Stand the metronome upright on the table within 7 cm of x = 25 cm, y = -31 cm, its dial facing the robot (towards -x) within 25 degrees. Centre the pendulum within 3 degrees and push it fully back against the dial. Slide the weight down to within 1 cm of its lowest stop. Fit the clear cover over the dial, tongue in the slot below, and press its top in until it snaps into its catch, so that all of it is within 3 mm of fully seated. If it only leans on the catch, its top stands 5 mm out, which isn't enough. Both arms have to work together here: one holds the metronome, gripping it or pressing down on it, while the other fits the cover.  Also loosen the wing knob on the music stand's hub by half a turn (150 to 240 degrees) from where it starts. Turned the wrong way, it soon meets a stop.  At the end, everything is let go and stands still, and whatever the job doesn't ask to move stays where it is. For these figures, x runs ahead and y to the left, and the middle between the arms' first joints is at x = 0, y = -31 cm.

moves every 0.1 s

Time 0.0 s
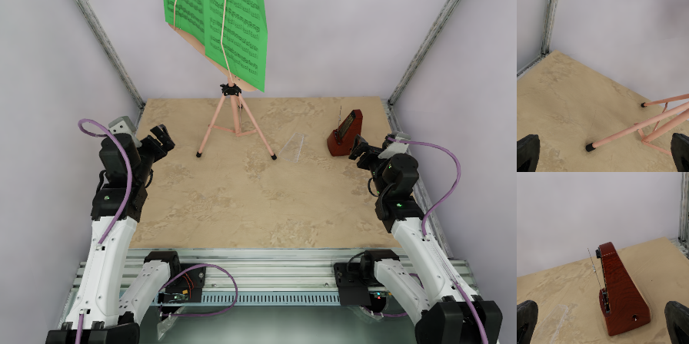C560 R581651364504517598596527491088 L423633359487532594588460526087

R505516520493492490491 L505502510503507501495
R511533541486484479491 L510504520506515503495
R513537549485480475490 L518505535511527505487
R507527550488477475495 L524500546516535506490
R496497531499480483500 L532495553520543508485
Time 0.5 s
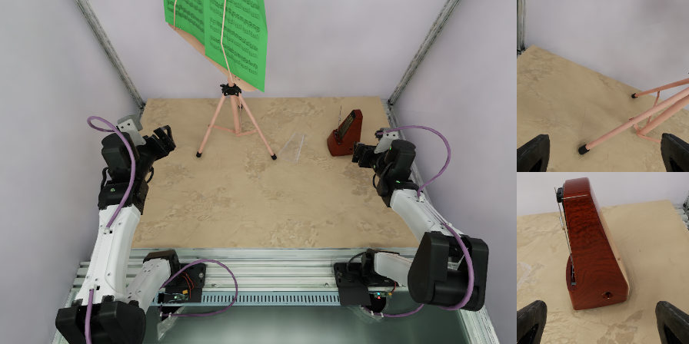C560 R588671375498542591599511497075 L424640365501531595591460512073

R492470519508485488500 L538488553524547508491
R493469510509491493500 L540483550528549509485
R497477506507495496500 L540477546531549509490
R499479506506497497500 L539472545532549509485
R500479506506498498500 L537466544534549510490
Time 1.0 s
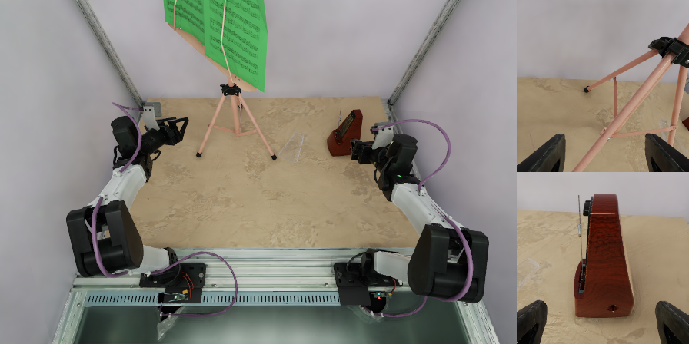C560 R585668378490540591599502510075 L436650390553517583582463456049

R501480506506499499500 L535466541535549510485
R501484504505500499500 L533473538533548509490
R501491502503500500500 L530481531529545508487
R501494501 L528487525525541508493
R501494501 L524489514520533507493
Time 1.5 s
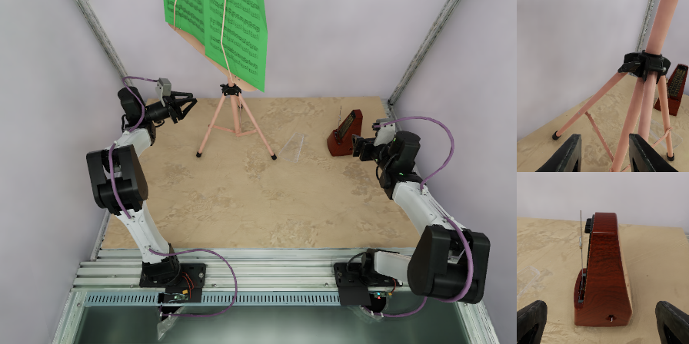C560 R585665379489537592599501511075 L443647408584501554553484417031

R501495501 L522489507516527506500
R500497501 L516492499509519503500
L510495496504512502500
L505498495501507501500
L504498496500504500500
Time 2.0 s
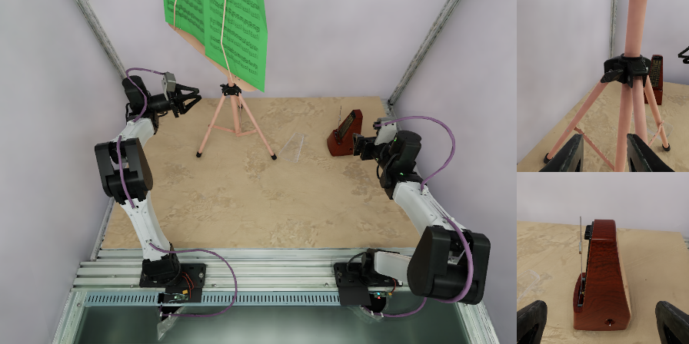C560 R585663380489535593599501511075 L448645410594499534534498406028

L503496498501503500500
L503496499
L503496499
L502497500
L502499500
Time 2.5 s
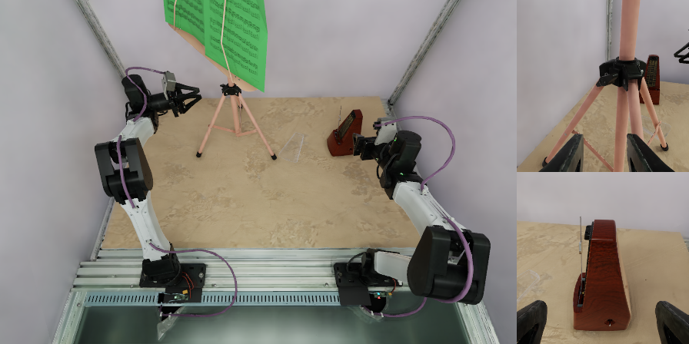C560 R585663380489535593599500511075 L449644410595499532532500405028

hold
hold
hold
hold
hold
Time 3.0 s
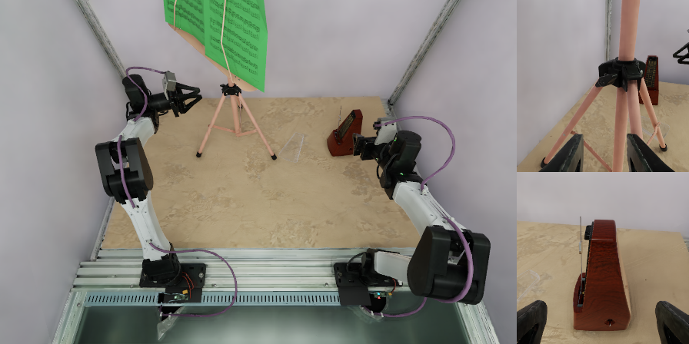C560 R585663380489535593599500511075 L449644410595499532532499405028

hold
L505499503511501503500
L510498505522503506500
L516497508534504509500
L519496508541505511500
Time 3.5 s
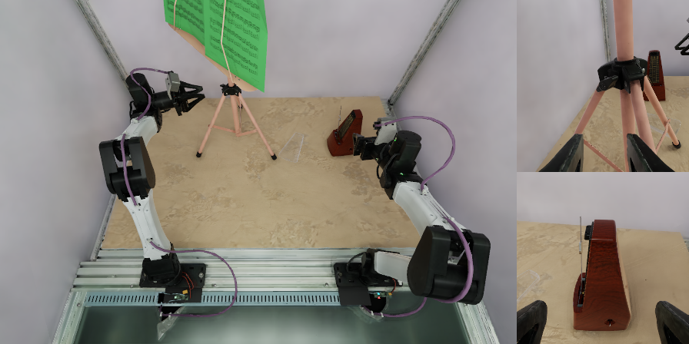C560 R585663380489535593599500511075 L451644411595498530530511405028

L520494508547506513500
L519493507550506513500
R500505508 L514495506544505512500
R499509517 L511500504535504509500
R499514531 L511504503521503506500
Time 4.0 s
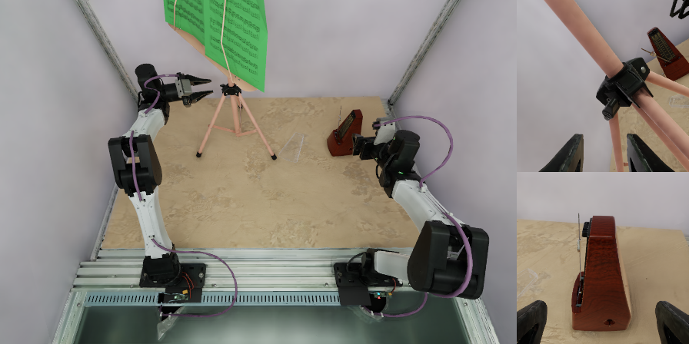C560 R585666382489537592599501511075 L459641414598498521517564425028

R498514542 L513506503511503503500
R497508545 L516506503505503502500
R497504543504501499500 L518505502502503501500
R498499536504502499500 L518504502500503501500
R498498531504502499500 L517503502
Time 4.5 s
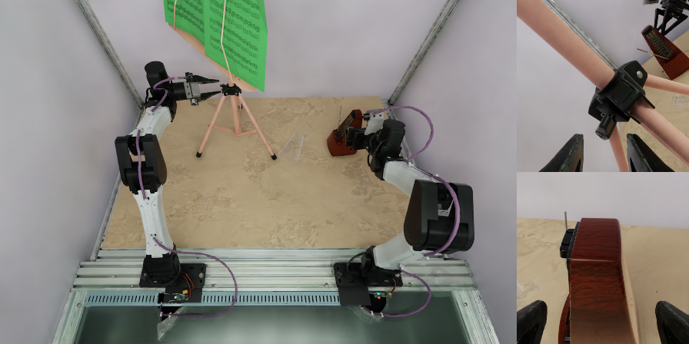C560 R584673396488539591599501512075 L466642415599499516512571430028

R498499528504502499500 L516503504499502500500
R498501527503501500500 L516504504498502500500
R499501519 L510504504
R499498512 L506503503
R499495505 L502501501
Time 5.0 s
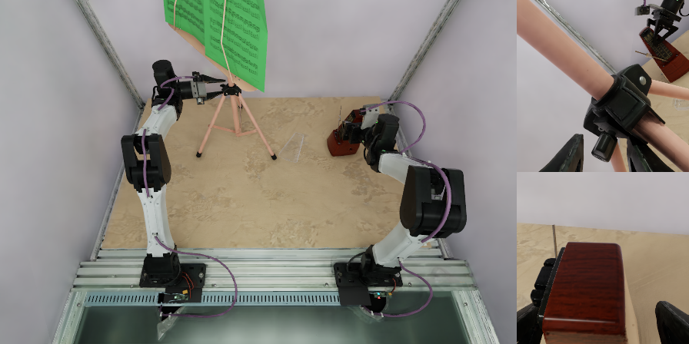C560 R584675403488538592599501512075 L470643416599499513510571431028

R499494504
R499494504 L502501500
R499495503 L502502500
R499495503 L501502500
R500498502
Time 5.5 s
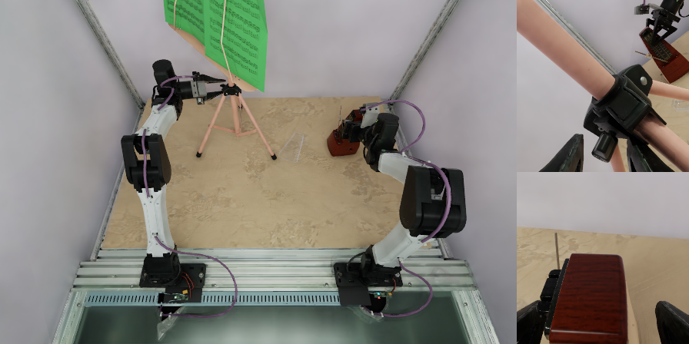C560 R583674404489536592599501512075 L470643416599499513510570429028

hold
hold
hold
hold
R500501499500500500483
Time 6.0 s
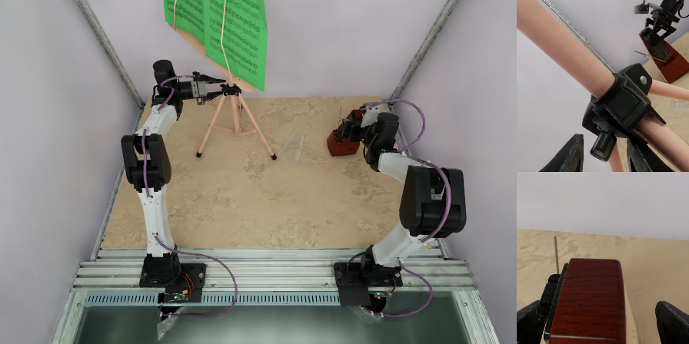C560 R584673404489536593599501511072 L470643416599499514510569428028

R500501498500500500483
R500501498500500500460 L501499499501500500493
R500501498499500500460 L501499499501500500493
R500502497499500500460
R499502497499500500460
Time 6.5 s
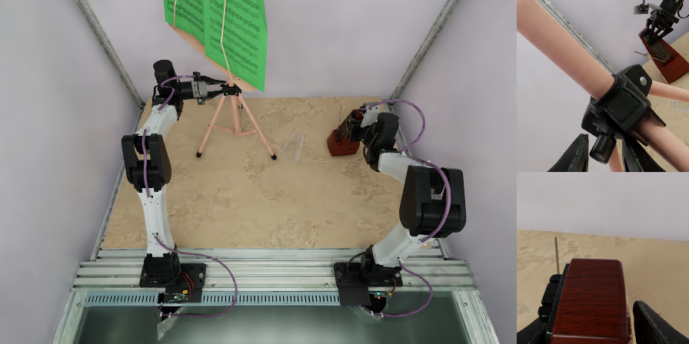C560 R584673404489535593599501511044 L470643416599499513510569428021

R500502497499500500460
R500502497499500500460
R500491497 L500499500483500498500
R500480497 L500499500464500495500
R500470497 L500500500446500493500
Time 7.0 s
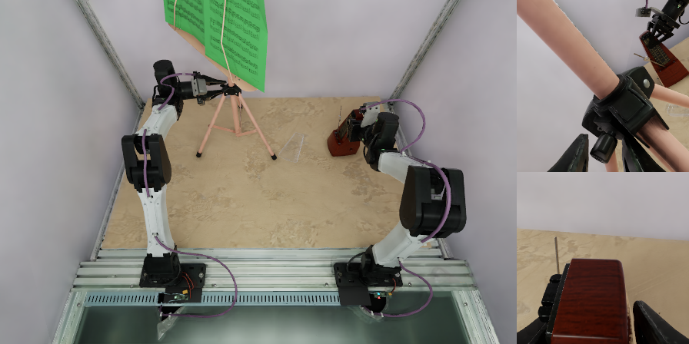C560 R584673404489537592599501511044 L470643416599499514512559420021

R499460498 L500499499435500491500
R490454493502496500490 L500499499431500491500
R481449489505492500490 L500499499428500490500
R463448479508484500490 L500499498427501490500
R448447472511476500490 L500498498425501490500
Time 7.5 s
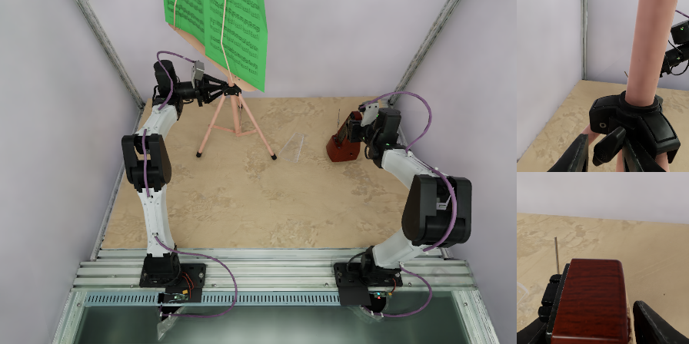C560 R580670399486546587599503515044 L470643417599499515515487402021

R435448466513470501490 L499498499425501490500
R429455460512466501490 L499498499425501490500
R428465456510465501490 L500497499426500490500
R429470455509465501490 L500496500426500490500
R430474454509465502490 L499496501426499490500
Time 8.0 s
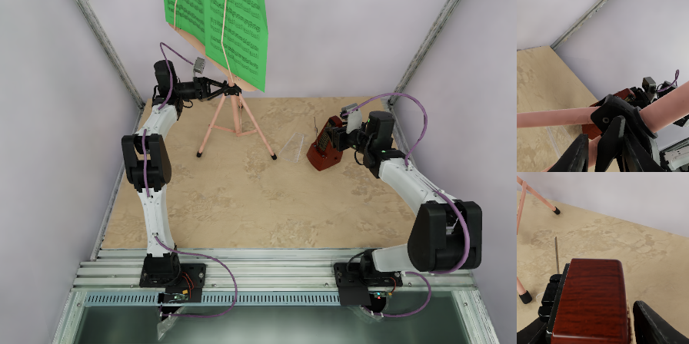C560 R558663387458543580589504544044 L470644417599500514509423437021

R431476453509465502490 L499496501426499490500
R432479453509465503490 L499497502427499490500
R432482452509466503490 L499497503428498491500
R433484451509466503490 L498498504428498492500
R433485450509466504490 L497499504428497493500
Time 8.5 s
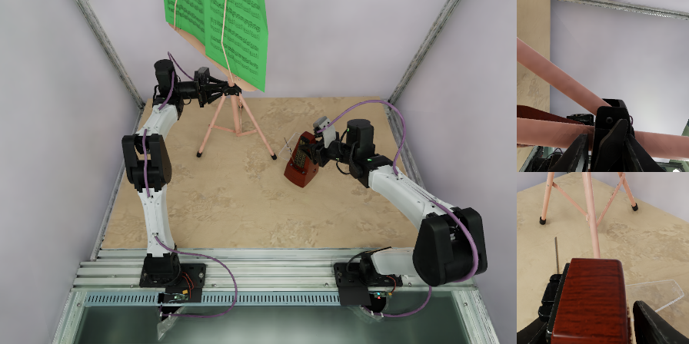C560 R534663371432543559567505574044 L471643416599501512500401513021

R435484450508465505490 L497500504426498494500
R436484450508466505490 L497500504426498496500
R440488453508467506490 L497500503444499497500
R444492457507469506490 L497504500462500498500
R458499469506475506490 L497508498477499499500
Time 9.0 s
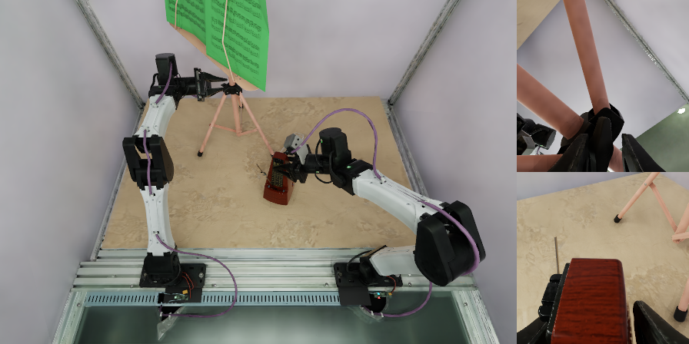C560 R510667352414543528534506594044 L471643418599505512495433574021

R470502480507481506490 L497507498486500499500
R479502488509486507490 L497505499491500499500
R483504491510489508490 L497503499493501499500
R487499492509490508490 L497502499495501499500
R490493493507492508490 L498501499497501499500
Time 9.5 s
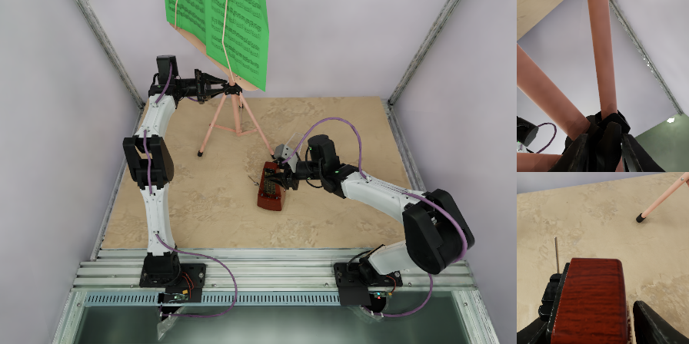C560 R505672349412541521525504597044 L471644418599507512494440580021

R493492494505493506490 L498501499
R494492493504494505490 L498501498
R495492493504494505490 L498501498
R495492494504494505490 L499501498
R495492494503494505490 L500501498
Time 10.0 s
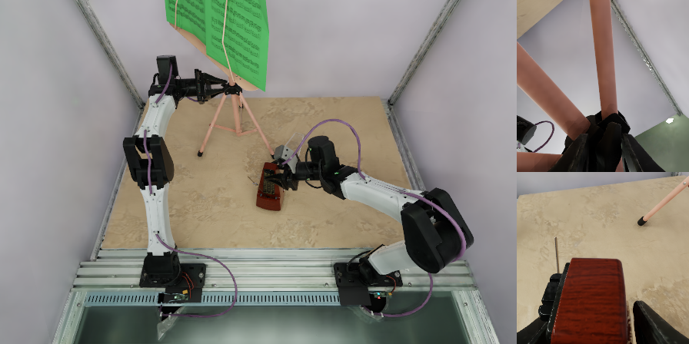C560 R504672348410539520523503597044 L471644418599506512494441581021

R495492495503495504490 L500501498
R496492497503496503490 L500501498
R498493499503498502490
R499495500
R500497501
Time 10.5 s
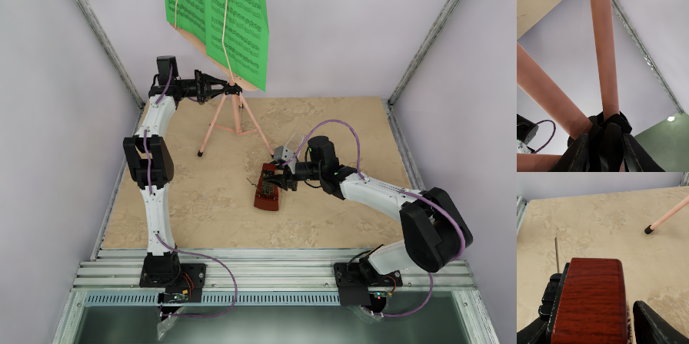C560 R503671347408536517519502598044 L471645418599506511494440580021

R501498502
R501498501
R501498501
R501498501
hold
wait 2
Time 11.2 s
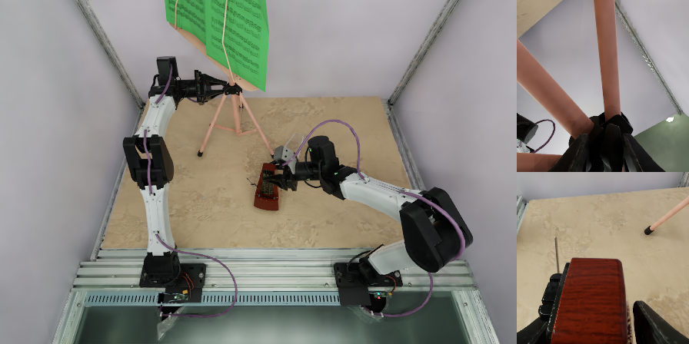C560 R503671347408536517519501598044 L471645417599506511494441581021

L501498500
L500498500
L500498500
L500498500
L500498500
L500498500
R501501501 L500498500501500500508
R500505501 L500498500501500500508
R500508501 L496498499502499500506
R500510501 L491497499505498501500
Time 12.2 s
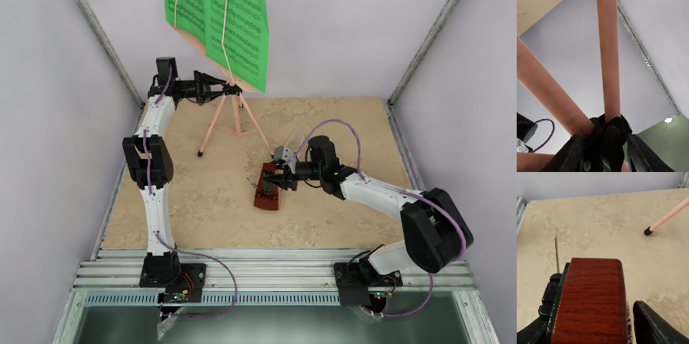C560 R503670347408536517519501598044 L470646417599506511494443582028

R500513501 L484496499506497501500
R500515501 L481492498508496501500
R500514502 L473492497508494502500
R500513502 L466492497508492502500
R500511503 L461493499526492505500
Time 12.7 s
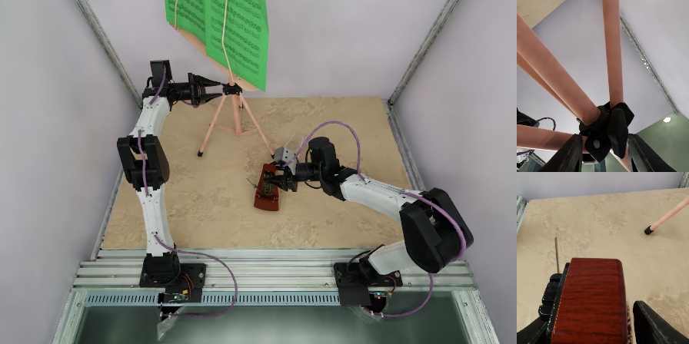C560 R503671347408535517519501598044 L464646416599506515491441580029

R500511503 L461494499544492508500
R500512502499500499514 L465491498561493512500
R500512502499500500513 L468487496570494514500
R500512502499500499535 L468482498577494516506
R501517499496500498523 L467480499581494517506
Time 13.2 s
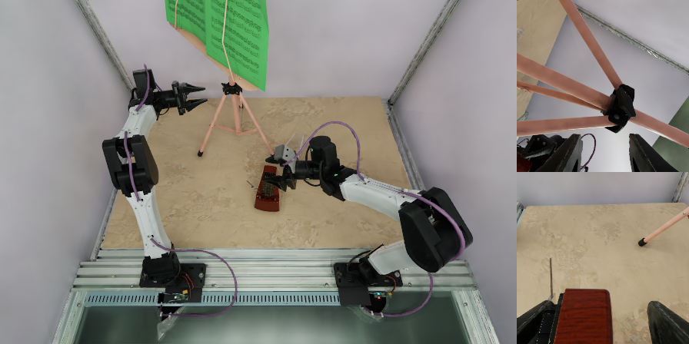C560 R502669349407531519519495598071 L451649414597504524494408538033

R515518493492500496517 L477481486575493519500
R528511490492500496500 L488482473568493520500
R538500488494500496505 L500482452569492523500
R543490487496500497500 L506480441574490527500
R541487484495499498505 L506486435578487529494
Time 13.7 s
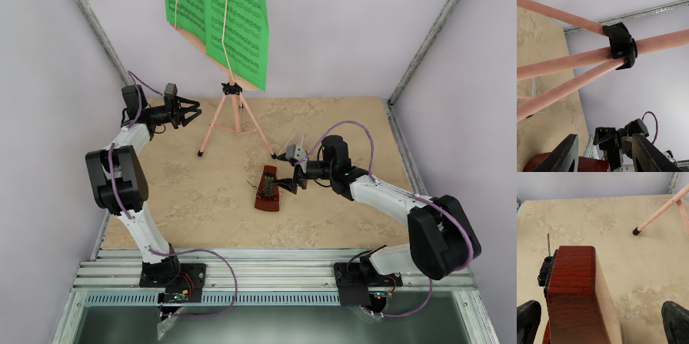C560 R512668349408532521521496598084 L450648395595503530512405472034

R540492483492500497500 L505491437579485531494
R534501493483506494500 L505497442576483531493
R528504503477512492500 L505500444572481531500
R519504522468522490500 L511507445559476531500
R515500539463531487500 L518512444547471530500
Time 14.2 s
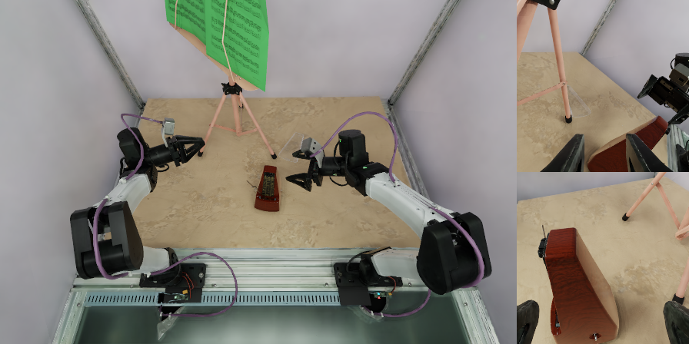C560 R522664352412540526532508594086 L456651362589505546542452423027

R514505552457539485500 L525517444533466528500
R516514554453544483500 L529523445524462525500
R517524550453548482500 L524531449515457522500
R518530545454551482500 L518541453508452520500
R520538541459554481500 L521551465501446519500
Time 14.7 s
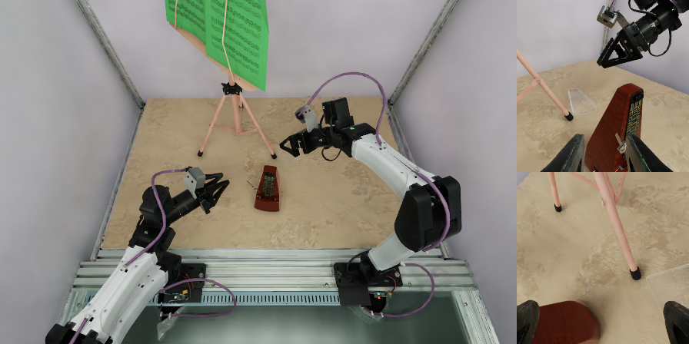C560 R523666376436566540573535559086 L475655334577506563563486424027

R523543540463556480500 L530559463499441519500
R525546538467557478500 L542555467501440518500
R526544538469557477500 L552549471504438516500
R527539533473554478500 L552539474507440513500
R528534526475550478500 L551523477512443508500
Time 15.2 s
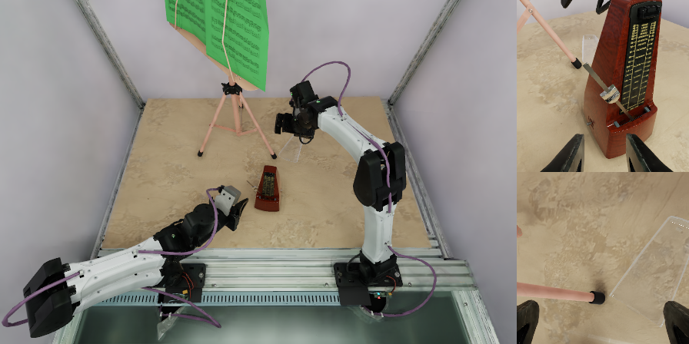C560 R523681398475588539596529496086 L487678329556535575580497441027

R529526511478541481500 L541496480519449500500
R528518500481534483500 L531477484523456493500
R526510486485523486500 L517470490523463488500
R523503479488515488500 L501468499520470485500
R521500476490509490500 L488468510515475484500
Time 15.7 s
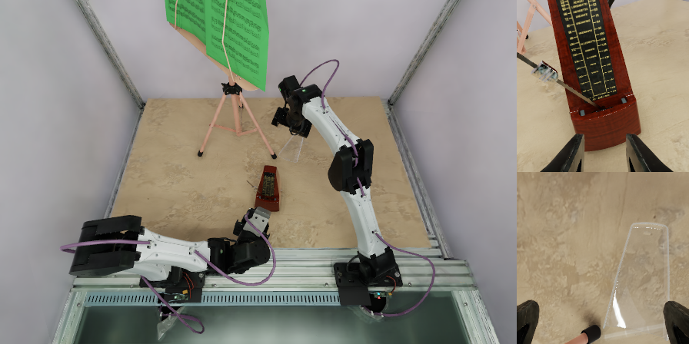C560 R526688404494595531592517464086 L499681322533528590592512462027

R516497480493506491500 L486470514511480485500
R513496485495504492500 L491475510508485488500
R512495487496503493500 L494479508507489490500
R510496488497502494500 L496480507506490491500
R509501489496502495500 L496483506506491493500
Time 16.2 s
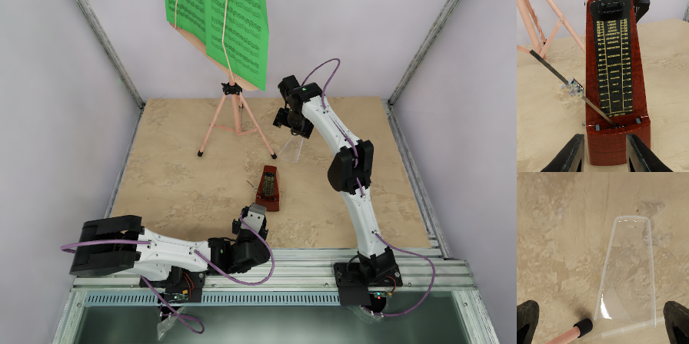C560 R528687402499596529591513460086 L497677324526521594596506472027

R508502490496501496500 L496487505504493495500
R505502492497500497500 L495494504503495498500
R502501496 L496498502502497500500
R500500498 L497500501
L498502501
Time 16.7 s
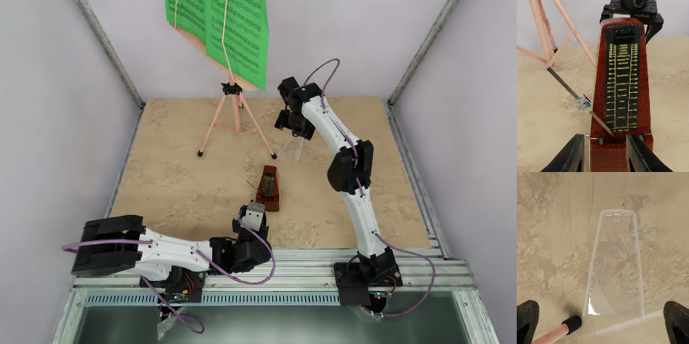C560 R530687400503597526591508459086 L497674325522517596597502477027

L499503500
L500503500
L500503500
L500503500
R499498501 L500502500
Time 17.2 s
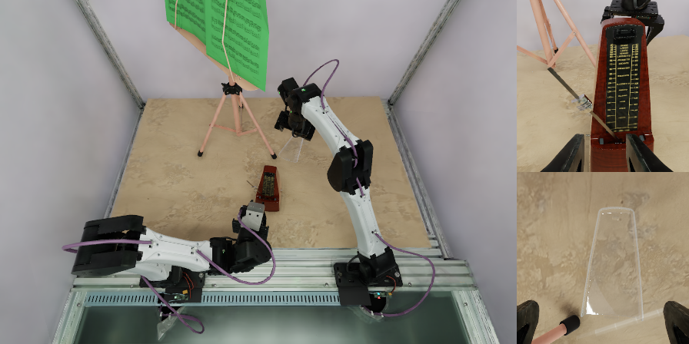C560 R530688400503597525591507459086 L497674325522516596597502478027

R499497501 L500502500
R499496502 L499502500
R499495502 L500502500
R498495503 L500502499
R498495503 L500502499
R498495502 L500502499
R499495502 L500502499
R499495502 L497504506499499489500
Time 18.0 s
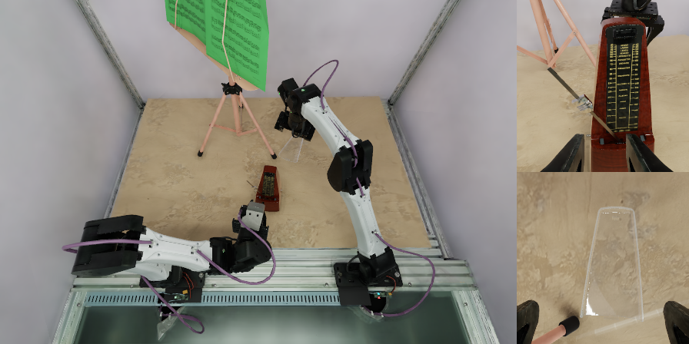C560 R530689400504597525591507459086 L497674325522516596597503478027

R499495501 L495507513499497478500
R499496501 L493508521498495465500
R499496500 L495505525498494455500
R499496500 L501497523499496455500
R499497500 L505491521500498459500
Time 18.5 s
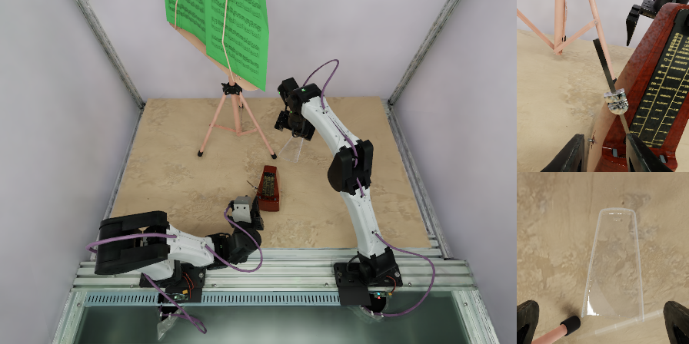C560 R530688400503597526591508459086 L492681333518514598596475486027

R500498500 L508487517501501470500
L509487515501502478500
L508489513501502486500
R500502500 L508492513501502490500
R500502500 L508493509501502492500
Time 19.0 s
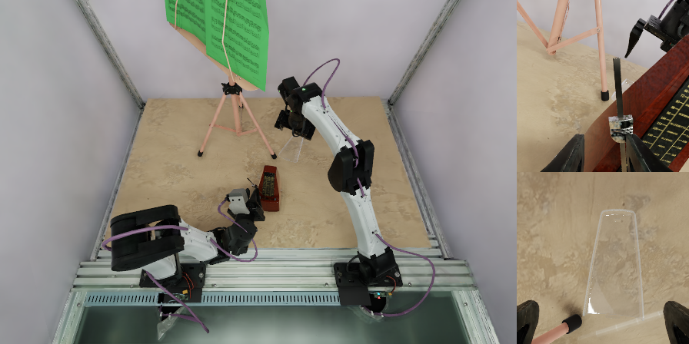C560 R530687400503596526591508459086 L492680339519511598590459487027

L508492506501502493500
R500502500 L509491502501502493500
L508491501501501493500
L507491502501501494500
L507490502501501494500
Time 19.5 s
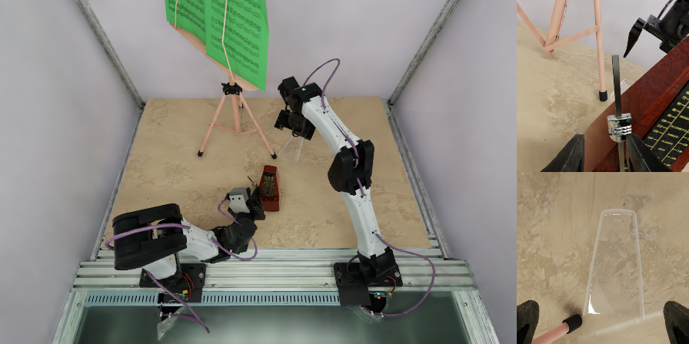C560 R530687400503596526591509460086 L493679340520510597590458486027

L506492502501501494500
L504494501501500495500
L502496501500500497500
hold
hold
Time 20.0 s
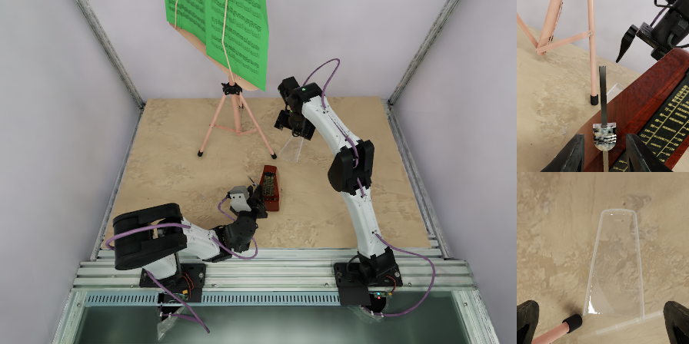C560 R530687400503596526591509460086 L495677340521508597587453485027

hold
L499502499
L499502499
hold
hold
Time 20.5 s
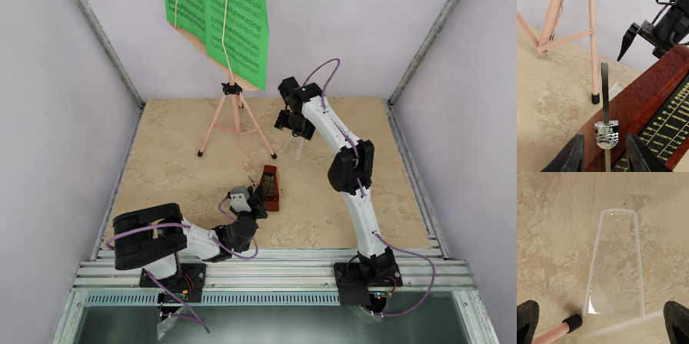C560 R530687400503596526591509460086 L494678340521509597588454485027

hold
hold
L499498500
L499498500
hold
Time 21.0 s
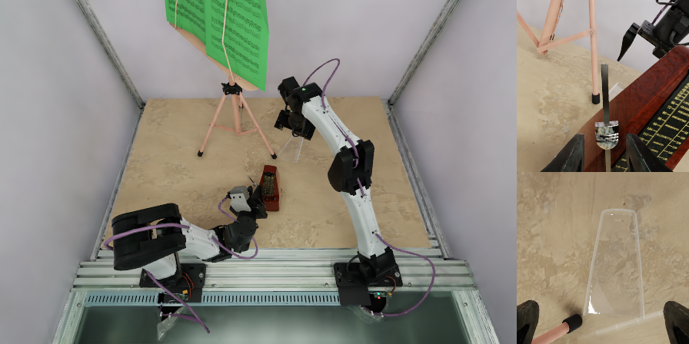C560 R530687400503596526591509460086 L494678340521509597588454485027

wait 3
L499499499
L498496499
L498497499501500501495
L498498499500500501495
L499502499500500502495
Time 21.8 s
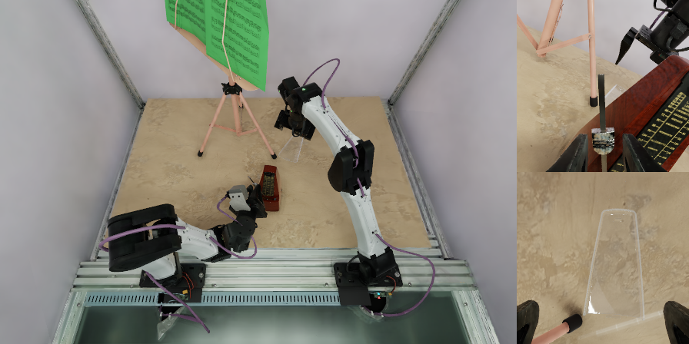C560 R530687400503596526591509460086 L494676340521508597587453485022

L499502499500500502495
L499502499500500502495
L499502499500500502495
L499502499500500502495
L499502499500500502495
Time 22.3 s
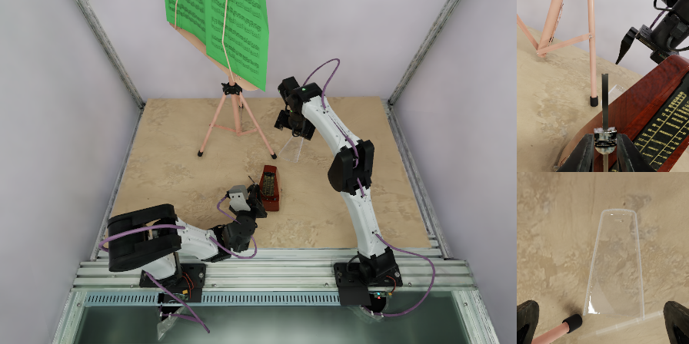C560 R530687400503596526591509460086 L494676340521508597587453485013

L499502499500500502495
L499502499500500502495
L499502500500500501495
L499502500500499501495
hold
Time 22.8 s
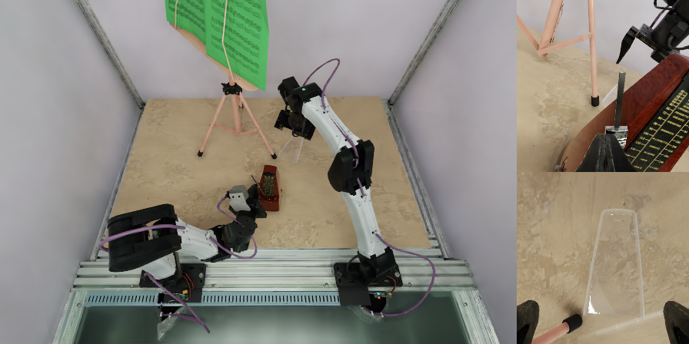C560 R530687400503596526591509460086 L494676340521509597588454485000

hold
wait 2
L502500500501500505500
L505498499501500509500
L510496499502500514500
L515494498503500518500
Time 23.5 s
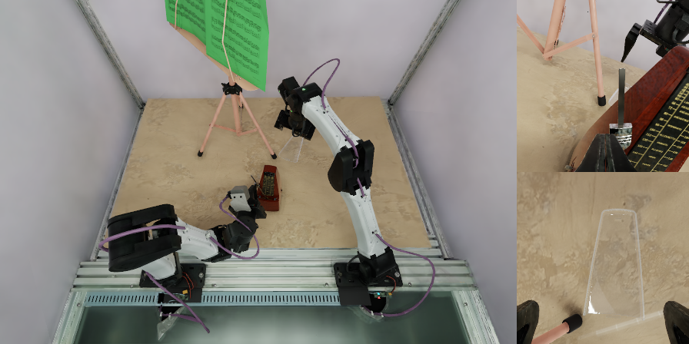C560 R530687400503596526591509460086 L493677340519509598591461486000

L521494497504501520500
L523500497504501523500
L521510497504500524500
L520515497504500524500
L517517498504500521500
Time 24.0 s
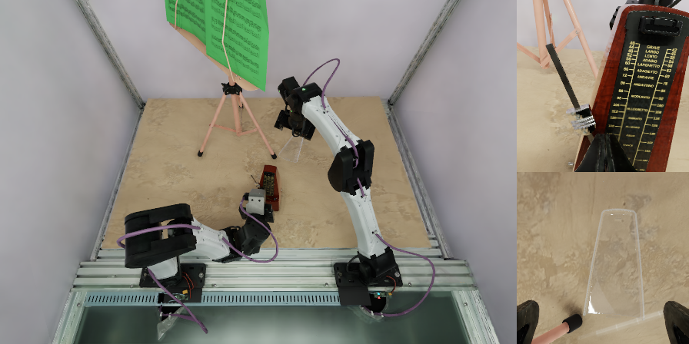C560 R530687400503596526591509460086 L501680339517511598598491484000

L516516498504500517500
L513513499504500508500
L510512499503500502500
L507509499502500497500
L506507499502500495500
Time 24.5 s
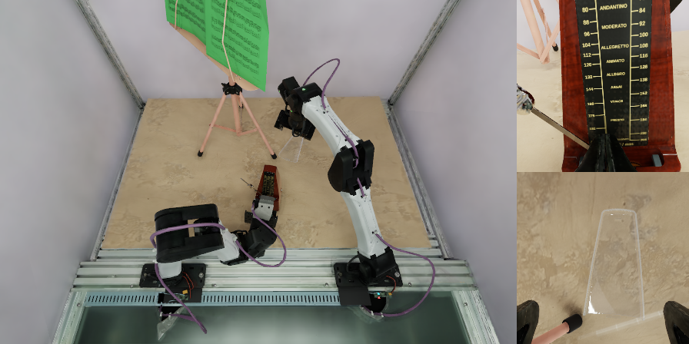C560 R530687400503596526591509460086 L503689338516511598598507484000

L506502498502500495500
L506499498502500495500
L505497499501500496500
L505497499501501497500
L505497499500501497500
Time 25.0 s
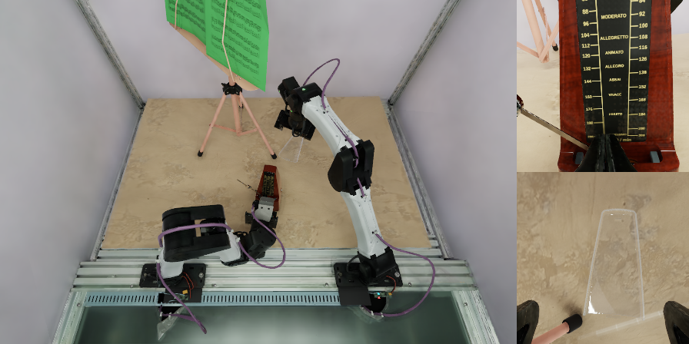C560 R530687400503596526591509460086 L503690338515510598599505484000

L505497499500501497500
L505497499
L504498499
L504498500
L503498501
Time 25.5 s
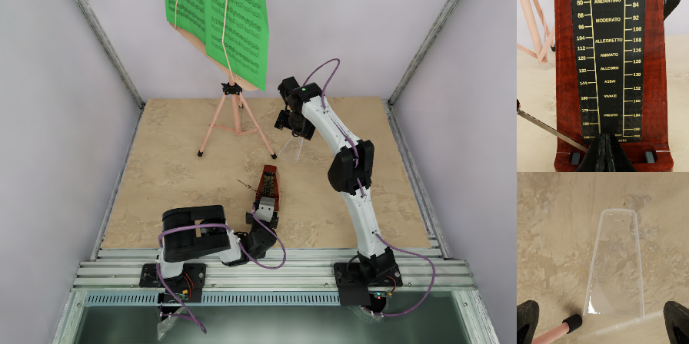C560 R530687400503596526591509460086 L504689338516510598599504483000

L502499501
hold
hold
hold
L494496491498502487513
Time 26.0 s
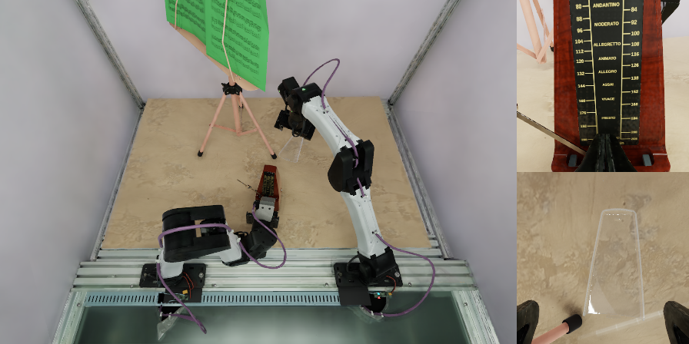C560 R530687400503597526591508460086 L504689338516509598599503484000

L488492483496503475513
L479488481494503464521
L473482484493503455511
L469480495492501450516
L467482502491500448509
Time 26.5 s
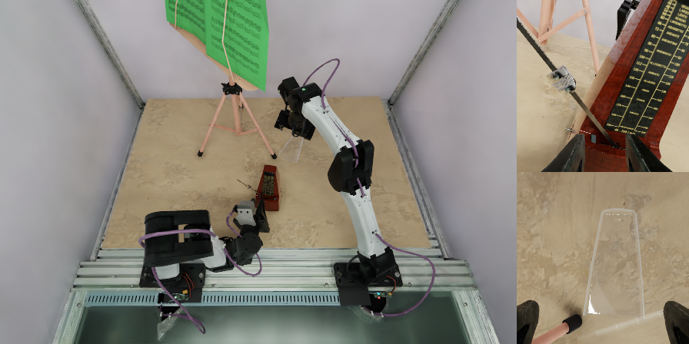C560 R530687400503597526591508460086 L496686332523509597591462482029

L472486507492500454510
L476487511493500460505
L485490513495501472500
L492493514497502481500
L498494515498502489500
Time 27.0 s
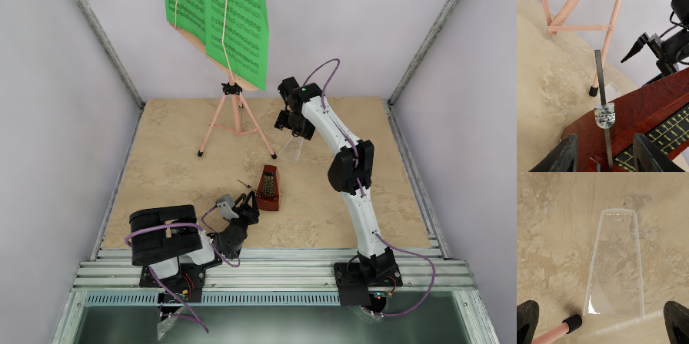C560 R530687400503597526591508460086 L488683337523507597570430488036

L501497515499502494500
L503499516499502498500
L505498517
L504500512
L503503506
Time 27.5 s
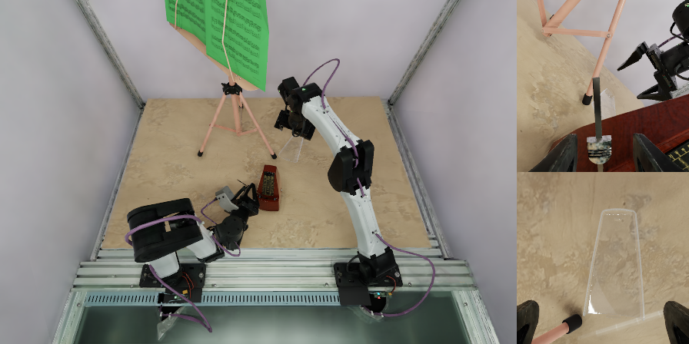C560 R530687400503597526591508460086 L489681343524506597565425488036

L501505502499502503500
L500505501499501503500
L500505502
L499505502
L499504502
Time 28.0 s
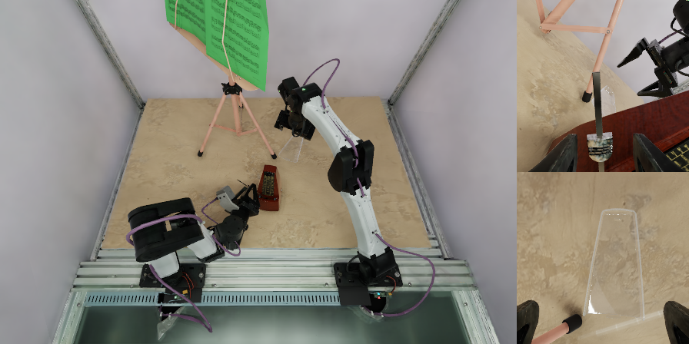C560 R530687400503597526591508460086 L489682343525506597565425488036

L499503501
hold
hold
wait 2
L500499500501500500495
L500500500501500500495
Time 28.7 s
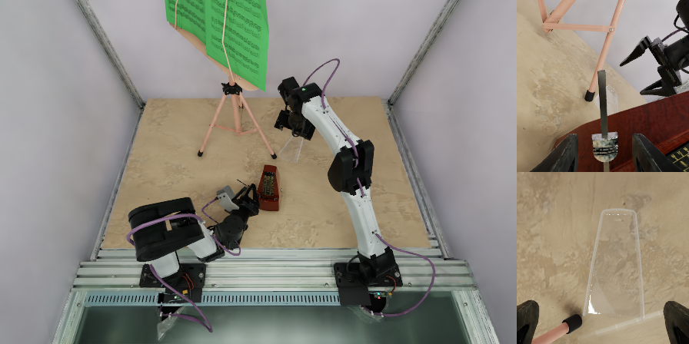C560 R530687400503597526591508460086 L489682343525507597566426488035

L500499500501500500495
L500497500501500499495
L499495500501500498495
L500495500501500499495
L499496500501500499495
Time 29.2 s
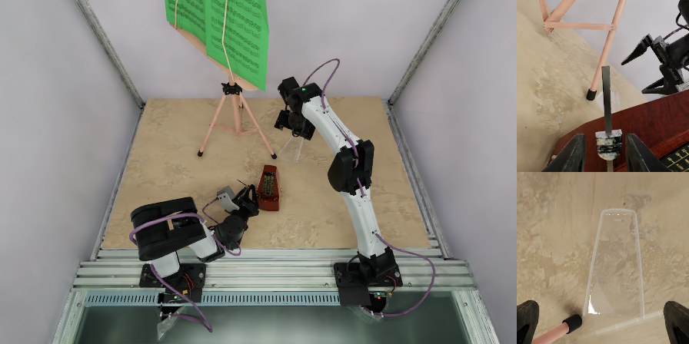C560 R530687400503597526591508460086 L489683343525508596567426488025

L499496500501500499495
L499497500501500499495
L499498500500500499495
L499499500500500500495
L499500500500500500495
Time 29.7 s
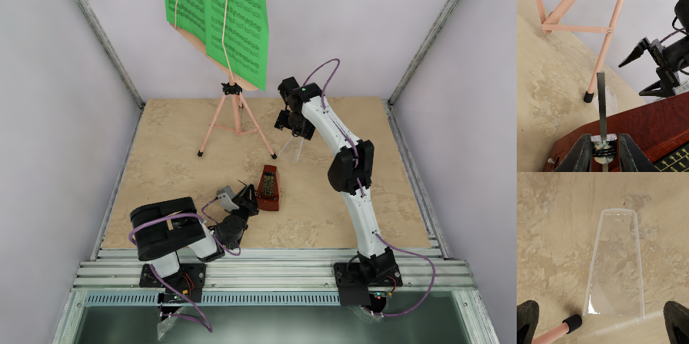C560 R530687400503597526591508460086 L489682343525506597566426488016

L500501500500500500495
L500502499499500501495
L500502499499500501495
L500502499499500501495
L500501496500500502509
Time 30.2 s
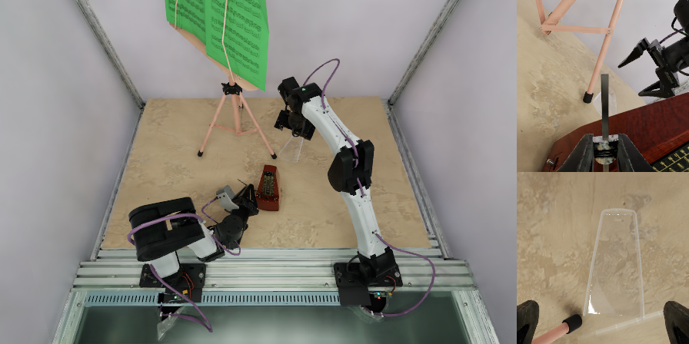C560 R530687400503597526591508460086 L489682343525506597566426488014

L499501492
L501499492501501507500
L502497492502500511500
L506494493503500518500
L510492493504500522500
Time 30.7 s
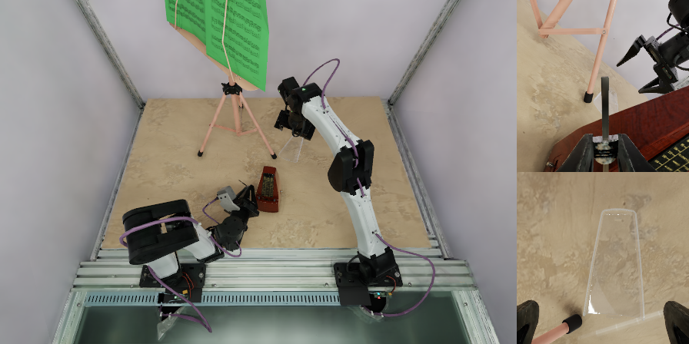C560 R530687400503597526591508460086 L490680342525506596572432486015

L515492495505499528500
L518492495505499531500
L521497495506499533500
L522501495506499535500
L522507495506499535500
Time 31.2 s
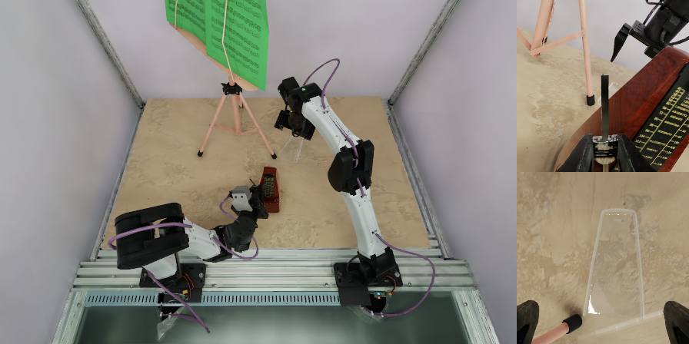C560 R530687400503597526591508460086 L497677340524507597590460481015

L522513495506499535500
L519519495506499533500
L516523495505499532500
L510523496504498525500
L505522498503498519500
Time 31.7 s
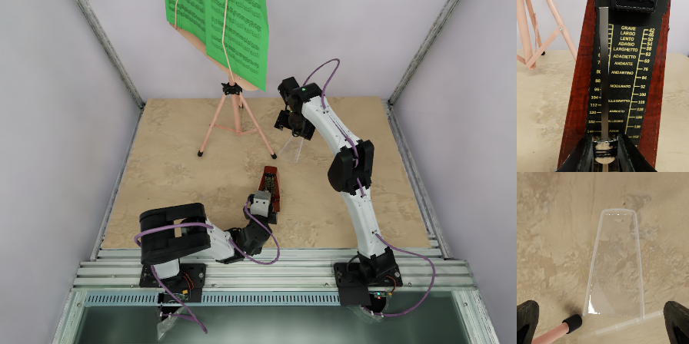C560 R530687400503597526591508460086 L504682338523509597597492478015

L500520498502497512500
L498520498502497508500
L498517498501497505500
L497516498501497504500
L497512498501497503500
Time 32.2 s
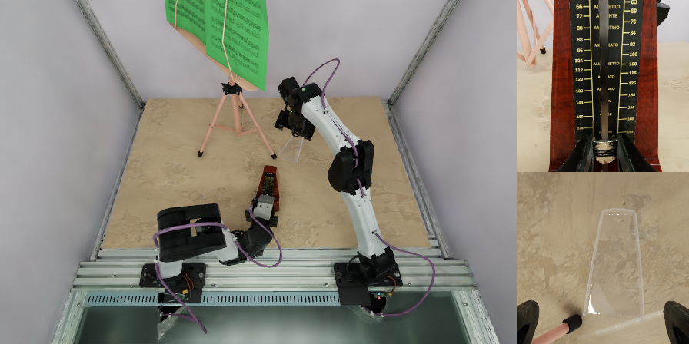C560 R530687400503597526591508460086 L505687338522509597598498478015

L497509498501497503500
L497508498500498503500
L497506498500498503500
L497506498500498503500
L497507499500498503500
L497506499500498503500
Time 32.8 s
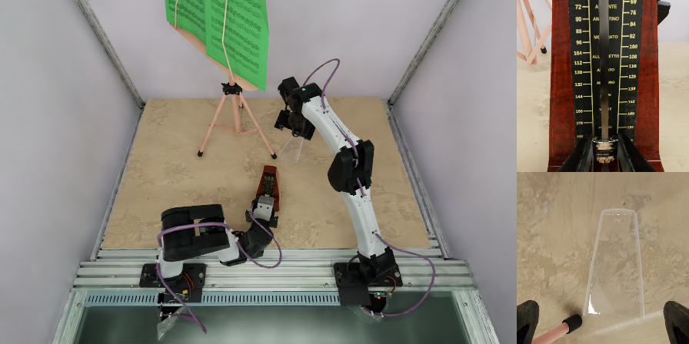C560 R530687400503597526591508460086 L505688338522508597598499478015

L497506499500498502500
L498503499
L498502500
hold
hold
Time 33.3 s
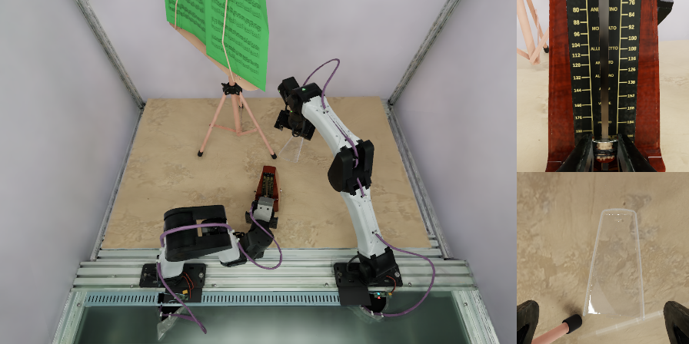C560 R530687400503597526591508460086 L504689338520508598598500480015

hold
R500510497498501500500 L500501500500500501514
R500520494495501499500 L500501500500500501509
R501530491493501498500 L499497494499499502505
R500535489492501498500 L499490487
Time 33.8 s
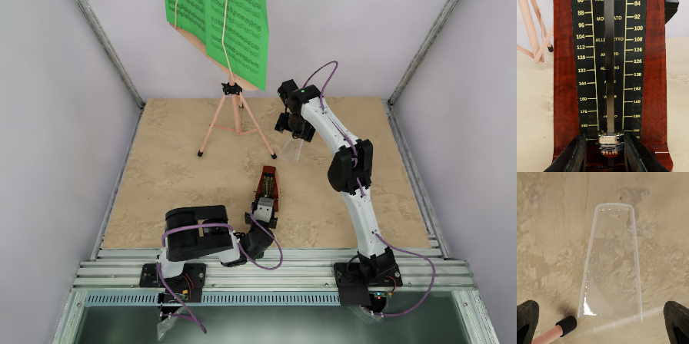C560 R531691399504597523591506459086 L503690337518509598598503482024

R500538489492502498500 L498484482498499502500
R499537490493502498500 L498477481
R497530492495502499500 L496468485496498499500
R496524493496502499500 L496463490494498499500
R495516495497501500500 L498462496493499499495
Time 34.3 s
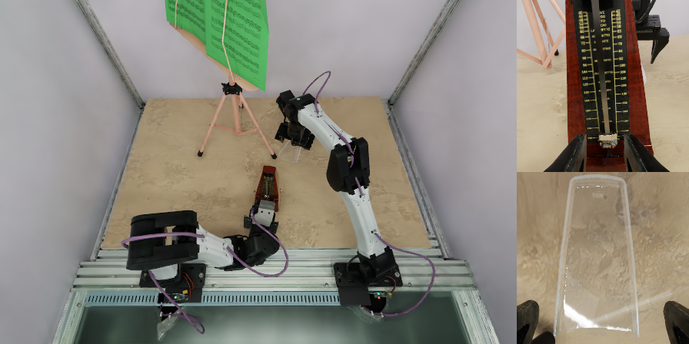C560 R532701396507598516591500458086 L503682331517512598598507482024

R496511497 L499463500493499499495
R497508497 L499474504495500501491
R497506497 L500481508496501502491
R497504497 L501488507497502501492
R497504497 L502490506497502498494
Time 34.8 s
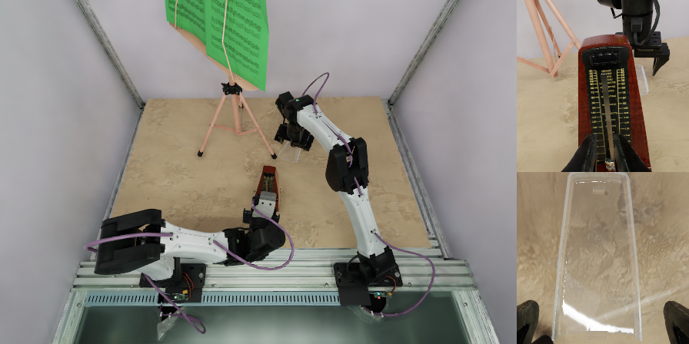C560 R531702396508599515591499458086 L502672333514516598598509484009

R497504498 L504490503498502496495
R498504498 L505489502498502495495
R498504498 L505488502499502494500
R499503499 L505488502499502493500
L505489502499502493500
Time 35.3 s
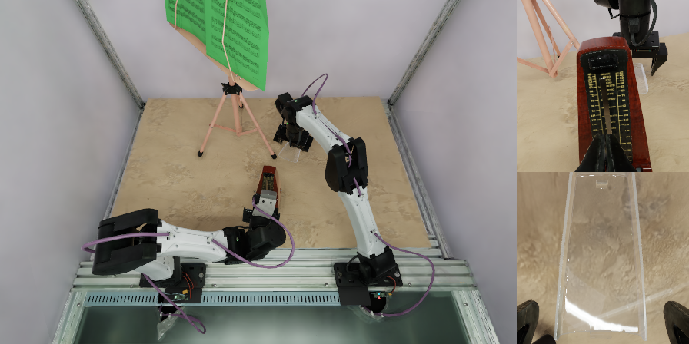C560 R530703395507599514591500458086 L503671333516518597598509483000

L503492502500501495500
L503496501500501496500
hold
hold
hold
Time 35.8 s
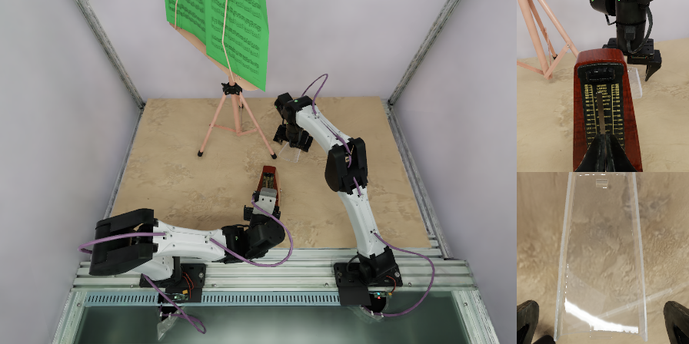C560 R530703395507599514591500458086 L504669333517517597598505481000

hold
hold
L498502500
L498502500
L498503500
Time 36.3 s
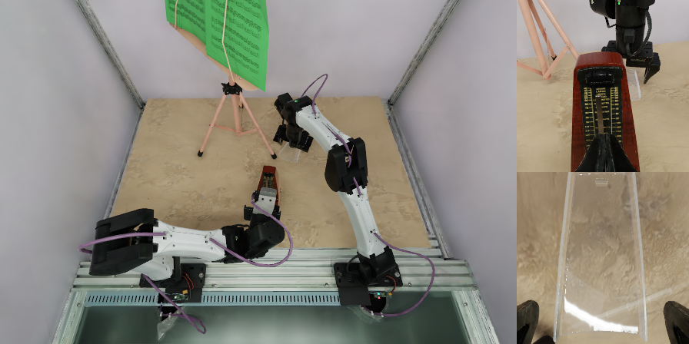C560 R530703395507599514591499458086 L504669333518517597598503482000

L498503499
L498503499
L498503500
L498503500
L498503500
L498502500
L499501500
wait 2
L500499503
L500498506500499500500
L500497509
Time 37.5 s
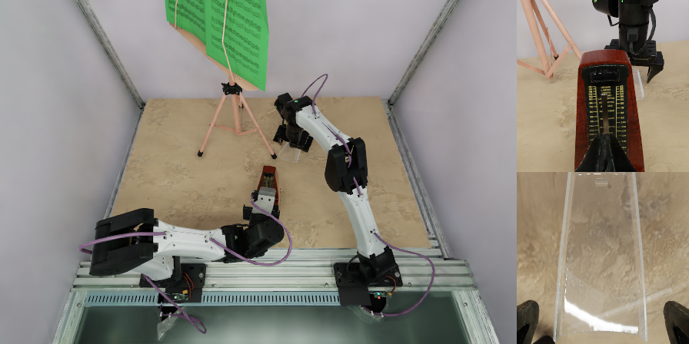C560 R530703395507599514591499458086 L503669334516517597598504483000

L502497511
L505497510
L507497510499501500500
L509498507
L510498507
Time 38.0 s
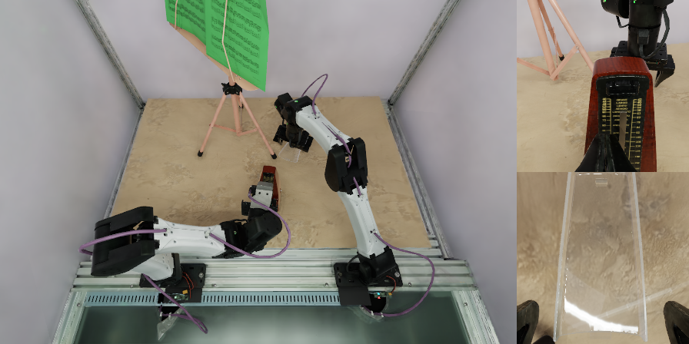C560 R530703395507599514591499458086 L501669338514517597599503485000

L511497508
L511496508
L511495506
L511494503501503499500
L511494501501503498500
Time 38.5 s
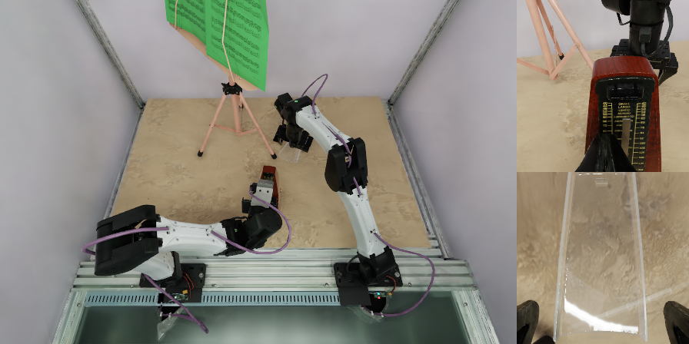C560 R530703395507599514591499458086 L502670340514518597599504485000

L511494501501503498500
L509495501
L506496501
L503498500
hold
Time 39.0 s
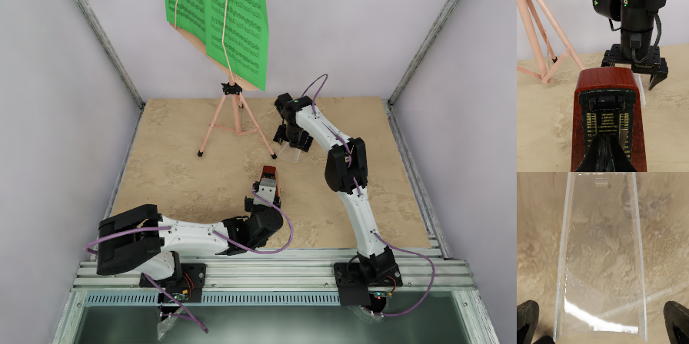C560 R530703395507599514591499458086 L504669340517517597598502483000

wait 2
L497501496500499501500
L495502491500499502500
L494502485
L491502481
L492501479
L491500481
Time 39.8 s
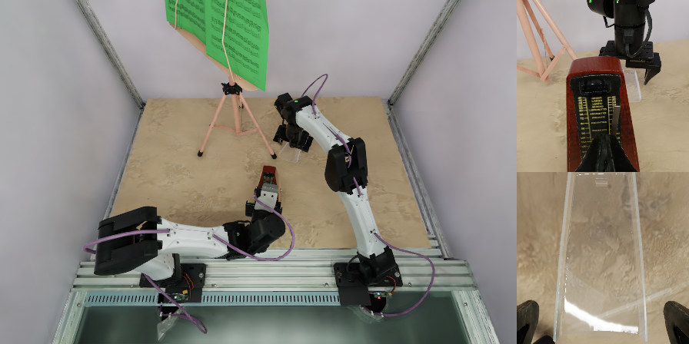C560 R530703395507599514591499458086 L505669335518518597598504481000

L492500487500497501513
L494500491500497501513
L495498496500497500535
L497496499501497499524
L497496503501497499515
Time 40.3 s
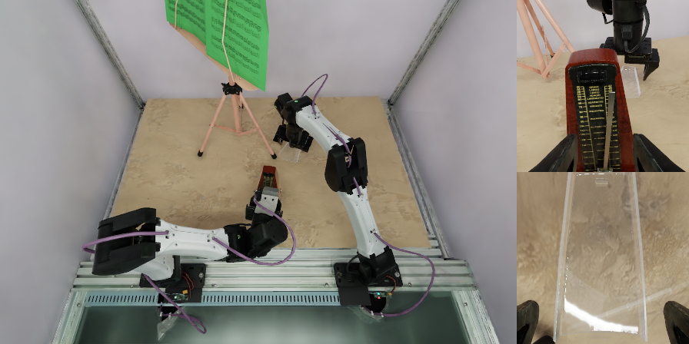C560 R530703395507599514591499458086 L505670334518519597598505481036

L497498506
L497498506
L497498507
L497498508
L498498507
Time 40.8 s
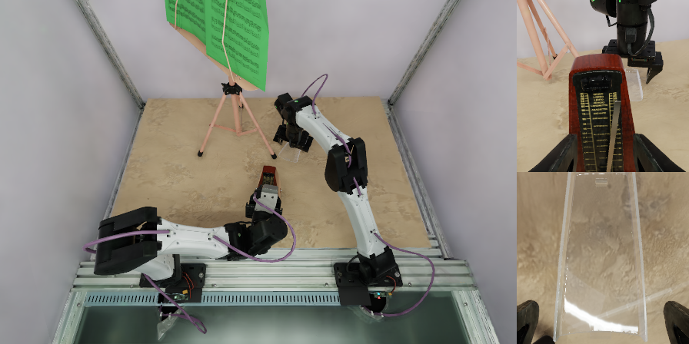C560 R530703395507599514591499458086 L505669336516518597598504483036

L498499506
L498500505
L498500503
L498501502
L498502500
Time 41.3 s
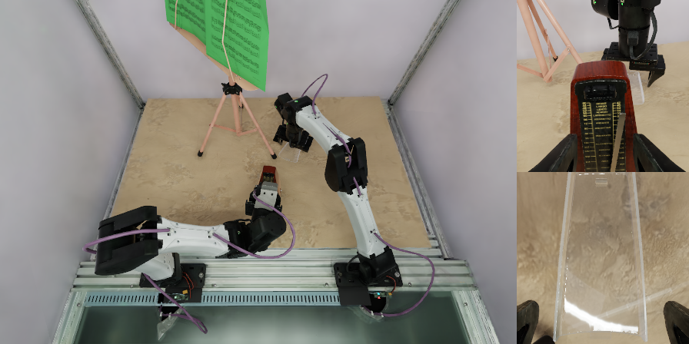C560 R530703395507599514591499458086 L505669337516517597598504483036

L498502500
L498502500
L498502500
L498502500
L498502500
L498502500
L498502500
L498502500
L498502500
L498502500
L498502500
L498502500
L498502500
L499502499
hold
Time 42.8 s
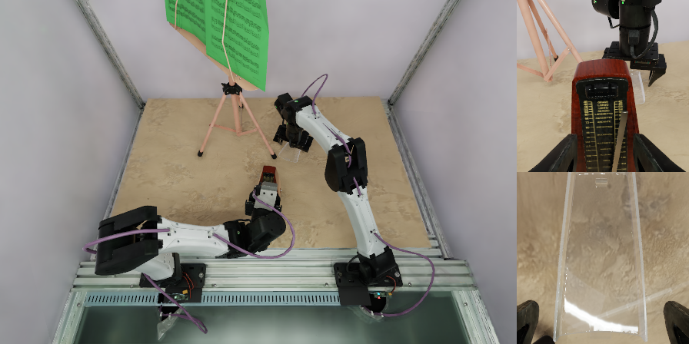C560 R530703395507599514591499458086 L504669337516518597598504483036

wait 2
L500500499500500500495
L500499498500500499495
L500499498500500499495
L500499498500500499495
L500499498500500499495
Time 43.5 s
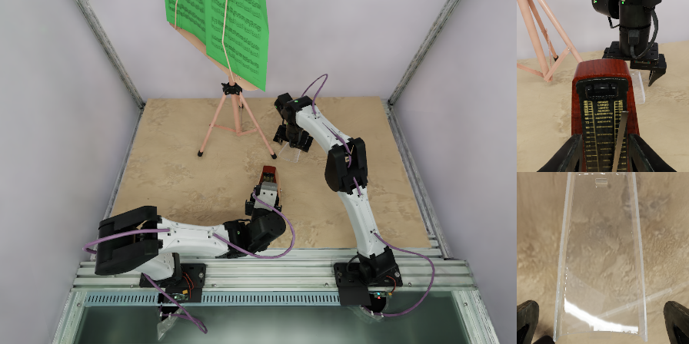C560 R530703395507599514591499458086 L504669337516518597598504483028

L500499498501500500495
L499499499501500500495
L499499500500500499495
L500498500501500499495
L501496500501500498495
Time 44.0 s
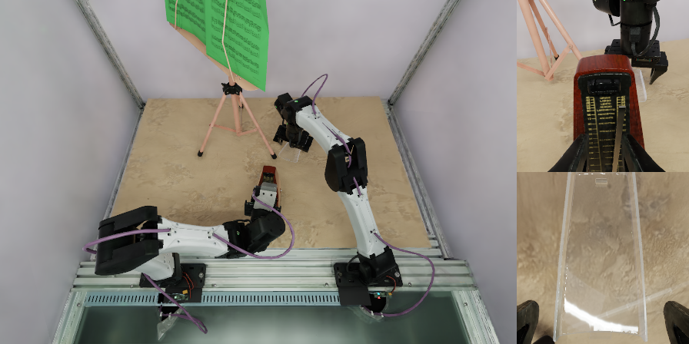C560 R530703395507599514591499458086 L504670337516518597598505483021

L501496500501500498495
L500497500500500499495
L500498500500500499495
L500498500500500500495
L500498500500500500495
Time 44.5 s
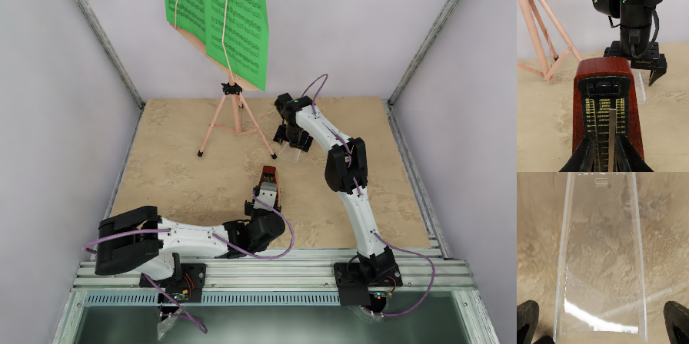C560 R530703395507599514591499458086 L504669337516517597598504483011

L500498500500500500495
L500499500500500500495
L500499500500500500495
hold
hold
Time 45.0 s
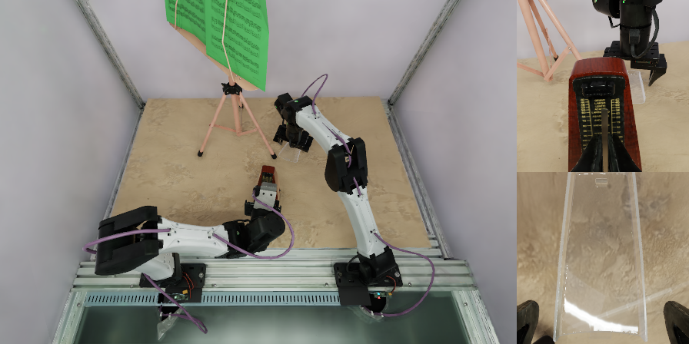C560 R530703395507599514591499458086 L504669337516517597598504483003

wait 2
L500499502500500500509
L501499504
L501499506
L502499506
L502499508
L502499509
L502499510
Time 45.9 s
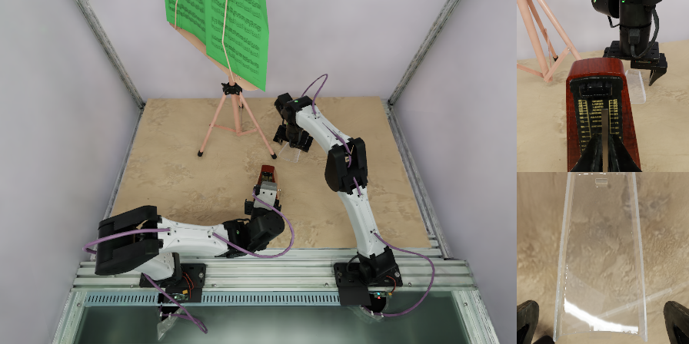C560 R530703395507599514591499458086 L504669338516518597598505483003

L503499509
L503499508
L503498506
L504498506
L504498505
L503499505
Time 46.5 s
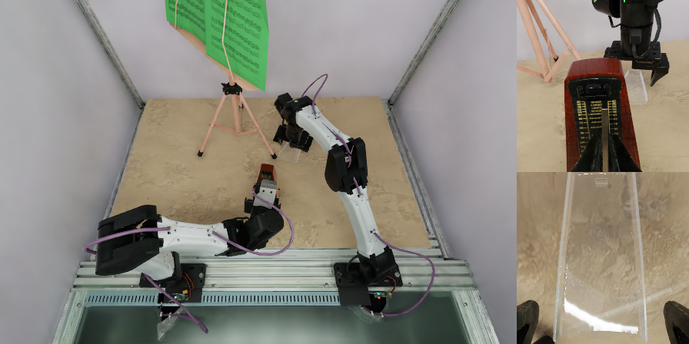C560 R530703395507599514591499458086 L504669339516518597598506483003

L504498505
L504499503
L504498502
L503499500
L503499500
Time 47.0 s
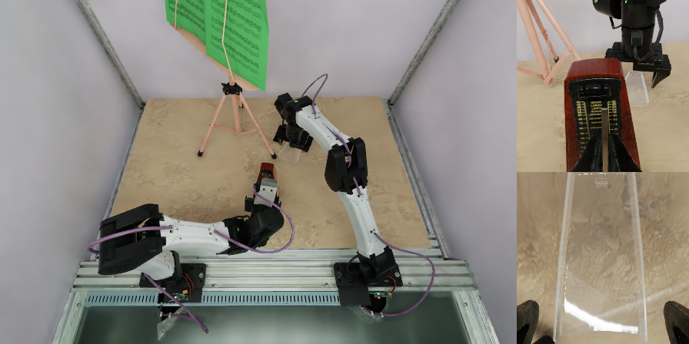C560 R530703395507599514591499458086 L504669340516518597598505483003

L502499499
L502499499
L502499499
L502499499
L502499499
L502499499
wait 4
L500499498
L499499497
L499499496500500499514
L498499495500499499509
L497500493500499500519
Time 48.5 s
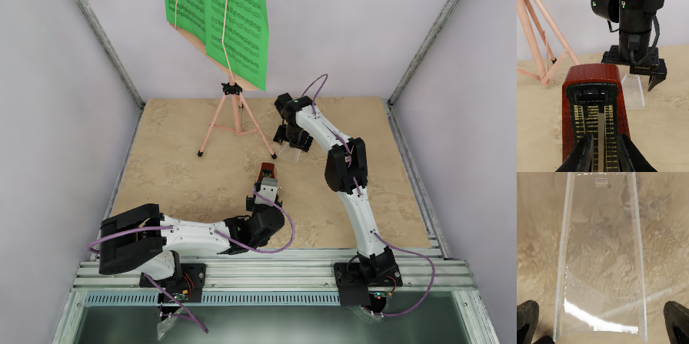C560 R530703395507599514591499458086 L505668340517517597598502483016

L495503492500499502512
L492504491500499503509
L490504491500498504500
L489504493500498504500
L488505495500498505500
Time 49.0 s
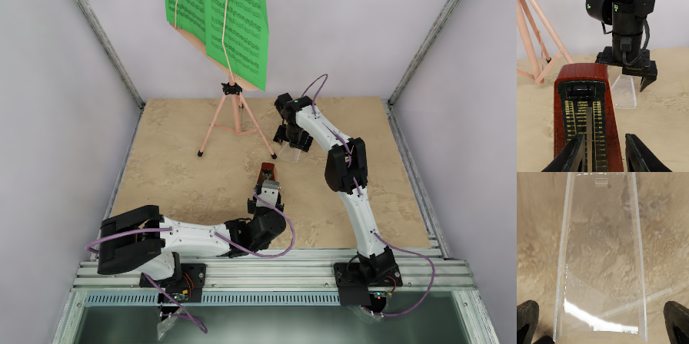C560 R530703395507599514591499458086 L507667338519516597598499481026

L488506497500497505500
L488507497500497506500
L488507497500498506500
L488507497500498506500
L489507497499498506500
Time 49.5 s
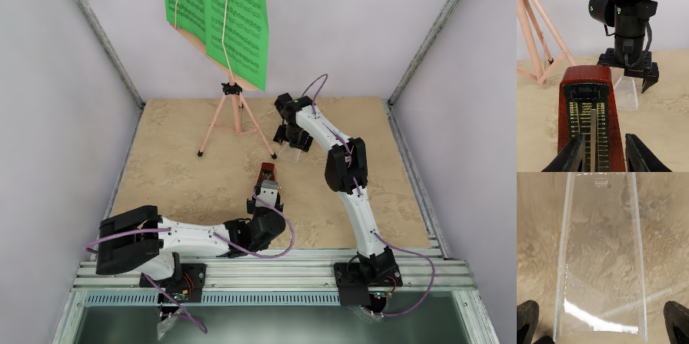C560 R530703395507599514591499458086 L506667338518516597598499482026

L491508498499499506500
L493509499499499505500
L496507499499500503500
L498504500
hold
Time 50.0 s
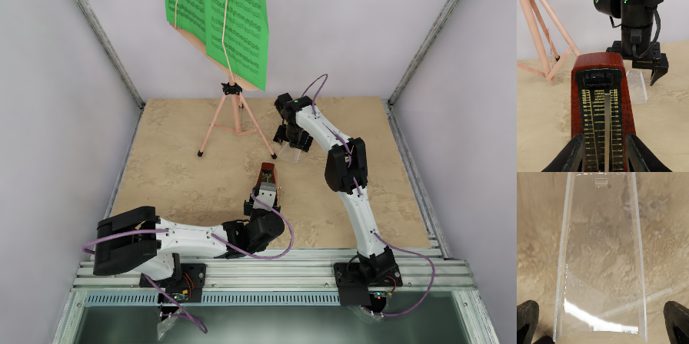C560 R530703395507599514591499458086 L503669337516518597598505483026

hold
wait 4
L503498501500501499495
L504497503501501499495
L505498504501501499491
L506498505501501499491
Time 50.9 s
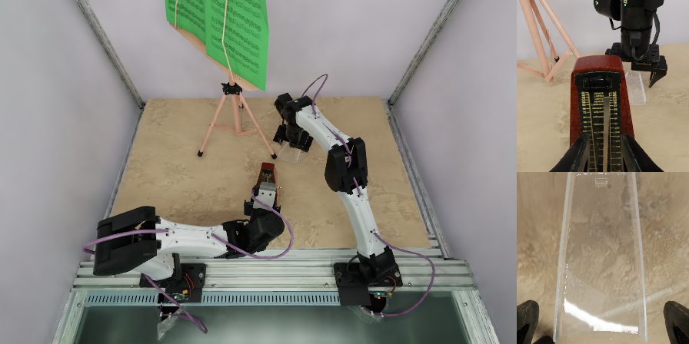C560 R530703395507599514591499458086 L504668337516517597599503483018

L505499505500502500491
L505501506500502501493
L504502505500501502494
L504501504500501502495
L504502503500501502495
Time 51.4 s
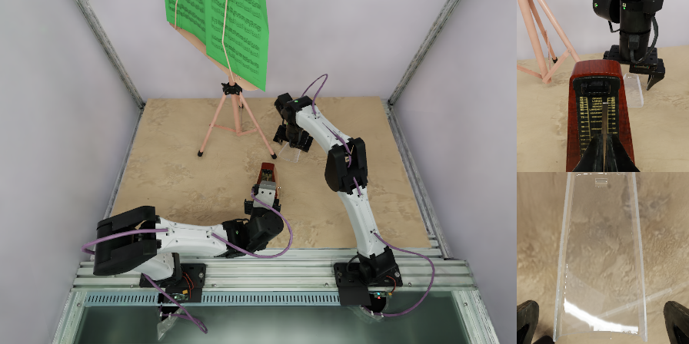C560 R530703395507599514591499458086 L504668338517516597598502483001

L504502503
L504502503
L503502503
L503501503
L502500502500500501506
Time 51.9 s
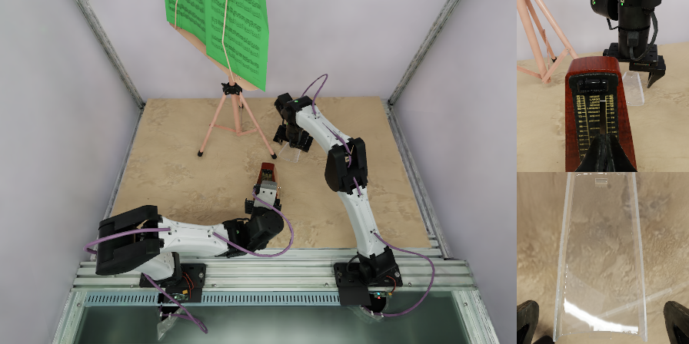C560 R530703395507599514591499458086 L504669338517517597598504482000

L502498501
L502497500
L502497500
L501497500
hold
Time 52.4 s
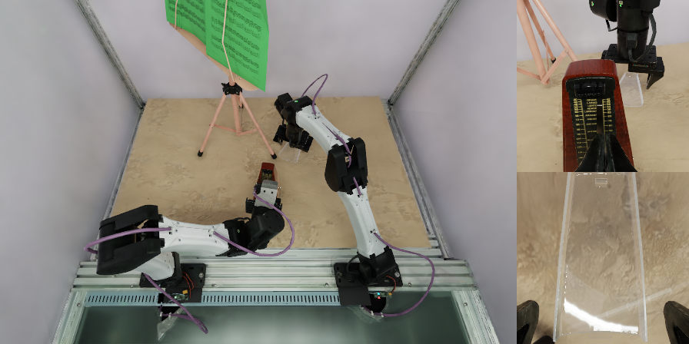C560 R530703395507599514591499458086 L505669339517517597598504482000

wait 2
L500501502
L500501503500501500500
L500502505
L500501506
L500501506
L500502506
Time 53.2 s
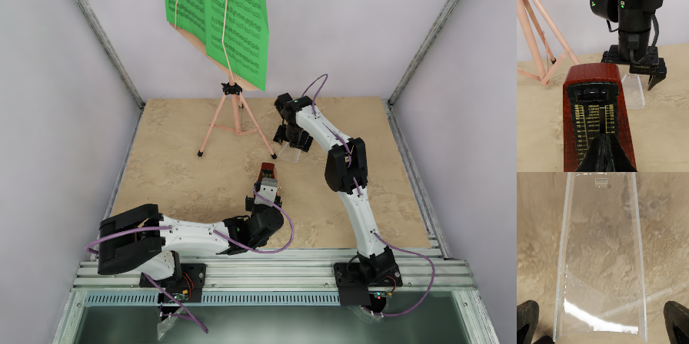C560 R530703395507599514591499458086 L505668340517517597598504482000

L500502506
L500502506
L499501504
L498501503
L498501502
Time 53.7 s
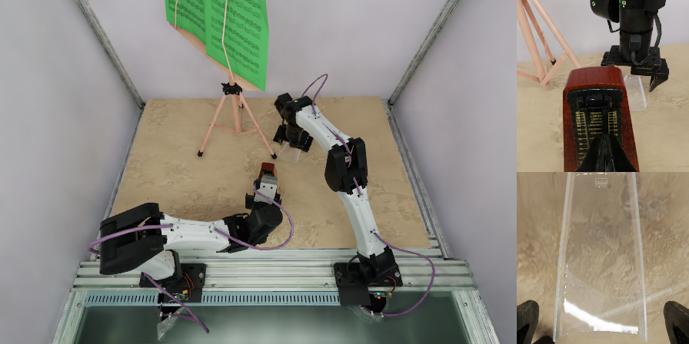C560 R530703395507599514591499458086 L505669342517517597598504482000

L497501502
L497501502
L496501502
L496501501
L496502501
L496502501
L496502501
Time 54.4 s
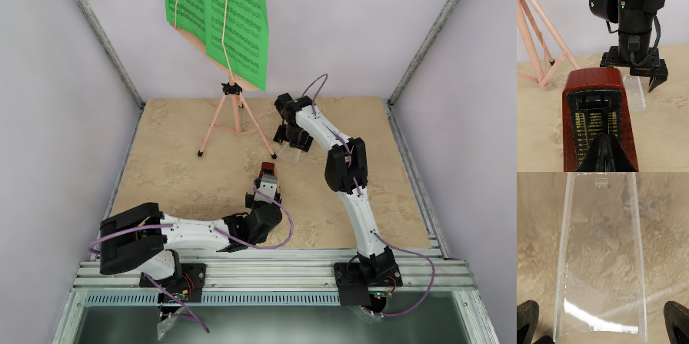C560 R530703395507599514591499458086 L505668342518517597598504481000

L496502501
L497502500
L497502499
hold
hold
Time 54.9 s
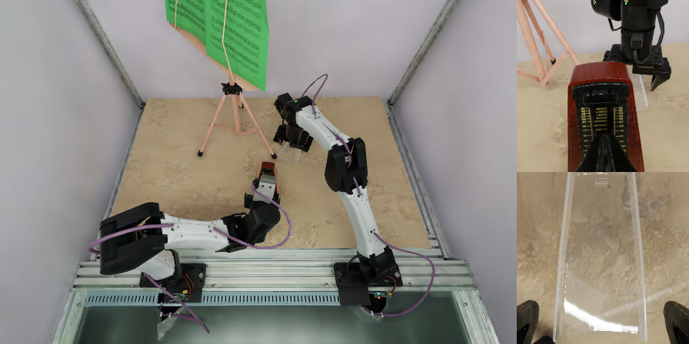C560 R530703395507599514591499458086 L504670343518517597598504481000

L500498499
L501497499
L501498499
hold
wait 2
L501499500500500500523
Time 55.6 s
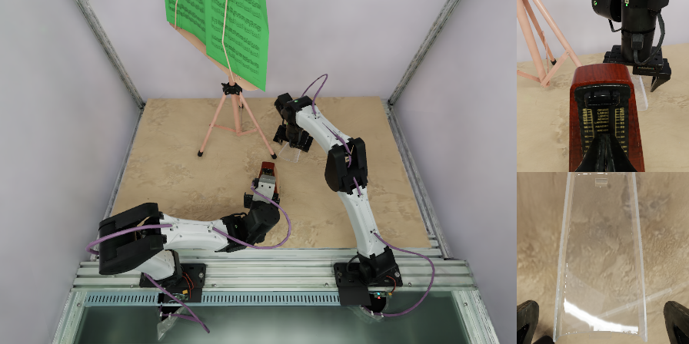C560 R530703395507599514591499458086 L504669343518517597598504481003

L501500500500500500523
L501500500500500500516
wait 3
L501500502
L501500504
L501499504500500500495
L501499504500500500495
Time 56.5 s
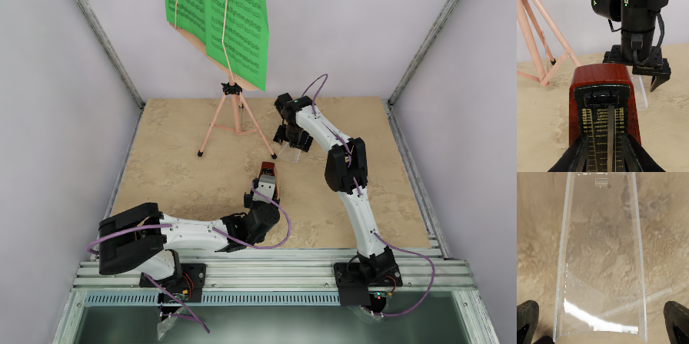C560 R530703395507599514591499458086 L504669343518517597598504481020

L501499503
L501499503
L501499503
L501499503
L501499502500500500495
L502499501500500500495
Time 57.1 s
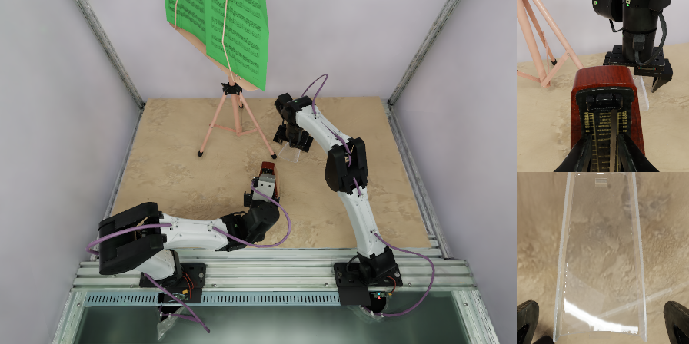C560 R530703395507599514591499458086 L504669343518517597598504481016

L502500500500500500495
L501501500500500500495
L500502500500500501495
L500502500
hold
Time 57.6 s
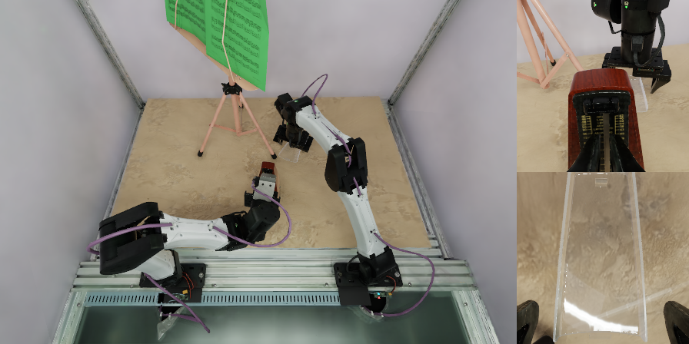C560 R530703395507599514591499458086 L504669344518517597598504481006

hold
hold
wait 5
R500503500 L500500500500500500514
R500506500 L500500500500500500514
R500509500 L499500495500500499509
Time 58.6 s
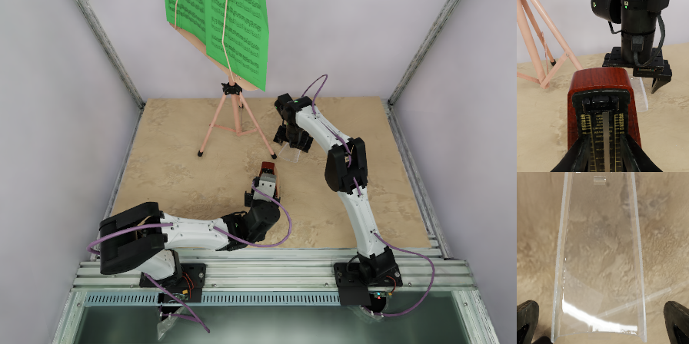C560 R531704395508599513591499458086 L504669344518517597598504481019

R500511501 L498500490
R499511503 L497500486
R498511504503500501500 L495500482
R497509505503500501500 L492499478
R497507506504500501500 L489497476
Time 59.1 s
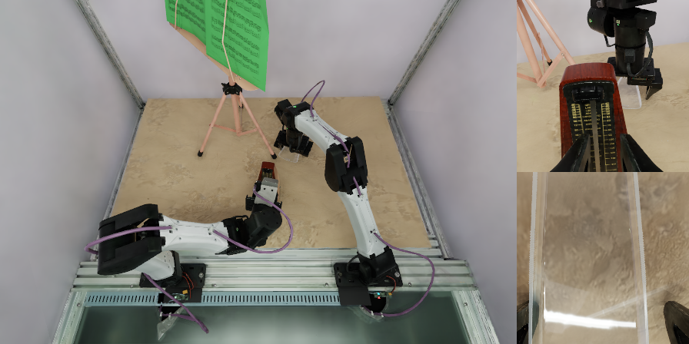C560 R531710393508599511591497458086 L505668339520517597598504479019

R497500507504500502500 L486496474499497500507
R497499506504500501500 L485495473499497501507
R498499504 L485498481499497502505
R499499503 L487500489500497502500
R499499502502500500495 L488501496500496501500
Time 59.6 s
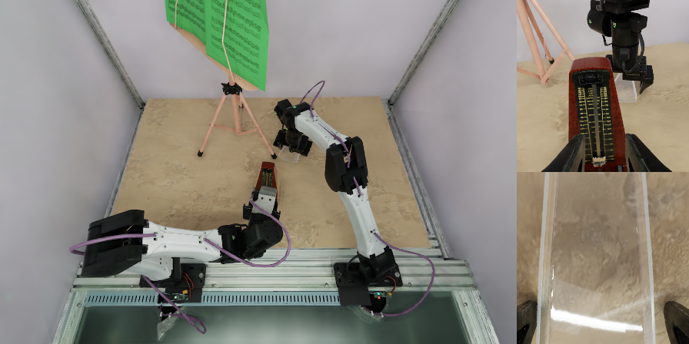C560 R531710395507599513591499458086 L504666332520517596598504479026

R499499502502500500495 L491502498500497501500
R499499502502500500491 L492501498
R500498501501500500491 L493501498
R500498501501500500491 L494500498
R502498499500500499491 L495500497
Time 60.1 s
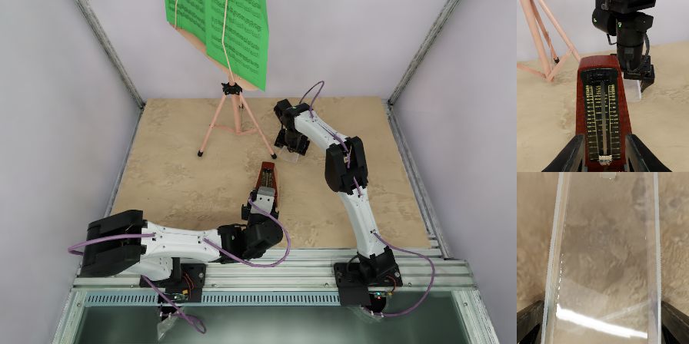C560 R530710395507599515591500458072 L502666332518517597598504481026

R502498499500500499491 L497500498
R502498499499500499491 L498502499
R502498499499500500495 L499503500
R502498499500500500495 L499503500
R501489500500500500495 L493499495499506498507
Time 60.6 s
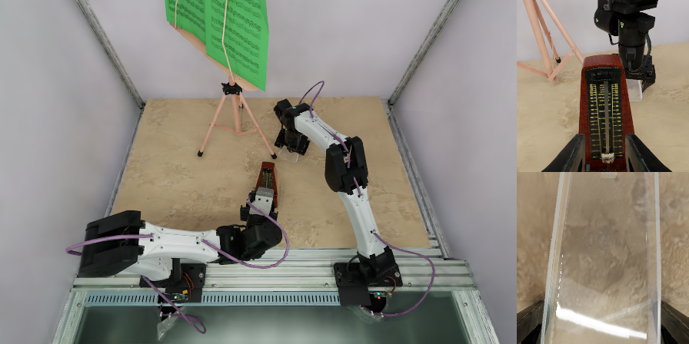C560 R530710395507599515591500458071 L501666332517517597598504482027

R500480499500500500506 L487494491499511496507
R500469497501499502500 L478487483497521492516
R499459497502498504500 L478478478497530489512
R498442489508493514500 L482474476496536488518
R496426480514489523500 L488477476497539491511
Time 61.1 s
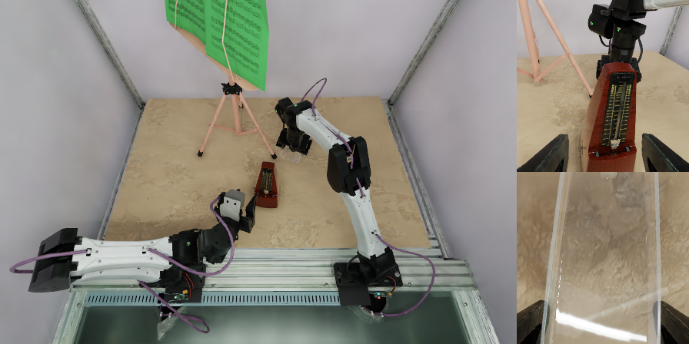C560 R531706392508599513591498459071 L489660326539515591592489463048

R496412466520482535500 L497481481497540495515
R491402468527478545500 L505487482497543499509
R484408469533472550500 L513489481497545501514
R479418467535467550500 L518484478497549499509
R473429461536462548500 L521471473498552494513
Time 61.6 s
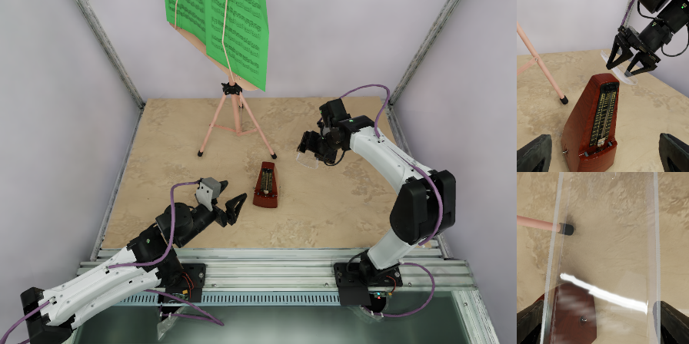C560 R539677370467589530589540480071 L482654327567514573574476437071

R471432457537458547500 L521457470499554489508
R468436451541455545500 L519452470501552487511
R467437445544453544500 L517453470502550487506
R464443438547452541500 L514456470504544487507
R463447433549451540500 L512457471506537488500
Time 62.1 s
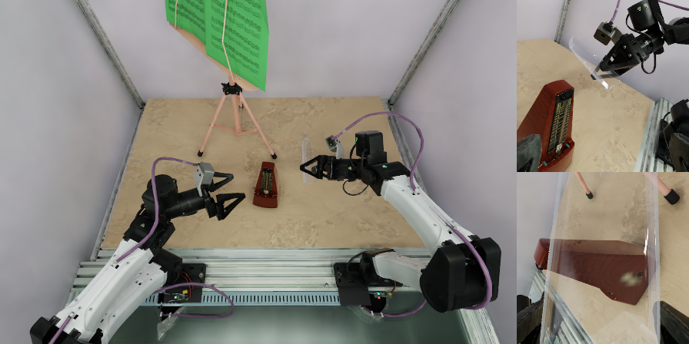C560 R533664345417546531555574538071 L484646325592509538538462416085

R461450436548454536500 L510463472508528491500
R460452439547456533500 L507468478509519493500
R453453447544461528500 L504474486508512495500
R450455452540465524500 L502479492507508496500
R452460461535472520500 L501481495506506497500
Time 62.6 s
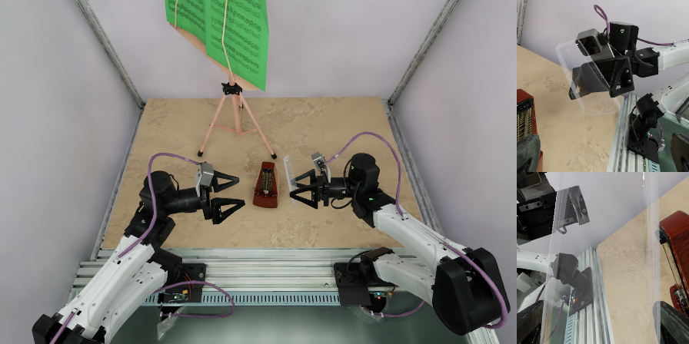C560 R520657327401512506512562578071 L486642319597504522522461410086

R457466468530477517500 L501482497506505497500
R469472478524484514500 L500485498506503498500
R478477484520488512500 L500491499504502499500
R487481491514493509500 L500497499
R493484496511495507500
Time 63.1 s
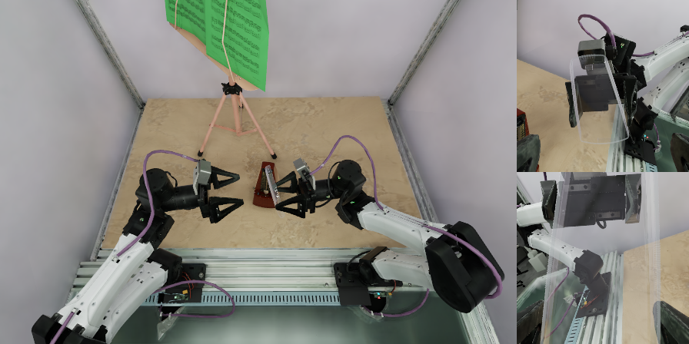C560 R508652318401500486488543590071 L486637318598500518517466408086

R496487498508497505500
R497489499506497504500 L500502502
R497491499505497503500 L500502502
R497491499505497503500
R498491499505497503500
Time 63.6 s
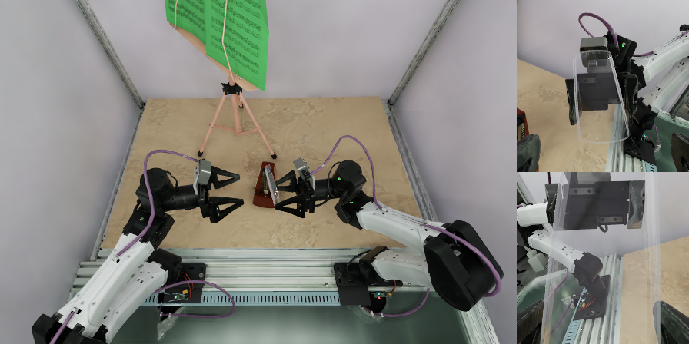C560 R507651318401498486487539591071 L486637318598500518517465408086

R498491498504497503500
R499491498503497502500
R499492498502498502500
R500495499
hold
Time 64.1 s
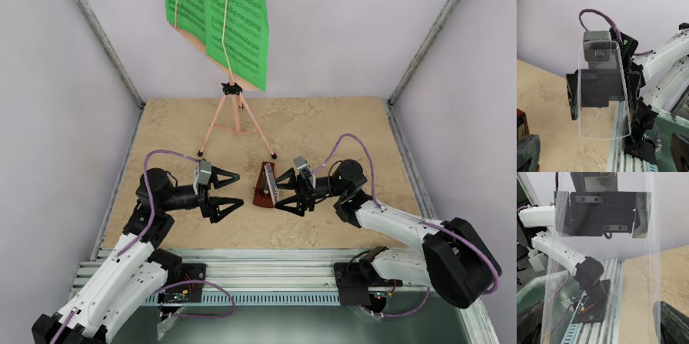C560 R507648318401496484484535592071 L486637318598500518517466407086

hold
R500502500
R500502501
R500502501
R500502501
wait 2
L511499502499500499500
L521498504
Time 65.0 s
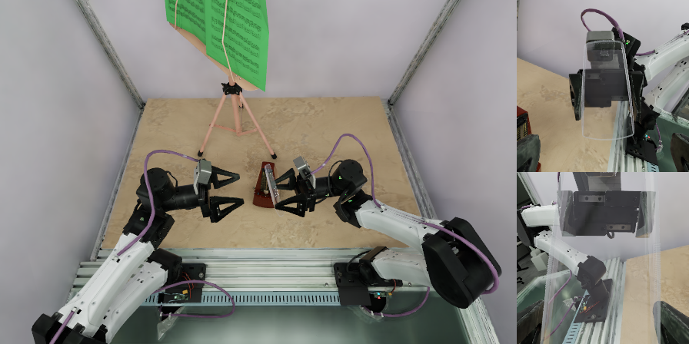C560 R507649318402496483483536592071 L487638319598501518518465408086

L529497506498500499500
L533494507
L528490509500498498500
L525487509501497497500
L521488507501497496500
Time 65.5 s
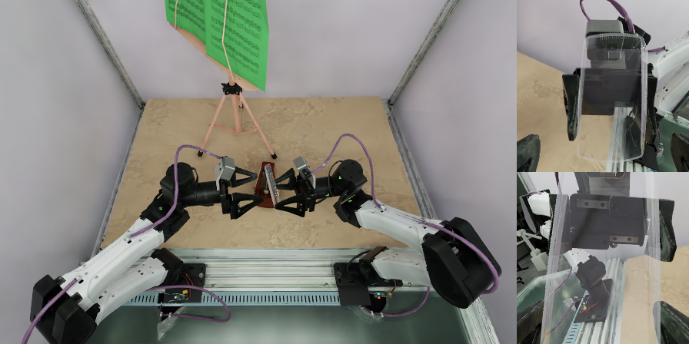C560 R507649318402496483483536592071 L498640322598505517518462409086

L518488505502498496500
L517488504502499495500
L516488503502499496500
L516487502502500496500
L516487501502500496500
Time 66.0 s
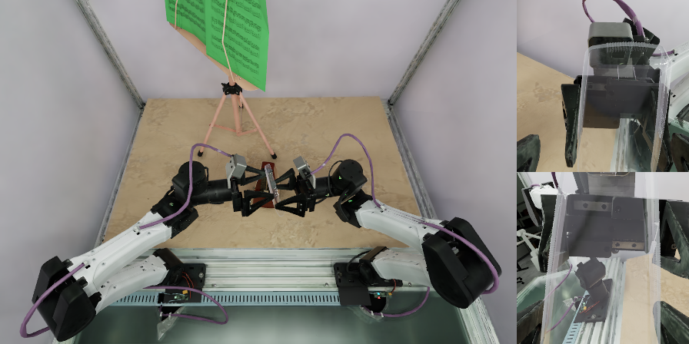C560 R507649318402496483483536592071 L504641323598506518519462409086

L512487500502500495500
L508489499502500495500
L504489498502501496500
L503489497501501496500
L503491497501501496500
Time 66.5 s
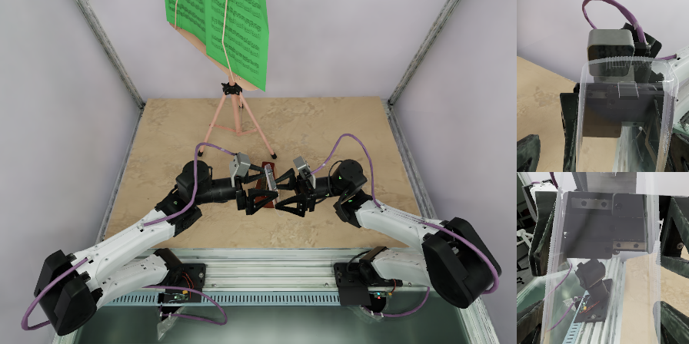C560 R507649318402496483483536592071 L506640324598505519520463409086

L503491497501501496500
L502492497501501497500
L501495497
L501498499
L500499499
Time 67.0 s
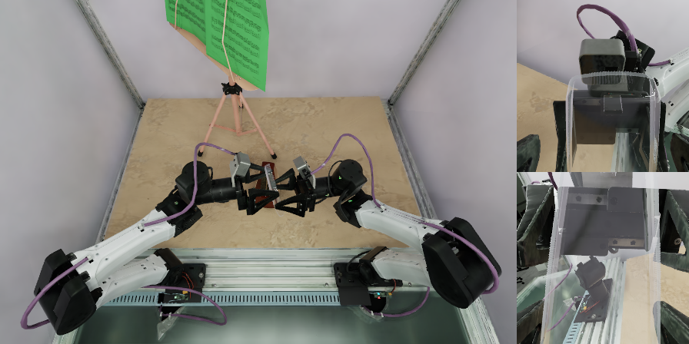C560 R507649318401496483483536592071 L507638323598502518518463409086

hold
hold
hold
L500500500500500500495
L500500500500500500495
L500500500500500500491
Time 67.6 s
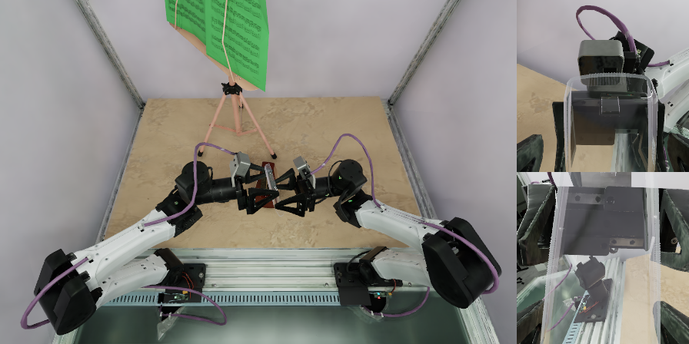C560 R507649318401496483483536592071 L507638323598501518518463409081

L500500500500500500491
L500500500500500500491
L500500500500500500491
L500500500500500500491
L500500500500500500491
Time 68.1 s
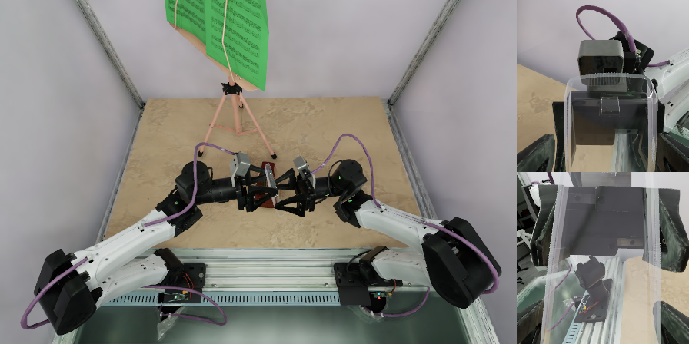C560 R507649318401496483483536592071 L507638323598501518518463409066

L500500500500500500491
L500500500500500500491
L500500500500500500491
R500500498 L500500500500500500491
R501500498 L500500500500500500491
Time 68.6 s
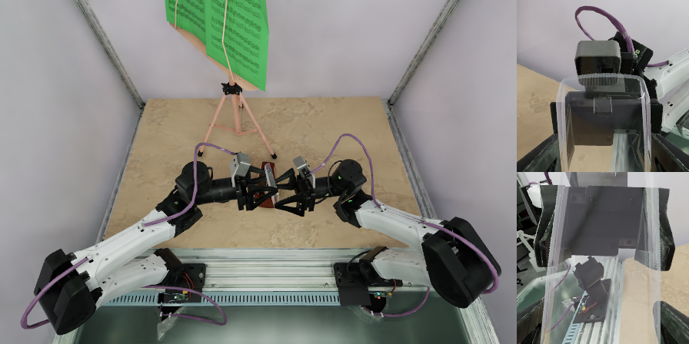C560 R507649318401496484484536592071 L507638323598501518517463409056

R501500498 L500500500500500500495
R501500498 L500500500500500500495
R500500497 L500500500500500500495
R500500498 L500500500500500500506
hold
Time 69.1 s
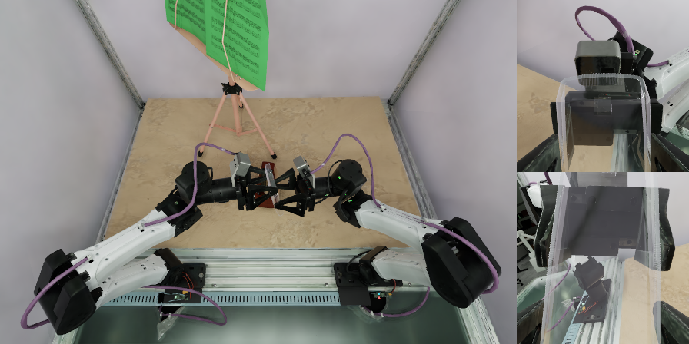C560 R507649318401496484484537592071 L507638323598501518517463409056

hold
R500500499501500500516
R500500499501500500516
R500500499501500500512
hold
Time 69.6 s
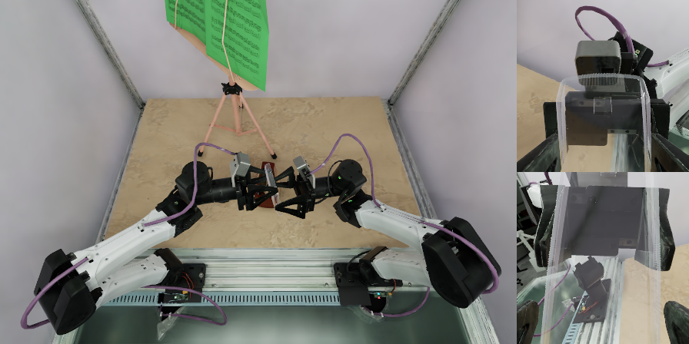C560 R507649318401496484484536592086 L507638323598501518517463409056

hold
hold
R506500500
R512500501
R517500502 L488501493498492502500
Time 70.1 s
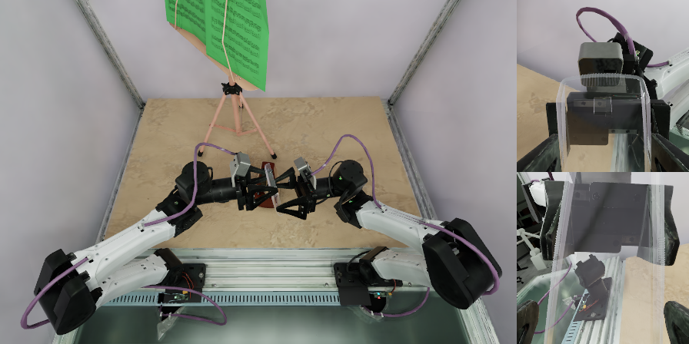C560 R508649318401496484483536592086 L507638323598501519518463409056

R519499504 L476502486497483504500
R521499503 L471513486497472508500
R522498502 L470531493496464512500
R520498502 L477560510494456519500
R516497500 L479580526492448525500
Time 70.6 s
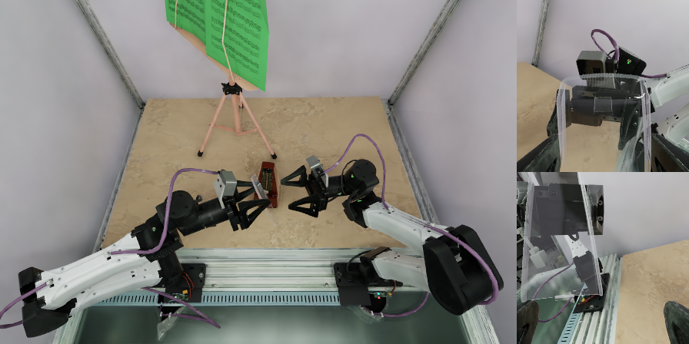C560 R515650320401497485485535592086 L500632313592499539536465414056

R517491511502501496495 L479582535495445527500
R520487524504505491495 L476570539500443525500
R523480540507509484491 L479556543505446521500
R523478549509511479491 L483546543508450518500
R512492549507510470491 L490530544511456512500
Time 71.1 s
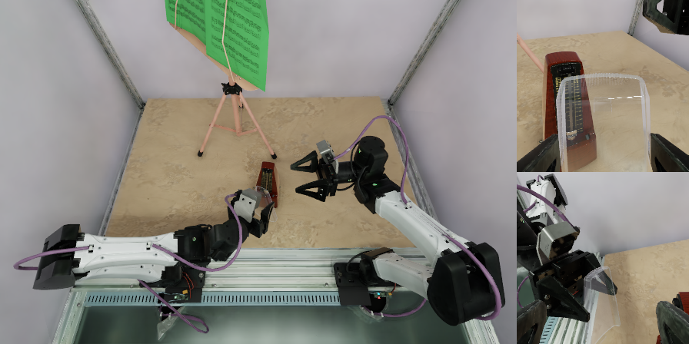C560 R521643329400504491493526596074 L501662323549526583587490452056

R504500552508510462491 L497516542513461508500
R489506550512507455491 L502500538513470502500
R477512545515503448491 L502494533511476499500
R469524535515498445491 L496494530508483498500
R465537521513493446491 L494496526505489499500
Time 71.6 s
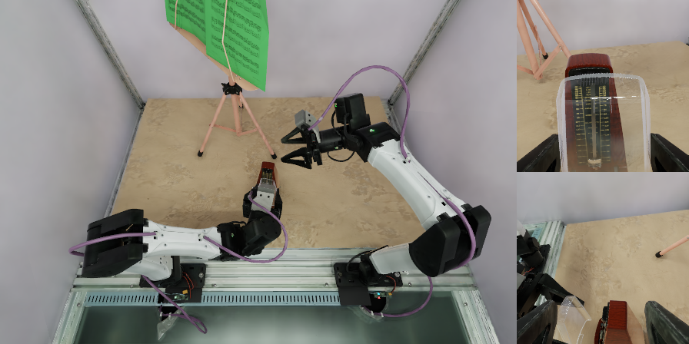C560 R511639347408540501505509600058 L504667335522519596598499478056

R476549509508492454491 L494498518504494501500
R490551504503494463491 L494498511502496502500
R497537503502496473491 L496499505502498502500
R497522505503496481491 L496501503501498503500
R498509503503498488491 L496502503501498503500
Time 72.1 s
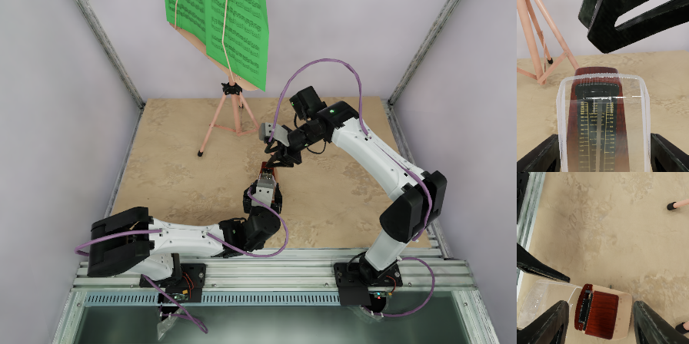C560 R504654349430571496497503600042 L504666338520516597598497481056

R500502501502499493491 L495503503501498504500
R502499501501500496491 L495503503500498504500
R502497502500500498491 L495503503500498503500
R500496502500500499491 L496503502
R500495502500500499491 L498503501
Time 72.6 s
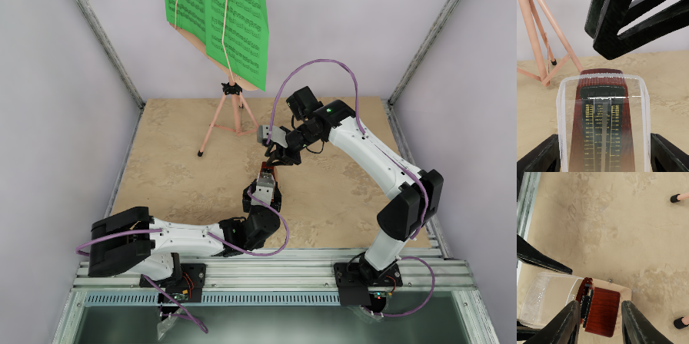C560 R504654349433574496496501600026 L503666338518516597598499482056

R499496502500501500491 L499503500
R500499501499501500491 L499502499
R500501500499500500491 L499502499
R500501500499500500492
R500501500499500500493
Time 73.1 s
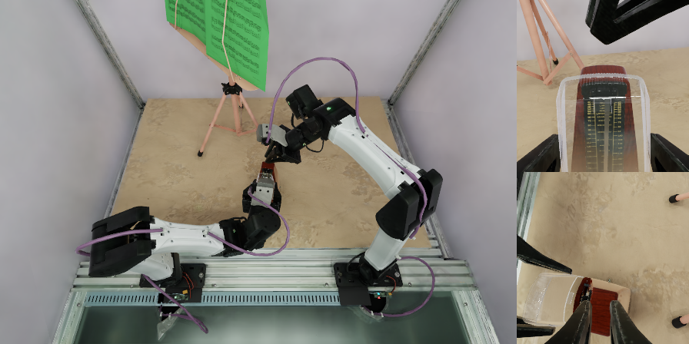C560 R504654349434575496496502600012 L503667338517516597598500482056

R500499500500500500495
R500498500500500500495
R500498501500500501495
hold
hold
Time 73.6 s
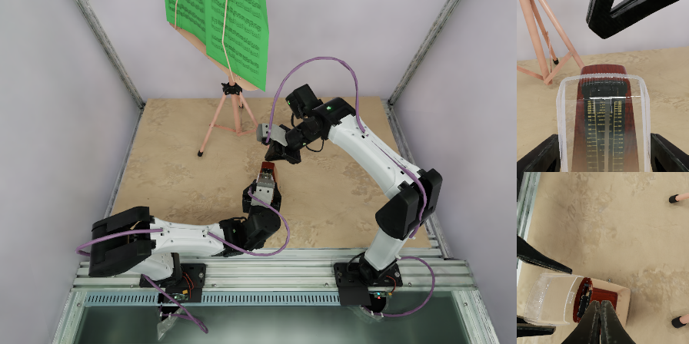C560 R504654349434575496496502600000 L503667338517517597598501482056

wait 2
R499505499500500500506
R499512499
R500517499
R501521500
R502519500501499501500
R502515501503499502500
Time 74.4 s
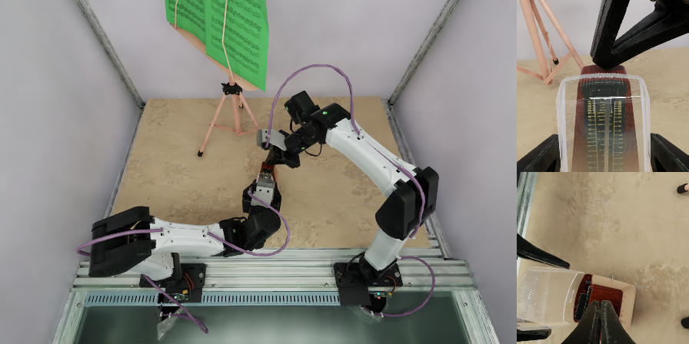C560 R504660349435575494496504600000 L503667338517517597598501482056

R502513500503499502500
R503516498503499501500
R506519498
R508522497
R509524497498500497500
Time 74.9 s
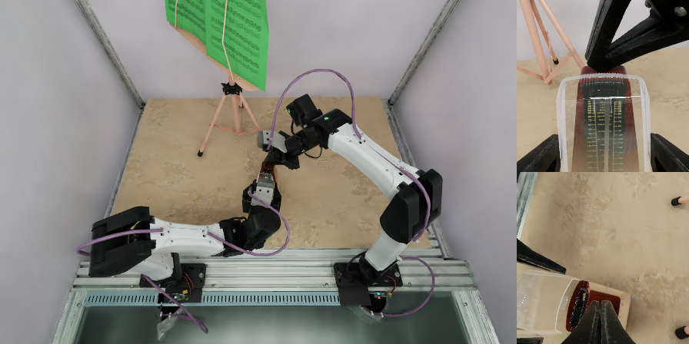C560 R503660349430571497494499600000 L503667338517517597598501482056

R511526496498500495500
R512528496497501494500
R512528496497501493500
R513530495496501493500
R514532494496502492500
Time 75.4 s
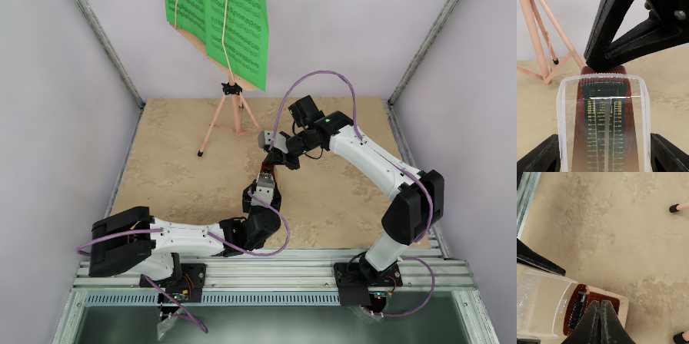C560 R503660349427569497493497600000 L503667338517517597598501482056

R515534494496502492500
R516536494495502490500
R516537494494502490500
R517539494494502489500
R518541493493502489500
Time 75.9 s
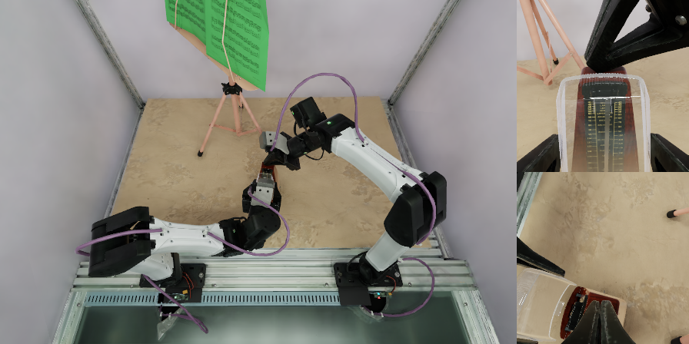C560 R503660349425567498492495600000 L503667338517517597598501482056

R519542493493503488500
R519544493493503488500
R520545493493503487500
R521546493493503486500
R521546493492504485500
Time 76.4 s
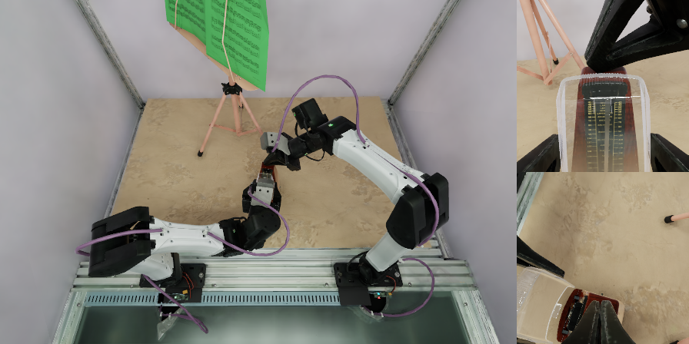C560 R503660349424564498491492599000 L503667338517517597598500482056

R521546493491504485500
R521547493491504485500
R521547493491504485500 L501503501501500502500
R521547493491504484500 L501506502501499503500
R521547493491504484500 L502509503501499503500
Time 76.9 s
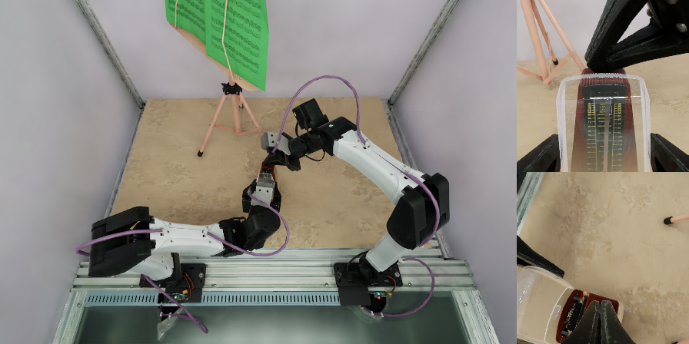C560 R503660349423564498491492599000 L503666338517516597598499483056

R521546493491504484500 L502513504501499504500
R521546493491504484500 L502513504500499504500
R521546493491504484500 L501513505500499504500
R521547493491504484500 L500511506500500504500
R521546493491505484500 L500511507500499503500
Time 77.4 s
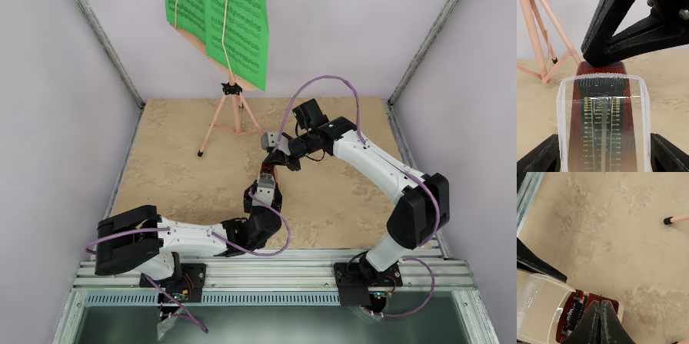C560 R503660349423564498491492599000 L504668339517516597599499483056

R521547493491505484500 L501512507500500504500
R521546493491505484500 L502511507500500504500
R521546493490505484500 L503510507500501504500
R521547493490505484500 L502509506500501504500
R521547493490505484500 L502508505500501504500
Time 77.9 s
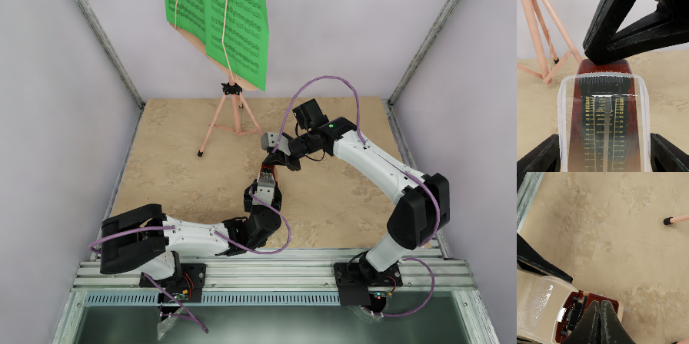C560 R503660349423564498491491599000 L503669340516515598599499484056

R521546493490505484500 L502508504499501504500
R521546493490505484500 L502508504499501504500
R521547493490505484500 L502508504499501504500
R521547493490505484500 L502507504499501504500
R521547493490505484500 L502505502500501503500
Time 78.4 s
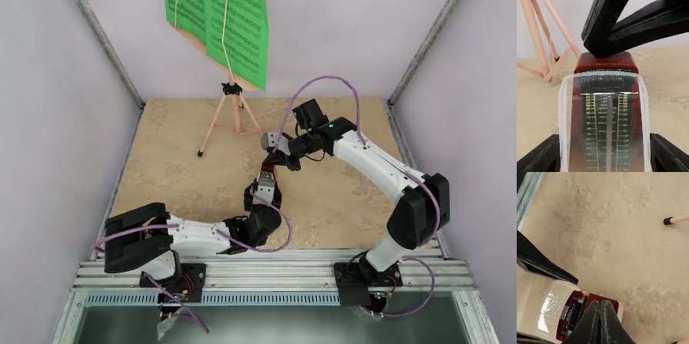C560 R503660349423564498491491599000 L503671342515516598599502485056

R521546493490505484500 L502501499
R521547493490505484500 L502500498
R521547493490505484500 L501501498
R521547493490505484500
R521546493490505484500
R521546493490505484500
R521546493490505484500 L501502500499500500500
R521547493490505484500 L501502501
R521546493490505484500 L501502502
R521547493490505484500 L502503503
R521547493490505484500 L502503503
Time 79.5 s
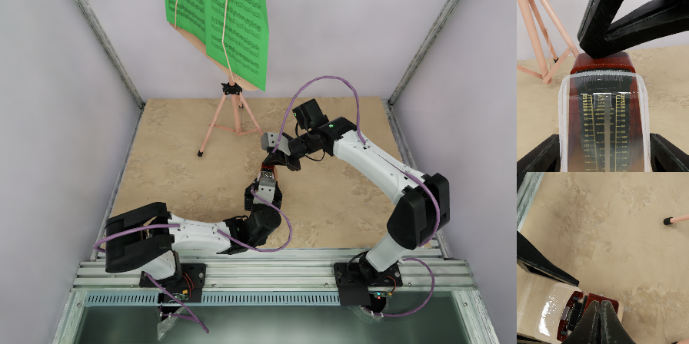C560 R503660349423564498491491599000 L504671342516516598599503484056

R521546493490505484500 L502503503
R521546493490505484500 L502503503
R521547493490505484500 L501503503
R521546493490505484500 L501503503
R521547493490505484500 L501503503
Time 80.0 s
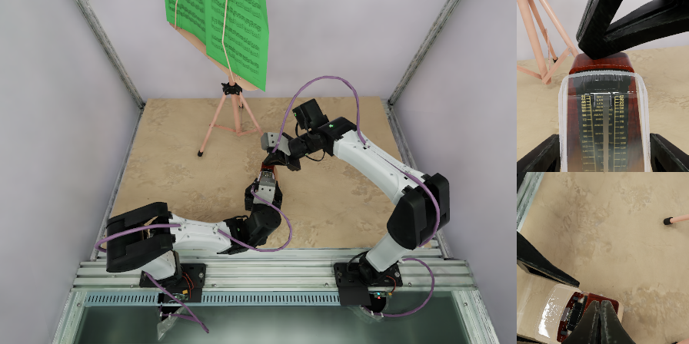C560 R503660349423564498491491599000 L504671342516515598599502484056

R521547493490505484500 L501503503
R521546493490505484500 L501502502
R521546493490505484500 L500502502
R521546493490505484500 L500502501
R521546493490505484500
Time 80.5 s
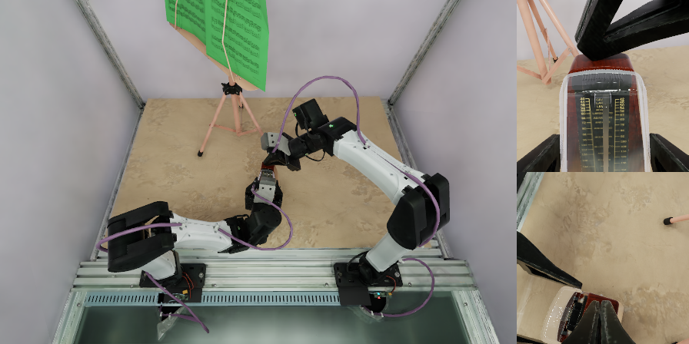C560 R503660349423564498491491599000 L504671343515516598599502484056

R521546493490505484500
R521546493490505484500
R521547493490505484500
R521546493490505484500
R521546493490505484500
R521547493490505484500
R521547493490505484500
R521547493490505484500
R521547493490505484500
R521547493490505484500
R521547493490505484500
R521547493490505484500
R521547493490505484500
R521547493490505484500
R521547493490505484500
R521547493490505484500
R521546493490505484500 L500501500
R521547493490505484500 L501500501
R521546493490505484500 L501501502498500501500
R521547493490505484500 L502501503497499501500
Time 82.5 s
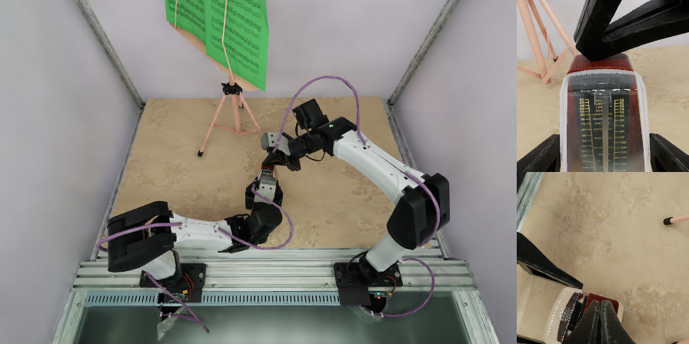C560 R503660349423564498491491599000 L504671343515517597599503484056

R521547493490505484500 L502501504496499501500
R521546493490505484500 L502501505495499501500
R521547493490504484500 L501501505495500500500
R520546492490504484500 L500501505494500500500
R520547492490504484500 L500501504496501500500
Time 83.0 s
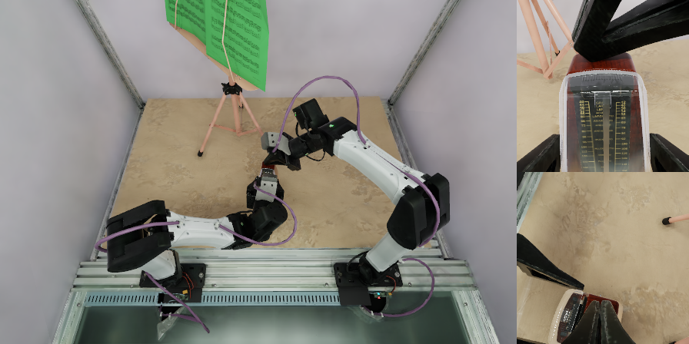C560 R503660350423564499491491599000 L504672344513521597599503487056

R520547492490504484500 L500501503497502501500
R520546492490504484500 L500501502
R520547492490504484500
R520547492490504484500
R520546492490504484500
R520546492490504484500
R520547492490504484500
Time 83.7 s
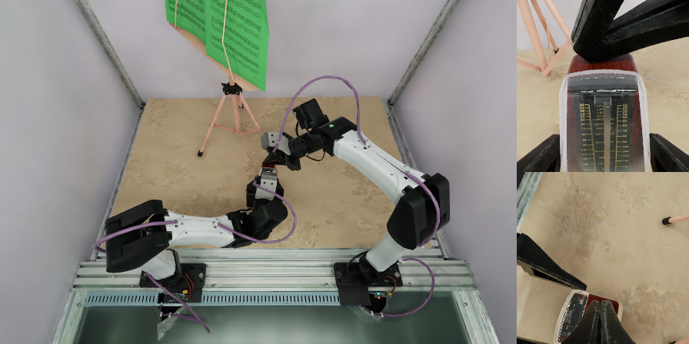C560 R503660350423564499491491599000 L504672345513523596599502486056

R520546492490504484500 L500500501499501501518
R520547492490504484500 L500500501499501501518
R520547492490504484500 L500499501500501500514
R520547492490504484500 L501492502502499496500
R520546492490504484500 L501489502503498495500
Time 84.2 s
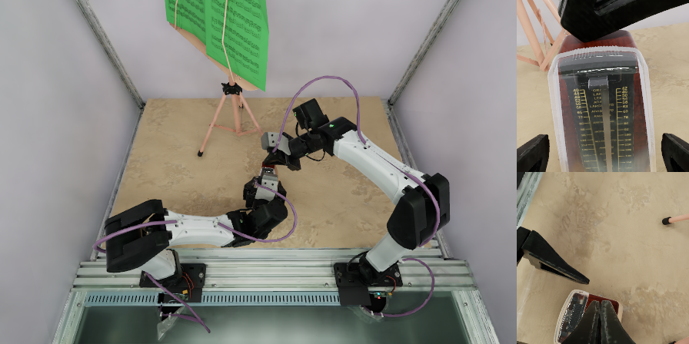C560 R503660350423564499491491599000 L504675344514527595598507483074

R520547492490504484500 L501489502503498495500
R520537492490504484500 L499488489503498495500
R520527492490504484500 L497487476503498496500
R526518491490504484500 L494487464502498496500
R531510491490504484500 L491488456502499498500
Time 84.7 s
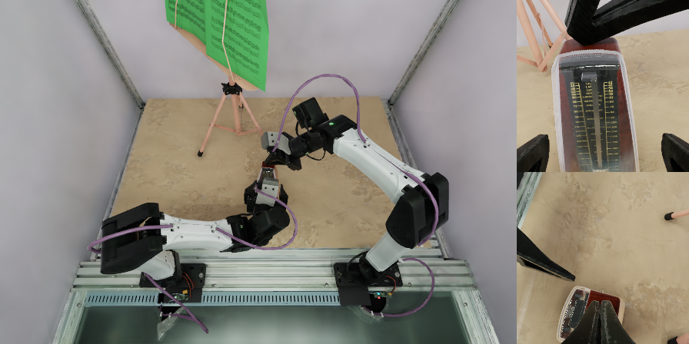C560 R505660349426567498492494599000 L506672338517525595598503482074

R543503490491504486500 L486491460501497499500
R551496491493503489500 L483496465501496501500
R550491492496502493500 L483499474501495502500
R545484491499500496500 L486496480501495502500
R534481489 L489493489502495501500
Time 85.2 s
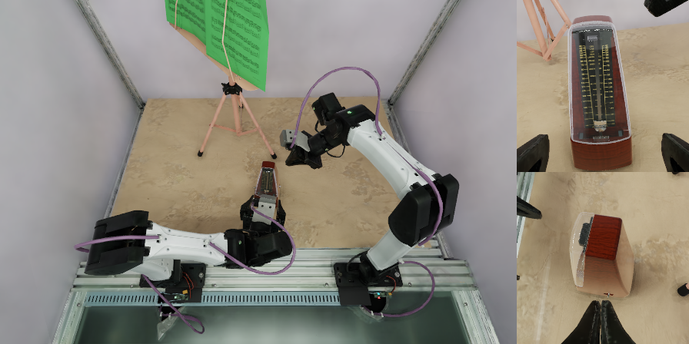C560 R521660349434575496497504600000 L503672327516526595598504482074

R525480487502497500500 L492489494503496499500
R515483488502497501500 L494489497503497499500
R508487489502497501500 L496489498503498499500
R503489491502498502500 L497489498503498499500
R502489493502499502500 L497489498503498499500
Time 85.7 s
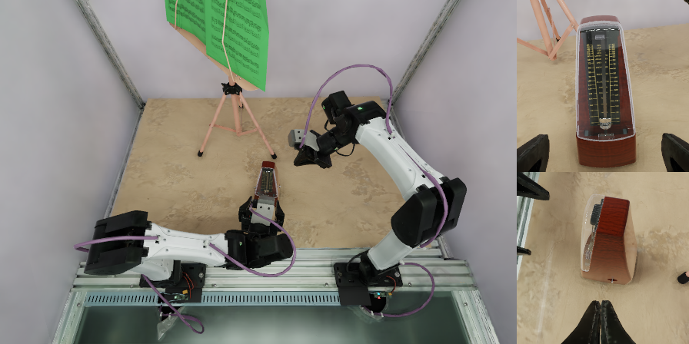C560 R526659348435576495496503600000 L502672326515526596599504484074

R502488494 L498490498502499499500
R502489493 L499492498
R501489494 L500495499
R501493496
R500498498
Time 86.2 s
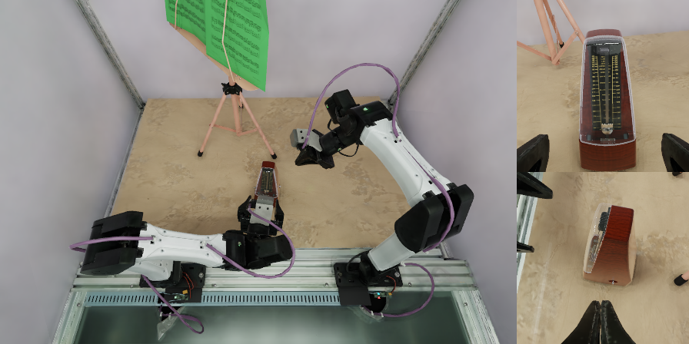C560 R526655346434575496495500600000 L501669326514523596599503485074

hold
R500503501
R499503501
R500503501
R500503501
R500503501
R500503501
R500503501
R500503501
R500503501
R500502501
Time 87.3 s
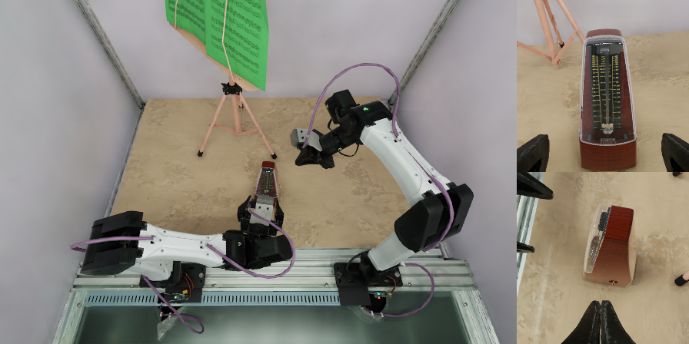C560 R526655346433574496495501600000 L501669326514523596599503485074

hold
hold
hold
hold
hold
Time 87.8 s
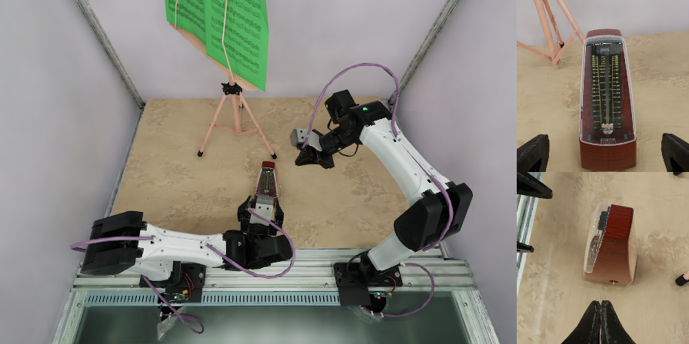C560 R526656346433574496495501600000 L501669326514523596599503485074

hold
hold
hold
hold
hold
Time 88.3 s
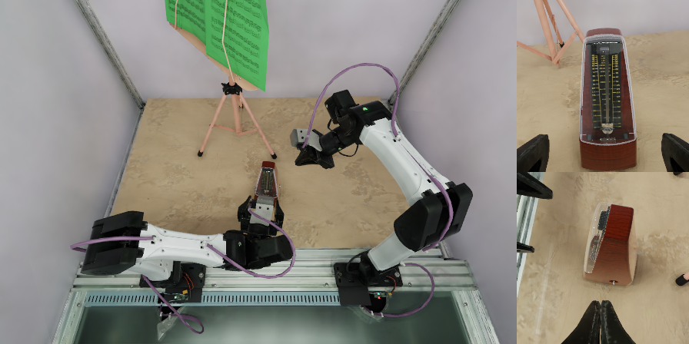C560 R526656346433574496495502600000 L501669326514523596599504485074

hold
hold
hold
hold
hold
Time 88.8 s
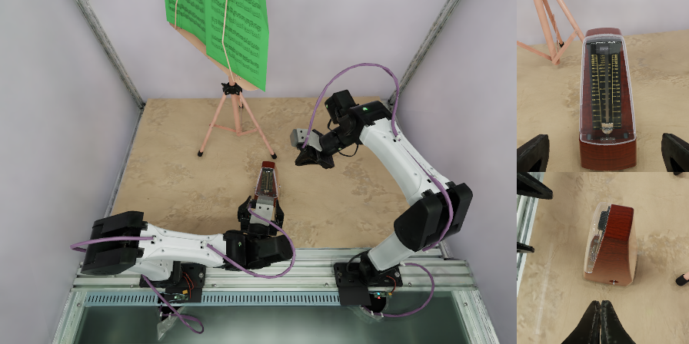C560 R526656346433574496495502600000 L501669326514524596599504485074

done
